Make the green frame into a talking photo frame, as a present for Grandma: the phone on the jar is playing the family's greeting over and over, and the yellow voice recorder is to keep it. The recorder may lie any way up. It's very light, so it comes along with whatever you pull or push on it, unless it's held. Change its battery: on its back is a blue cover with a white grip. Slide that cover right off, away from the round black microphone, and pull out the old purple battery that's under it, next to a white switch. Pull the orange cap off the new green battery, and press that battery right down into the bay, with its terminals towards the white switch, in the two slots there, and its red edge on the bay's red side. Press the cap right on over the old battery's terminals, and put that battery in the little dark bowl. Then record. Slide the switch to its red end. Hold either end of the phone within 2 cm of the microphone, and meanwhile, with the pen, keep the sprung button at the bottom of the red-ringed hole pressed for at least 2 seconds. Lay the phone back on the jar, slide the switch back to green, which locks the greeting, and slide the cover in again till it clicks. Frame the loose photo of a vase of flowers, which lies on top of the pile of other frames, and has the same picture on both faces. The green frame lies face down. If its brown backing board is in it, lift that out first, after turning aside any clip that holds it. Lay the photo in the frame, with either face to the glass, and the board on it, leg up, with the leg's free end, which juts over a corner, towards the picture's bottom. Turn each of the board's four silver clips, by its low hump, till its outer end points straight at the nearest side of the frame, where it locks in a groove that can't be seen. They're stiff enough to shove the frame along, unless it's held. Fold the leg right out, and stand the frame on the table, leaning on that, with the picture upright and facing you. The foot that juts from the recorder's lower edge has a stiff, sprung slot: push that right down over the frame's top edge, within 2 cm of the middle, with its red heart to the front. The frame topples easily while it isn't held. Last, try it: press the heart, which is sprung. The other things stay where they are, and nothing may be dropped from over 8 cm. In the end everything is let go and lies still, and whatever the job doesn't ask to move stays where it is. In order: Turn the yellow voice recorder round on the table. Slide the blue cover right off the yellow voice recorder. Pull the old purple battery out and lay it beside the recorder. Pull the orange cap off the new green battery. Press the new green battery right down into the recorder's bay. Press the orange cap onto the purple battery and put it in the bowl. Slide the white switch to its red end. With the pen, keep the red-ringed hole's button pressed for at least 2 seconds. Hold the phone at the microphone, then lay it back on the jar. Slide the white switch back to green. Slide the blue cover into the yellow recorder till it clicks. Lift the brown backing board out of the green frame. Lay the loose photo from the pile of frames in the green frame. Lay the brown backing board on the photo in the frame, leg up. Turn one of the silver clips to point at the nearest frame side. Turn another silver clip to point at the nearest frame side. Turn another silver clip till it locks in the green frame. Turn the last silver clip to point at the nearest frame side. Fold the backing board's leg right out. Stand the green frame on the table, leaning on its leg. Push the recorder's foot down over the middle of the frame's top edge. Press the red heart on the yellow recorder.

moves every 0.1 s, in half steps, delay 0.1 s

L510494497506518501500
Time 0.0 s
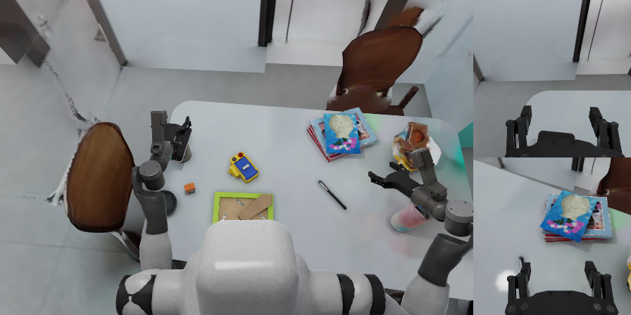C564 R607724354467557575591500541072e607730242 L442727405512528595599499487073e433750273

L520488494510538501500
L521490488517560506500
L533486483523578512500
L534494481522580522500
L545494482523582528500
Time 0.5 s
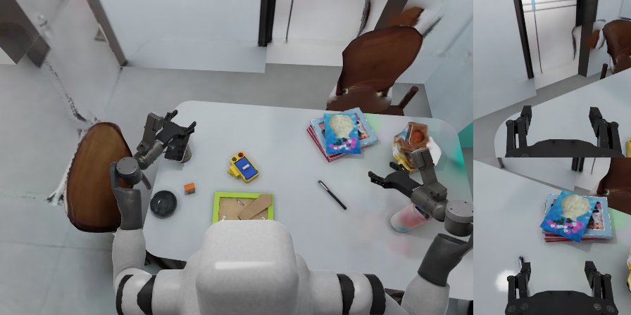C564 R607724354467557575591500541072e607730242 L452723401559515579579509439073e414743275

L554500479523580536500
L558504481524576542500
L568512478523572552500
L570516479523568558500e480388604
L574522477524562564500e470366591
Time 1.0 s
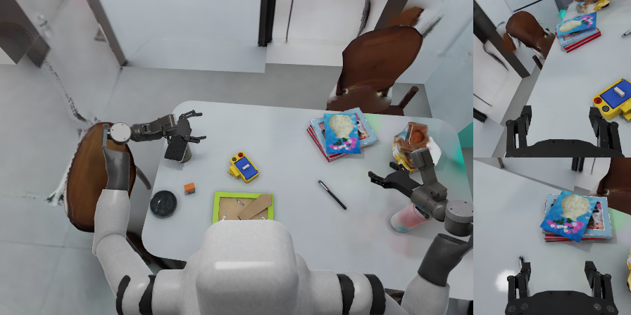C564 R607724354467557575591500541072e607730242 L469725393590535526510543410073e404724298

L564544476525556576500
L564556474526548582500
L564564476526540584500
L568574472526532586500
L562586474528524590500
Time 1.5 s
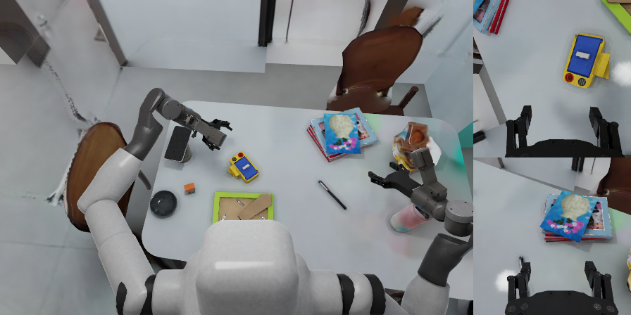C564 R607724354467557575591500541072e607730242 L485740387552585507441541430073e407697318

L554598475526514588500
L544608478526506588500e646426559
L529590483522502568500
L516562495519500548500
L504532500508498523500e565482508
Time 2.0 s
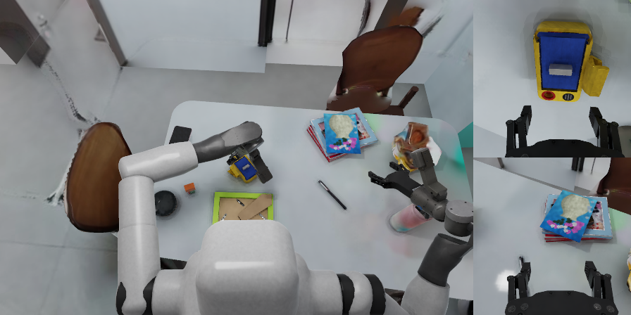C564 R607724354467557575591500541072e607730242 L496764382486596525420504440073e434682331

L502508500503500508500
L495496509
hold
hold
hold
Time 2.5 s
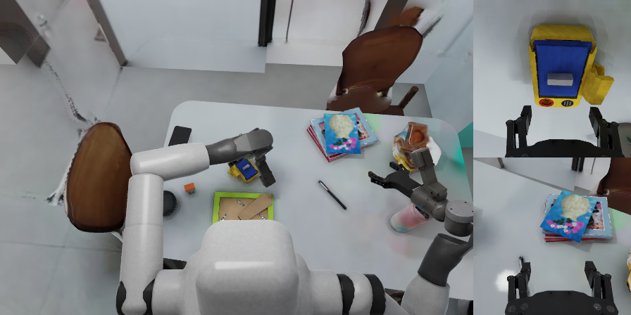C564 R607724354467557575591500541072e607730242 L496766382479594527421500439073e441680332

L501516506500502500500
L499534512498504500500
L493546511
L500500500500500500500
L500500500
L500500500
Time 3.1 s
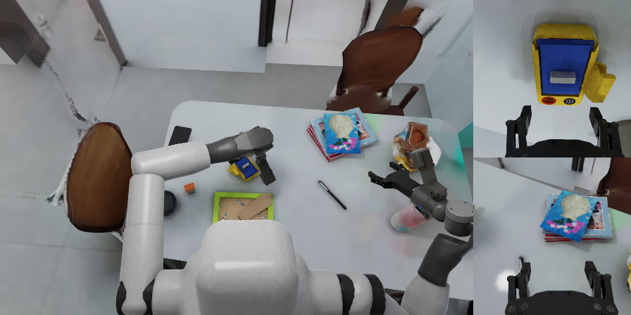C564 R607724354467557575591500541072e607730242 L497766384480594528420500440073e442680332

L504492498
L504494498
hold
hold
L493504509489500493500
L484510520481502486500
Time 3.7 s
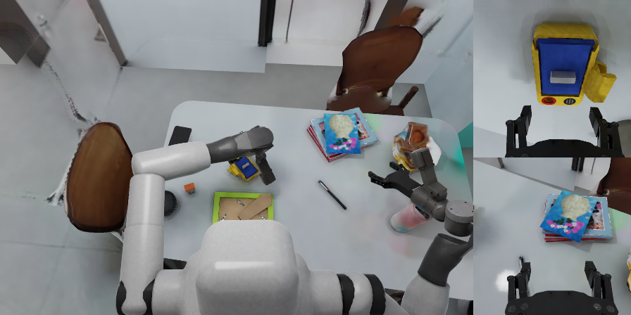C564 R607724354467557575591500541072e607730242 L497766384480595526419500441073e442680332

L480524524485498487500
L487536513491498493500e508496501
L496542500e516492501
L491534507
L496534502
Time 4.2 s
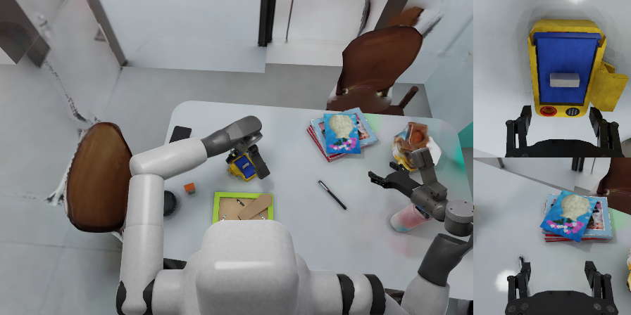C564 R607724354467557575591500541072e607730242 L495772387488598517419500441073e442681332

L500538498
L500524498
L500512498e508494501
L498504500500500500460e506490501
L496500504502500502460
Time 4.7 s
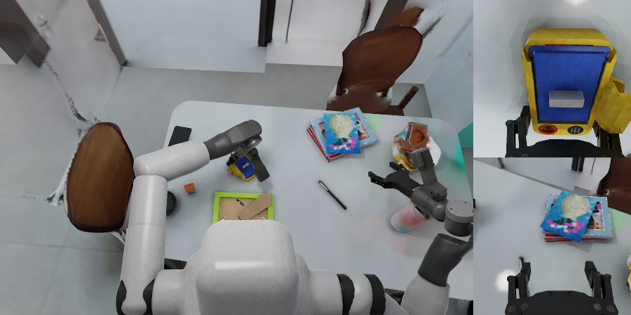C564 R607724354467557575591500541072e607730242 L495778387488598517419500441069e443683332

L498500502500500502460
L500500500500500500460
L498500500500500500460
hold
hold
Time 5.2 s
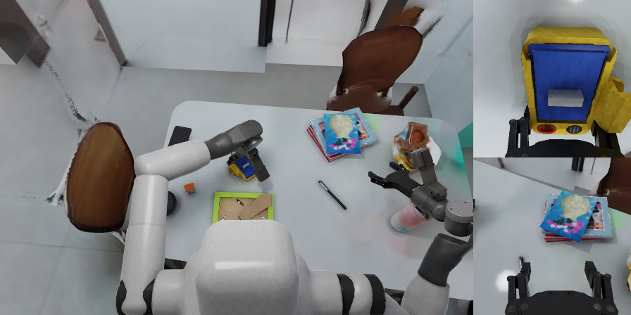C564 R607724354467557575591500541072e607730242 L495778387487598517419500441066e444682332

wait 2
L498474500500502500490
L500446500
L512444497494540499490
L523458490490578499490
L529476483490588499490e498464498
L534486479490590499490e506472497
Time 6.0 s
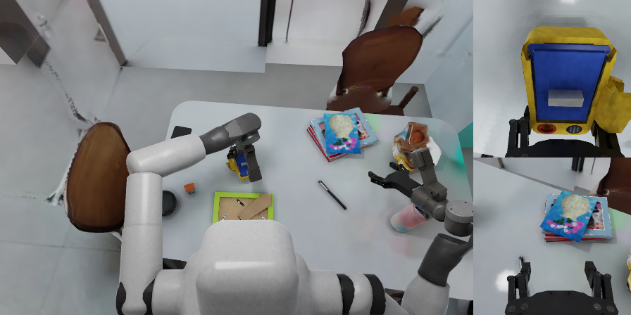C564 R607724354467557575591500541072e607730242 L498768385494599515403498475066e441676331

L536492477494592499490
L544498474496590496490
L545504470498590496490
L549506467497592494490
L547514466499592492490e492544503
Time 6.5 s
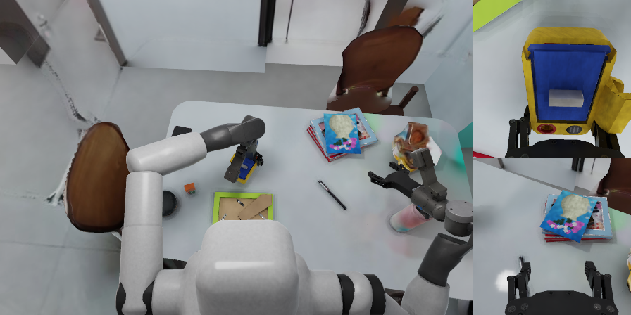C564 R607724354467557575591500541072e607730242 L508767380507599512418499557066e442673331

L543518466501594490490e500512502
L535526467503600490490e510484499
L527532465505608493490
L513544469504588500490e522486500
L497554470500562504490
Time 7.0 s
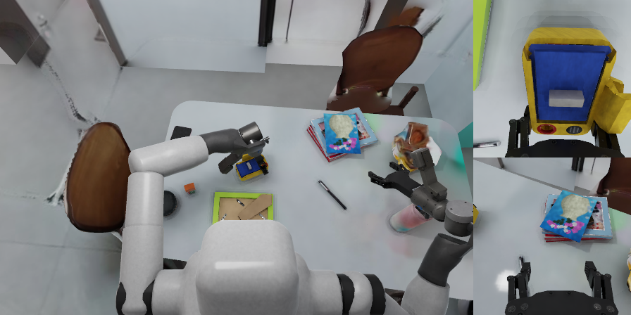C564 R607724354467557575591500541072e607730242 L518771377523597507469500595066e443675331

L493546485498520502490
L498532496
L502516498
L502508498
L500506496
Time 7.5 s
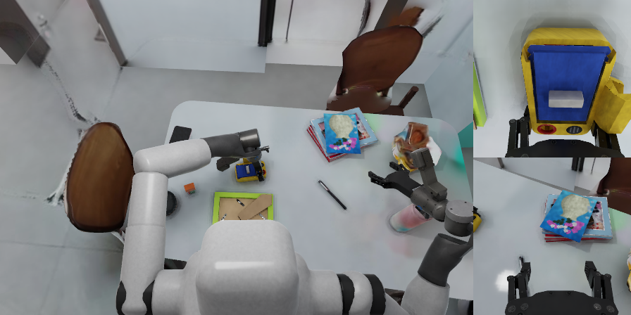C564 R607724354467557575591500541072e608730242 L517778374522597503486500599066e445676332

L500506496
L502506496
L502506496
L500506496
L500506496
L502506496
L502506496
L500506496
L500506496
L502506496
R486492503503488512500 L502506496500502500514
R470484507506474524500 L500506496500502500507
R445478515510456539500 L500478496498500502506
R424474521513442551500e542466542 L500450498
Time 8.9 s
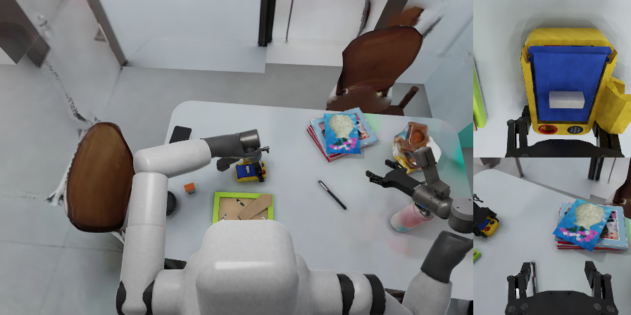C564 R601721355449548571584509554072e610728246 L517778374522598503486500599071e445676332

R404482527513438549500e557444547 L502434504
R392500532508438539500 L502436502e484470496
R382518531505440528500 L494434501e479468494
R382530531506444518500e548408610 L490430497
R382544529505450508500e532404626 L455444494500500504470
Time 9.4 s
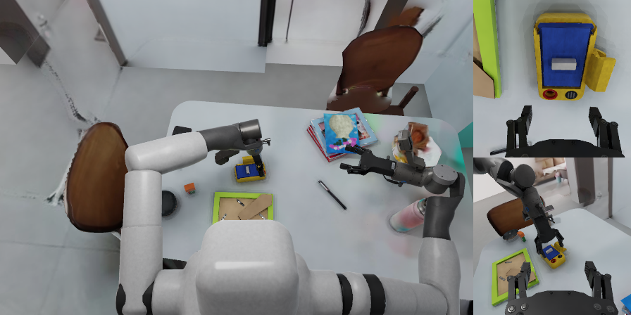C564 R574717362407515533536524590072e621715263 L516762374521598502486501599072e442668331

R376556532504450500500e511402646 L425460491501500506470
R371576534507450491500e489406664 L437508494501500506481
R365596539510448481500e465398686 L465546495
R363622541513450469500e441424686 L487542491
R367646542518452456500e420448678 L493518495e506496499
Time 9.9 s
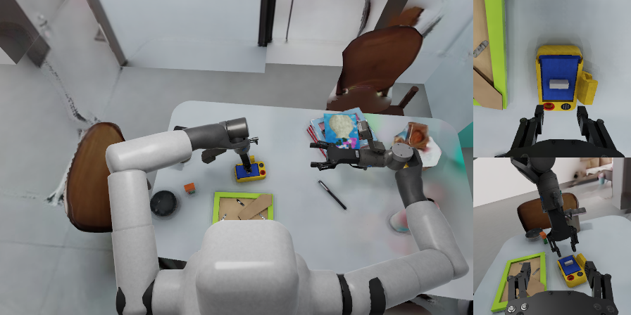C564 R550726367401510506508521597072e621704285 L505761372518598503486500599042e434663329

R381660539523458448500e414466655 Le510488499
R405654533525468447500e418486614
R442624521518484460500
R461614516517494468500
R469586507514494477500
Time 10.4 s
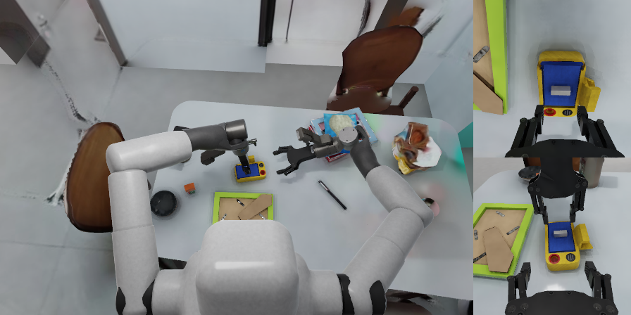C564 R528760374412546488489504599072e606700312 L504762372518598502486500599042e434663329

R478560502509494485500
R492530503503498494500
R498510498
hold
hold
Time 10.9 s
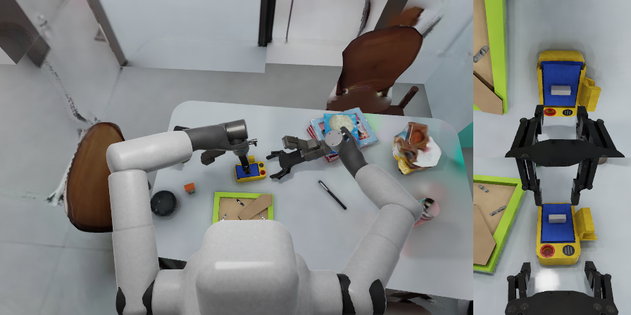C564 R524771375417554488486500599072e601702315 L504762372518598503486500599042e434663329

hold
R488510499502498498500
R474520500
R466522497 L500524502500500502500
R469522495 L500546502500498504500
R473522494 L498554496
R473520494 L498548496
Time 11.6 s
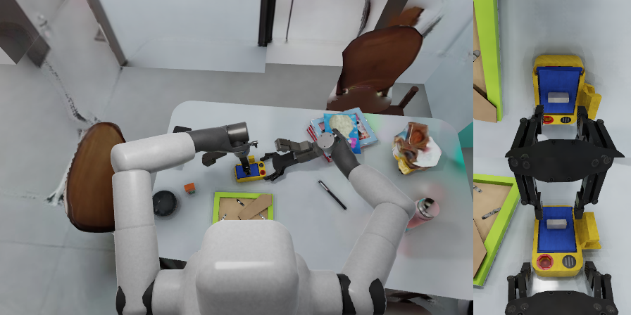C564 R517775375417555488485499599072e598704316 L504767373516599503486499599042e436665330

R486512497 L500528498
R496504498 L500510496
R500502500500498498460 L500504496500500500460
R500502500500498498460 L500504496500500500460
R500502500500500500460 L498504496500500500472
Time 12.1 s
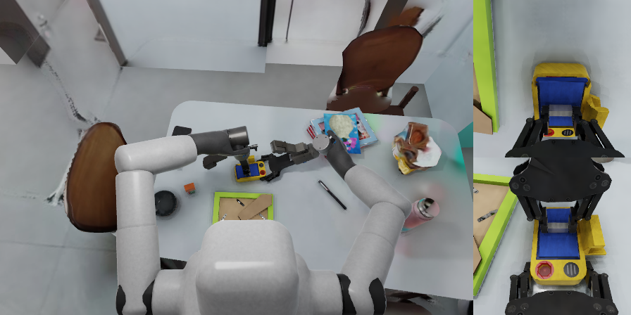C564 R515777374417555488485499599066e597705317 L504771373516599504485499599028e437668330

R500502498500500500460 L498504498500500500474
R500502498500500500460 L498502498498500500474
L498502498498500500474
hold
hold
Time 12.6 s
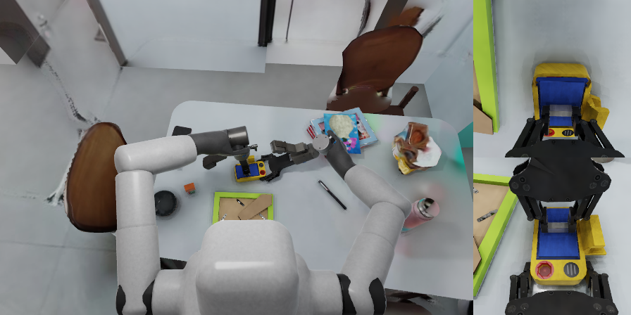C564 R515777374417555488485499599066e597705317 L504771373516599503485499599027e436668330

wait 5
L490502497
L482502496
L473502494
L469502495
L455502494
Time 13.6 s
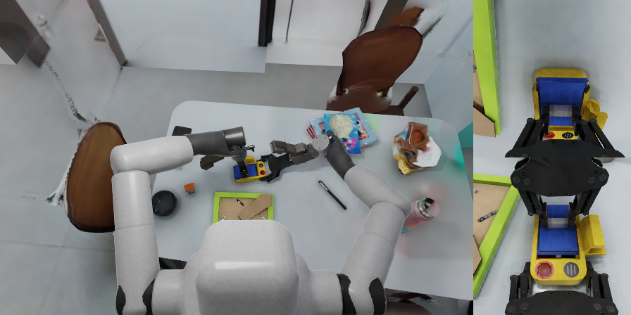C564 R515777374417555488485499599066e597705317 L502771372517598503486499599027e433668330

L441502491
L425500489
L417500488
L423500489
L435500490
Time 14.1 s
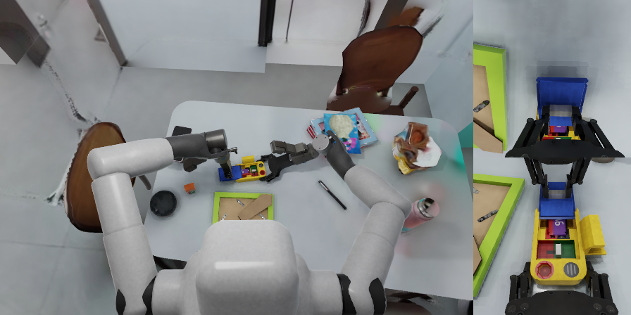C564 R515777374417555488485499599066e597705317 L486772370517599503486499599027e422665326

L465498495
L490496501
L502494502
L502494502
L502494502
L502494504
L502494504
L502496502
L502496502
L502496502
L502496504
L502496504
L500496502
L486492505502488500490
L473488509500476500490
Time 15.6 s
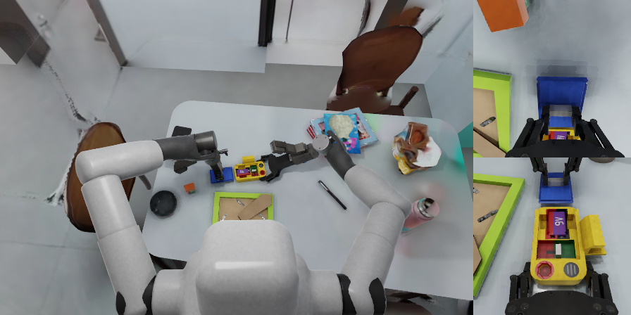C564 R515777374417555488485499599066e597705317 L479772368516599503484499599027e417665324

L472492521500448502490
L477496534500424502490
L479502532500416498490
L477502536500414498490
L475504532500416498490e504498502
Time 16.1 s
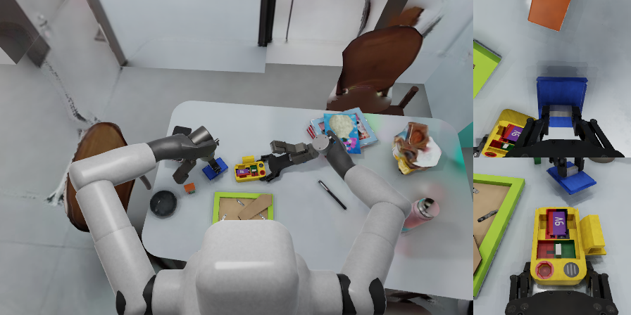C564 R515777374417555488485499599066e597705317 L473771375511599511433499575027e411671322

L471504537504416498490e510484503
L474518526504446502490
L487534511502482502490
L498536500
L498528498
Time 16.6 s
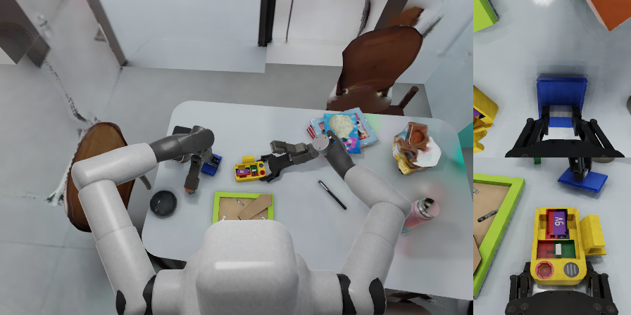C564 R515777374417555488485499599066e597705317 L469775380507598517407500537027e412673323

L502514500
L502508500
L502506498498500500514
L502504498498500500513
L502504496500500500511
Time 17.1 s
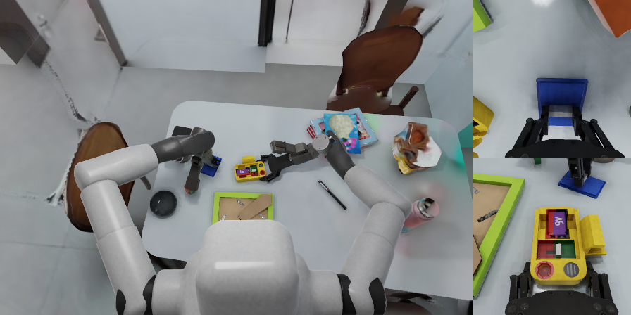C564 R515777374417555488485499599066e597705317 L469777381507598517407500537032e412674323

L498506496
L498506496
L498506496
L498506496
L498506496
L498506496
L498506496
L498506496
L498506496
L498506496
L498506496
L498506496
L498506496
L498506496
L498506496
L498506496
L498506496
L498490496
L498476496
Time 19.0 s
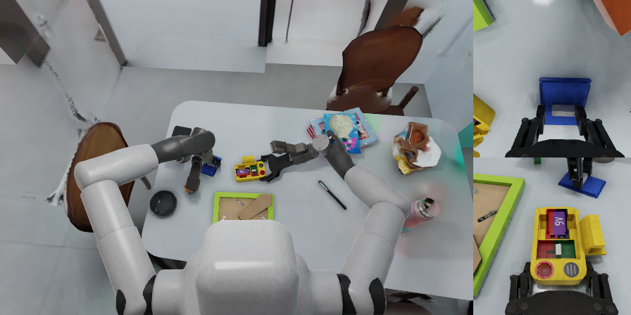C564 R515777374417555488485499599066e597705317 L469777381507598517407500537039e412674323

L498466500
L498464502
L512450499500518502500
L526436496498536502500
L571424487498564500493
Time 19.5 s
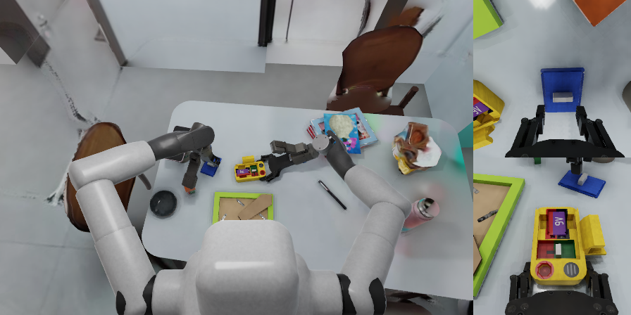C564 R515777374417555488485499599066e597705317 L470768379507599515411499545040e412670323

L604422476498586500493
L624468468500594498500
L627518462500600498500e595470527
L601550461498590500500e599464525
L567560470500582504500e590472520
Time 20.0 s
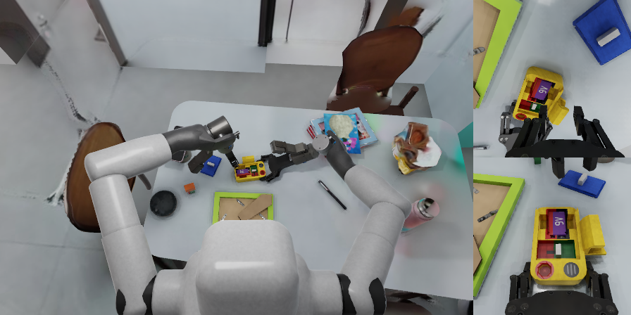C564 R515777374417555488485499599066e597705317 L494760374517598508459499591033e421667326

L523540486499542506500e549490510
L498512498498508504500
hold
hold
hold
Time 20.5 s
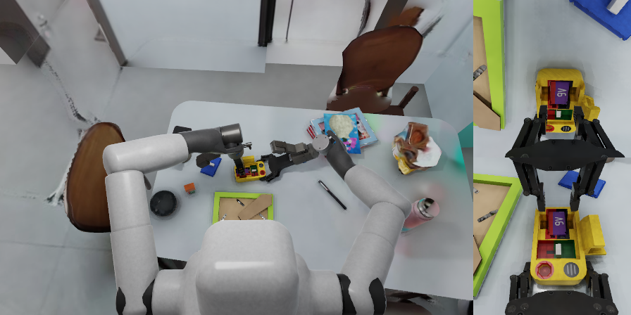C564 R515777374417555488485499599066e597705317 L499766372516599503485499599033e432665329

hold
L500516500
L498534500
L498542498
L500536496
L502530498
L502528498
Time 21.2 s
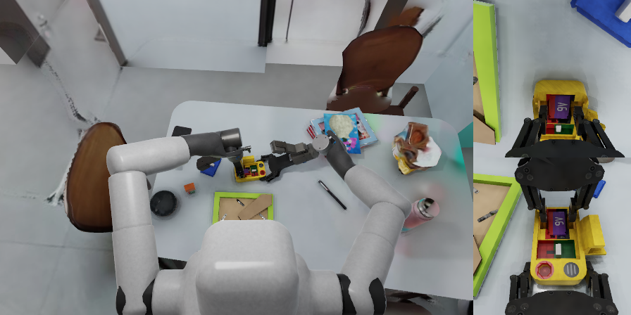C564 R515777374417555488485499599066e597705317 L499773372516599503485499599033e432668330

L500518500
L500508500
L502502500500500500467
L502502498500502500467
L502502500500502500475
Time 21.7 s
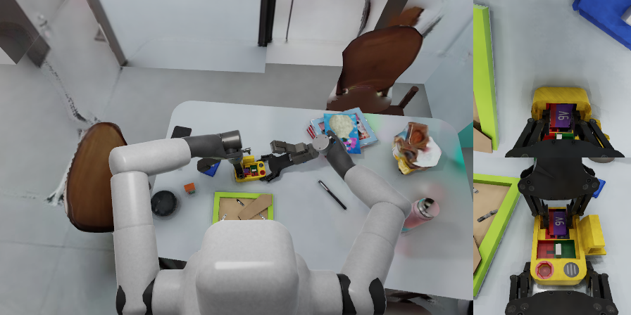C564 R515777374417555488485499599066e597705317 L499776372516599503485499599025e433670330

L502502500500500500476
L502502500500500500476
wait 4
L502490498
L502480498
L502470500
L500468502
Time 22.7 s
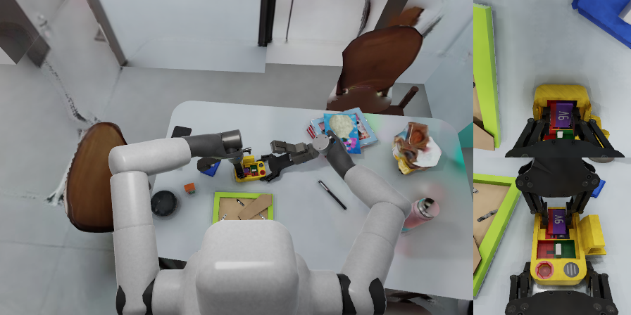C564 R515777374417555488485499599066e597705317 L499774371516599503486499599025e433669330

L500462502
L500456500
L502470502
L502488502
hold
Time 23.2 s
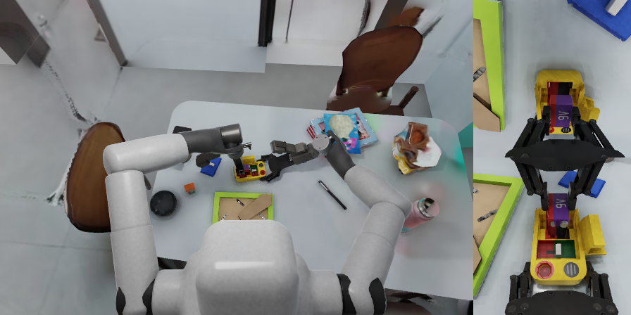C564 R515777374417555488485499599066e597705317 L499767372516599503486499599025e431664328

hold
L489472493
L477444490
L440458477
L406486462502500498490
L418540465
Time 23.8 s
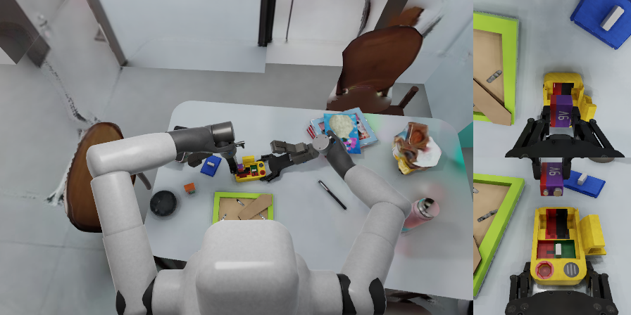C564 R515777374417555488485499599066e597705317 L491760368516599503486499599025e424660325

L452578480
L480584484
L491570489
L498546498
L498534498
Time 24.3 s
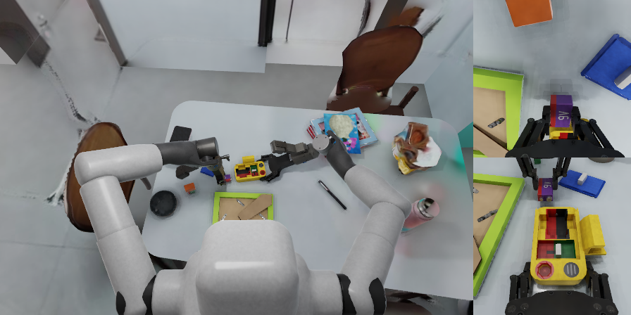C564 R515777374417555488485499599066e597705317 L482775364517599503486499599025e416665324

L500518500
L500508498
L500504498500500500514
L500504498500500500511
L500504498500500500509
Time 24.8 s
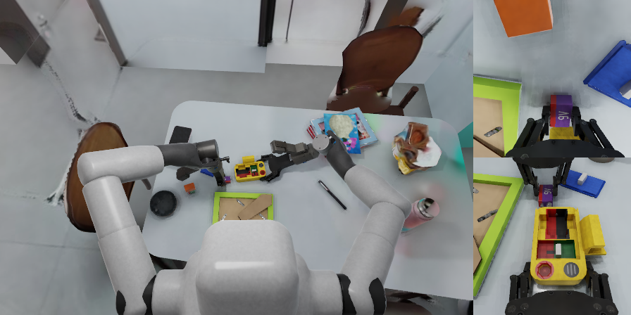C564 R515777374417555488485499599066e597705317 L481777364517599503486499599030e416667324

hold
hold
hold
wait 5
R500500500500500500514 L500486500
R500500500500500500508 L500470500
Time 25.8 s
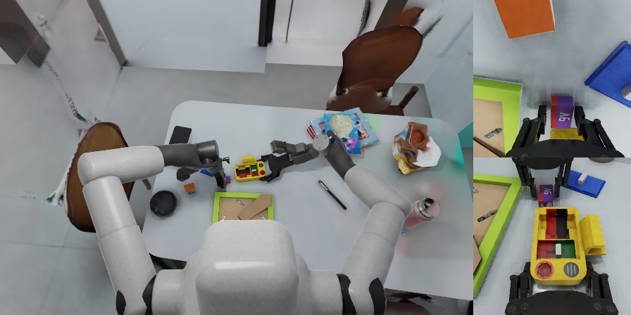C564 R515777374417555488485499599066e597705317 L481778364517599503486499599036e416667324

R518486502500500500506 L500462504
R537470507 L502462504
R543462512 L499454508502498496500
R537460513 L497444512501498494500
R507444507500498504500 L496414524503496492500
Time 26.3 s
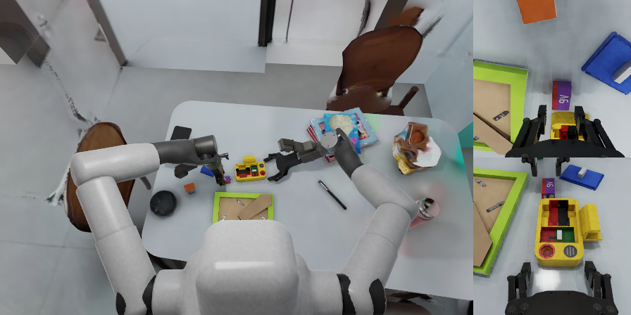C564 R523774374418556487485500599072e600703316 L481769364518598503485500599036e414662322

R480430500500496504500 L495390533505494489500
R443402489503492508500 L489380551507490485500e467462467
R426386483501492510500 L485384560506490483500
R399392475501490510464 L478400582508488481500
R387410470501490508464 L475412597510486479500
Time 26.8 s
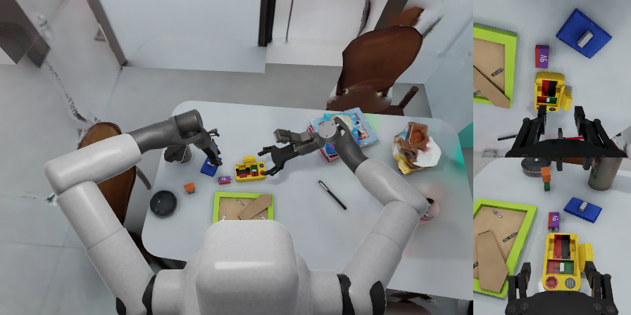C564 R513755372417553483480501598066e602697316 L479744374530595507479500598036e408655316

R370440460501488510477 L470450607508484475500
R364462458501488510494 L468482611507484471500
R365496456497488510500 L471516579504486476500
R368520458497488510500e422552527 L481528550502488480500
R386556464497490510500e417568516 L494518523501494490500
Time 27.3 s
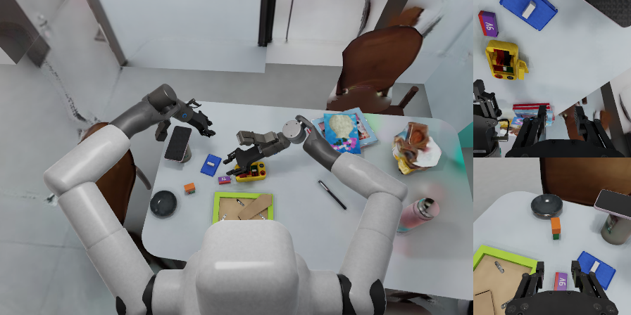C564 R481748362416548474471500596037e591698323 L472737397548586517467500594036e406659316

R397572469497492510500 L497506506
R432568482497494506500 L502496502
R457554488499494506500 L500496502
R482528498 L500496502
R494504499 L500496502
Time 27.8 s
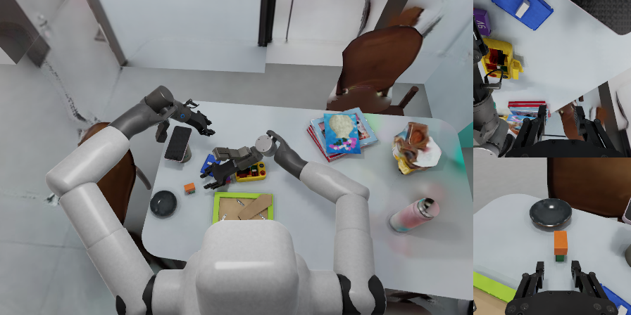C564 R463764356416543468465500594037e573710325 L472739399550585518466501594036e406662317

R498492502
R496492502
R496490502
R496490500
R496490500
R496490500
R496490500
R496490500
R496490500
R496490500
R498492502
R498492502
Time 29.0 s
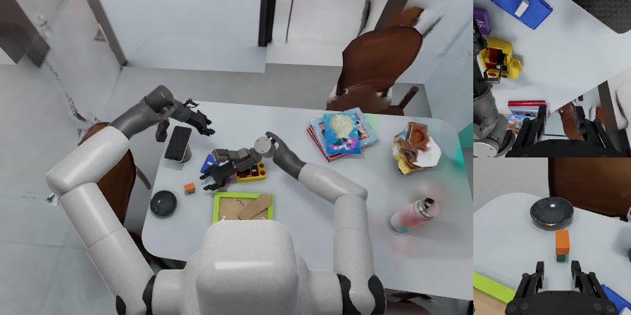C564 R462765356416543468464500593037e572711325 L472738399550584518465500594036e406662317

R498492502
R478498502500502500500
R456504502502504500500
R449508495
R457514490
R463516489
R467514487
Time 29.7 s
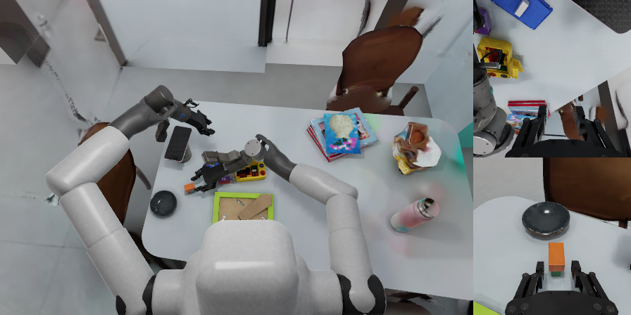C564 R453767355415544470466499594037e566712326 L472738399550584518465500594036e406662317

R481506494
R492500499
R498498502500500502464
R496496498500500502464
R498496498500500500478
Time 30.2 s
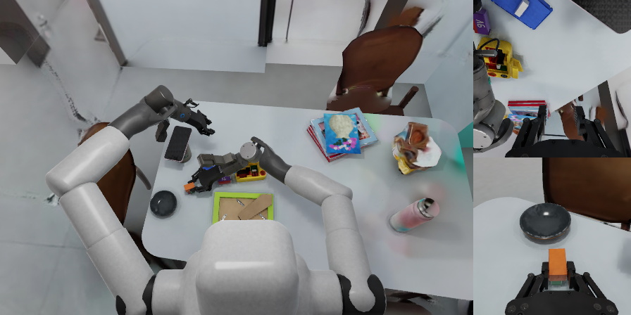C564 R450769354415543470466499594022e563713325 L472738399550584518465500594036e406662317

R498496498500500500480
R498496502500500502480
R498496502500500502480
R498496500
R498496500
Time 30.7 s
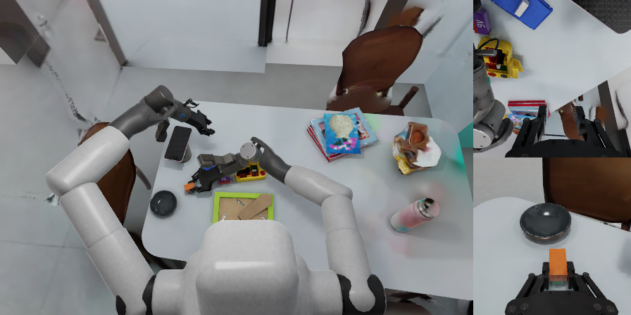C564 R450769354415543470466499594021e564713325 L472738399550584518465500594036e405662317

R498496500
R498496500
R498496500
R498496500
R498496500
R498496500
R498496500
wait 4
R500472498 L503484488490484499500
R500446498 L504466478480470498500
R514416475525496510490 L512448453468452497500
R525402445546490518490 L514440432457434496500
R547404419565484524490 L522452412456430498500
R560412414579482529490e630490450 L521468400456428498500
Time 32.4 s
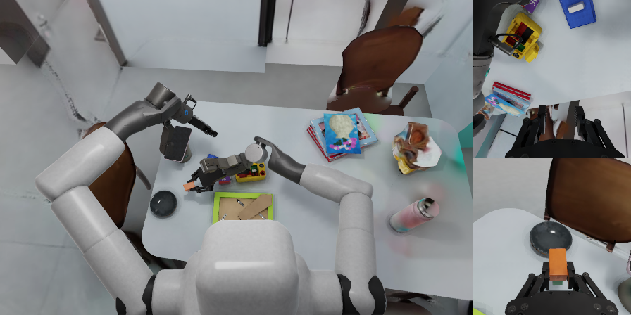C564 R454751347412542476463474589021e579707324 L474728389546587515431525568036e402658313

R580438432583482526490e624498432 L521494376448416503500e515384444
R584452454585484526490 L515508354438398506500e522372436
R587480488586488522490 L506536343429384511500e521388442
R585498508586488518490 L495562336421370513500e513418451
R576524541584490514490 L482576349423380515500e505452465
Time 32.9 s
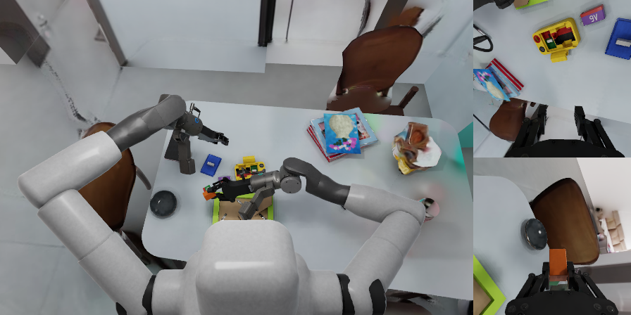C564 R474739338406533494467412534021e607704309 L483725375546587515413542526036e402647307

R566538566583492512490e525530449 L473580364429398517500e496480482
R546538566563498508490e507536467 L475560400451438515500e489504493
R531532557545500506490 L486524455483484508500
R513516531522500502490 L499504492
R503506510 L500504498e494510503
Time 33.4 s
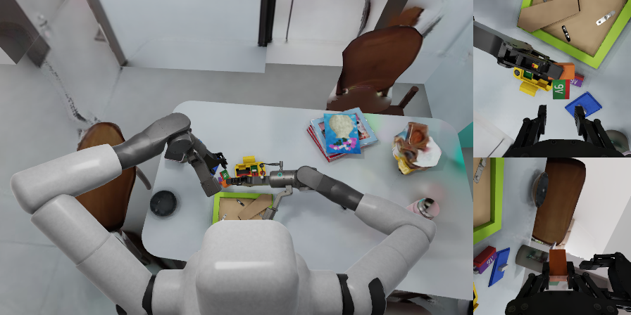C564 R486746351403525506474406476021e612708300 L480735357534594506412534467036e401644304

L500504498e494510503
L498504498
L498502498
L498502498
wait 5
L506520499485502493500
L514538501471506487500
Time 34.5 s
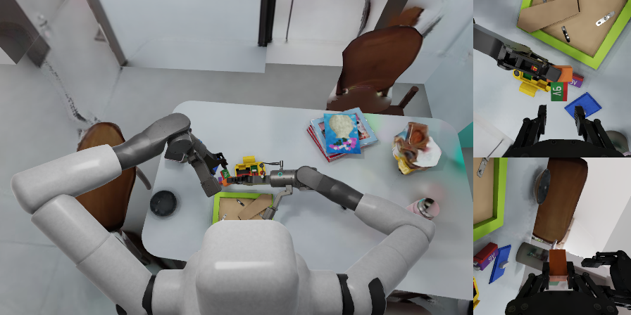C564 R486746351403525507474407475021e612709300 L481736356535593503412534466036e401646305

L514546505479504492500
L514544505490502497500e505550532
L518538496e498546522
L518534496
L510518497
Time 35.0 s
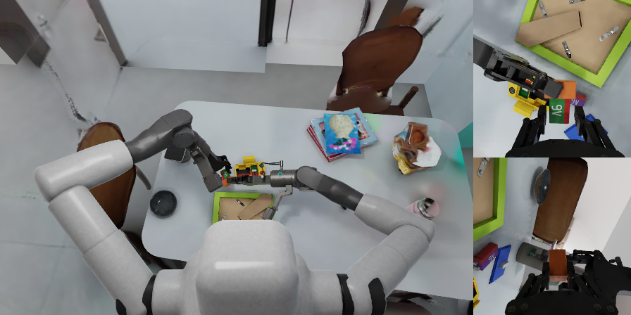C564 R486746351403525507474407475021e612709300 L484746356540591490413534464036e403655313

L504506498
L502500500500500500464
L502500500500500500464
L502502500500500500475
L502502500500500500475
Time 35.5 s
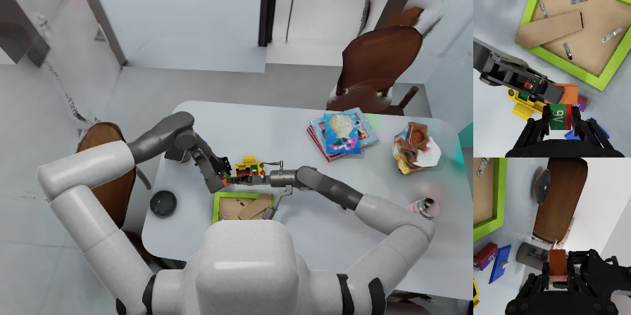C564 R486746351403525507474407475021e612709300 L485747356540591490413534464026e404656313

L502500500500502500475
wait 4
L498498502511496505490
L496496504521492508490
L493492509519492506490
L488492517514494505490
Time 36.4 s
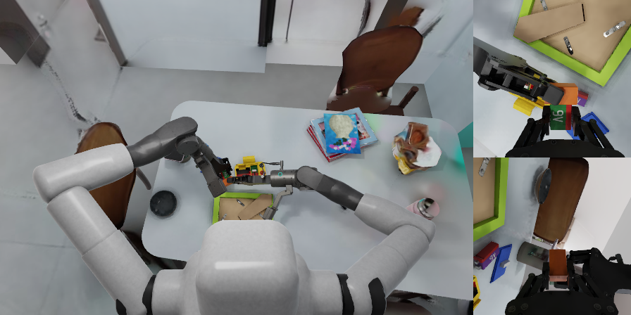C564 R487747352403525507474407475021e612709300 L485747356537593499413534464026e403654312

L484494528508496503490e490510497
L484494528e492516503
L487496529
L487496531
L492498519
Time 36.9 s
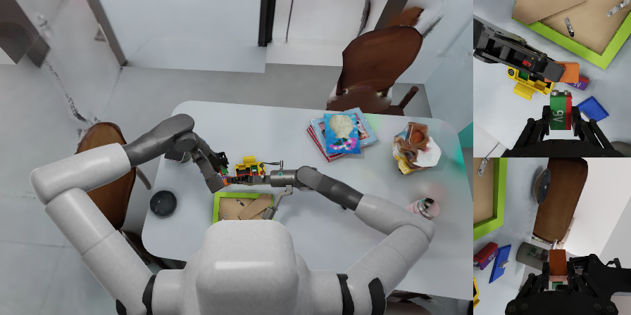C564 R486746352403525507474407475022e612709300 L482745363535593504413534464026e401655311

L497500506
hold
hold
R507482491 L506490503494480499490
R514462481 L513482505486462499490
R536460453 L529480513478438498490
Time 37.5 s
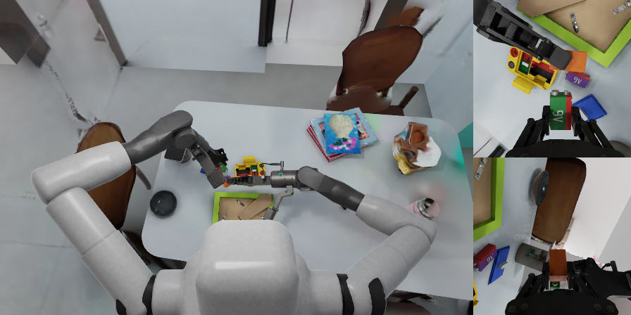C564 R487744350403525507474406476022e614707299 L482744364536593504418533454026e402656312

R552468429 L542484520472418497490
R544496438 L548514522470414497490
R530514455 L552544521468412497490e534548541
R516516478 L546586516468416497490e530582545
R505508493 L543614512469422495490
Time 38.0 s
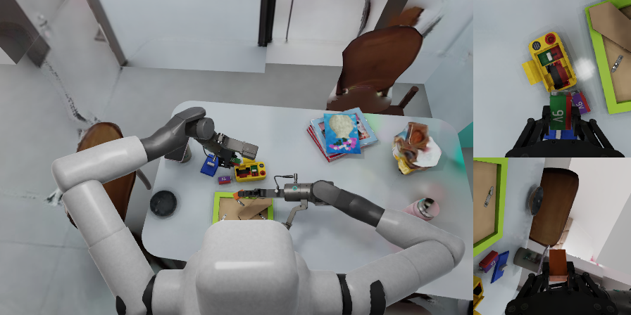C564 R496741337403525507474407475022e622701288 L493748370535593506477515404026e409660319

L526604504478444498490
L514578499486466499490
L506538499494484499490
L502514498
hold
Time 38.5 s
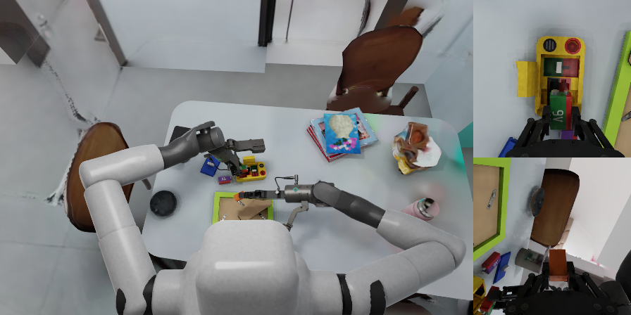C564 R497741337403525507474407475022e623701287 L498767371535594506514501401026e414675324

hold
hold
L504514502500504502490
L508530503502510504490
L506532499502508502490
L500524498
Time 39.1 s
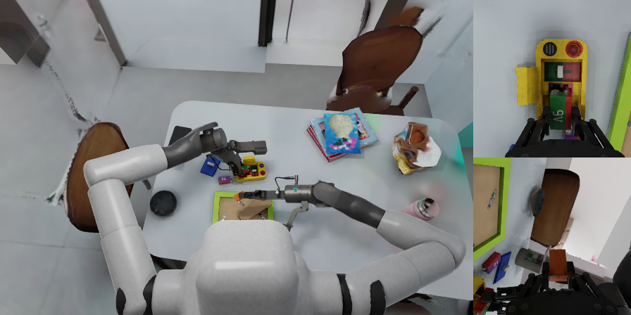C564 R497742337403525507474407475022e623701287 L500770371534594506510502401026e416676325

L498520500
L498520502
L500520500499500508490
L500518500497500516490
L500514498498502520490
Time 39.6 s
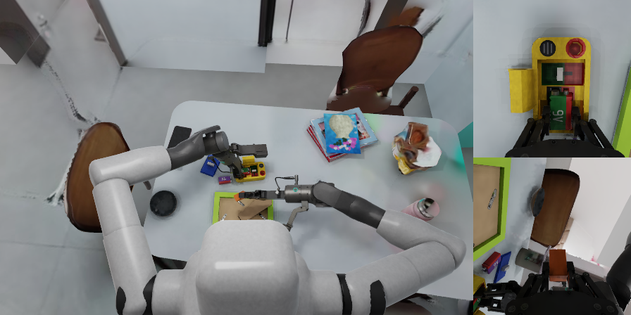C564 R497742337403525507474407475022e623701287 L500775371531595505510502401026e419678327

L498512498498500520490
L496514496499500512490
L491516495
L489516495
L491514495
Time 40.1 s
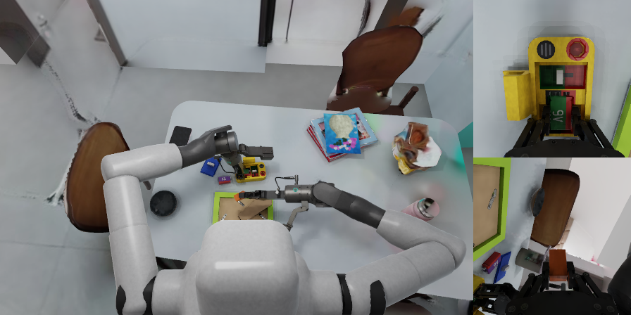C564 R497742337403525507474407475022e623701287 L500776371521598504510502400026e425678329

L489514495
L489514495
L491514495
L489514495
L489514495
L489514495
L489514495
L491514495
L489514495
L489514495
L489514495
L489514495
L489514495
L496508496
L500500500500500500490
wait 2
L500502500500500500514
L500502500500500500508
L498502500500500500506
L498500500
hold
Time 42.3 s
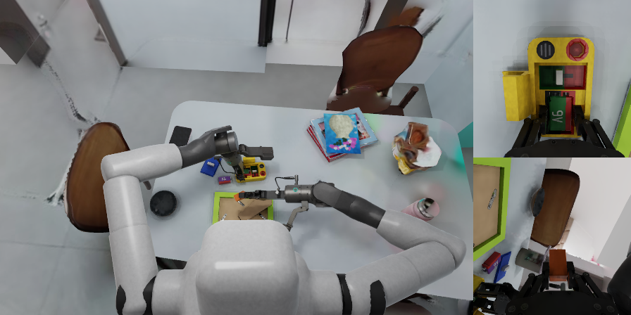C564 R497742337403525507474407475022e623701287 L500777371522598504509502400033e425677329

hold
L498486500
L498470500
L498462502
L500462504
L478464496500498496500
L455462488499496492500
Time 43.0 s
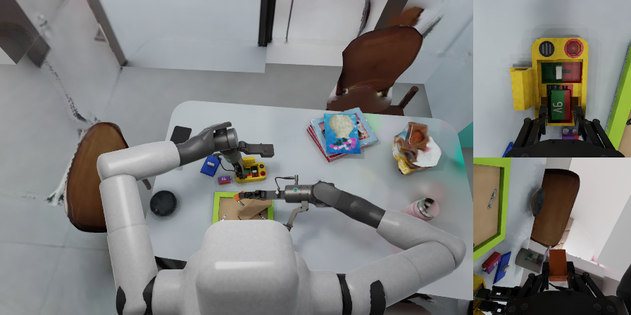C564 R497742337403525507474407475022e623701287 L499770370522597504510502400033e422674327

L413472476501494490506
L388484464501494488506
L401504469499494490500
L432514476497496490500e431520450
L467510487497498494500e463518473
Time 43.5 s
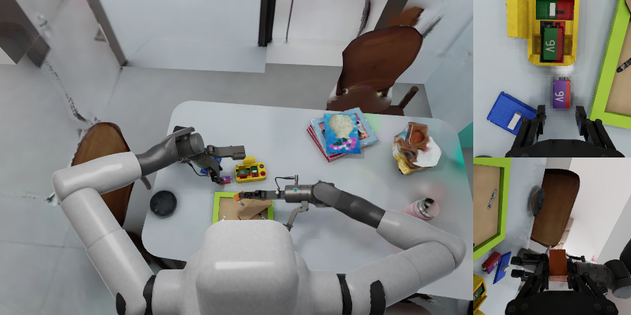C564 R497742337403525507474407475022e623701287 L478767364530595505514501401039e401672316

L491504493
L504498498
hold
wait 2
L512518503
L523538506
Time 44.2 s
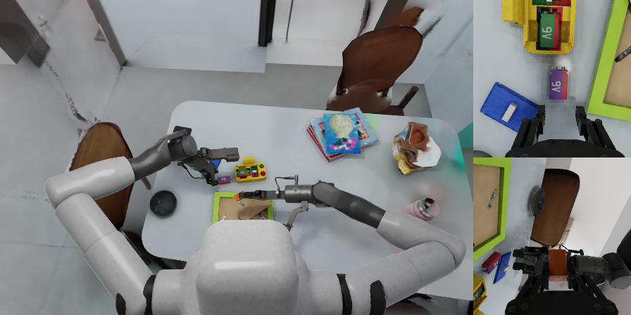C564 R497742337403525507474407475022e623701287 L476768363532595505515500401039e398674314

L524546504
L518546502
L510526501
L504510498
L502500500502500500461
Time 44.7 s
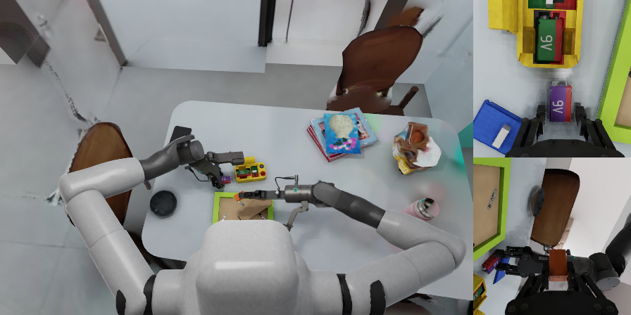C564 R497742337403525507474407475022e623701287 L480777364532595504515499401039e401679317

L502500500502500500461
L500500500500502500475
L498500500500500500476
L498500500500500500476
hold
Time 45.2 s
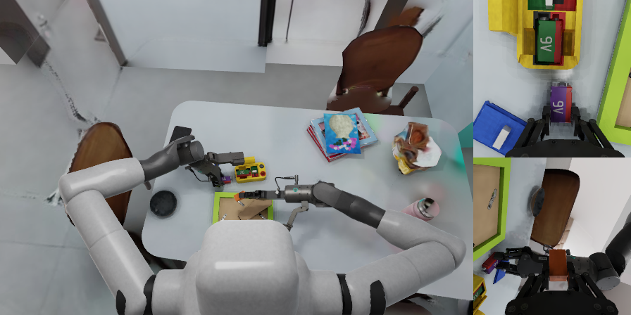C564 R497742337403525507474407475022e622701288 L480777364532594505514500401025e401678317

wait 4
R488490517 L500474502
R477480534 L500446502
R459494560 L501424506510532499490
R449518579 L501418510518562498490
R461534560 L495428513522578498490
R479540536 L495438514526584496490
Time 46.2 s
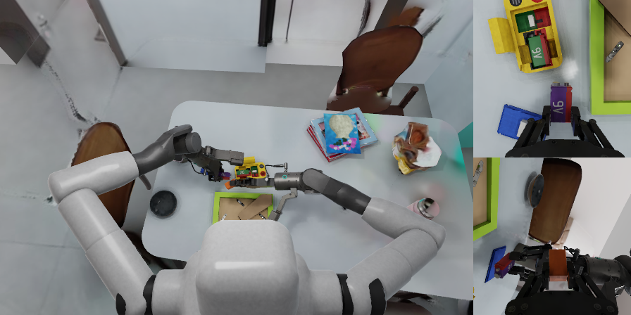C564 R488742349403525507474407475022e615706297 L480762364534594501483508402025e400670315

R491526513 L495444514526584496490e498490496
R496508502e494514499 L497444514526584494490e498498498
Re497510494 L501444514525580490490
L499448512525576492490
L506464499518548494490
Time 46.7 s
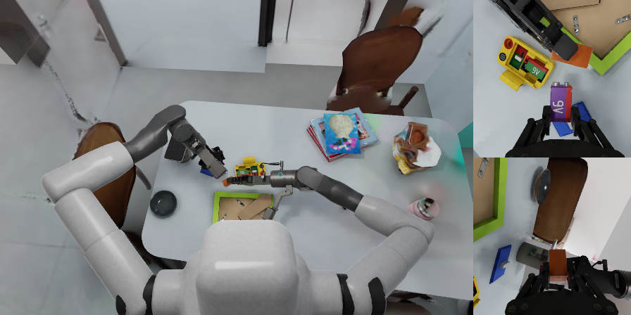C564 R487747351403525507474407475022e612710299 L479748366538592494420530448025e400666314

L515482485508524495490
L513492485504512498490
L506494497
L504496502
L504496502
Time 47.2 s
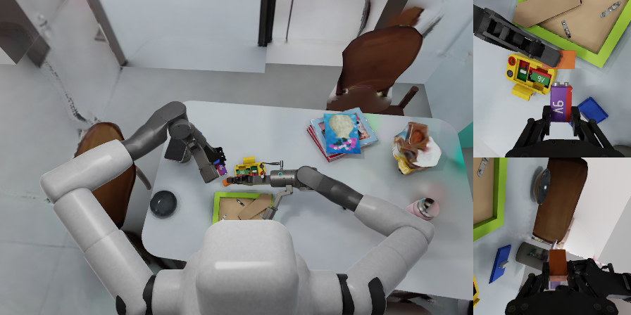C564 R486746352403525507474407475022e612710300 L480745364539592493413534465025e400665314

L504496502
L504496502
L504498502
L504498502
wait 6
L507498489
L512498481500498502490
L512498477
L508500479
L508502479
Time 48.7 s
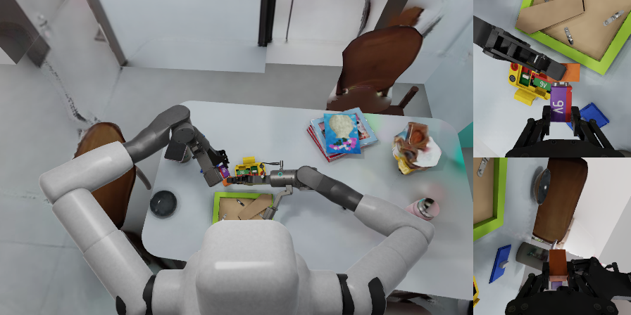C564 R486746352403525507474407475022e612710300 L483745361538592494413534464026e400664314

L508502479
L508502477
L512502477
L507502485e500488496
L505500489e502488498
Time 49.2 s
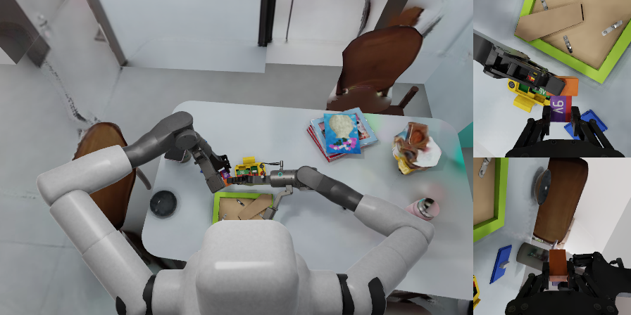C564 R487747351403525507474407475022e612710300 L484745357538592495413533463026e399664313

L505500489
L505500489
L505500489
L505500489
L505500489
L505502491
L505502491
L505500491
L505500491
L505502491
L505502491
L505500491
L505500491
L504500498
L500500504
R500500502500500500516
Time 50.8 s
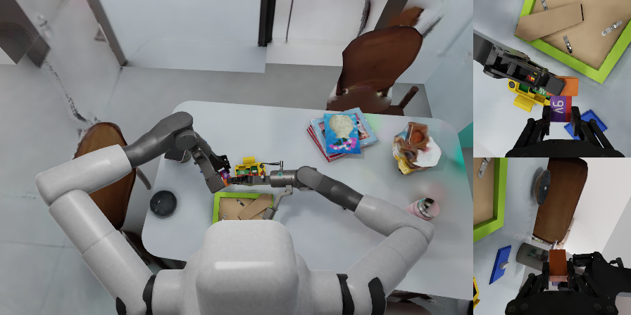C564 R486747351403525507474407475022e612710300 L484745357538592494413534464026e399663312

R500502500498500500516
R500502498498500500513
hold
hold
hold
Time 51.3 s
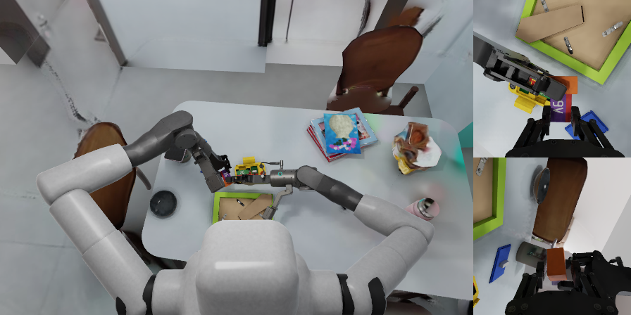C564 R486746352403525507474406476036e612710299 L484745357538592494413534464026e400663313

hold
R524496496
R548490496
R556486499
R550484497
R528490497
R510498499
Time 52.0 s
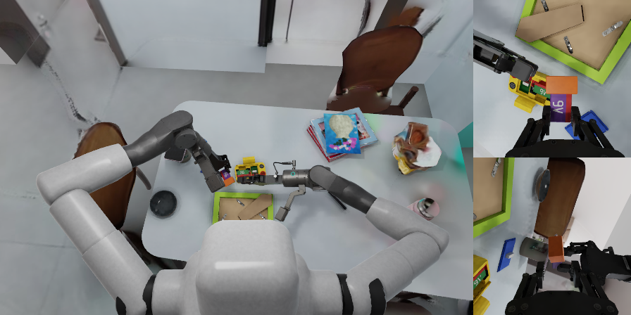C564 R497744351403525507474406476036e617706294 L484745357538592494413534464026e400663313

hold
hold
hold
R502496504485504491500 L475492494500500504490
R505490508470510483500 L451484487503502508490
R511482515453520472500 L412482480505502510490
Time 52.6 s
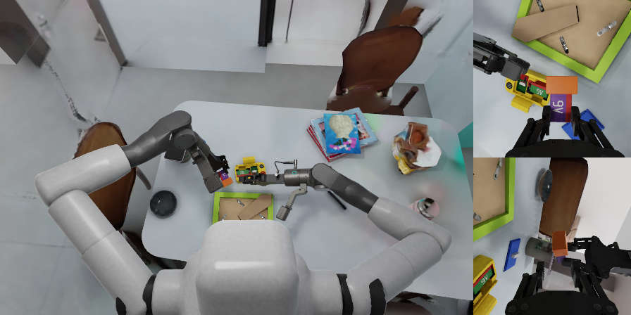C564 R498744351405530507469406485036e618704295 L481744356536593493412532464026e398663311

R516480523436526464500 L385484472503504512490
R521486528432532460508 L373496470503502512490
R521494532432538458508 L373506472503502510490
R523510534438544458505e466490549 L374522467501502508490
R523520536442548457500e457500554 L379534469503502508490
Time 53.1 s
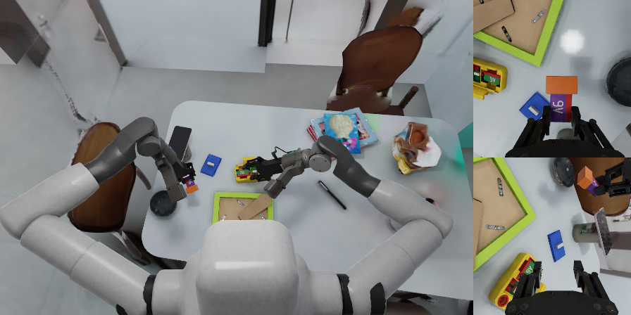C564 R503743358424565506446432550043e614696304 L451744350526596495408523469026e384664294

R519532534446552461500 L389552470501502510490
R520544538450554458500 L399566471501502510490e475526448
R519568528454558458500 L432564476499500506490
R517580527460560458500 L460550484498500504490
R513570513469544467500 L483526492
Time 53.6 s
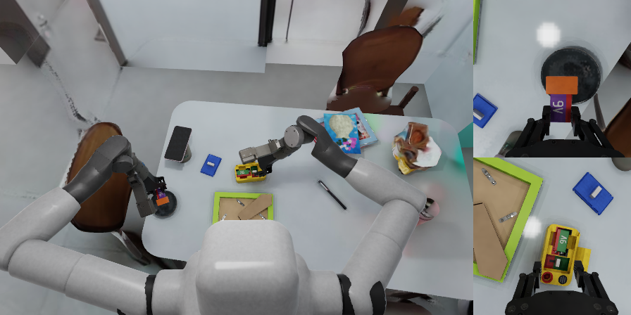C564 R509756367457590500471486595044e601695317 L426758344517598496405515472026e377670281

R507552509480530476500 L495510492
R504528504491516487500e477486516
R500510500e493486507
R502502504
R502502500
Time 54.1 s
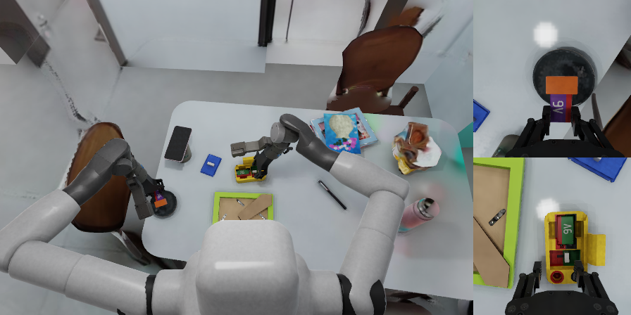C564 R511765369470595496488501599044e593694323 L425760343516599496405515472026e376671281

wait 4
R500516500500498500500 L504528498
R498532500500496500500 L506554495
R496540498 L503554492
R496536498 L500542496
R498532498 L500522500
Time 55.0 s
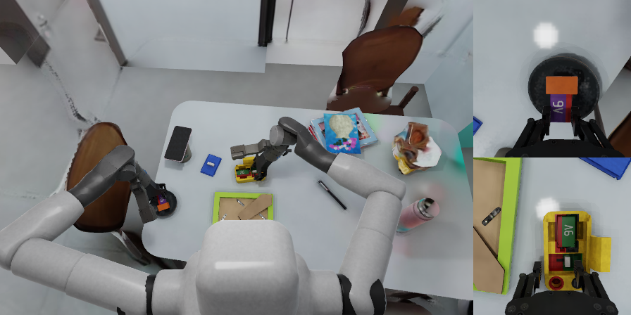C564 R510770369470595495487501599044e592696323 L426768342517598496405515473026e377673282

R500530498e496498502 L500508500e498512500
R500518498e498494502 L500500502500500500514e498512498
R502504500 L498500502500498500513
L498500502500498500510
hold
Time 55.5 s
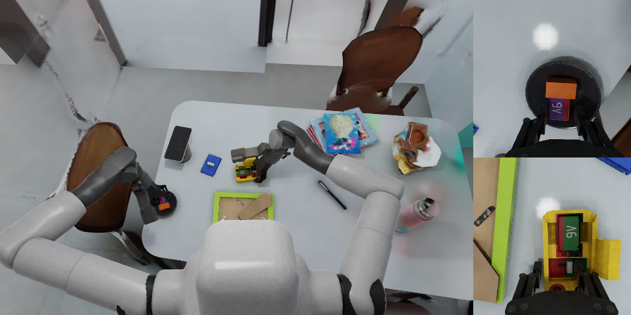C564 R511775369470595495487501599044e591696324 L426771342517598495405515472036e377675283

L498498504
L498498504
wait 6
R500500498500500500492
R500500498500500500493
R500500496500500500487
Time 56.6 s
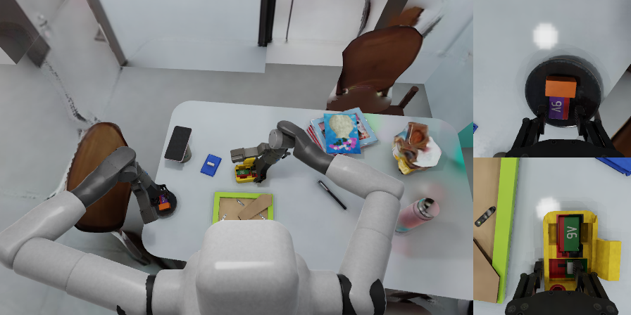C564 R510775368470595495486501599040e591696324 L426770342517598496405515472037e377675283

R502500496500500500491
R504500496500500500486
R504502496500500500490
R502502498500500500494
Re502492502
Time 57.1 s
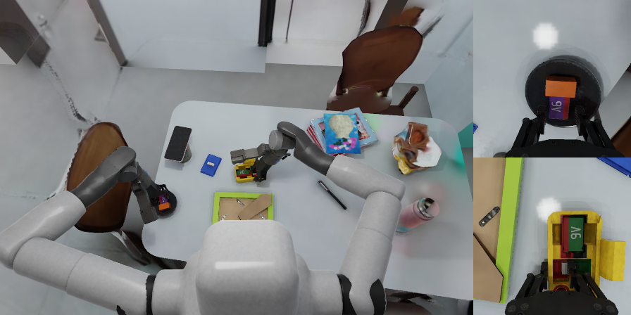C564 R510774367470595495486501599025e592696323 L426770342517598496405515472037e377675283

R502502500500502500490e502490502
R502502500500502500490
R502502500500500500490
hold
hold
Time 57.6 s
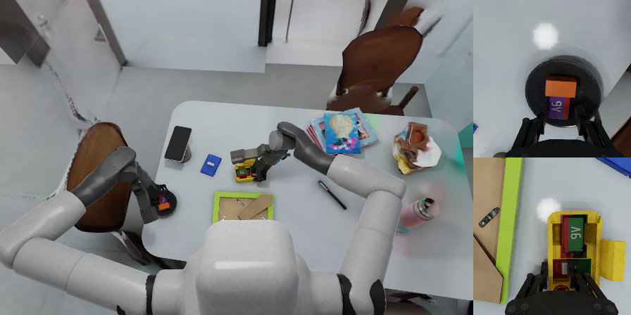C564 R510775367469595495486501599025e592695324 L426770342517598496405515472037e377675283

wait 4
R502500500500500500514 L498476500
R502500500500500500507 L496450500
R500482500 L516452525499490470491
R498462500 L534468543499478442491
R498454500 L521490554510464433494
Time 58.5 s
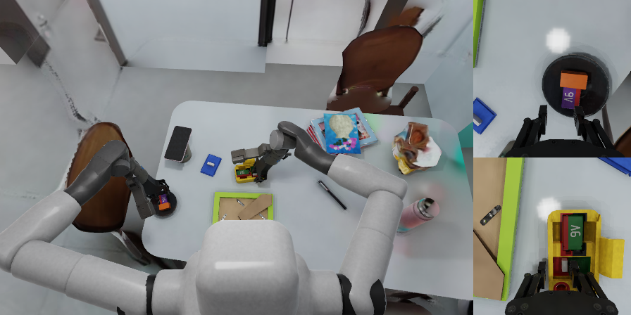C564 R511773367470595495486501599032e593694323 L429762345532594495410529468032e376675280

R498454502 L515502557522458430500
R526468496497518494500 L500502548532454437500
R553478491493534489500 L494496543541452444500
R591484484491544487500 L489490535550450449500
R619484481493550485500 L487490531554450455500
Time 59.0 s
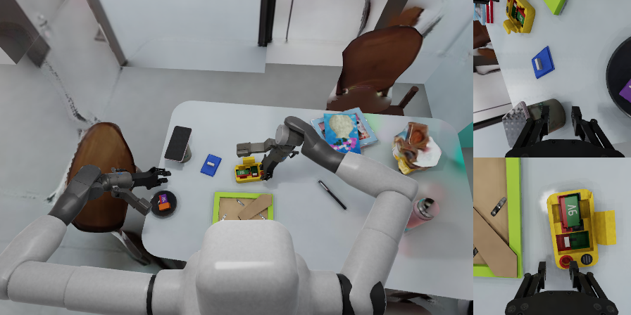C564 R520765366475597496503505600031e598690320 L432759362572556541459582461028e373681269

R633492478495548484500e575480441 L482492524554450459500
R630496476495544486500e569482437 L484494520553450463500
R636504475495546484500 L493504509538466474500
R634510474497546484500 L502510500523480486500
R636518475498548482500 L498508500511488493500e505522514
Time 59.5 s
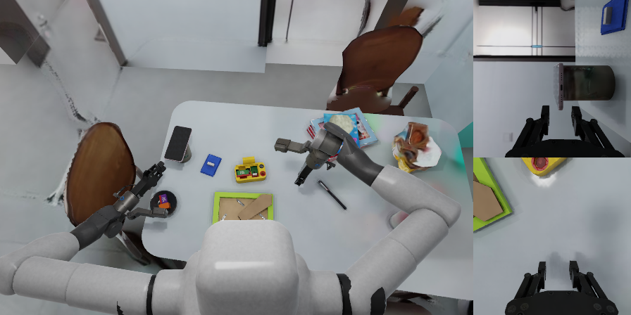C564 R553765360487599498547508588031e615683306 L428753370555503583498600497028e374685271

R636526477498552480500 L505510493e500514496
R605528482499546484500 L500504496
R573526487499538486500 L496502498
R535514493499518492500e501490494
R512504497
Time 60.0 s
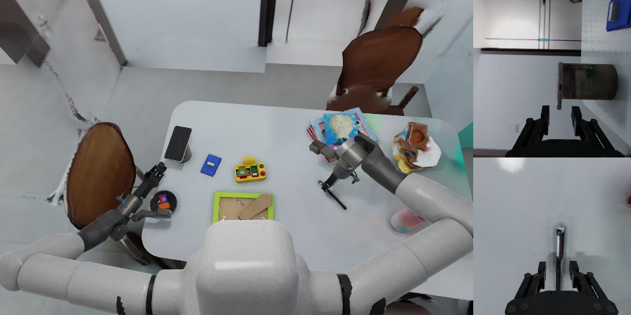C564 R579771356499600500578501563031e621673297 L428754370553500585500600500028e374688273

hold
hold
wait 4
R494518505500502500491 L513500515
R491536507500502500491 L525500530
R492540503498502500494 L536496539
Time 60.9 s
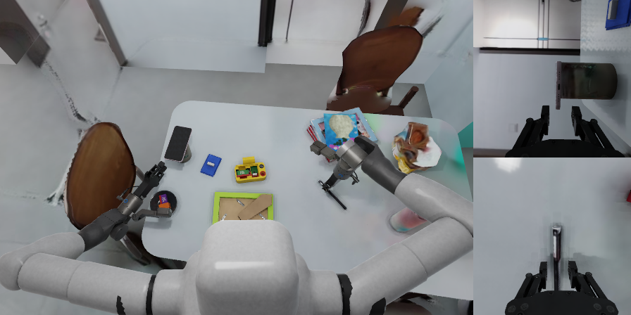C564 R579773356500600500579500562026e620672298 L429755372553500585500600500028e375688274

R498534500e488494519 L534494543
R500524500e489490515 L530494541
R504516500 L526496538
R502508500 L514498523
R502506498 L507496507
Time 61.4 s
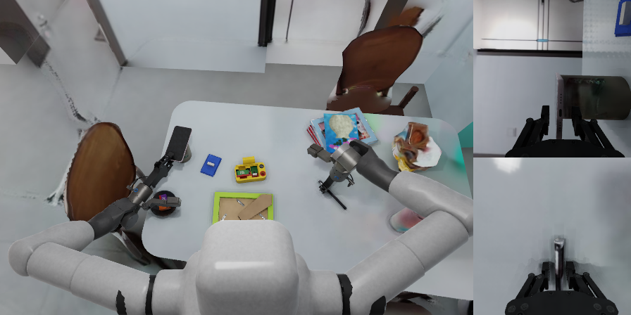C564 R578779357500600500579500561022e618672301 L436755381553500585500600500028e377691281

R502504498500500500478 L502498502500500500472
R502504496500500500479 L502498502500500500472
R502504496500500500490 L502496502500500500485
R500502498500500500491 L500500500500500500493
R500502498500500500491 L500500500500500500493
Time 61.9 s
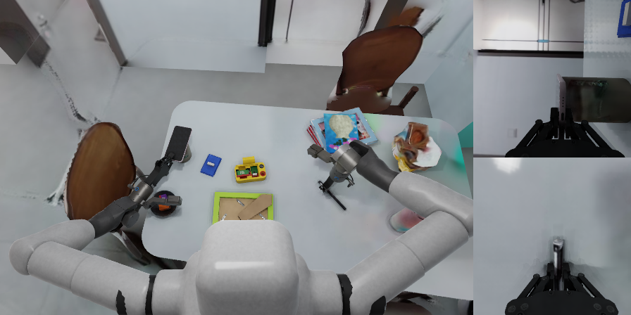C564 R578780357500600500579500561010e618672301 L436754381553500585500600500008e377691281

R502502498500500500491 L500500500500500500493
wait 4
R500476500 L500486500
R498450500 L500474500
R477408508506490522491 L502464502
R459382514512482539491 L502462504
R444378521519480548491 L512456521489504495493
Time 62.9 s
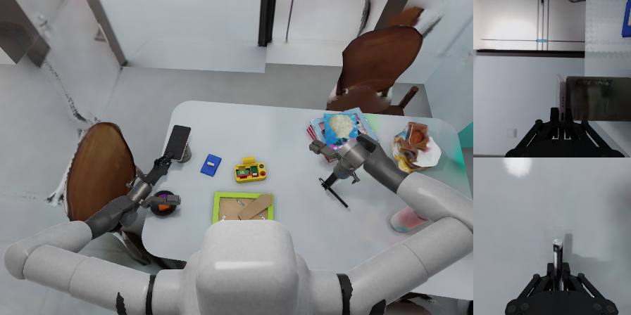C564 R576767356490599501575507566010e621670295 L436751381553501585500600499008e376689279

R428384521521476554491 L523450536479508490493
R414400522525474558491 L546420560464510483493
R402414527528474560491 L561410575448512481493
R390434526530474562491e506534497 L587396572444512477493
R382450527532476563491e499540516 L603404567440510479493
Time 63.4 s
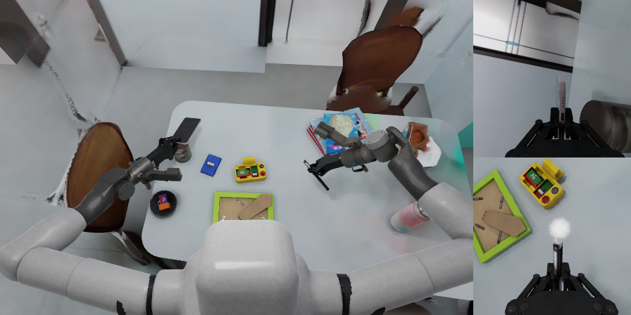C564 R552741362439578513548523585010e626670285 L446740392560526576511591460008e376683280

R376474526535476569491 L619422551436506482493
R374490526539476571491 L624434543432502484493e552482604
R393518520541480571492 L636454520429498489493e566486608
R407532517541482573491 L639466507427494491493
R445552511525490548491e444602567 L639488479421490497493
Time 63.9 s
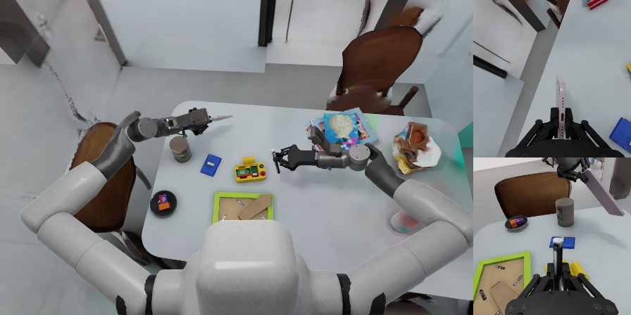C564 R522734369403519514516507598010e620682298 L476728401566559546524542412008e388678303

R470564507512496525491e457586536 L632496470422486501493
R493534507505500510491 L617512445424482507493
R496508504 L600524430425480513493
R501494506 L571524439445484511493e576506541
R500496504 L546516456463490507493e550510523
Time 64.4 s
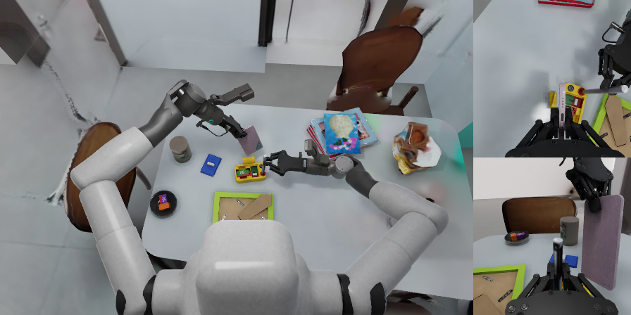C564 R516743370401501511511501599010e613696306 L504732387558582505539478411008e412673323

R500496504 L520510476480494504493
R500496504 L511500493
R500496504 L504496500
R498496504 L504496500
R498498502 L504496498
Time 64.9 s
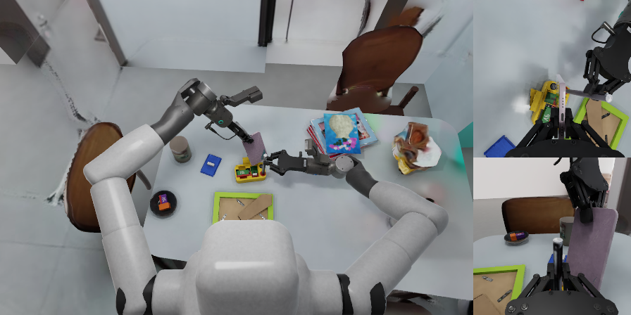C564 R516743370401501512512501599010e613696306 L508734383555583497544468416008e418674326

L504498498
L506498497
L504496498
L504496498
L504496498
L506496497
L506496497
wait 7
R500508500 L502514498
R502518502 L504528498
R502520500 L506534495
R500518498 L506534495
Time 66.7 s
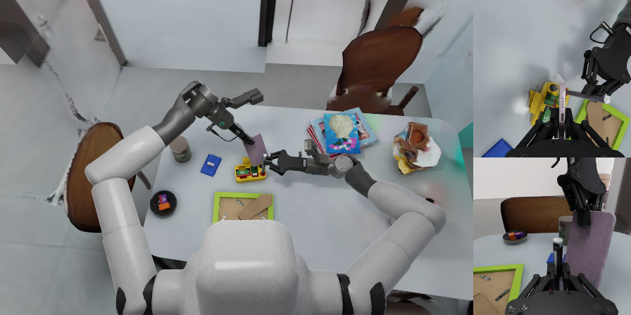C564 R516745371401501512512501599010e612697307 L509737383555583497543468416008e418675326

R500518496 L504520496e502486500
R500518496 L502508498e504474500
R500518498 L494500505
R500518498 L496498504
R502512496 L498498504
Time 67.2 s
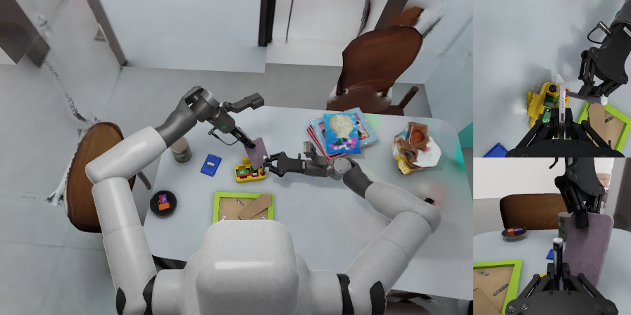C564 R516749371401501512512501599010e610699308 L509740382556583496543467416008e419674327

R502506496
R502504496
R502504496
R502504496
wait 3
R500506498
R500508500
R500506500
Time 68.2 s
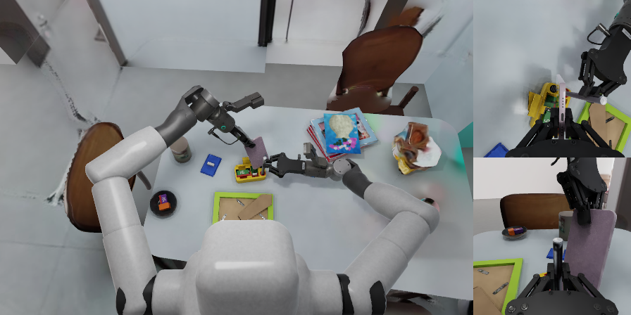C564 R516750370401500512512501599010e610700308 L509740382556583497543468416008e419674327

R500506500
R500506500
R500506500
R500506500
R500506500
R500506500
R500506500
R500506500
R500506498
R500506498
R500506500
R500506498
R500506498
R500506498
R500506498
R500506498
R500506498
R500506498
R500506498
R500506498
R500506498
R500506498
R500506498
R500506498
R500506498
R500506498
R500506498
R500506498
R502484498 L500482500
R502462498 L500464500
R500446502 L500454500
R496442502 L500454500
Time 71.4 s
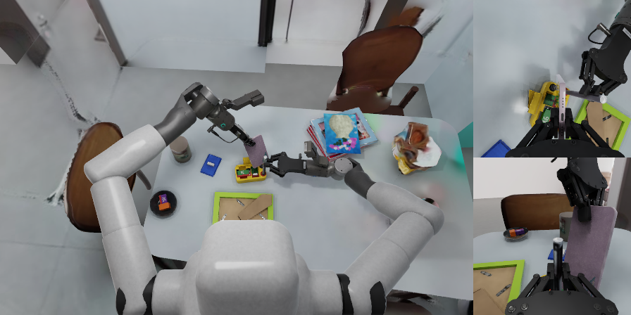C564 R517746370401501512512502599010e612697307 L509736382555583496543468416008e418672326

R510450523493502489491 L484466501520504494493e462472479
R524458544485506473492e519458488 L470478501537508489493e424484461
R560452565475512452491e526434479 L428486499561504484493
R583444571466516439491 L407484495578500477493
R555446551482512461491 L438490486545498484493
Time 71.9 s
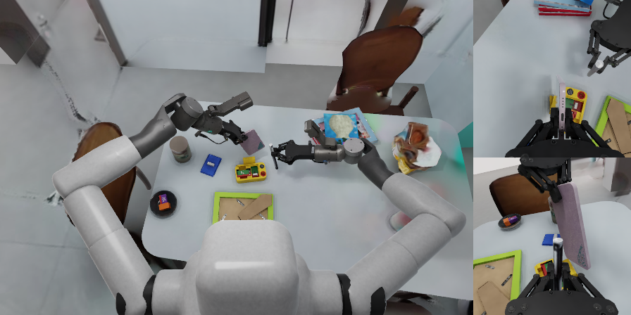C564 R526739379406532514520517597010e617686303 L500728385563574524538497408008e401670315

R570472522480514458491 L432502480545488490493
R615504505464522435491 L401498495575478487493
R626504494470524433491 L368516484580470493493e414562347
R616526473472524436491e510476479 L369526478578468501493e446552370
R602554452475524442492e514498477 L371538478576470515493
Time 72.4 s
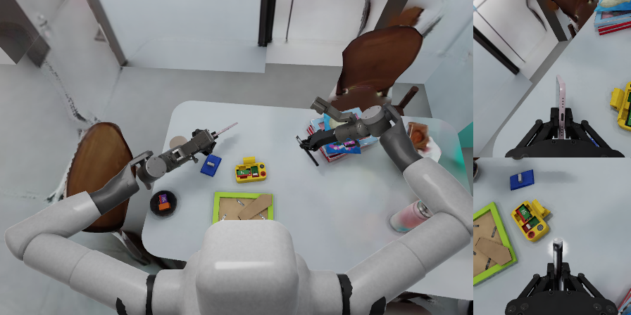C564 R553739381440579512549524584010e619672300 L474726385559535572553551432008e378681286

R583564444481524450491 L372554480571472530493
R568580433484520453492 L382570483565486546493
R558590428484518455491 L386582486560494559493
R541594426484516461492 L403586493546506562493
R532594429489516465491 L429588495532516565493
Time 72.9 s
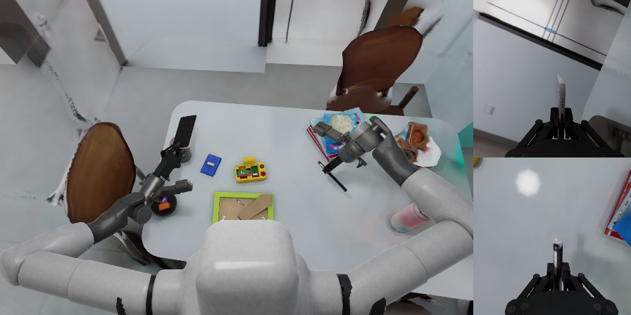C564 R575760365485599504574509567010e621673296 L445738382546498589528595488008e375687276

R520576452492510477491 L454566500520512544493
R511560471495504484491e488494521 L472550503508506523493
R503548488e486492521 L492540499503504510493
R502542498 L496536498e507524511
R500522502 L502522498e504520504
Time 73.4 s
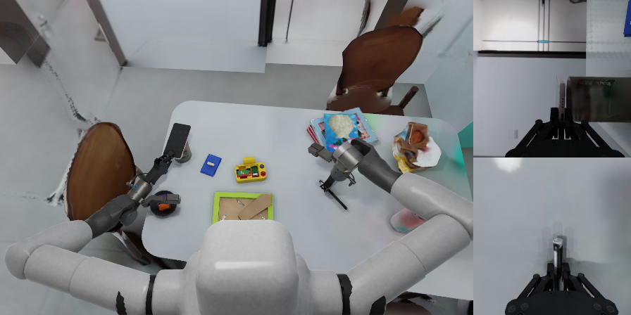C564 R579778356500600500579500561010e619674300 L436752382553501584499600499008e376690279

R498506500 L500506498
R496500502500500502514 L500502498502500498519
R496500502500500502514 L500500498502500500519
R498498500500498500510 L500502500500500500515
L500500500
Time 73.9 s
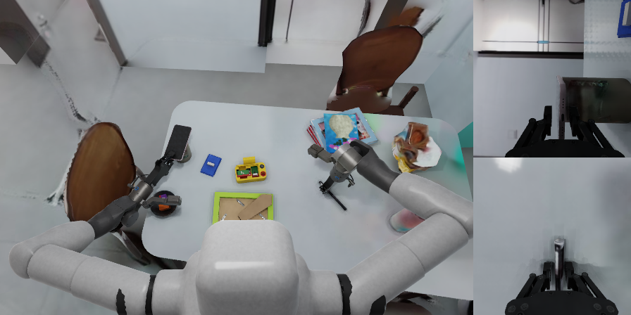C564 R578780356499600499579501561020e619674300 L437754381554500584500600500024e377692280

hold
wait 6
R496474502500500502500 L484502475
R494446503500498504500 L470502453
R452448521505470532500 L459478427500506502500
R409462537509444557500 L460448413500514504500
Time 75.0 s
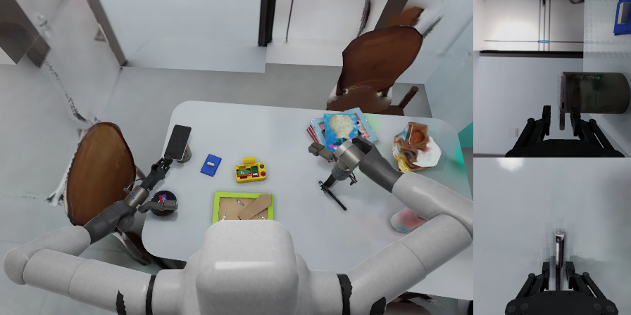C564 R577774357496600500576504565022e619672300 L433753375555500584499600500025e375690276

R383476537510434563540e484498524 L510418451509544511500
R371482540514432563540 L567404490516576521500
R375494542517446557538 L596406515525580530487
R380502545519452554519 L610426520529576533487
R381508543523452558508 L626450516530574537492
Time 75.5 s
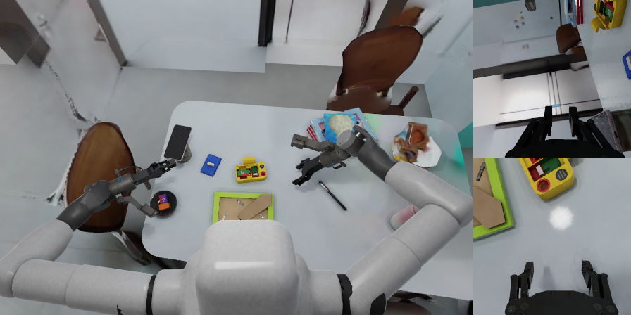C564 R545768367445583496523520595068e613675307 L446736365590507543485598515018e375685273

R385512543528454560500e439602554 L630466518532570541500
R424514529523468548500e449592535 L634486516536564545500e555504619
R454512520517480537500 L636500516540560546500e569498618
R483506514510492517500 L634524512544556546500
R495502507 L631538510547554548500
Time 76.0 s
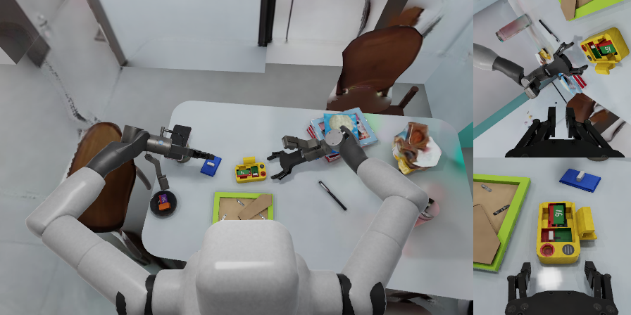C564 R524771374418555487486502599072e601693318 L479734367590543493468575558013e388684302

R500496504 L619560509551548550500
R498496502 L609576508555544551500
R498496502 L591594502555540549500
R500498502 L580602499556538545500
L554586495541528534500
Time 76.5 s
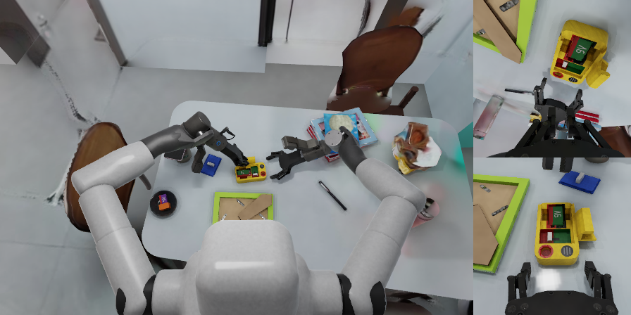C564 R524771374417555487486501599072e600694318 L505754371556583496475521595013e410679322

L539562488526520522500
L516534497513510511500
L505514491
hold
hold
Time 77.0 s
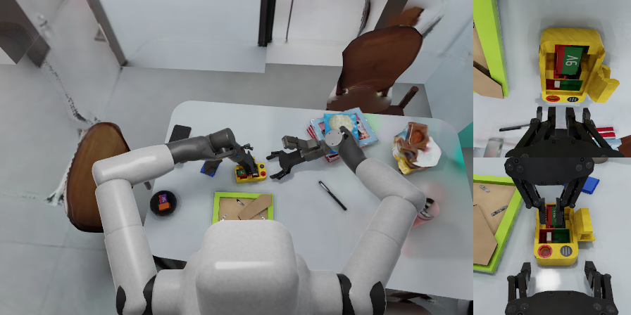C564 R524771374417555488486501599072e600694319 L512765371544590505485501599013e419681327

hold
R488508497 L500520496502502502500
R477518492 L501538494502502504500
R469522491 L503542492
R467524491 L504536496
R469524493 L500532500
R475522492 L500530500
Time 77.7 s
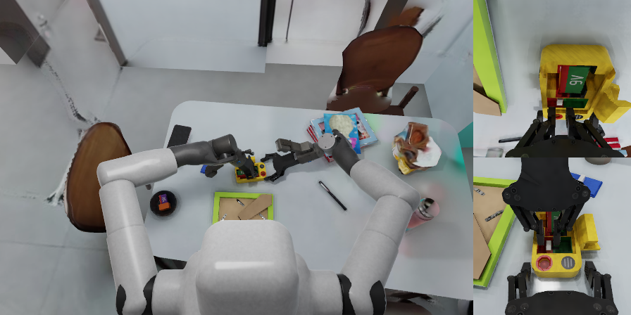C564 R518774373417554488486501599072e598696320 L512772370543590506486500599013e420684327

R487514495 L500518500
R496506498 L500506500
R500504500502500498460
R500504498502500498460
R500504498500500500460
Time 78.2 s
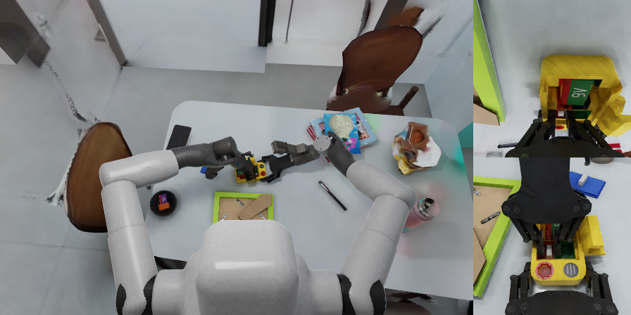C564 R515776373417554488486500599066e597697320 L512775369543590506486500599013e421685327

R502504498500500500460
R502504498500500498460
R500502498
R500502498
hold
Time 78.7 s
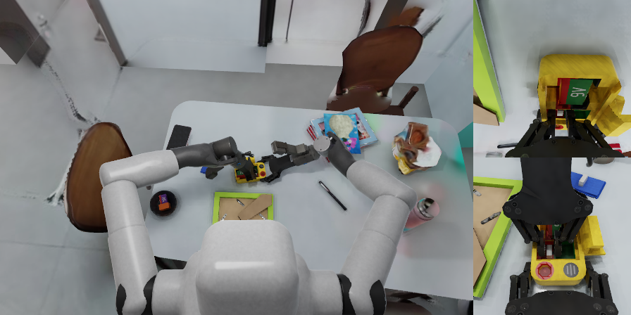C564 R515776373417554488486500599066e597697320 L512775370543590506486500599013e421685327

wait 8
L499500506
L499500512
L497500514
L498498518
L496498518
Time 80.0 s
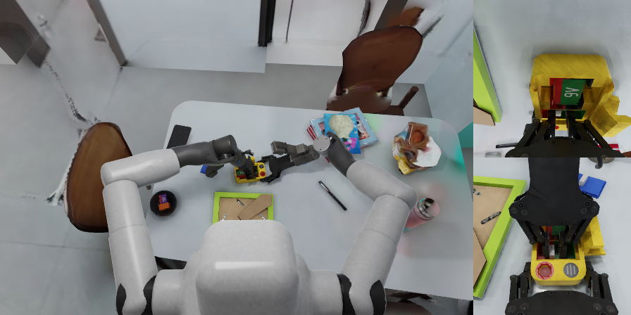C564 R515776373417555488486500599066e597697320 L512776371543590506487500599013e422685328

L496498518
L497498512
L499498506
L497498506
L497498506
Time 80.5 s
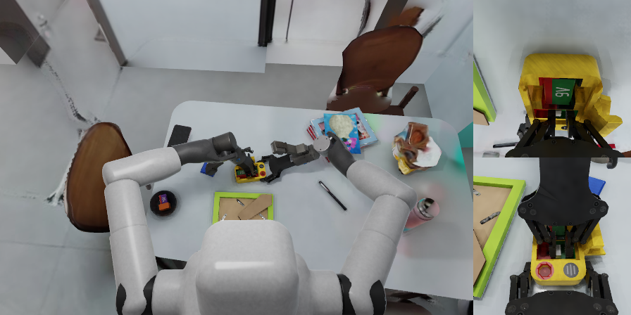C564 R515776373417555489486500599066e597697320 L512776373543590505487501599013e423685328

L497498506
L497498506
L497498506
L499498506
L498498504
L498498504
L498498504
L498498504
L498498504
L498500504
L498500504
L498500504
L498500504
L500500498
L499500492
L499480492
L499462492
L505454493
L507456491
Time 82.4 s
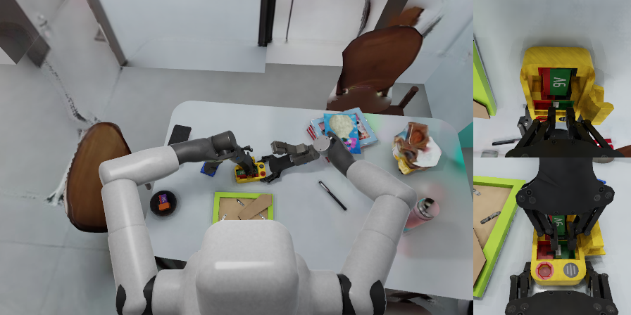C564 R515776373417555488486500599066e597697320 L511771374542590508486498599013e421683328

L491458489492488503500
L473456492489470507500
L436454500485450511527
L408454503481438514527
L392478508483434514516e454498478
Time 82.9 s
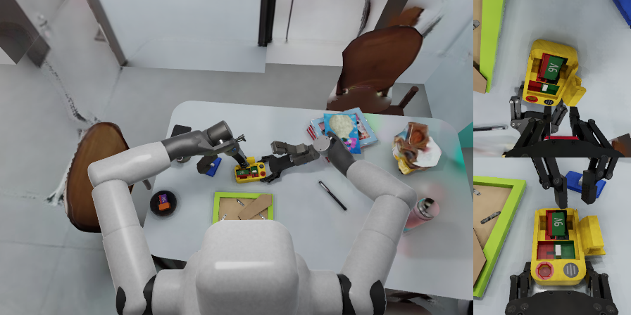C564 R515776373417555488486500599066e597697320 L500759376531594512457503590030e416679326

L390500508485434513500e460476478
L381532511490428517500
L381554513492424517500
L412564500491440513500
L451556496495462509500
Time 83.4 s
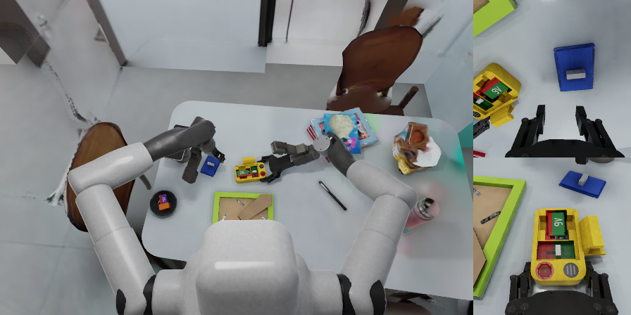C564 R515776373417555488486500599066e597697320 L472763381511598517412501548039e408677321

L489532491496484502500e506494503
L503516488e506492503
L509502491
L511504489
L511504489
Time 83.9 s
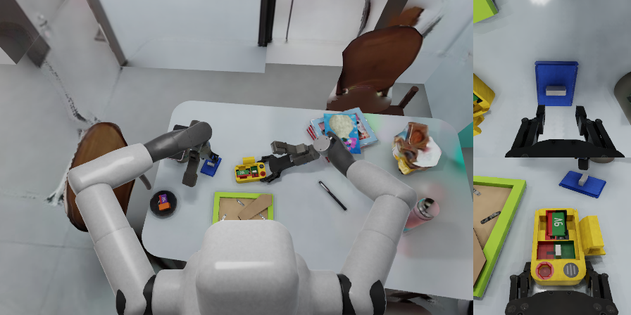C564 R515776373417555488486500599066e597697320 L467768382505598517407498536039e408676321

L511504489
L511504489
L511506489
L511506489
L509504489
L509504489
L507504491
L505504493
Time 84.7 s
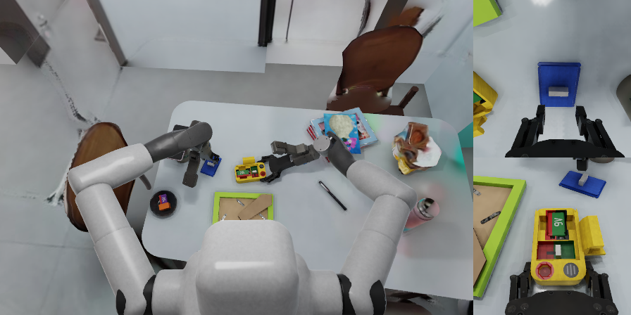C564 R515776373417555488486500599066e597697320 L468768381506598517407499537039e408676321

L505504493
L505504493
L505504493
L505504493
L505504493
L504502496
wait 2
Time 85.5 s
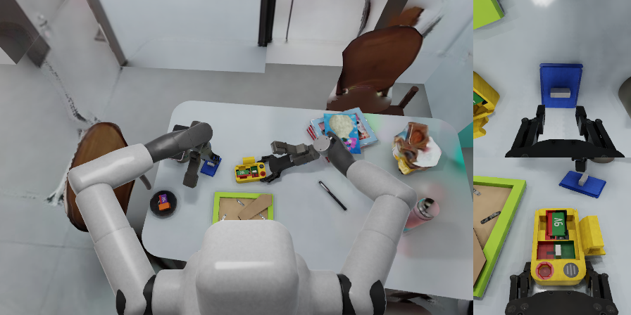C564 R515776373417555488486500599066e597697320 L468769380506598516407500537039e408676322

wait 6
L500522502
L499544506498498502500
L496548502
L498540502
L498522500
L498508500
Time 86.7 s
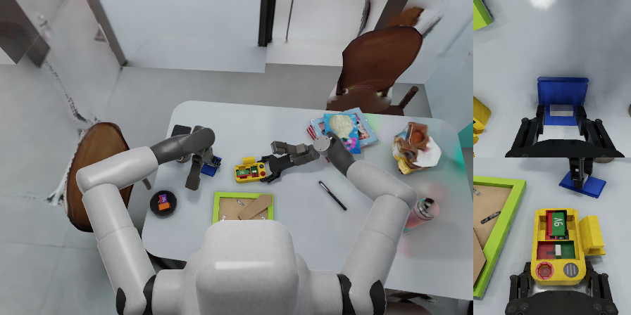C564 R515776373417555488486500599066e597697320 L468777381505599515407499536039e410680323

L498506500500500500461
L498506498500500500461
L498504498498500500474
L498504498498500500474
L498504498498500500474
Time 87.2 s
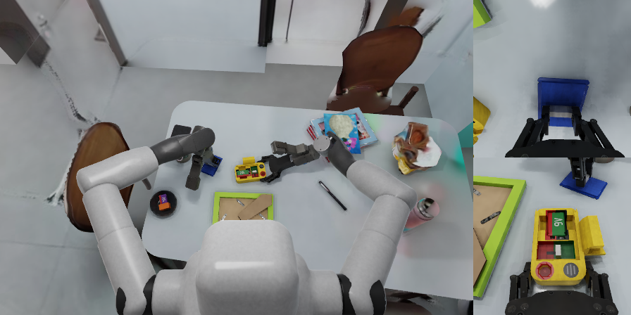C564 R515776373417555488486500599066e597697320 L469777381506599516407500536027e411681323

L498504498
L498504498
L498504498
L498504498
L498504498
L498504498
L498504498
L498504498
L498504498
L498504498
L498504498
L498504498
L498504498
L498478496
L498454496
L506420495502532502490
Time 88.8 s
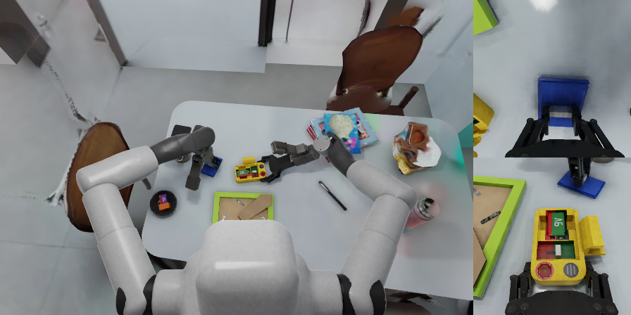C564 R515776373417555488486500599066e597697320 L469775380506599514407500537027e410680323

L517400486500562502490
L534424473500576500490
L541456464500584498490e506454497
L540502450498592498490e518444502
L539528446500604500490e533438507
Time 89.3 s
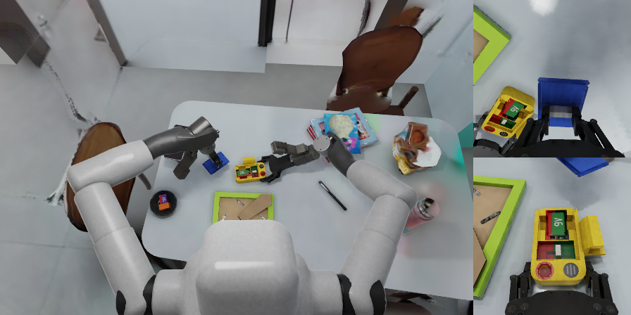C564 R515776373417555488486500599066e597697320 L475761375513599510438500578027e409672322

L525546447500596502490e535452509
L508554453498578504490e531472509
L494532478498532504490
L496506500
L499496506
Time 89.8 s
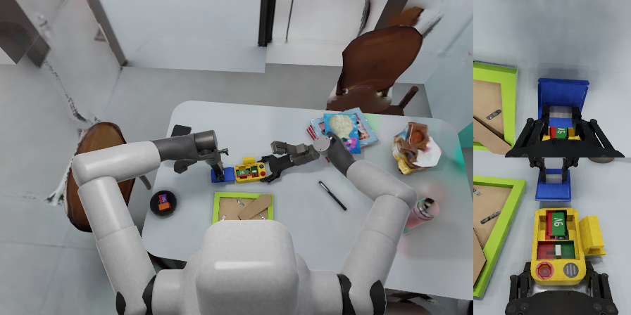C564 R515776373417555488486500599066e597697320 L481769367517599502487500599027e415665323

L499496506
L498496504
L498498504
L498498504
L498498504
L498498504
L498498504
L498498504
L500498504
L500498502
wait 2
L512504501500496500490
L522510502500490500490
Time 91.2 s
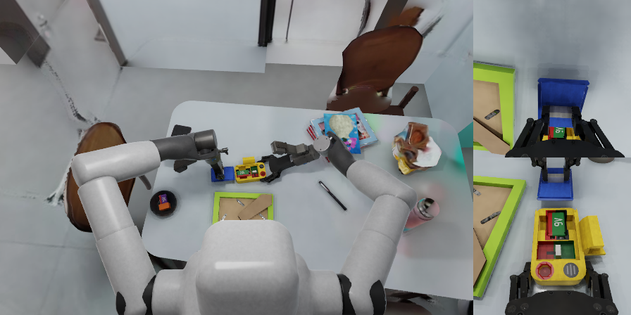C564 R515776373417555488486500599066e597697320 L481769368517599503486499599027e415665323

L520514500500494500490
L512516499
L514510501
L520504500
L526500502
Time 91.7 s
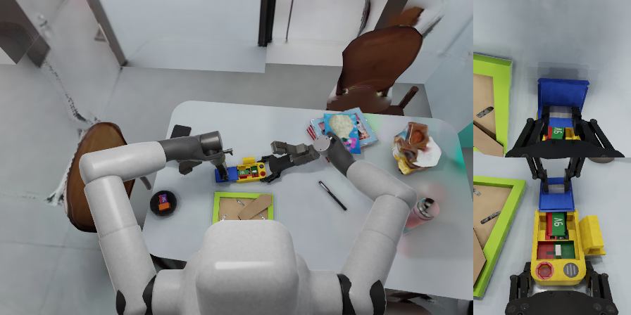C564 R515776373417555488486500599066e597697320 L485771369516599504483499598027e418668325

L528500503
L547500506
L563500508e556500517
L567500508e562498518
L561500510
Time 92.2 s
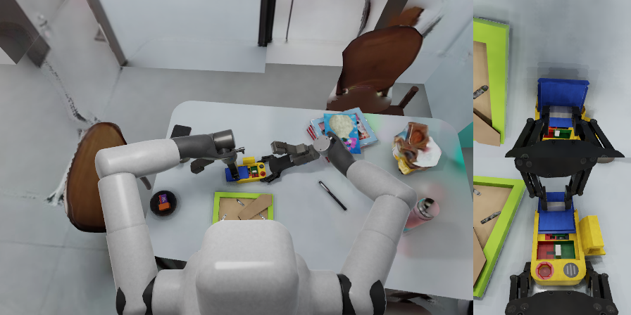C564 R515776373417555488486500599066e597697320 L496771370517599504482499598027e426669328

L545500508
L532502503
L522502502
L522500502
L514500503
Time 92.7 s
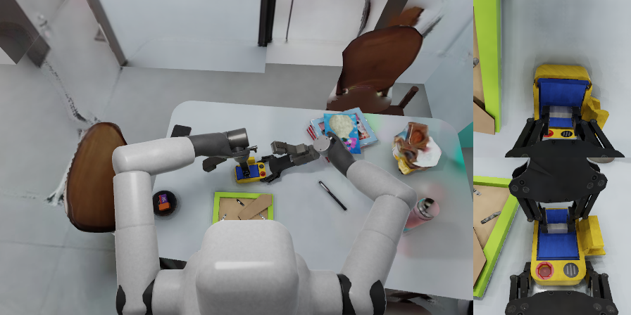C564 R515776373417555488486500599066e597697320 L504772371516599504482499598027e435670330

L512500501e512496501
L510500499
L510500501
L510500501
L510500499
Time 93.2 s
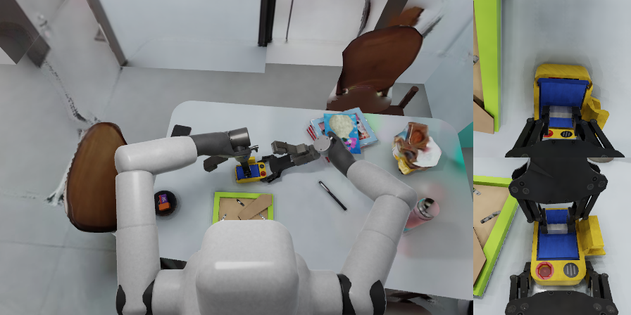C564 R515776373417555488486500599066e597697320 L505772371515599504482499598027e436669330

L510500499
L510500499
L510500499
L510500499
L510500499
L510500499
L510500499
L510500499
L510500499
L506500499
L500500498
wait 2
L502500498500500500514
L502500498500500500511
L502500498498500500508
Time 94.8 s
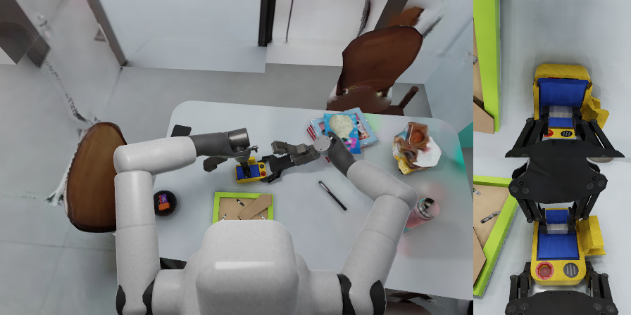C564 R515776373417555488486500599066e597697320 L505771371516599504482499598032e436669330

hold
hold
hold
L500486498
L500470500
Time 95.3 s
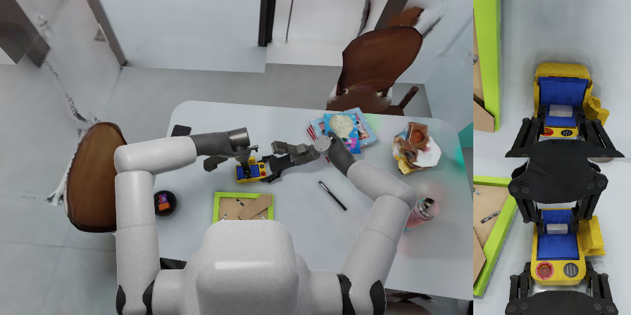C564 R515776373417555488486500599066e597697320 L505771371516599503482499598036e436668330

L500460502
L498460502
L486464483499490494500
L477464464497480488500
L453468430494472482509e394480464
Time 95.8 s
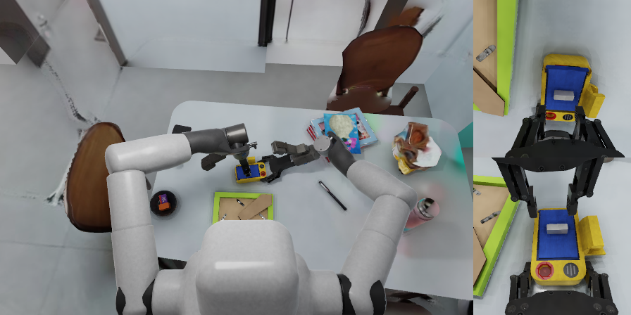C564 R515776373417555488486500599066e597697320 L503763369518598503478501597036e430664327

L441470405494468478509e370480446
L426486394492468481506
L430500392488470479500
R498474500 L448510416488474481500
R498446502502500500490 L462514441491478485500
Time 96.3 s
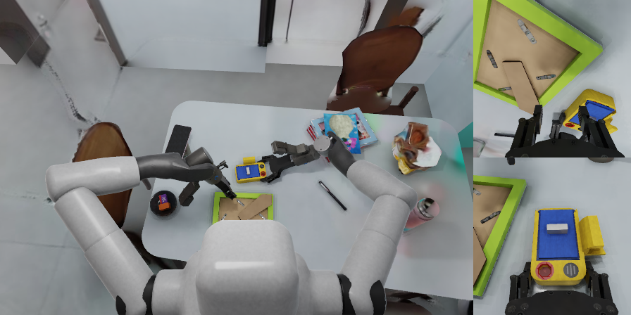C564 R515776372417555488486501599066e598695320 L489759345535594503453515587045e401664314

R502402520535494487490 L481510470495488492500
R501376534566490472490 L493506489
R496374541575482463490
R496394541576476455490e522426478
R496416549572470449490e498444496
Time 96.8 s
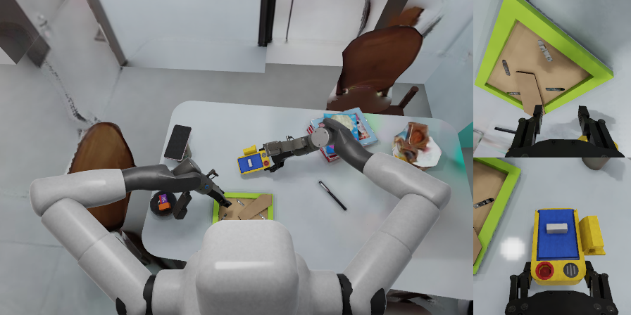C564 R518757378436576509471465589066e606676316 L485761340539592503447520583045e393667308

R493428553565468446490
R495450553556466437490
R498468548550464431490
R500486546541464426490e414456542
R502498542535464422490e400470543
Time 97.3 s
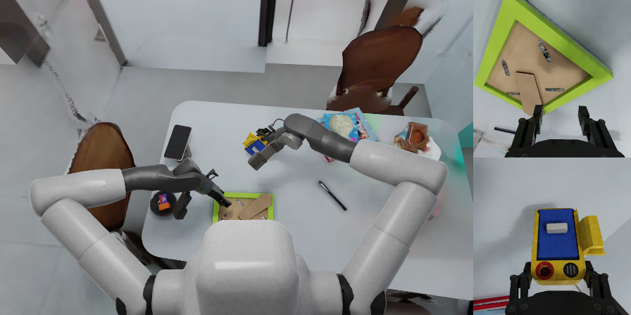C564 R520747392479589541423459549066e595662320 L485761340539592504447520583045e393667308

R495510533524470432490 Le504490502
R498518524516476436490 Le504490502
R499528516509486463490
R497538506503494488490
R500532504
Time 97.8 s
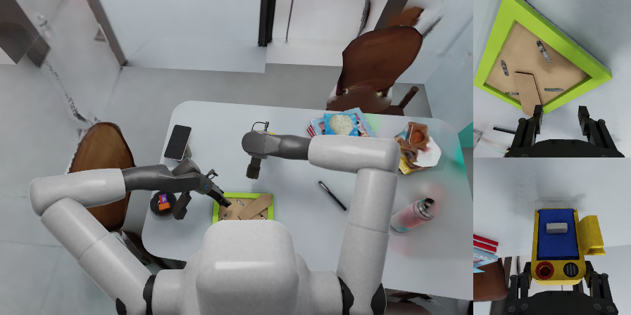C564 R521753398513582555403499525066e573658329 L485761340539592504447519582045e393666308

R494522501
R496506502
R496504498
R496504496
R496504496
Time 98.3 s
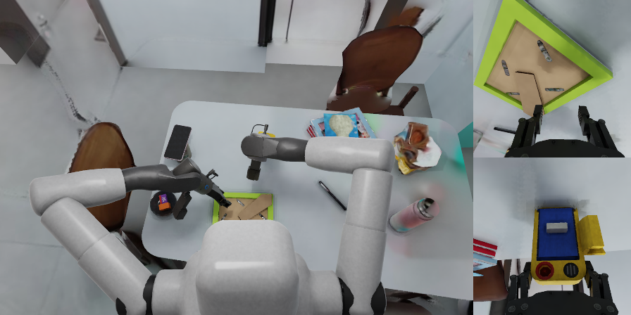C564 R521756399514581556403500525066e571660330 L485761340539592504447520582045e393666308

R496504496
R496504496
R496504496
R496504496
R495504494
R495504494
R495504494
R495504494
R495504494
R498502496500500500490
R500500496504500500490
R498500496
R498500496
R498500496500500500514
R498500496500500500508
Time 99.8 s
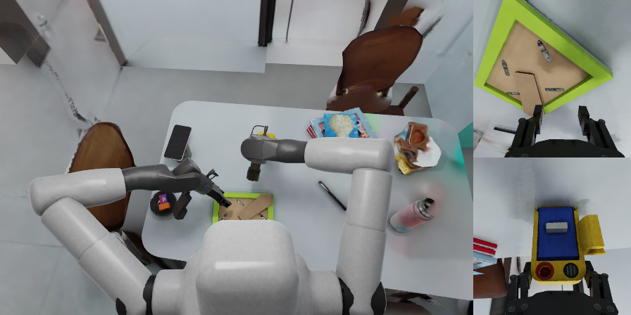C564 R521756399515580558403500525066e571660330 L485761340539592504447520582045e393666308

R498500496498500500506
R496496500
R496496500
R496496500
R496494500
R496494500
R496494500
R496494500
R496494500
R496494500
R496494500
R498496500
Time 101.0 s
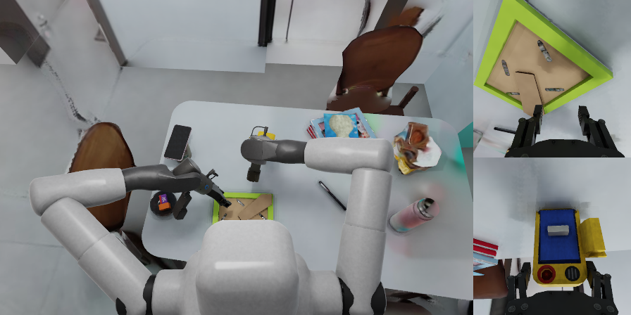C564 R521757398515580558403500525072e571660330 L485761340539592504447520582045e393666308

hold
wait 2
R498490502
R498482502
R499464506
R501452506
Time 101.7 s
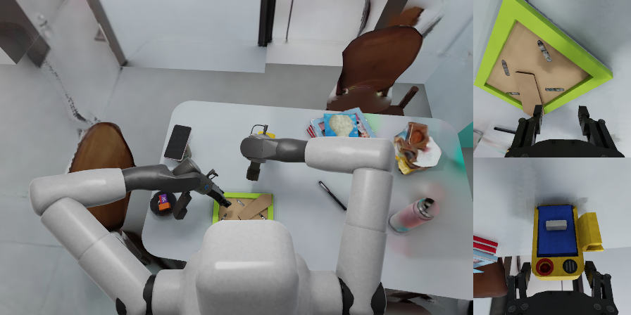C564 R521754398515581557403500525072e572659329 L485761340539592504447520582045e393666308

R501446508
R501450508
R528468501507506511500
R554482495512512521500
R595490483515518533500
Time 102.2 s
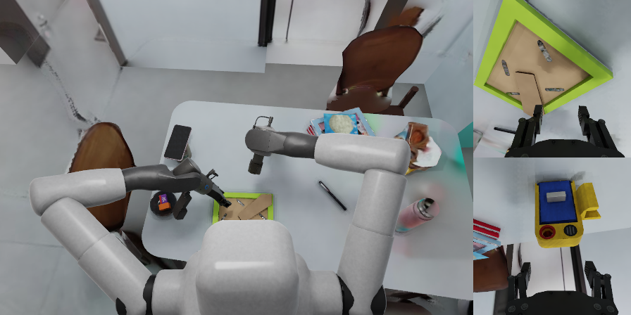C564 R525743399512579560404493528072e580655324 L485761340539592504447520582045e394665309

R618488477520524542500
R634494470519526548460e673556396 L517504488494500519500
R629500464519524552460e663580368 L536508477489500535500
R629512458515526555467 L565518468487504557500
R628516454515524555486 L579528461483504574500
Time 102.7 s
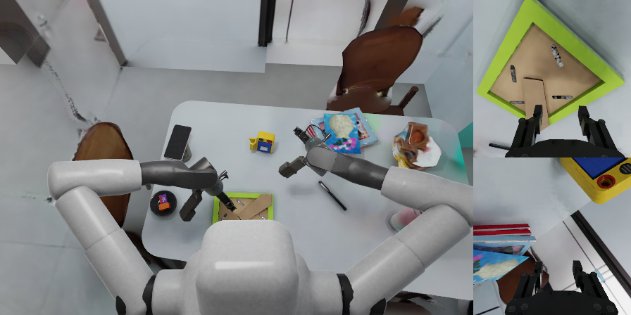C564 R555740394494568573424450541036e616665300 L490762335523597497442516580045e408662316

R628526452513524557495 L569532467486506566500e762462552
R628534450511524557500 L555530483491506551500e706498515
R626540446509522555500 L526518498498502526500
R626544446509520555500 L509508505503500506500
R597540459506516542500 L499502506e487520509
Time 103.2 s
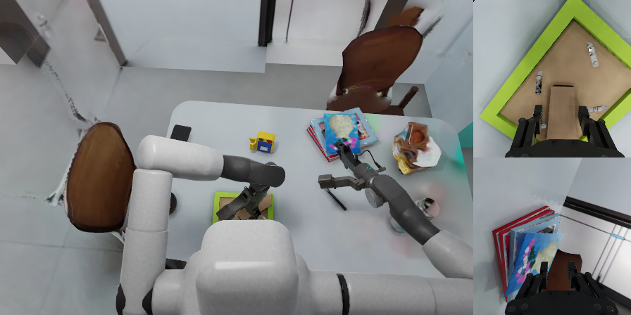C564 R586745382476550583469415543027e631682260 L502768328482597486441500581045e453656327

R573536469503512528500e497492466 L498500504e481524510
R533518483501504514500e499484492 L504502498
R517512492 L502500498
hold
hold
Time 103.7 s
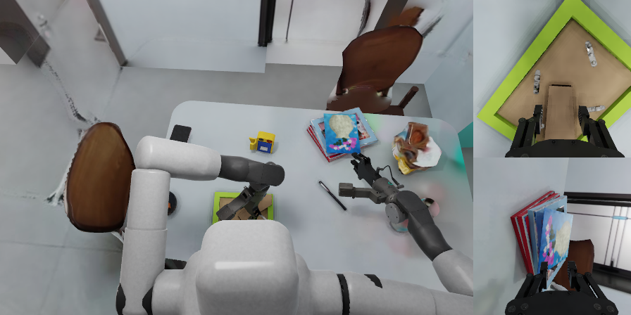C564 R598750377473544586488410542027e630683251 L502768329482597487440500580045e451659328

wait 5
L496522500
L492544499
L494544497
L498536496e493548511
L500520500e493536509
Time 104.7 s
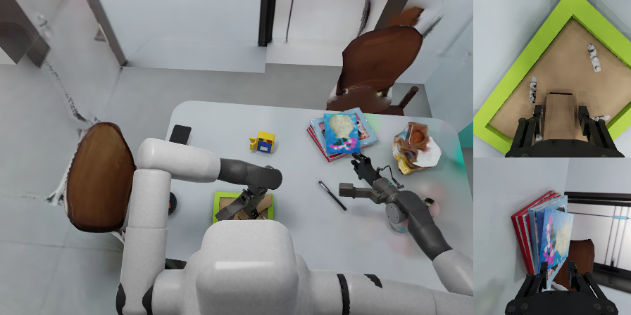C564 R598751377473544586487410542027e630683251 L501775329482597487441499581045e450663330

L504508498
L502502500500500502460
L502502500500500502460
L500502500500502500464
L498500502500500500464
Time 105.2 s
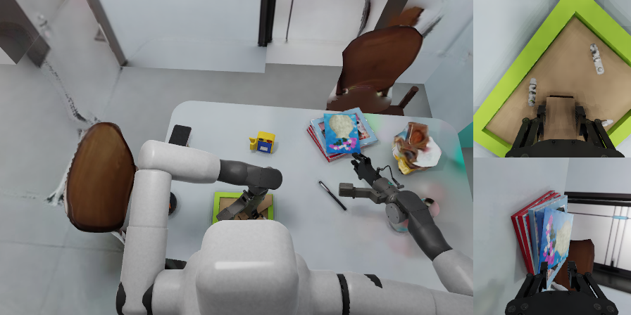C564 R598751377473544586487410542027e630683251 L501776329482597487441500581037e450667330

L498500502500500500464
L500502500
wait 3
L500486500
L500470500
L498460504
L501460506e486484497
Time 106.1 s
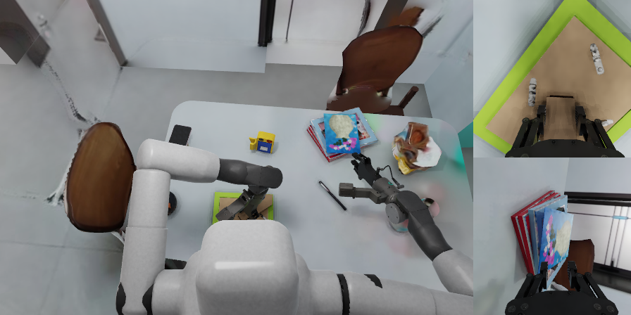C564 R598751377473544586487410542027e630683251 L501773328481597486441500581037e449664330

L493454509506482499490e473472494
L487448509508464497490
L468428521516440499490
L452412529520422498490
L437412536520416498490
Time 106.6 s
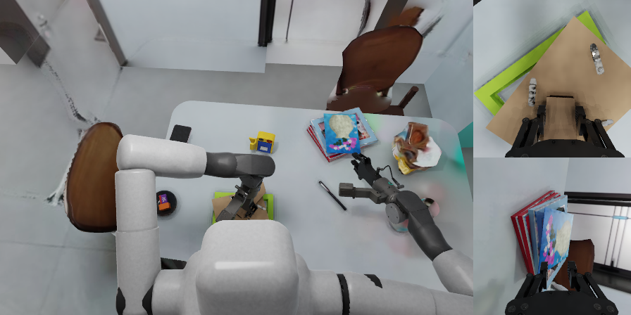C564 R598751377473544586487410542027e630683251 L497759329488598487417497555037e440653325

L429422535516414497490
L423436535514412495490
L421446535512410495490
L417460536507410493490
L417470536505412491490
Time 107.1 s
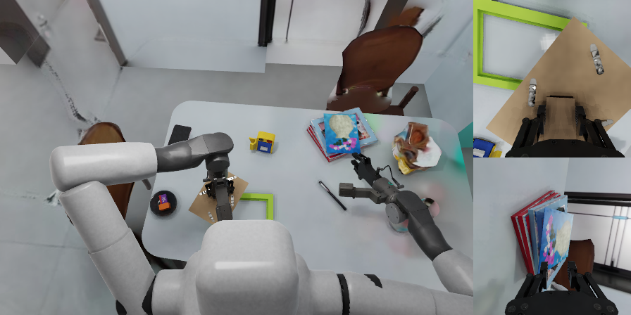C564 R598751377473544586487410542027e630683251 L479743338500600493403498476037e417639311

L419480534501410492490e403528447
L421488533501410490490e403544451
L430500527497412486490
L434506524495412486490
R492522521500502500500 L442510525493412487490e434562460
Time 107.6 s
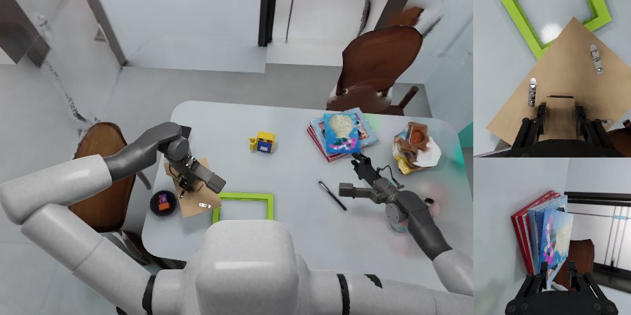C564 R598751377473544586487410542027e630683252 L460740346513599498453504412037e395646298

R486544543 L448514523491414487490e436576464
R483556538498502498500 L469514513491436487490
R492556527 L481510510495458490490
R495536513 L491504507500480496490
R500514502 L496500504500494498490
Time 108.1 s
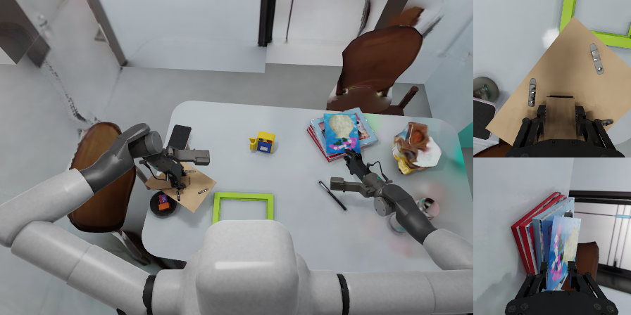C564 R595760385475543587488410542027e630681266 L450743349522598502509500400037e384657291

R504504498
R502502498
hold
R502502498
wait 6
R500504504
R501508506
R497506512
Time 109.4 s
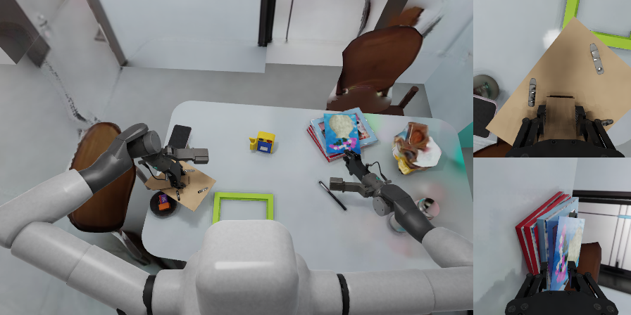C564 R595761386475544586488410542027e630681268 L450743350523597502511499401037e384658291

R496504516
R494500521
R494500521
R497498512
R498498504e500508498
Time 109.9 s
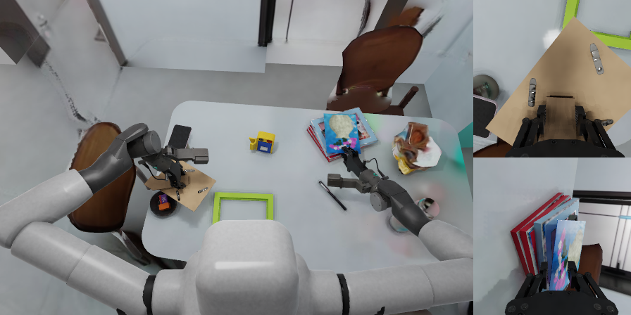C564 R594762389475544586488410543027e630681273 L450743350523597502511499401037e384658291

R500498502500500500495
R502498502500500500495
R500498502502500500495
R500498502500500500495
R500498502500500500495
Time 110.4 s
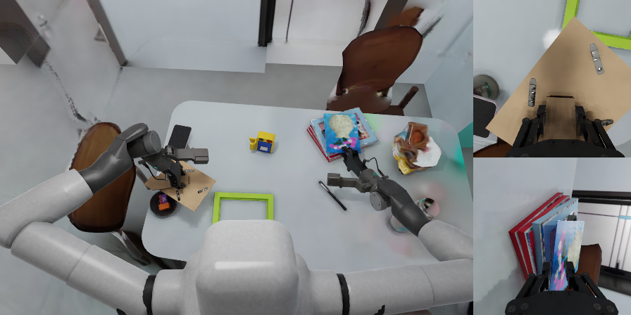C564 R594762390475544586488410543020e630682273 L450743350523597502511499401037e384658291

R498498502502500500495
R498496502502500500495
R498498500500500500495
R498500500500500500495
R500498502500500500495
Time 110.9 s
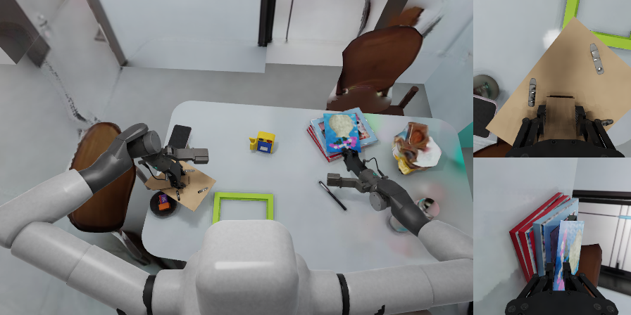C564 R594762390476544586488410543012e630682273 L450743350523597502511499401037e384658291

R500498502500500502495
R500498502500500502495
hold
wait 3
R498498502502500500508
hold
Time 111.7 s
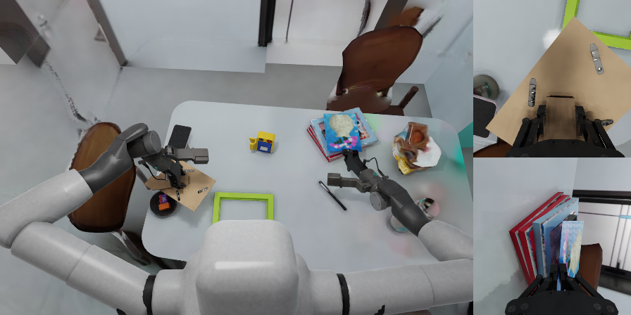C564 R594762390475544586488410542003e630682272 L450743350523597502511499401037e384658291

hold
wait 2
R500484500500500500490
R500470500
R500452502
R498444500
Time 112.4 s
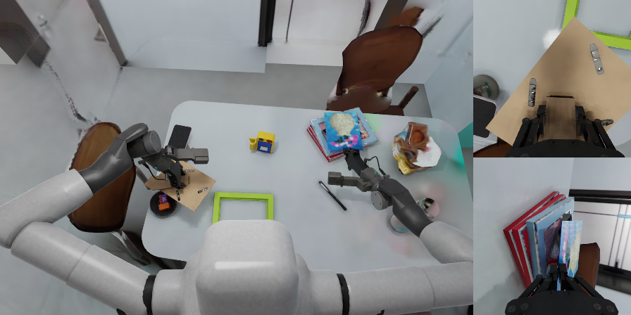C564 R594758390476544586488410543003e630682270 L450743350523597502511499401037e384658291

R498412502
R498388502
R499396506
R498424504
R500462500
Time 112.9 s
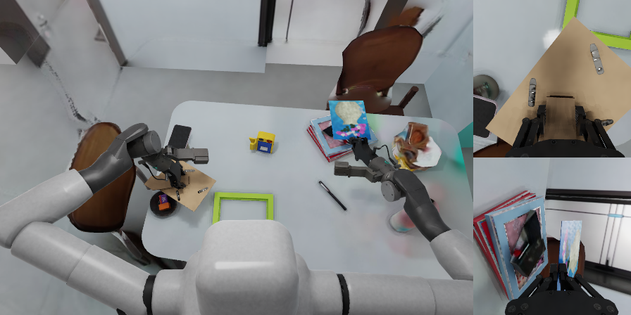C564 R594738390476544586488410543003e631682260 L450743350523597502511499401037e384658291

R500484500
hold
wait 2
R481484486494484497498
R463468471487468493498
R441450453487454489498
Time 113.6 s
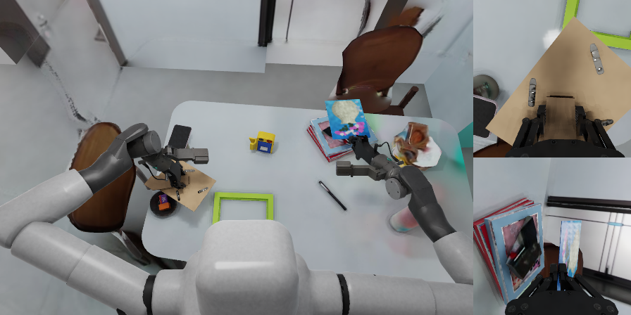C564 R590733387469548582483412545003e631682258 L450743350523597502511499401037e384658291

R422446435487444487498
R409458426489444491498
R402472423491446495498
R396492417492446497498
R396502417494448499498
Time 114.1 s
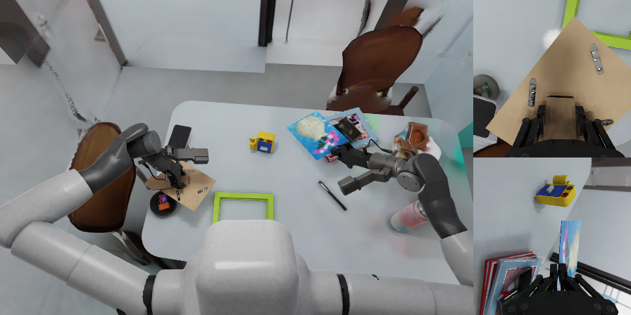C564 R568725368439560552455420539003e631682258 L450743350523597502511499401037e384658291

R398518415494450501498
R398530415494450503498
R402546415496450504498
R404556417497450506498
R412574420495450509498
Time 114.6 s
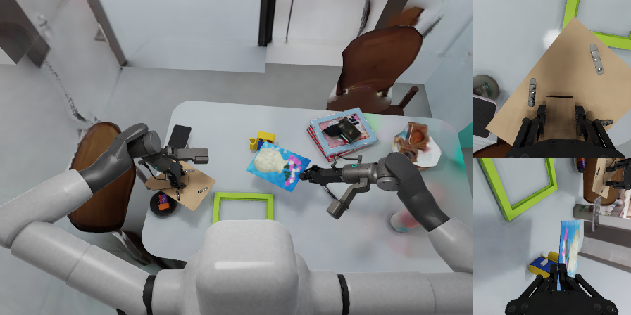C564 R541731346421559517443419516003e630681267 L450743350523597502511499401037e384658291

R417586425495450511498
R432600436493454513499e476548589
R443608443493454515499e468572587
R456590462495466514499e468564571
R469566473495478511499
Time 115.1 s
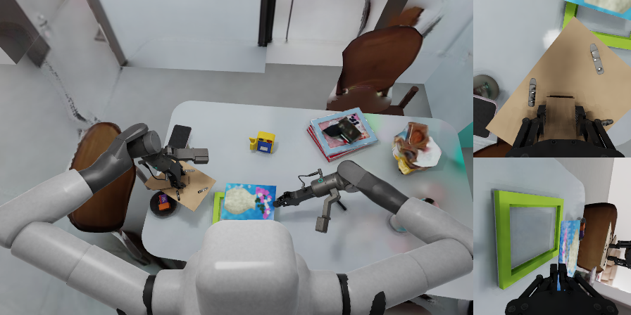C564 R523753330416550480450414494003e626687287 L450743350523597502511499401037e384658291

R489532491498490504499
R498510496
R500500502
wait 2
R500522500498500500499
R502544500496502498499
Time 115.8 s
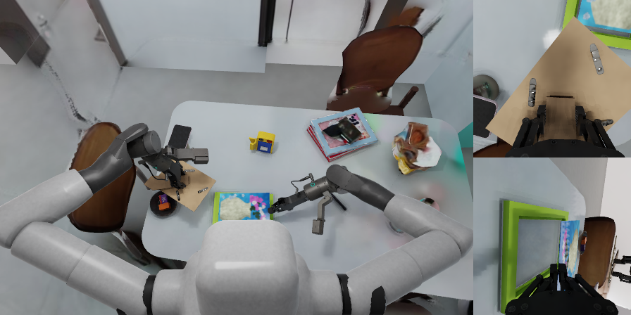C564 R521760328416547473453412491003e622692293 L450743350523597502511499401037e384658291

R504550500
R502544498496500498499
R500534498
R500528498
R494518499
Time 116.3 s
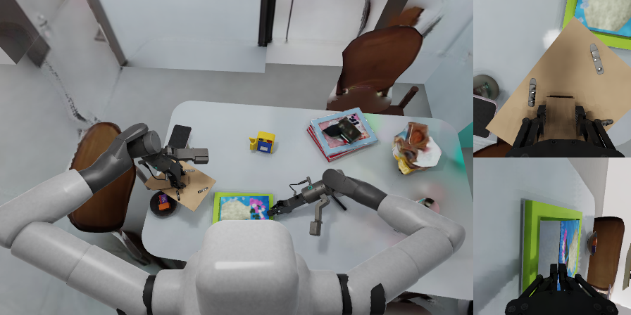C564 R521769328416547473453412494003e620696296 L450743350523597502511499401037e384658291

R488512497
R492508497e495494513
R498506496e497492508
R502504498
R502504498
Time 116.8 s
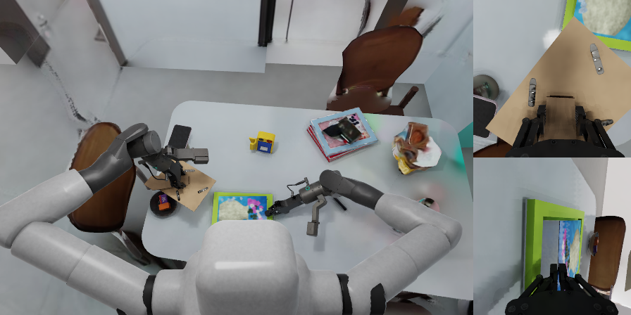C564 R519771329416547473453412494003e619696298 L450743350523597502511499401037e384658291

R502504496
R502504496
R502504498
R502504498
R502504498
R502504498
R502504498
R502504498
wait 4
R500498500503500490519
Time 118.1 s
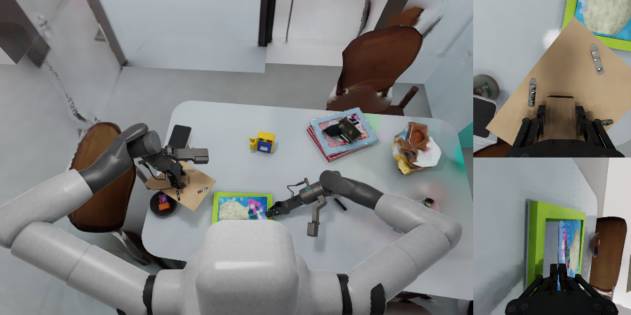C564 R519771328416547473452412494003e619695298 L450743350523597502511499401037e384658291

R502498500506500479519
R500492502510500473513
R502492500511500471500
R502492498512500473500
R500492498510500477500
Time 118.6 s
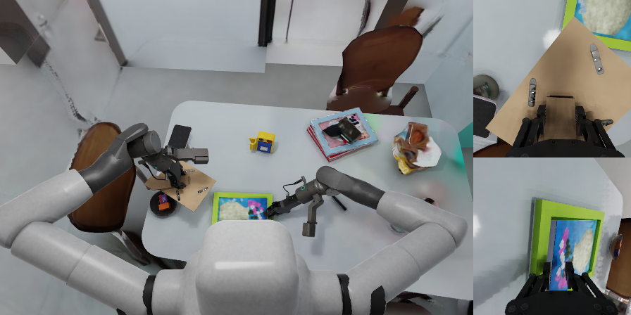C564 R520772328429567477434426489020e620691298 L450743350523597502511499401037e384658291

R500494498505498487500
R498494498
R504496500
R510496499
R512494501
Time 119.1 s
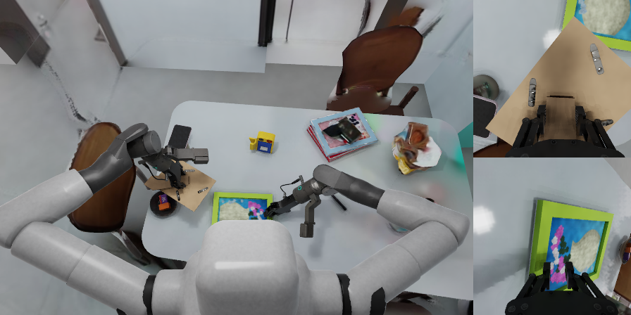C564 R521771328435573479428432486020e620688298 L450743350523597502511499401037e384658291

R512494501
R506496499
hold
hold
hold
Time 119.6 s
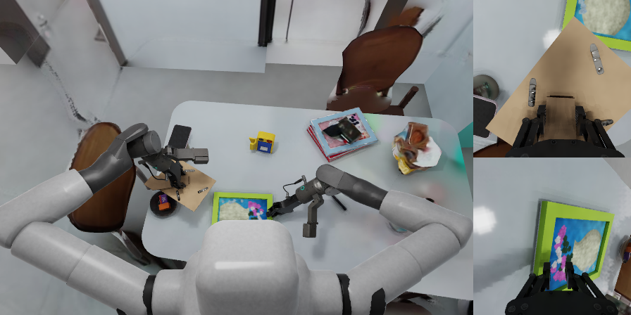C564 R523770328435573479428432486020e621687296 L450743350523597502511499401037e384658291

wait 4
R510478503 L521490490500490502490
R519456506 L544478480498482502490
R520454520480526502500 L583480464498478504490
R517460527460552504500 L608490454499472506490
R519480534448560501481 L617516443497476506490
R518492539442560503481 L619536443496476504490
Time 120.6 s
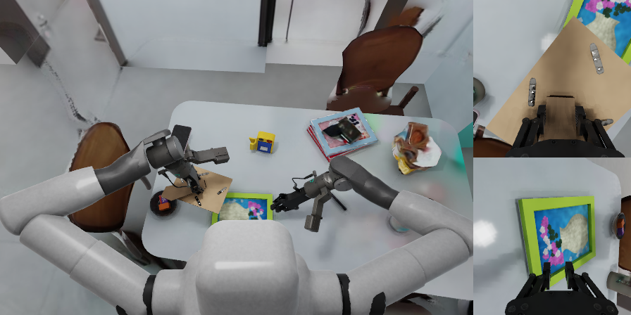C564 R526760332428567481431430519015e623684293 L467739343520598505533499406037e389658299

R518502543440558504491 L617566443497472506490e606448587
R520508542438554506500e496516504 L623590436497468508490e637440596
R520516542436550506500e493524511 L597620443495466513490e644470599
R516522543434550508500 L570636451497470514490e631518592
R513528537434546508500 L535606465497486510490
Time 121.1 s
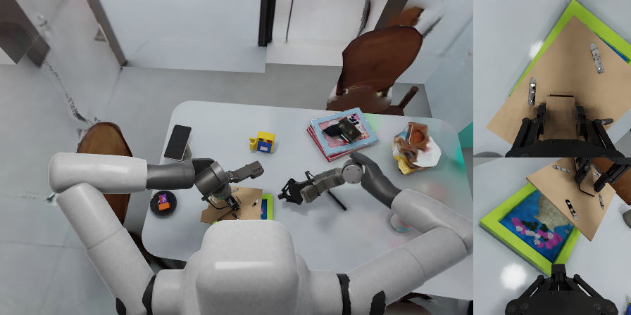C564 R530760343415552487462458582000e622686294 L493756333517598509554498416037e410653316

R515536527432540508500 L520572480496492504490
R510534517448528507500 L507538491
R507528509464520503500 L501514492
R504516502482510502500e498518498 Le492514501
R502508498e500512496 Le492514501
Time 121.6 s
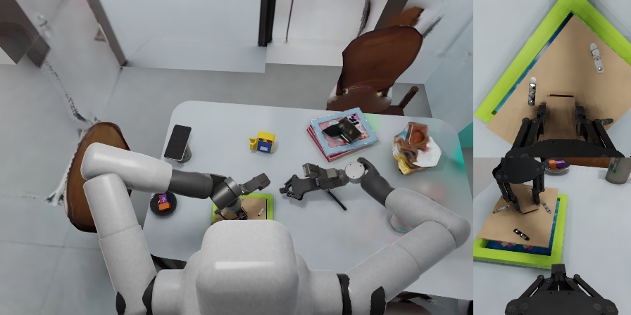C564 R532766349409541491490499599000e620690298 L497769330514599508559498419037e420660324

hold
hold
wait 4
L500512502
L500526502498500502490
L502528498
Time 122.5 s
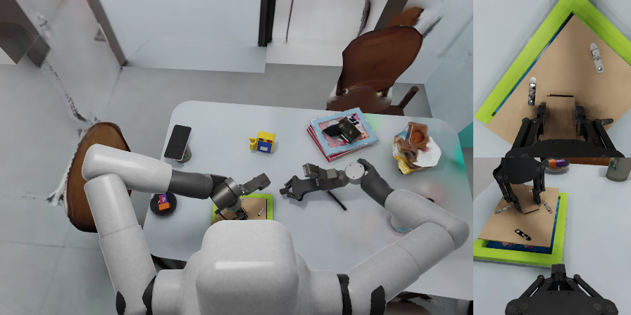C564 R532766349409541491490500599000e620692298 L497770330513599508559499419037e420663325

L504524498
L508514501e501524506
L511506505e501522506
L508506503502500496490
L502510500506500495490
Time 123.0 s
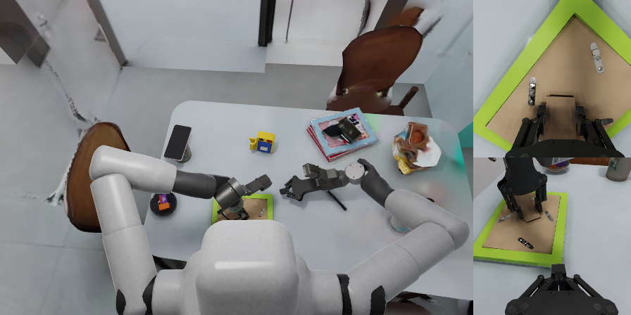C564 R532766349409541491490500599000e620692298 L499774331513599508559499419037e421667326

L497514492506500495490
L497516492506500495490
L497510494e484520497
L495506494e490516497
L495506494498500500514
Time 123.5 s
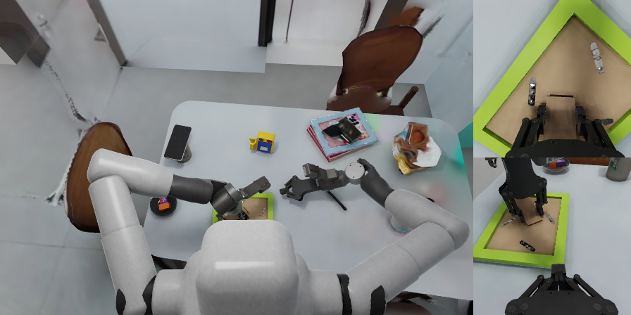C564 R532766349409541491490500599000e620692298 L499776332517598513559500419037e419670326

L495506494498500500509
L495506494498500500506
L497506490
L497506490
L497506490
L497506490
L497506490
L497506490
L497506490
L497506490
L497506490
L497506490
L497506490
L497506490
L497506490
L497506490
L497506490
L497506490
L497492490
L497478490
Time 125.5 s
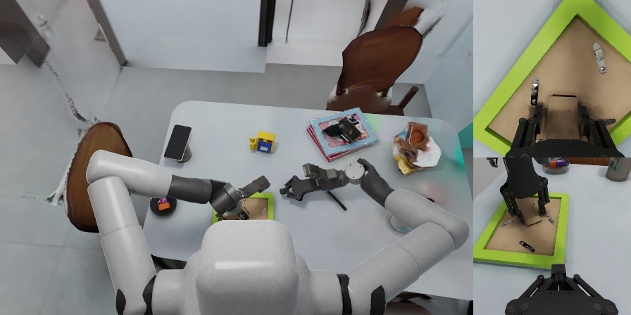C564 R532766349409541491490500599000e620692298 L499776332517598513559500420045e418671326

L500470498
L500468502
R482504498 L509484489503520508500
R463508495 L520496478501540516500e546502518
R455510492 L536504458496566526460e583504526
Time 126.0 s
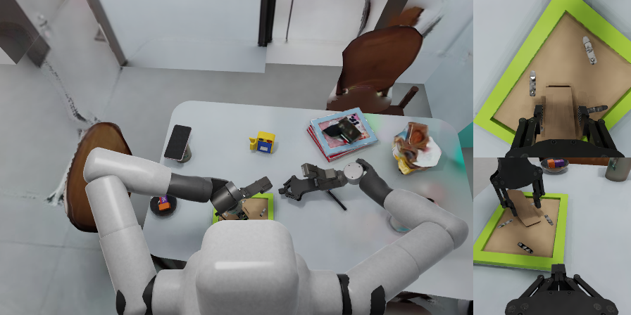C564 R529767349409541491490500600000e619692298 L499771329514598511551503414045e420668326

R459510492 L546508450495582531460
R477506494 L540506456494568523469
R493502495 L529504467494548517488
R500502498 L516502482495524509500e544484502
L509502489496506500500e526474498
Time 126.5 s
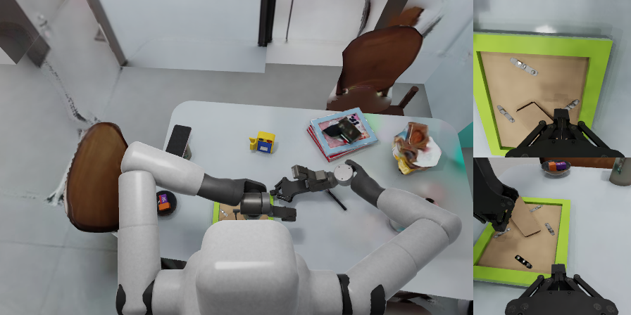C564 R523768348409540491490500599000e617693301 L507772320498600504498504400000e438670331

L497500506
hold
hold
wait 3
R502518504 L504518500
R501534506500498500500 L508536501
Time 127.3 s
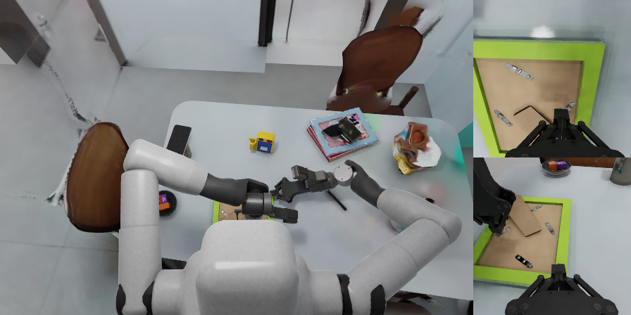C564 R523768348409541491490500599000e617694301 L508773320498600504496503400000e441667330

R500534502 L504532498e528494499
R500524500 L500520496e526478498
R500518500 L497510506
R500518498 L498512504
R500514498 L500508502
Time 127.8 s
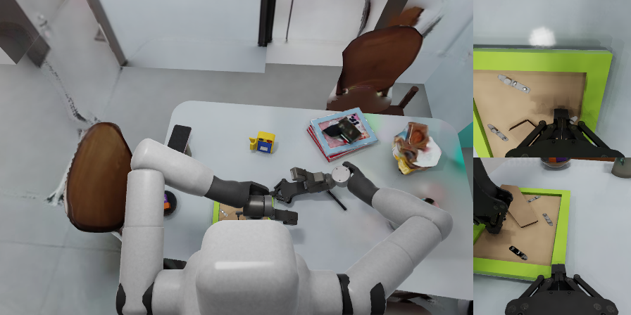C564 R523774349409540490489499599000e615696303 L508778320497600503496503400000e445667330

R502514498 L500506500e508496499
R502512496 L500506500e508496499
R504512496 L500506500
R504512496 L500506500
R504512496 L500506500
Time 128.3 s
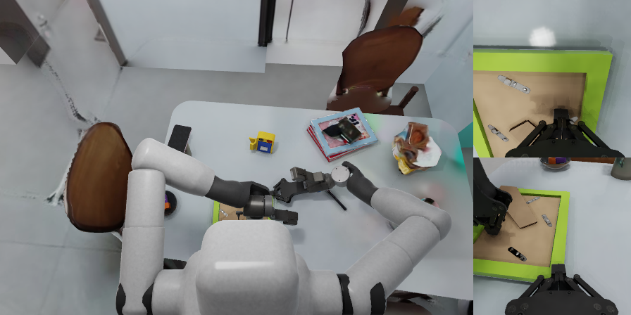C564 R522774349409539490489499599000e614697304 L508778320497600503496503400000e446666330

R504512496 L500506500
R504512496 L500506500
R504512496 L500506500
R504512496 L500506500
R504512496 L500506500
R504512496 L500506500
R504512496 L500506500
R504512496 L500502500500498500500
R504512496 L500500500
R504512496 L495500494
R504512496 L491500489
R504512496 L484502483e500486496
R504512496 L483502486e500486496
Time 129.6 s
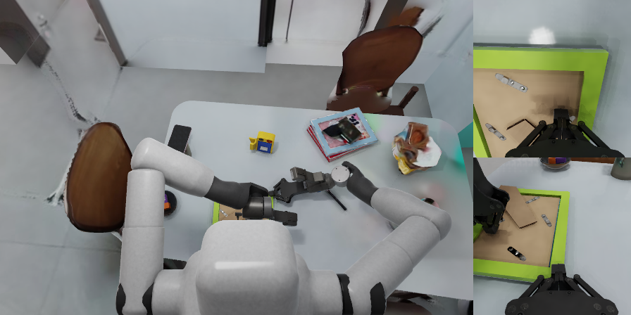C564 R522774349409539490489499599000e614697304 L508778319498600503497503400000e445665330

R504512496 L479502488
R504512496 L477502490
R504512496 L483502494
R504512496 L492502499
R504512496 L496502500
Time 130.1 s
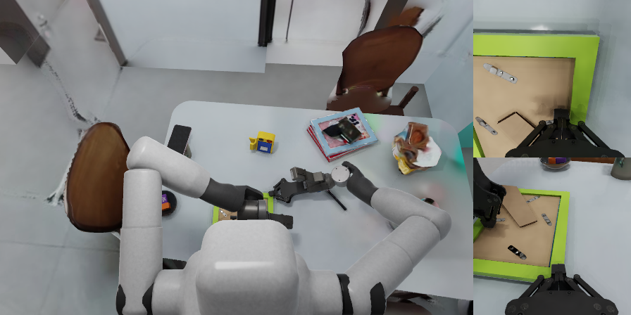C564 R522774349409539490489499599000e614697304 L504778317498600503497503400000e444663330

R504512496 L496502500
R504512496 L496502500
R504512496 L496502500
R504512496 L496500500
R504512496
R504512496
R504512496
R504512496
R504512496
R504512496
R504512496
R504512496
R504512496 L498500498
R504512496 L496502498
R504512496
R504512496
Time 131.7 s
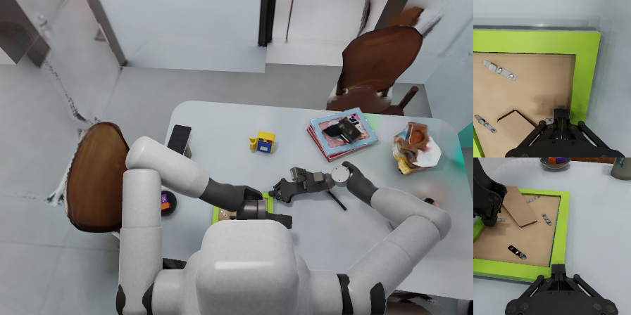C564 R522774349409539490489499599000e614697304 L504778317497600503497503400000e444663330

R504512496 L506500499
R504512496 L514500501
R504512496 L514482501
R504512496 L512464499
R504512496 L513468507500518498500
R504512496 L515480515500536498500
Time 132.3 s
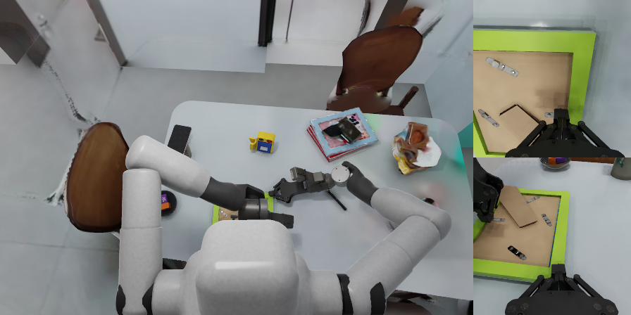C564 R522774349409539490489499599000e614697304 L504774317496600503494503400000e445660329

R504512496 L522486524496560498500e523464490
R504512496 L527486534492580501500e542444480
R504512496 L525486556494596503500e548446479
R504512496 L524488566496604504500e543466484
R504512496 L522494568496604504500
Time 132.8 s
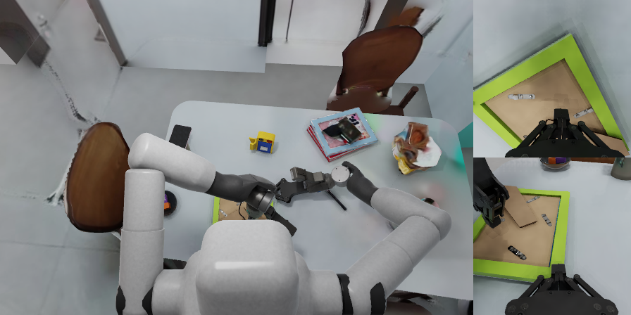C564 R522774349409539490489499599000e614697304 L510772324499600500437499423000e449655327

R504512496 L526500562494594503500
R504512496 L525506550496586498500e505540516
R504512496 L524510540496582496500e490560523
R504512496 L521524514492554497500
R503512494 L515532507496528498500
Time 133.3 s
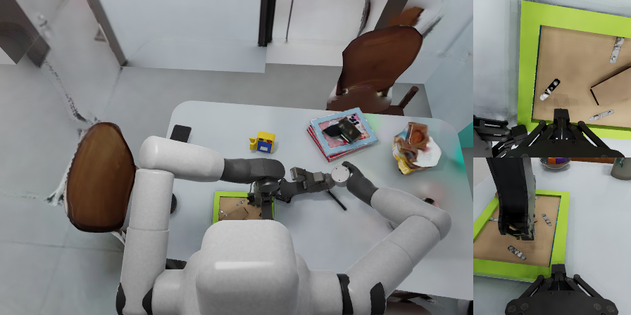C564 R522774349409539490489499599000e614697304 L514773338496600498400496494000e453659328

R504512496 L510526499498512498500e489550513
R504512496 L506516497e477550514
R505514493 L509510493
R505514493 L508510495
R504512496 L508508495
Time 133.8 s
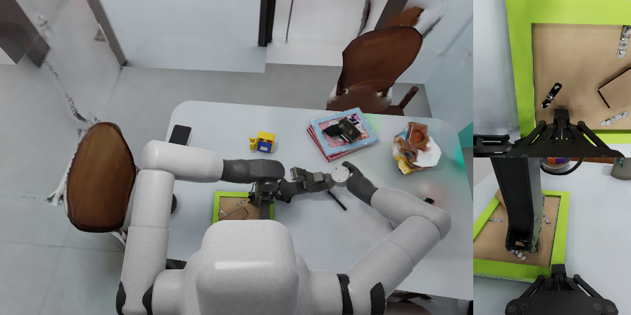C564 R522774349409539490489499599000e614697304 L515778339497600497400497502000e452667330

R504512496 L506506495e494520505
R505512493 L506506495e494518505
R505512493 L505506493
R504512496 L503506494
R504512496 L503506494
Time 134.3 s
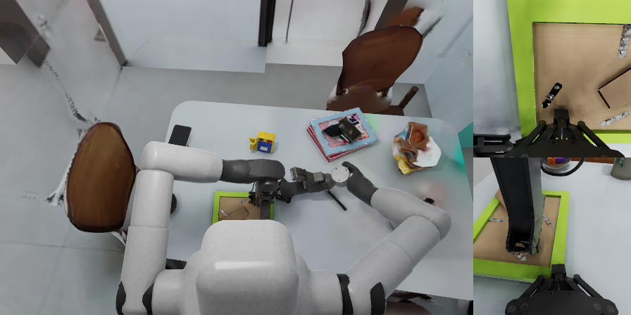C564 R522774349409539490489499599000e614697304 L515778339497600498400497502000e451669331

R503512494 L503506494
R505512493 L503506494
R506512495 L503506494
R504512496 L503506494
R503512494 L503506494
R505512493 L503506494
R506512495 L503506494
R504512496 L501502492
R503512494 L501500492496502500500
R505512493 L509500487
R506512495 L517500484e504520504
R504512496 L524502478e504524504
R503512494 L526502476
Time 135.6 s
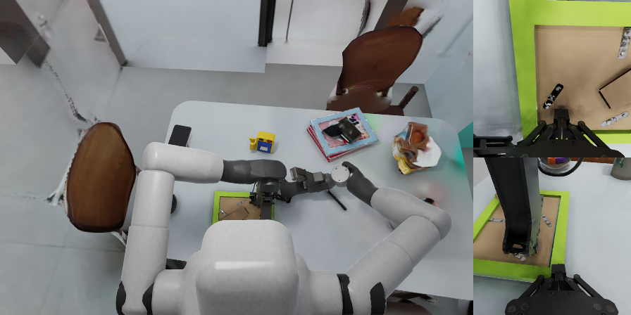C564 R522774349409539491489499599000e614697304 L516778338496600497400496502000e451670331

R505512493 L522502474
R506512495 L517502470
R504512496 L512502475
R503512494 L508502483
R505512493 L507502487
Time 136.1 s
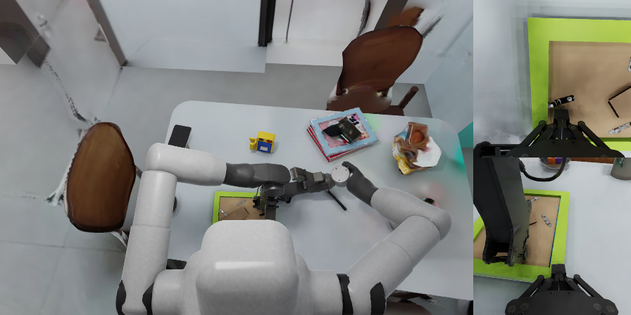C564 R522774349409539491489499599000e614697304 L519778335496600497400496502000e452672331

R506512495 L507502487
R504512496 L507502487
R503512494 L507502487
R505512493 L505502489
R506512495 L505500491
R504512496 L505500491
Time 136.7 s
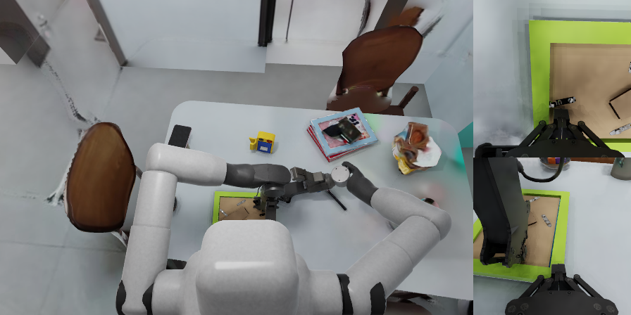C564 R522774349409539491489499599000e614697304 L519778334496600497400496502000e453672331

R503512494 L503502492
R505512493 L503502492
R506512495 L503500492
R504512496 L503500494
R503512494 L503502494
R505512493 L503502494
R506512495 L503500494
R504512496 L503500494
R503512494 L503502494
R505512493 L503502494
R506512495 L503500494
R504512496 L503500494
R503512494 L503500490
R505512493 L503500486
R506512495 L503502488
R504512496 L503502492
R503512494 L502500500
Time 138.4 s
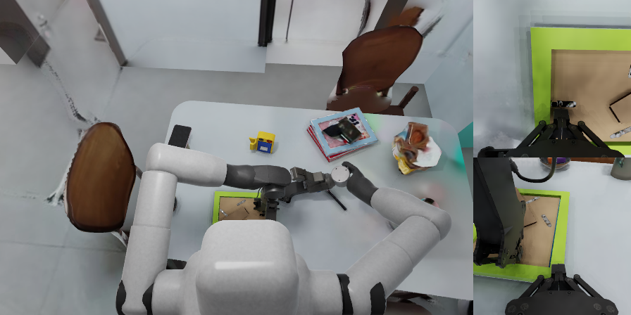C564 R522774349409539491489499599000e614697304 L519778333496600497400496502000e453672331

R505512493 L502500504
R506512495 L502484504
R504512496 L502466504e488490499
R503512494 L483460512e468482499
R505512493 L463466517
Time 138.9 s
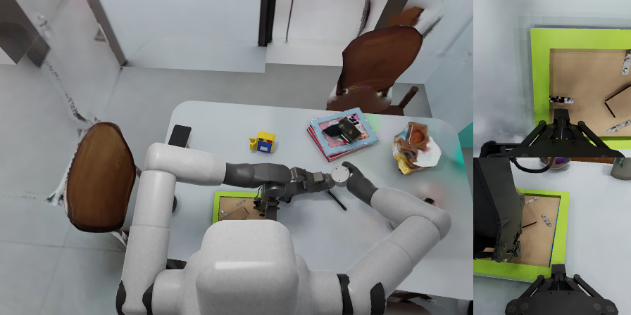C564 R522774349409539491489499599000e614697304 L519775333496600495400496503000e451671331

R506512495 L430484529
R504512496 L409498537
R503512494 L434520526
R505512493 L471532513
R506512495 L494526501
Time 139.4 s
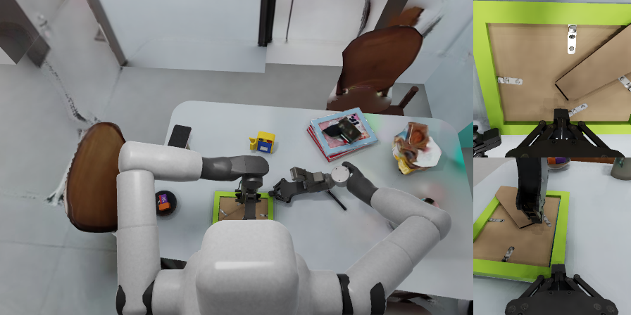C564 R522774349409539491489499599000e614697304 L503775339496600496400496503000e438668330

R504512496 L498516502
R503512494 L502510504
R505512493 L502510504e508498501
R506512495 L502510504e508496501
R504512496 L502510504
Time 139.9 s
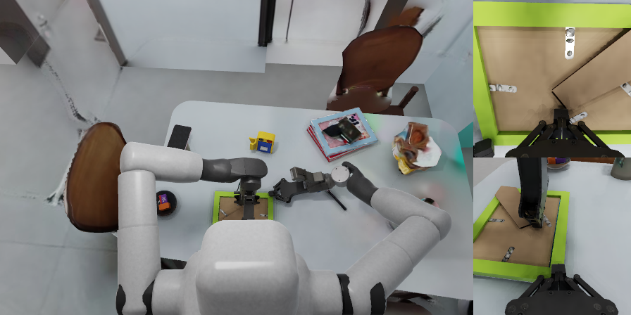C564 R522774349409539491489499599000e614697304 L503777338496600495400496503000e438669331

R503512494 L502508504
R505512493 L502508504
R506512495 L502508504
R504512496 L502508504
R503512494 L502508504
R505512493 L502508504
R506512495 L502508504
R504512496 L502508504
R503512494 L502508504
R505512493 L502508504
R506512495 L502508504
R504512496 L503506506
R503512494 L505504508502498500500
R505512493 L499504514
R506512495 L496506520
R504512496 L490506523
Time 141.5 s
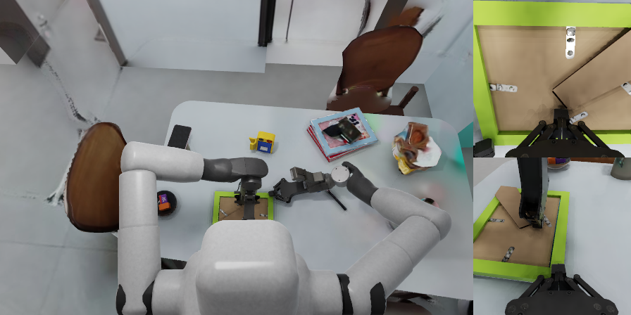C564 R522774349409539491489499599000e614697304 L503777339496600495400496503000e439669330

R503512494 L500500500500500500500
R505512493 L500500500
R505512493 L507500493
R503512494 L507500493
R503512494 L506500495
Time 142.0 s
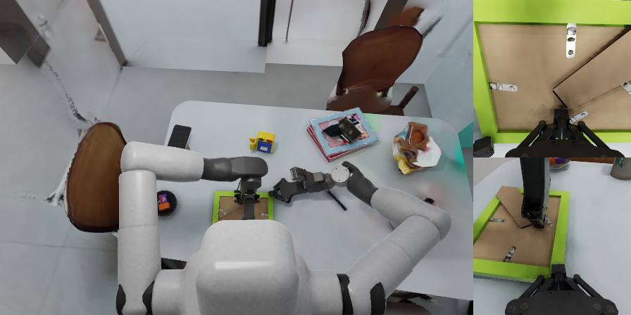C564 R522774349409539491489499599000e614697304 L503777339496600495400496503000e439669330

R505512493 L504502496
R505512493 L504500496
R503512494 L508500499
R503512494 L512498501502502498500
R505512493 L510506501
R505512493 L506512501
R503512494 L504508502
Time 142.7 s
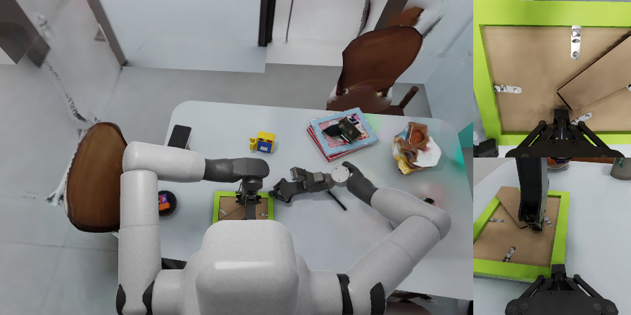C564 R522774349409539491489499599000e614697304 L504778339496600496400496503000e440669331

R503512494 L504508502
R505512493 L504508502
R505512493 L504508502
R503512494 L504508500
R503512494 L504506500
R503512494 L504506500
R503512494 L504508500
R503512494 L504508500
R503512494 L504506500
R505512493 L504506500
R505512493 L504508500
R503512494 L504508500
R503512494 L502504502
R503512494 L502500502
R503512494 L497500508
R505512493 L491500515
R505512493 L486500519
R503512494 L480502524
R503512494 L476502522
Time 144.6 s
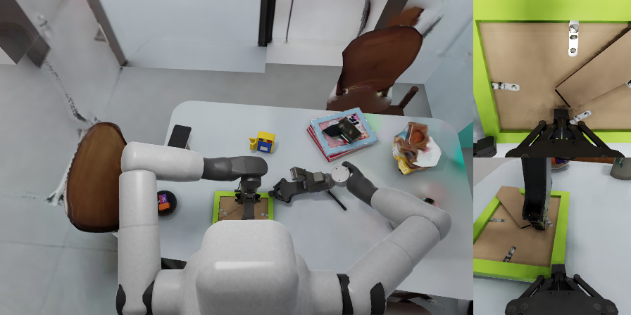C564 R522774349409539491489499599000e614697304 L503778340497600495400498504000e439669331

R503512494 L474502519
R503512494 L481502514
R505512493 L489502507
R505512493 L493502507
R503512494 L493502507
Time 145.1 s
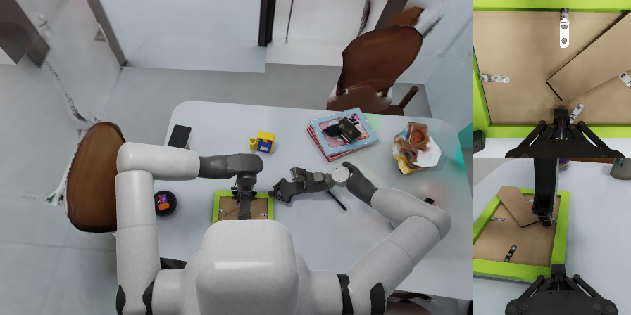C564 R522774349409539491489499599000e614697304 L501778342497600496400498504000e436669330

R503512494 L493502507
R505512493 L492502505
R505512493 L492502505
R503512494 L493502507
R503512494 L493502507
R505512493 L492502505
R505512493 L492502505
R503512494 L493502507
R503512494 L493502507
R505512493 L488502505
R505512493 L482502506
R503512494 L484502505
R503512494 L488502505
R505512493 L492502505
R505512493 L492502505
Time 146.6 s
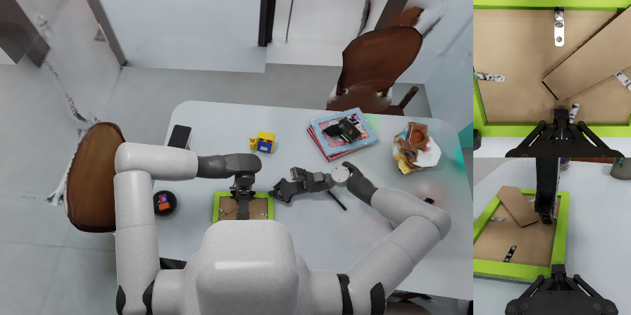C564 R522774349409539491489499599000e614697304 L499778343498600496400498504000e435668330

R503512494 L492502503
R503512494 L492502503
R505512493 L492502505
R505512493 L492502505
R503512494 L492502503
R503512494 L492502503
R505512493 L492502505
R505512493 L492502505
R503512494 L492502503
R503512494 L490502503
R505512493 L486502503
R505512493 L488502503
R503512494 L490502503
R503512494 L502502500
R505512493 L510500497
R505512493 L510482497
R503512494 L508466497
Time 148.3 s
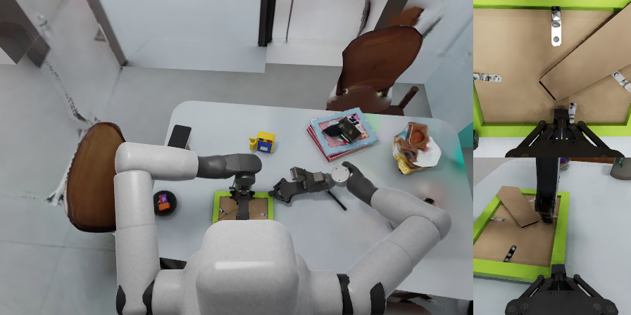C564 R522774349409539491489499599000e614697304 L499778342496600496400496503000e435668330

R503512494 L484462501502500496500
R505512493 L462468500501500494500
R505512493 L436488484501500492500
R503512494 L421502469501500490500
R503512494 L443520475499500492500
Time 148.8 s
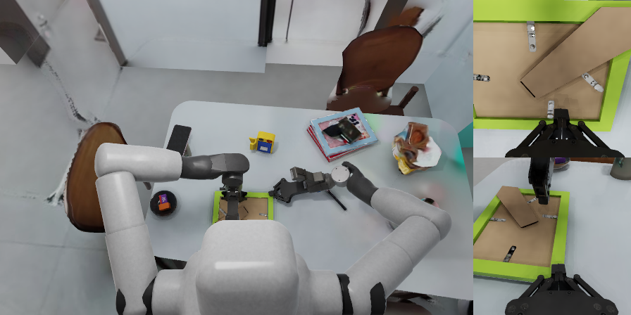C564 R522774349409539491489499599000e614697304 L490773339501600496400501504000e425664327

R505512493 L477530492
R505512493 L496526498
R503512494 L498516500
R503512494 L502510504
R505512493 L502512504
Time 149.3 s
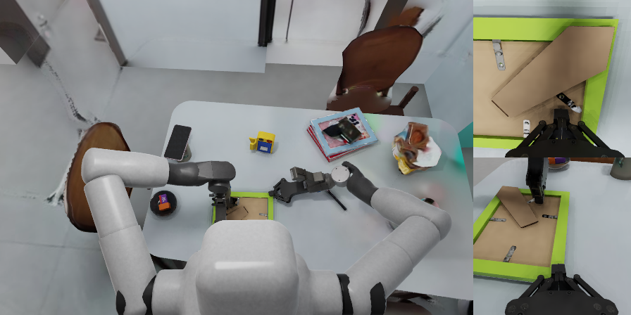C564 R522774349409539491489499599000e614697304 L484778336503600495400504504000e418666325

R505512493 L502510504e496516502
R503512494 L502510504e496516500
R503512494 L502510504
R505512493 L500508504
R505512493 L500508504
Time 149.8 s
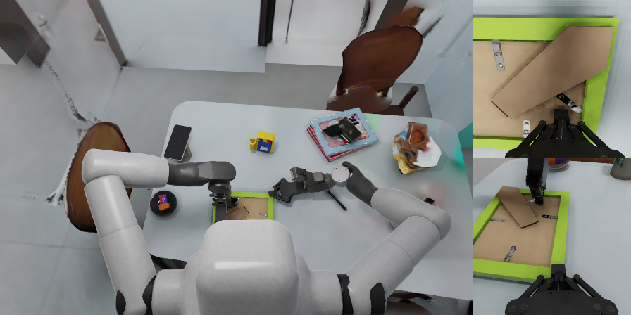C564 R522774349409539491489499599000e614697304 L484778336503600496400503504000e417667325

R503512494 L500508504
R503512494 L500508504
R505512493 L500508504
R505512493 L500508504
R503512494 L500508504
R503512494 L500508504
R505512493 L500508504
R505512493 L500508504
R503512494 L500504504
R503512494 L498500504
R505512493 L492500499
R505512493 L483502492
R503512494 L480502484
R503512494 L482502478
R505512493 L489502485e483508494
R505512493 L493502493e490510497
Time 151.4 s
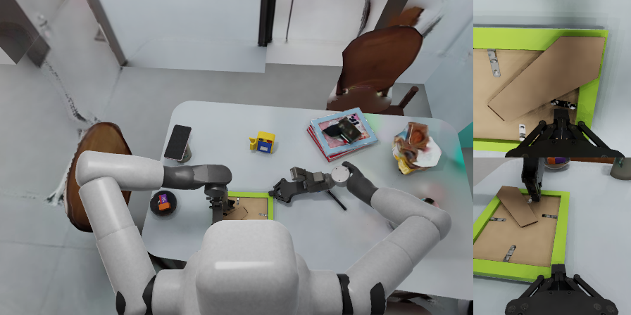C564 R522774349409539491489499599000e614697304 L482778334504600496400504503000e414667323

R503512494 L496504498
R503512494 L496502498
R505512493 L496502498
R505512493 L496502498
R503512494 L496502498
R503512494 L496502498
R505512493 L496502498
R505512493 L496502498
R503512494 L496502498
R503512494 L496502498
R505512493 L496502498
R505512493 L498502502
R503512494 L501502508
R503512494 L501484506
R505512493 L501466506
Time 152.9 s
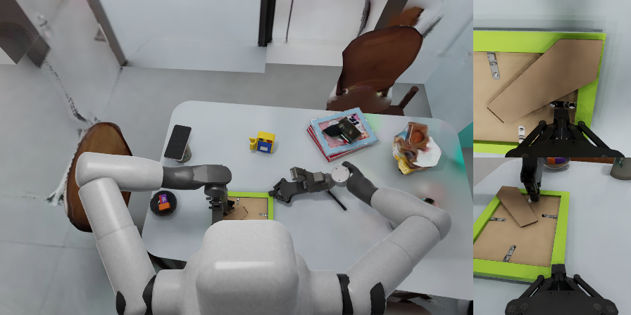C564 R522774349409539491489499599000e614697304 L482778333504600495400504503000e414668323

R505512493 L501470508
R503512494 L503486510
R503512494 L500494504
R505512493 L500494504
R505512493 L500496504
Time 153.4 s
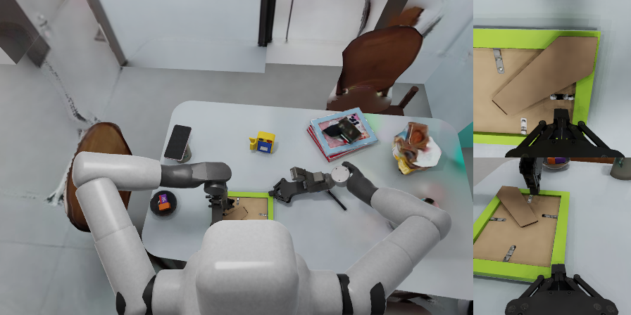C564 R522774349409539491489499599000e614697304 L482774334503600495400504503000e412666322

R503512494 L500498504
R503512494 L502498504
R505512493 L502498504
R505514493 L500498504
R503512494
R503512494
R505512493
R505512493
R503512494
R503512494
R505512493
R505512493
R503488494 L491484509505500491500
R503462494 L480470518508500483500
R472444477510486479500 L453464534512498473500
R438442460522474460500 L430466551515498464500
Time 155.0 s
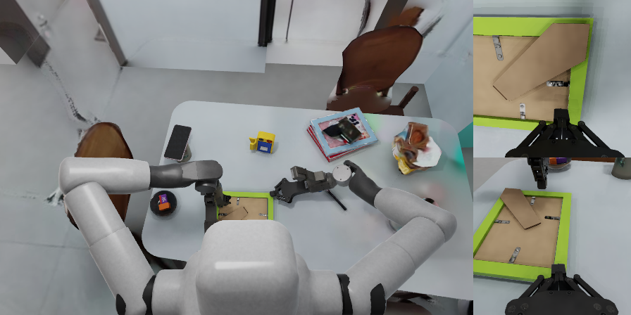C564 R523771347411545489488500599000e615694303 L479770338513599501401512505000e405665316

R404452441524466458540 L419482558515496462500
R393478428520462458540e455482558 L419500556515498462500
R392498422514456459540e423498581 L436514542511496471500e438552419
R393502428510456461521 L456522524508494477500e463546443
R421508447509462469508 L485514507503498486500
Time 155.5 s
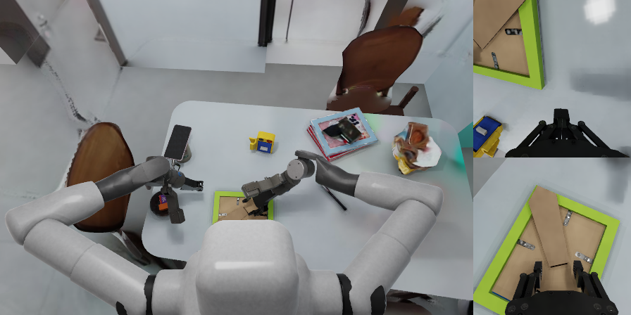C564 R500767332443578476456496590045e606686315 L462767351541590515409540509000e382672294

R449512467506468475500 L494508497
R479510488503484486500 L504502498
R492502497e487506507
Re502508498
L504500498
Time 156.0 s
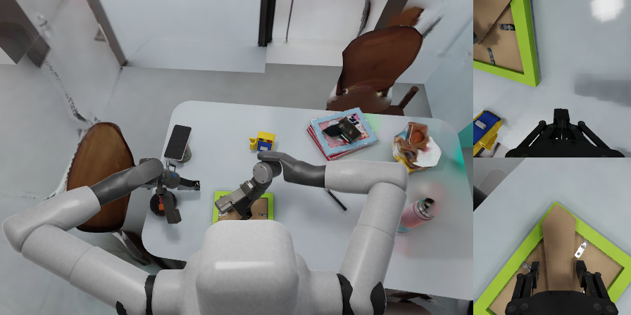C564 R491769326460587470440500580050e590684326 L460768352544588515410544508000e380675291

L504500498
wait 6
R498518502
R496534502
R498538500
R500532498
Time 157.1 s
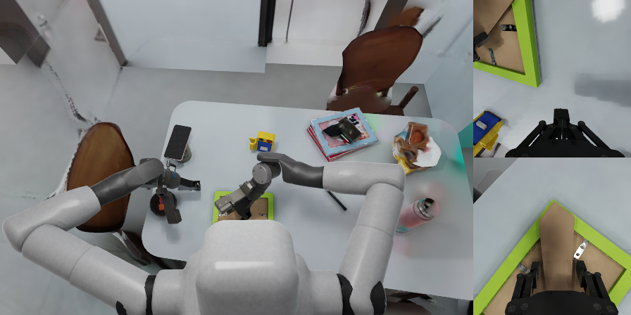C564 R491772326459586470441500581050e589686326 L460768352545588515411544508000e380675291

R500518498
R500506498
R500502500500498500460
R500502500500498500460
R500502498502500500460
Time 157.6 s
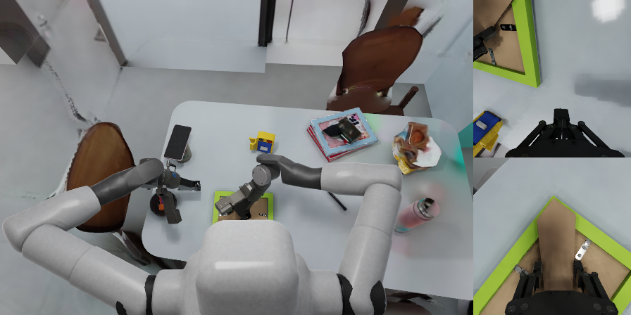C564 R491775326459586470440500580043e588688327 L460768352545588515411544508000e380675291

R500502498502500500460
R500502498500498500460
R500502500
hold
hold
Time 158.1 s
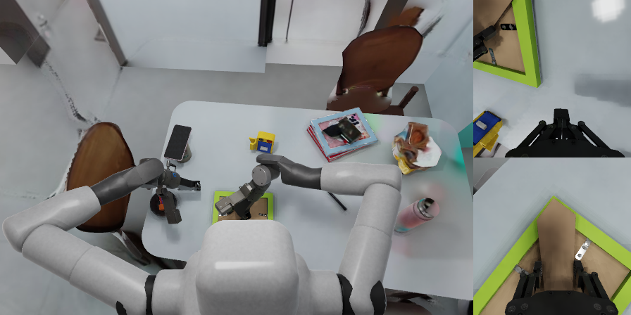C564 R490775326460586470440500580043e588688326 L460768352545588515411544508000e380675291

hold
R502494500493500511490
R502488500486500521490
R507486505480502526490
R505484506478502528490
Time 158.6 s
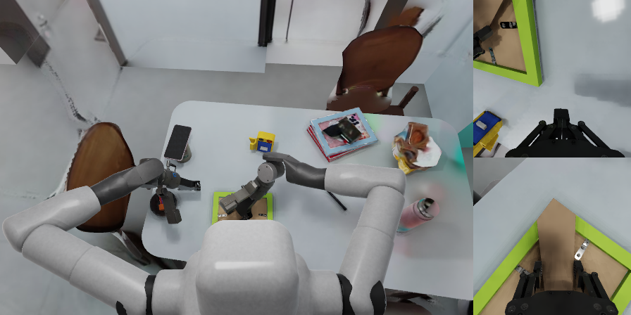C564 R491773326451579464439499579043e591690325 L460768352545588515411544508000e380675291

R507484507478504528490
R507484507478502528490
R507486509478502528490
R507486509479502530490e508548481
R509488509480502528490e502544482
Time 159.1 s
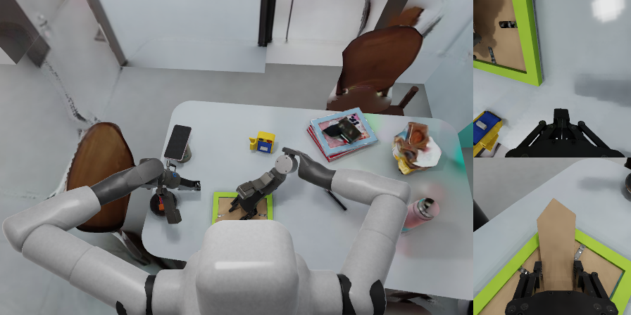C564 R492769326433555450439499580043e596698320 L460768352545588515411544508000e380675291

R507490511482504524490
R503496508491502513490
hold
hold
hold
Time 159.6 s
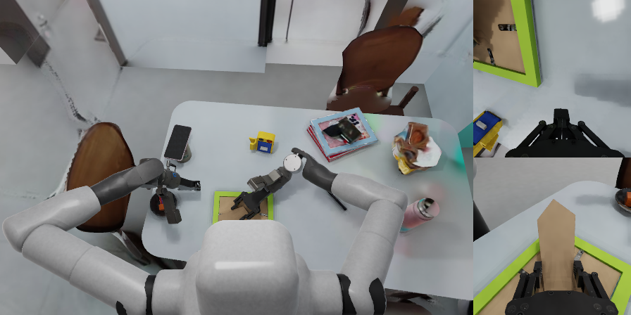C564 R493767328426541446440498580042e596704318 L460768352545588515411544508000e380675291

hold
hold
R500498500500500500514
R500498500500500500513
R500498500500500500510
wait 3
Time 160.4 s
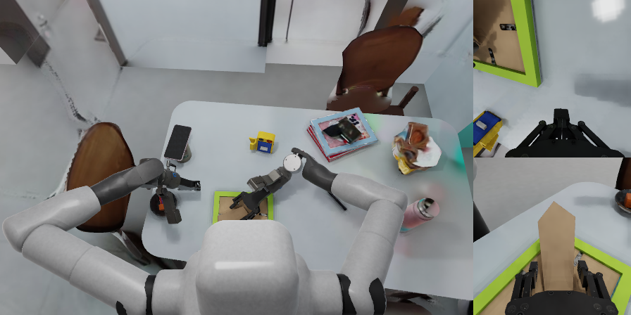C564 R493767328426540446440498580054e596704318 L460768352545588515411544508000e380675291

hold
R491508493
R481516486502498496500
R485514487
R493504493
R500504498500500500460
R500504500500500500460
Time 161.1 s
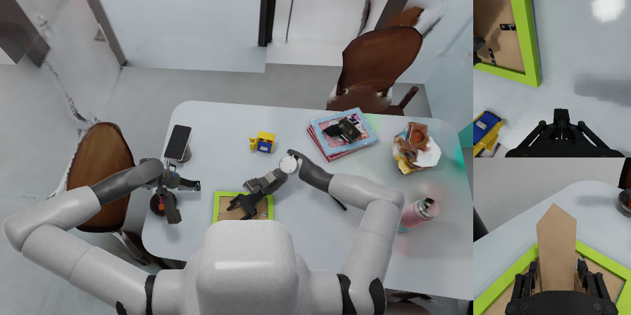C564 R491768326427542446440499580049e594705319 L460768352545588515411544508000e380675291

R500504500502500500460
R500504498502500500460
R502504498500500500460
R502504500
R502504500
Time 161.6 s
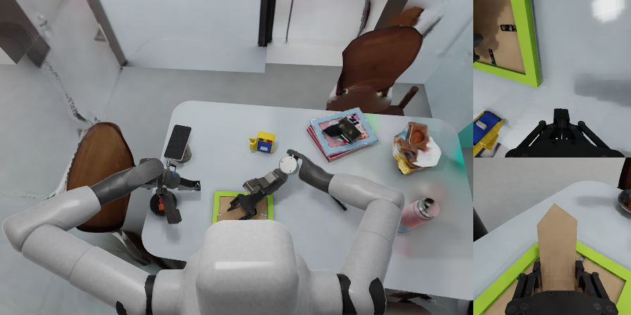C564 R490768326427542446440498580044e594705319 L460768352545588515411544508000e380675291

R502504498
R502504498
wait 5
R500480500 L500474502497488490500
R500456500 L500446504492476479500
R495428513497510494490 L495404514487462467540
R490412525493520491490 L496376518482454459540
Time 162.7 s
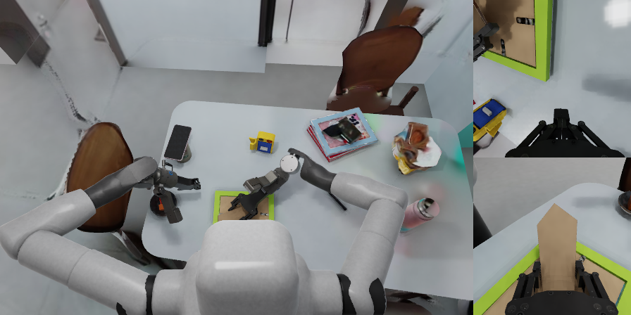C564 R491764326427543446441501581044e596702318 L461761351553583516416554495005e378675286

R488402539491528487490 L494364523478452456530
R486402547487534485490 L494362521476454454511
R483406560485538485490 L492366523472458454500
R482414566485540485490 L494368521470460453500
R481424576485544485490e508490497 L492400519477470464500
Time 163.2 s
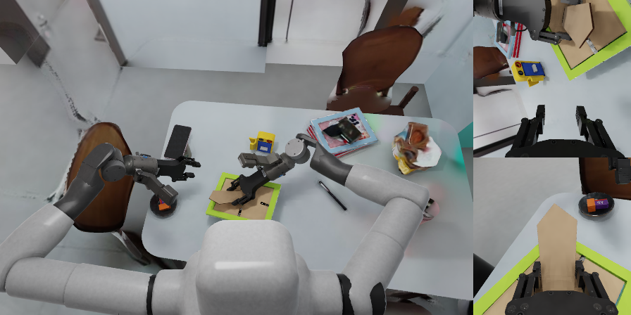C564 R488743338420548464470521593044e603692317 L462726354577560522457574449040e374676271

R479432582483546488490e500500500 L491430513482480476500
R476442589479548494490 L493466507491490489500
R477452595477548494490 L494490505
R475466599476550496490 L496500502
R475474599476554498490 L496498502
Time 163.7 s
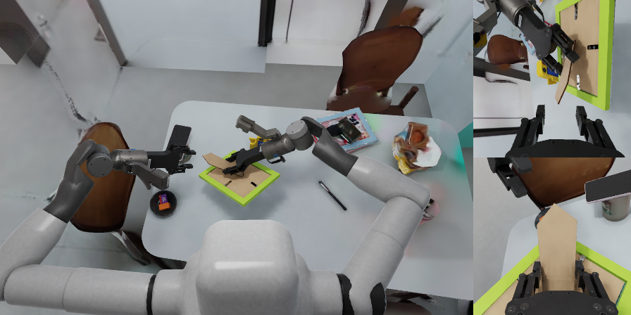C564 R484731361416553491516541590044e602691318 L462714356582551526475573437040e373677267

R477492595470560505490e476558504 L496498502
R476504591469564509490e474570498
R482510562475550510490
R485504538483536510490
R491498515491518507490
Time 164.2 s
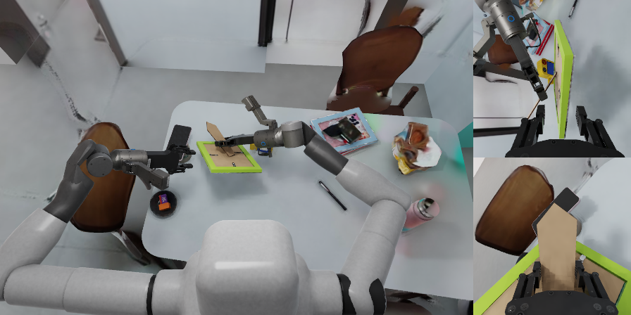C564 R479733383417552522554561558044e597702319 L462714356582551526475573437040e373677267

R492492501
R494488501
R494486501
R496488500
R496488500
R496488500
R496488500
R496488500
R496490500
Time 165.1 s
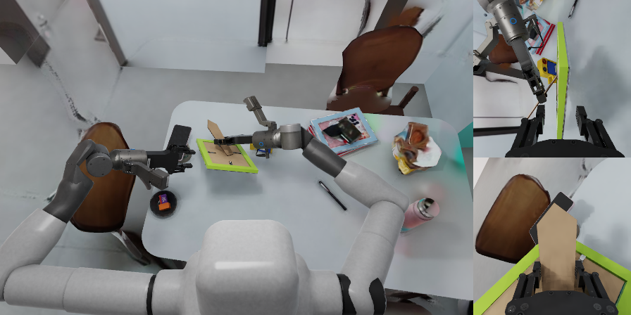C564 R479733384418551524555564554044e596703318 L461714356582551526475573437040e373677267

R496494500
R498496500
R498496500
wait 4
L518516504496502498500
L537532511494506497500
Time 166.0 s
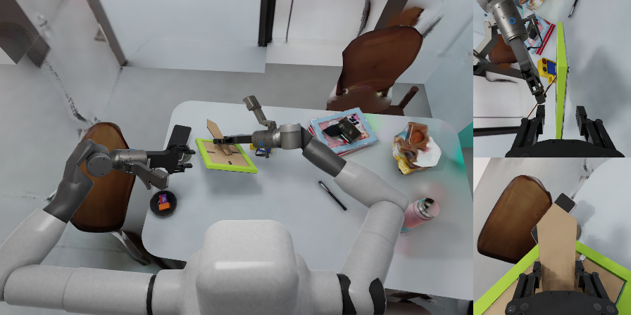C564 R478732384417551524555564554044e596703318 L462714357582550526475573437040e373677268

L547540510494506499500
L545538508
L541532506
L540528502
L526518500
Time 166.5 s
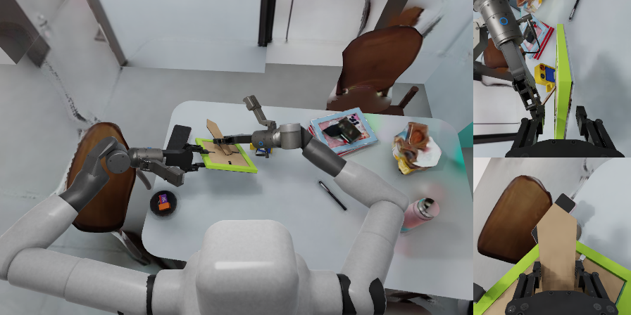C564 R478732384417550524555564554044e596703318 L472721360583550524475572436040e375674277

L510510495
L502504498498502500460
L502504498498502500460
L504504498498500500474
L504504496500500500486
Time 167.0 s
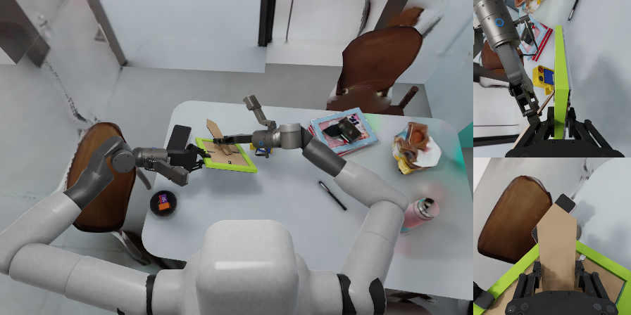C564 R478732384417550524555564554044e596703318 L474723361583550523474572435015e376673280

L504504496500500500486
L504504496498502498486
L504504496
L504504498
L504504496
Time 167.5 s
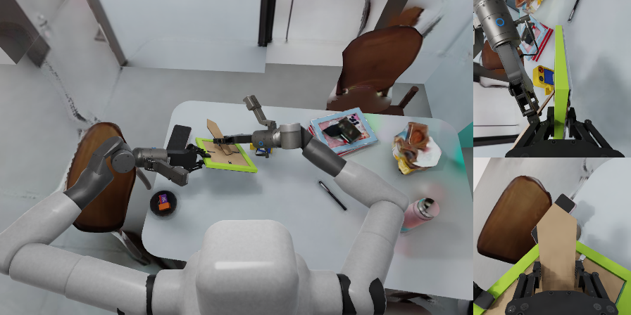C564 R478732384417551524555564554044e596703318 L474723361584550523475572435015e376673280

L504504496
L504504496
L504504496
L504504496
L504504496
L504502496
L502502496
L502502496
L502502498
L502502498
R500500500500500500523 L502502496
R500500500500500500523 L502502496
R500500500500500500519 L502502498
R504504504500500498505
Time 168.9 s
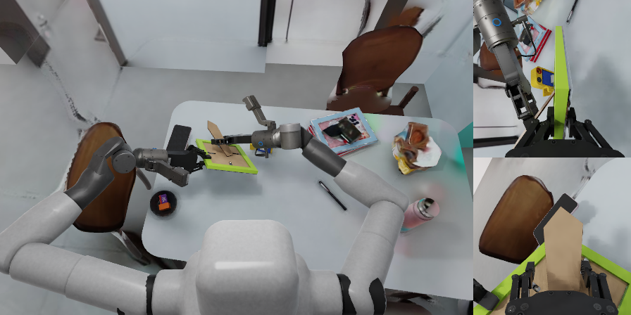C564 R478732384417550524554564554064e596703318 L474723360584550522474571434015e376673280

R504504504
R502504502 L500496502
R502504502 L500496502
R530488493 L500496502
R555474487
R565466488
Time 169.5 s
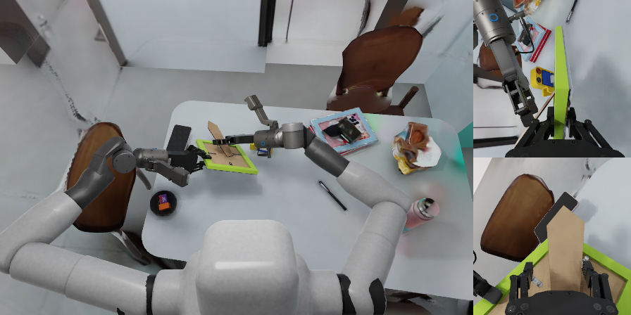C564 R481730383417550523554564554066e598702317 L474724360584550522474571434015e376673280

R561468486
R537482493
R514496499
R502504498
R504506502
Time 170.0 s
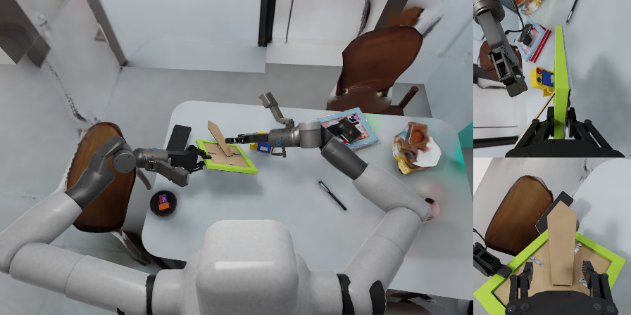C564 R490724380417550524554564555066e605698313 L474723360584550522474571435015e376673280

R504506502
R504506502
R504506502
R504506502
R502504502
R502504500
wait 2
R515494507509494485500 L496506496485492493490
R529488513515486468500 L491512495470486485490
R561480534523472450484 L481528490447480475490
R589486548528460435484 L475536486431474468490
R604504561524456435490 L470542485423474469490
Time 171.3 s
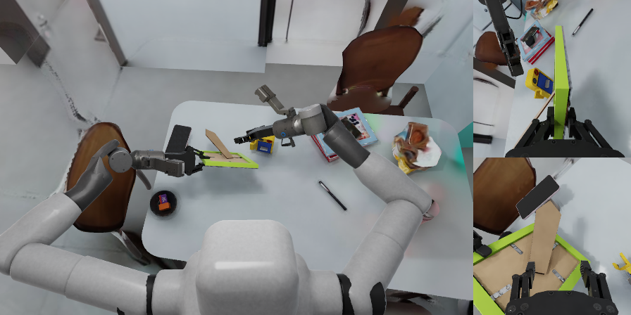C564 R500724384431570519559539571057e602690317 L473724359589542519494552415015e376675280

R614530558520450432500e453350530 L472542482419476467490
R623572553513444426500e433356532 L474542484419480469490
R634598554511438421500e411386536 L476544482421486471490
R616596539506450433500e417434532 L483534486440492479490e503524512
R579574525502468454500e438474524 L487528487457496486490e501522506
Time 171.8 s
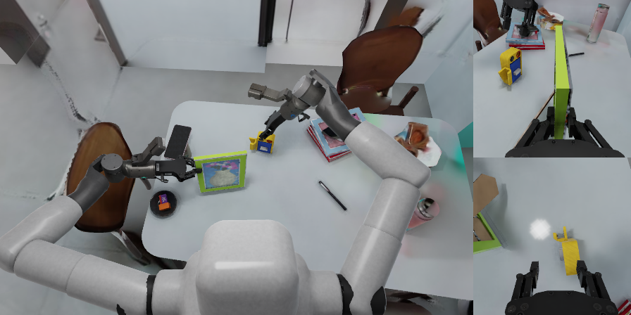C564 R520736395465593508533504594051e591668325 L466732356596526513517483403015e376678281

R529534511500488482500 L495512492479498492490
R504508504 L499510494494500499490
L503502494
L503502494
L502502496
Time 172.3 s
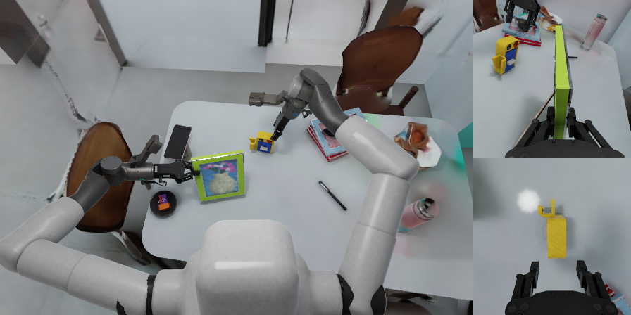C564 R527742397477597506524500597051e584666328 L465734355597523512518469407015e376680282

L502502496
L502502496
L501502494
L503502494
L504502496
L501502494
L502502496
L502502496
R494524501 L503516494
R486548503 L503530494500502496490
R484556501 L501532494
R486550503 L501528492
R488546503 L503520492
R488544503 L503520492
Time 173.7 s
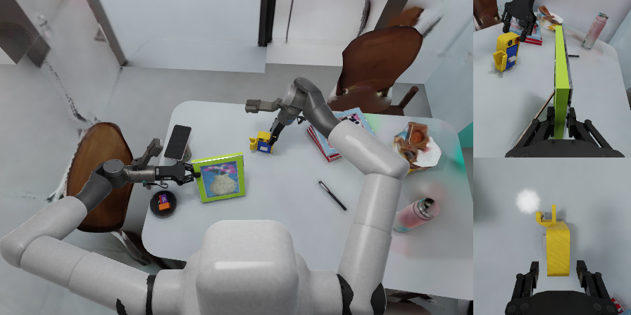C564 R524754398478597506524500597051e581671329 L465739356597521512518469407015e377681285

R492526501 L501514494
R496508500 L501508494
R498498502500498500460 L501506494
R498498502500498500460 L501506492
R500500502500500500463 L501506492
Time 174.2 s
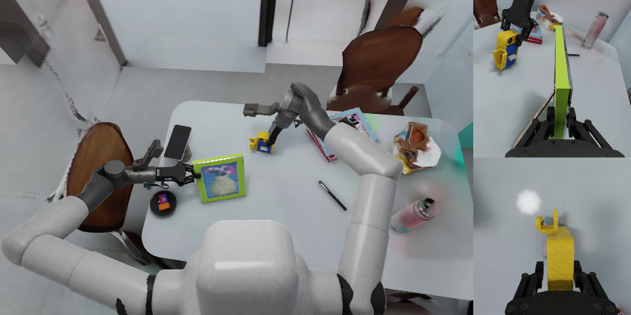C564 R523758398477597505523501597034e580674330 L465740356597521512518469407015e378682285

R502500502500500500472 L501506492
R502500502500500500472 L501506492
R500500502500500500472 L501506492
L501506494
L502504496
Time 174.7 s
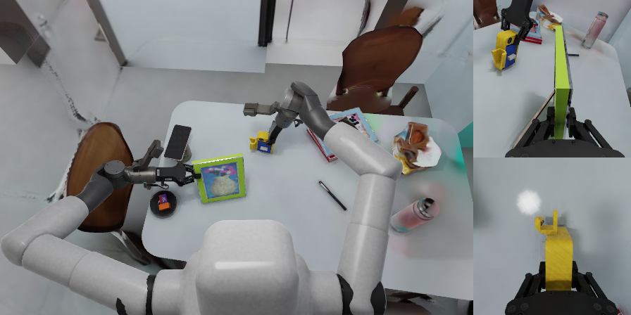C564 R523758398477597505523501597029e579674330 L465740355597521511518469407015e378682286

L502504496
L500504496
L500504496
L500504496
L500504496
L500504498
L500504498
L500504498
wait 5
L500506498
L500510498
L500510500
L500510500
L498510498
L498510498
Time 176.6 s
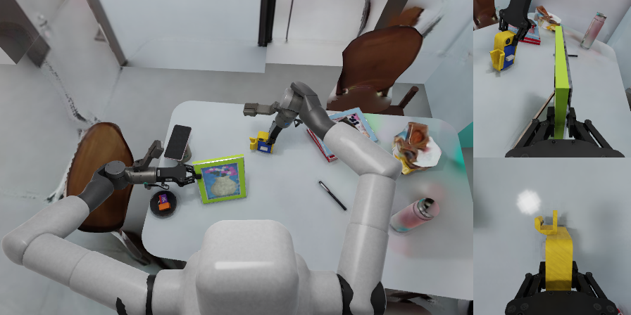C564 R523758398477597505523501597029e580673330 L465740355597520511517469406015e378682286

L498510498
L498510498
L498510498
L498510498
L498510498
L498510498
L498510498
L498510498
L498510498
R500472500 L500508498
R500446500502500500490 L502506498500502500490
R503408514531492487490 L502506498
R504384522556484475490 L500506498
R492374519571474469490 L498506498
R490384517577468467490 L498506498
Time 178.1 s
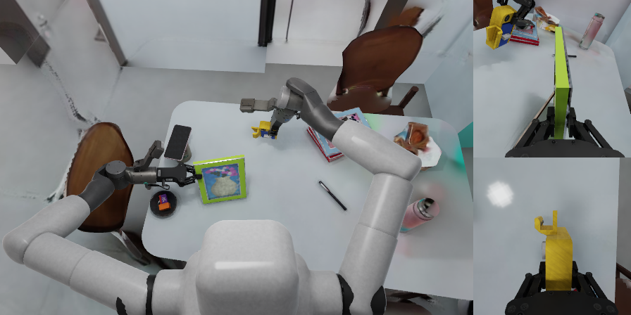C564 R524739402489595530515471595029e586663326 L466740355598519510515469406015e378682287

R482400506577464469490e547480468 L498506498
R480410500578462471490e548496471 L498506498
R473424488576456475490 L498506498
R472432484576454473490 L498506498
R474448474570450475490 L498506498
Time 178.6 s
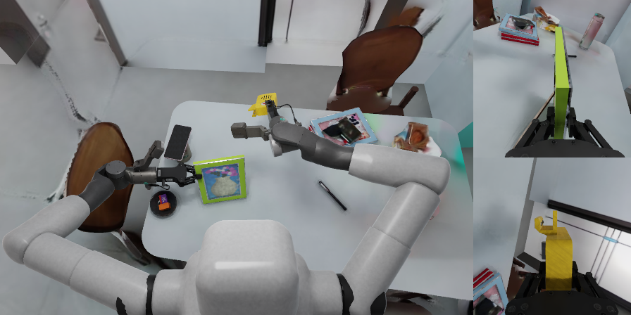C564 R520713405489551585472416547029e597658318 L466740355598519510515469406015e378682287

R471456471568448476490 L498506498
R471468465564444476490 L498506498
R466478461560440476490 L498506498
R470486459556438477490e543530468 L498506498
R470490457554436475490e540538474 L498506498
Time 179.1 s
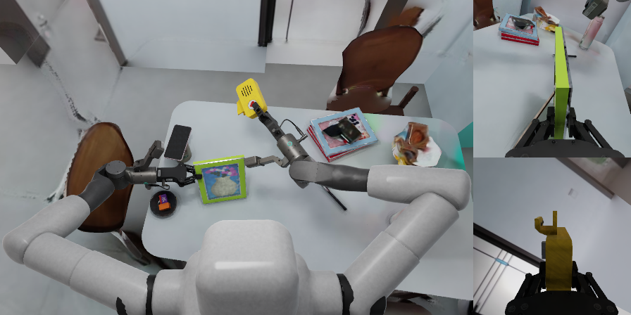C564 R508700396444500583450420467029e607660311 L466740355598519510515469406015e378682287

R472500454548434473490 L498506498
R465502451544430472490 L498506498
R463506447537428470490e491514515 L498506498
R460510441533426467490e478514528 L498506498
R460512439525426466490 L498506498
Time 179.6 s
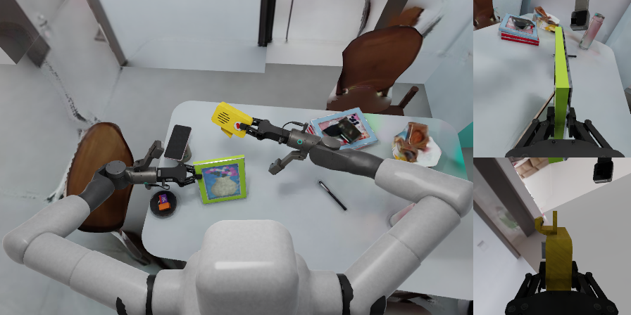C564 R497701380403498526478455413029e609664310 L466740355598519510515469406015e378682287

R456516436521426462490 L498506498
R467512451515444468490 L498506498
R477508468510462477490e456494528 L498506498
R489502485505482487490e483506514 L498506498
R494494499 L498506498
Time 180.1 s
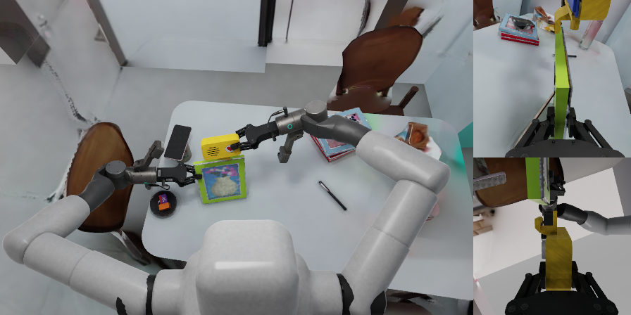C564 R489706366406525476515469406029e596660320 L466740355598519510515469406015e378682287

L498506498
L498506498
L498506498
L498506498
L498506498
L498506498
L498506498
L498506498
L498506498
L498506498
L498506498
R502510498500502502490 L498506498
R506520495 L498506498
R506524495 L498506498
R502524498 L498506498
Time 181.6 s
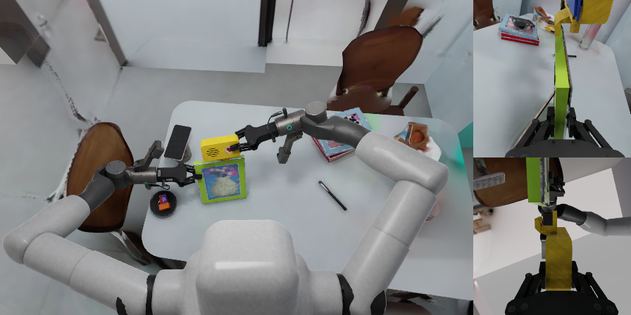C564 R489707365406524477516469406029e596662320 L466740355598519510515469406015e378682287

R498518504 L498506498
R499514510 L498506498
R494514505e500518504 L498506498
R492516497e504518502 L498506498
R491516495 L498506498
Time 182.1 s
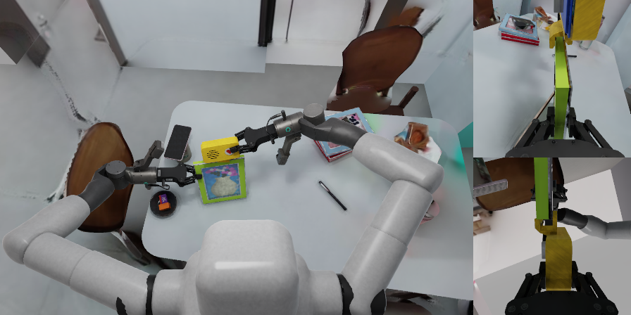C564 R489711366406524476516469406029e596665321 L466740355598519510516469406015e378682287

R491518493 L498506498
R493520491500500496490 L498506498
R493520491501498494490 L498506498
R491524489501498492490 L498506498
R491530487501498490490 L500506498
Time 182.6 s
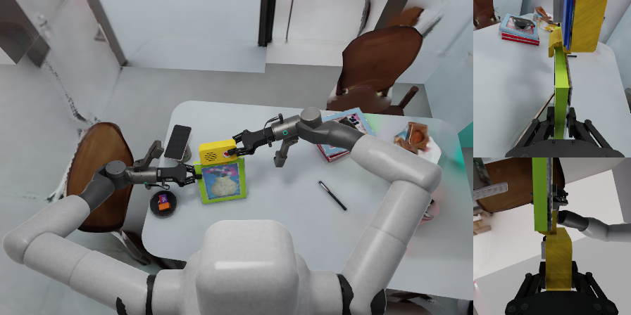C564 R487714364406525477515470406029e596666321 L466740355598519510516469406015e378682287

R495520490499498492490 L500506498
R499516494 L498506498
R499516494 L500506498
R499516494 L500506498
R499516494 L500506498
R499516494 L500506498
R501516494 L500506498
R501516494 L500506498
R499516494 L500506498
R499516494 L500506498
R501516494 L500506498
R501516494 L500506498
R499516494 L500506498
R499516494 L500506498
R501516494 L500506498
R503518494498500502490 L500506498
R505520493497502506490 L500506498
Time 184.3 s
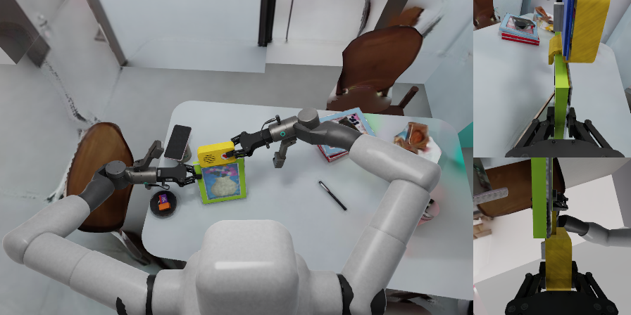C564 R486715364407527476515470406029e595666322 L466740355598519510516469406015e378682287

R503520494 L500506498
R501518494 L500506498
R501516494 L500506498
R501516494 L500506498
R501518494 L500506498
R501518494 L500506498
R501516494 L500506498
R501516494 L500506498
R501518494 L500506498
R501518494 L500506498
R501516494 L500506498
R501516494 L500506498
R501518494 L500506498
R500510496500500498490 L500506498
R500502500500500500490 L500506498
L500506498
R500504498 L500506498
R500504498500500500519 L500506498
R500504498500500500519 L500506498
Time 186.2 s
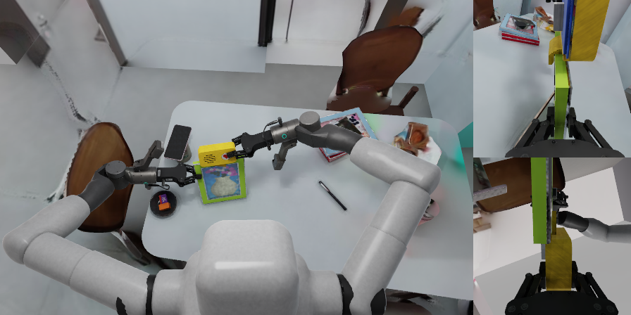C564 R486715364405523477515470406029e596667322 L466740355598519510516469406015e378682287

R500504498500500498515 L500506498
L500506498
L500506498
L500506498
L500506498
R523496506 L500506498
R545490512 L500506498
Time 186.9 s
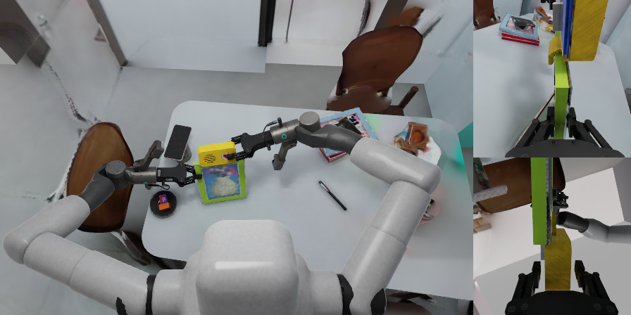C564 R487715364405523477516470406046e597667321 L466740355598519510516469406015e378682287

R564484516496502502500 L500506498
R570482514492504503500 L500506498
R547484488461516512494 L498506498
R522484460432528520494e568542450 L498506498
R505498443418530524500e569554443 L500506498
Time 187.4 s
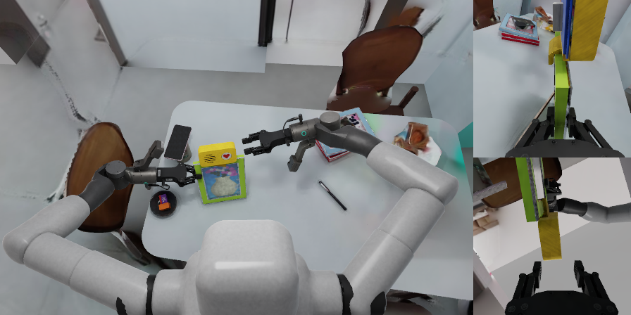C564 R500711364402513482510452413043e605669315 L466740355598519510516469406015e378682287

R493490446418532528500 L500506498
R481496450418530528460 L498506498
R475500452416530526460 L498506498
R468508461414530526474 L500506498
R463506467416530528494e516544474 L500506498
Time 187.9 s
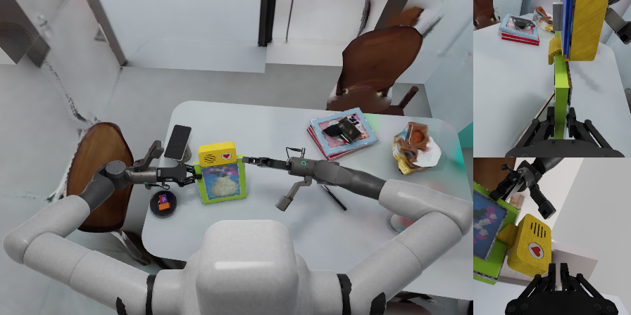C564 R497709354402486515508405468003e618679302 L466740355598519510516469406015e378682287

R454514480418528526500e501548494 L498506498
R449510491420528525500 L498506498
R455508494440520520500 L500506498
R465506491459512514500 L500506498
R484504497481508508500 L498506498
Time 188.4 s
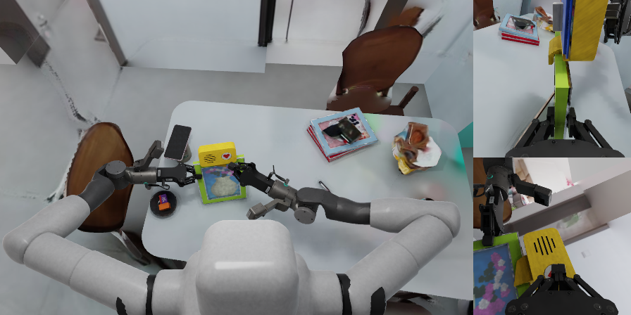C564 R487713352413489548528408529000e617688303 L466740355598519510516469406015e378682287

R491498495e498514500 L498506498
L500506498
L500506498
L498506498
L498506498
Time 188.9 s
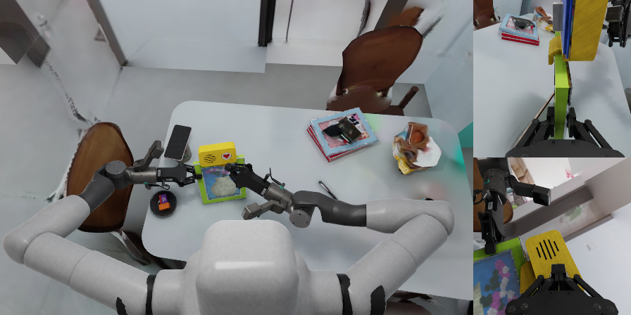C564 R485713352414489551531411533000e616691304 L466740355598519510516469406015e378682287

L500506498
L498506498
L498506498
L500506498
L498506498
L498506498
L498506498
R497500514 L498506498
R495502529 L498506498
R493502535500498500500 L498506498
R493504533 L498506498
R494506525 L498506498
R495508514 L498506498
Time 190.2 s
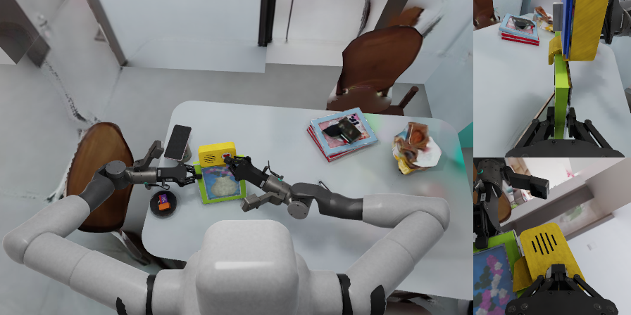C564 R484714359414489550530411533000e614691306 L466740355598519510516469406015e378682287

R497510510 L498506498
R497512512 L498506498
R499508510 L500506498
R501506506 L500504496
R502504504 L500504496
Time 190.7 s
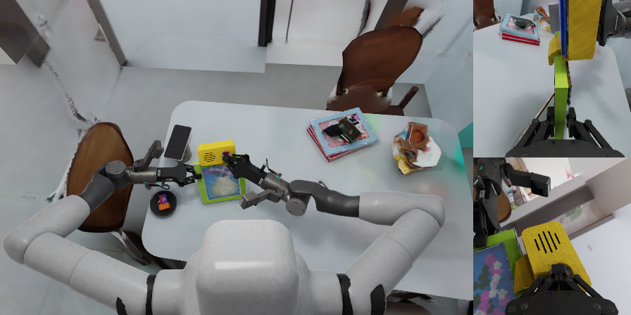C564 R483715360414489550531411533000e612692308 L466741355598519510516469406015e378682287

R502504504 L500504496
R502504504 L500504496
R502504504 L500504496
R502504504 L500504496
R502504504 L500504496
R502504502 L500504496
L500504496
L500504496
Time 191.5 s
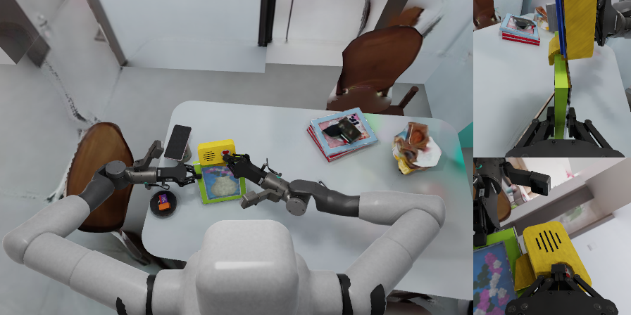C564 R483715361414489550531411533000e612692308 L466741355598519510516469406015e378682287

L500504496
L500504496
L500504496
L500504496
R501496488 L500504496
R504490476 L500504496
R505484467 L500504496
R505478463 L500506496
R525482472500490500514 L498506498
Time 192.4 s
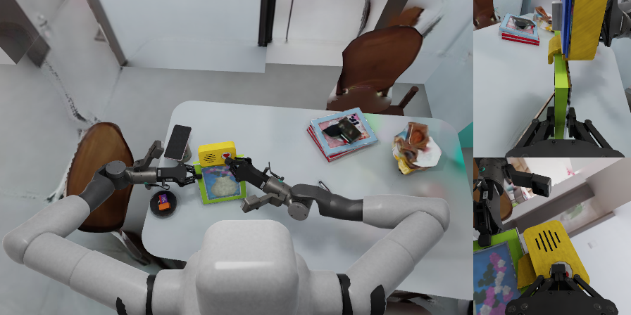C564 R485715357415490551530411533000e615691304 L466740355598519510516469406015e378682287

R548488481500482500510 L498504498
R574490497502480500527 L498504498
R585492502504478500519e540488430 L498504498
R573494505504482500523e527496445 L498506498
R557494507502486502513 L498506498
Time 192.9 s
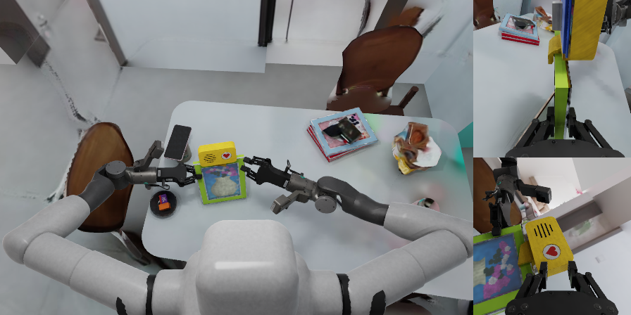C564 R500713354407490536524411539030e624686292 L466741355598519510516469406015e378682287

R526494502502492502507 L498504498
R506494501 L498504498
R495492494 L498504498
R495492494 L498504498
R496492496 L498504498
R496492496 L498504498
R496492496 L498504498
R496492496 L498504498
R496492496 L498504498
R496492496 L498504498
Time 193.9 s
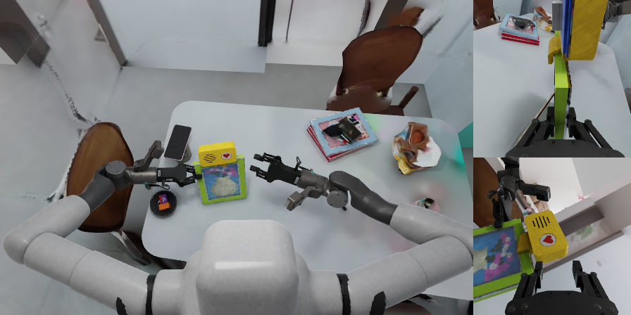C564 R506713354406490532523411539040e625686288 L466741355598519510516469406015e378682287

R496494496 L498504498
R498496498 L498504498
L498504498
L498504498
L498504498
L498504498
L498504498
L498504498
L498504498
L500504498500500500526
L502502498500502498526
L502496500500500498520
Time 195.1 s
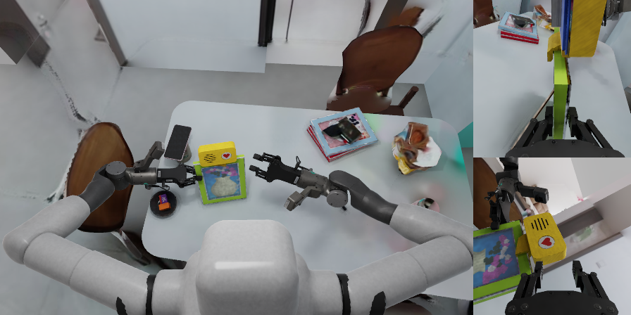C564 R506712354406489531523411539040e625686288 L466742354598519509515468406027e378683287

L501490506
L501490508
L499490508
L480486506
L462482505
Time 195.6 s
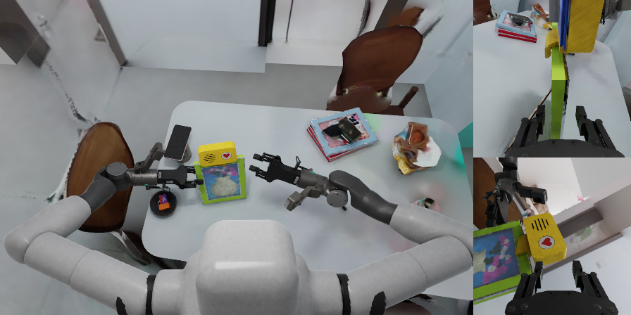C564 R506712354406489531523411539040e625686288 L466742353598519508514468406039e378683286

L446480507
L442480505
L446482505
L454482506
L472486507
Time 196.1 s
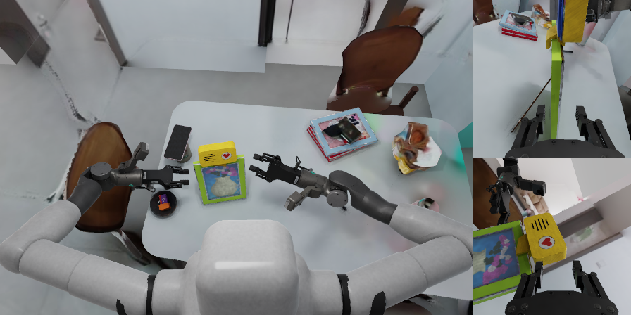C564 R506712354406489531523411539040e625686288 L454740352598519508514468406039e376682282

L489488509
L499488508
L499488508
L499490506
L499490506
L499490508
L499490508
L499490506
L499490506
L499488506
L499488506
L499490506
L501490506
L501490506
L501490506
L501490506
L499490506
L499490506
L499494506
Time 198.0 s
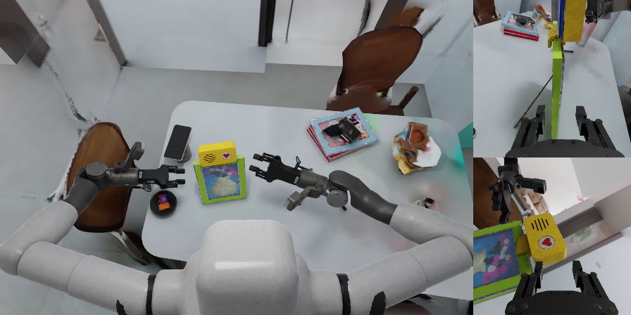C564 R506712354406489531523411539040e625686288 L451739352598519509515468406039e376682281

L498494504
L500494504
L500494504
L500494504
L500496504
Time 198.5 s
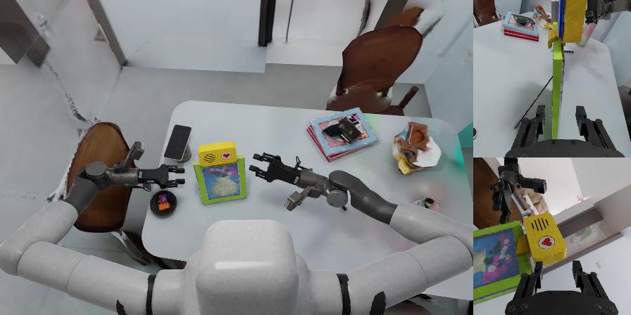C564 R506712354406489531523411539040e625686288 L451739352598519509515468406039e376682281

L498496504
L498496504
L500496504
L500496502
L500496502
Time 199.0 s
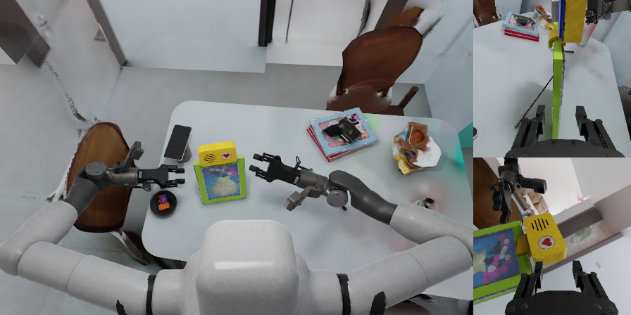C564 R506712354406489531523411539040e625686288 L451739352598519509515468406039e376682281

L500496504
L500496504
L500496504
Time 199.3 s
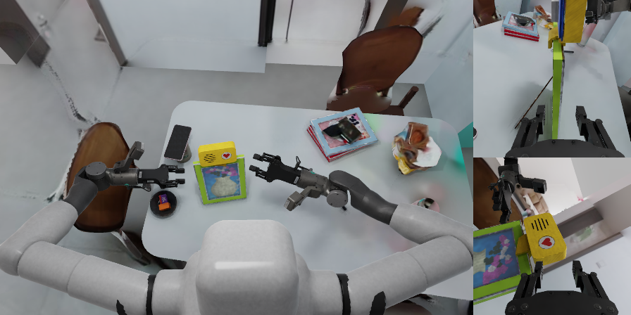C564 R506712354406489531523411539040e625686288 L451739352598519509515468406039e376682281

L500496504
done
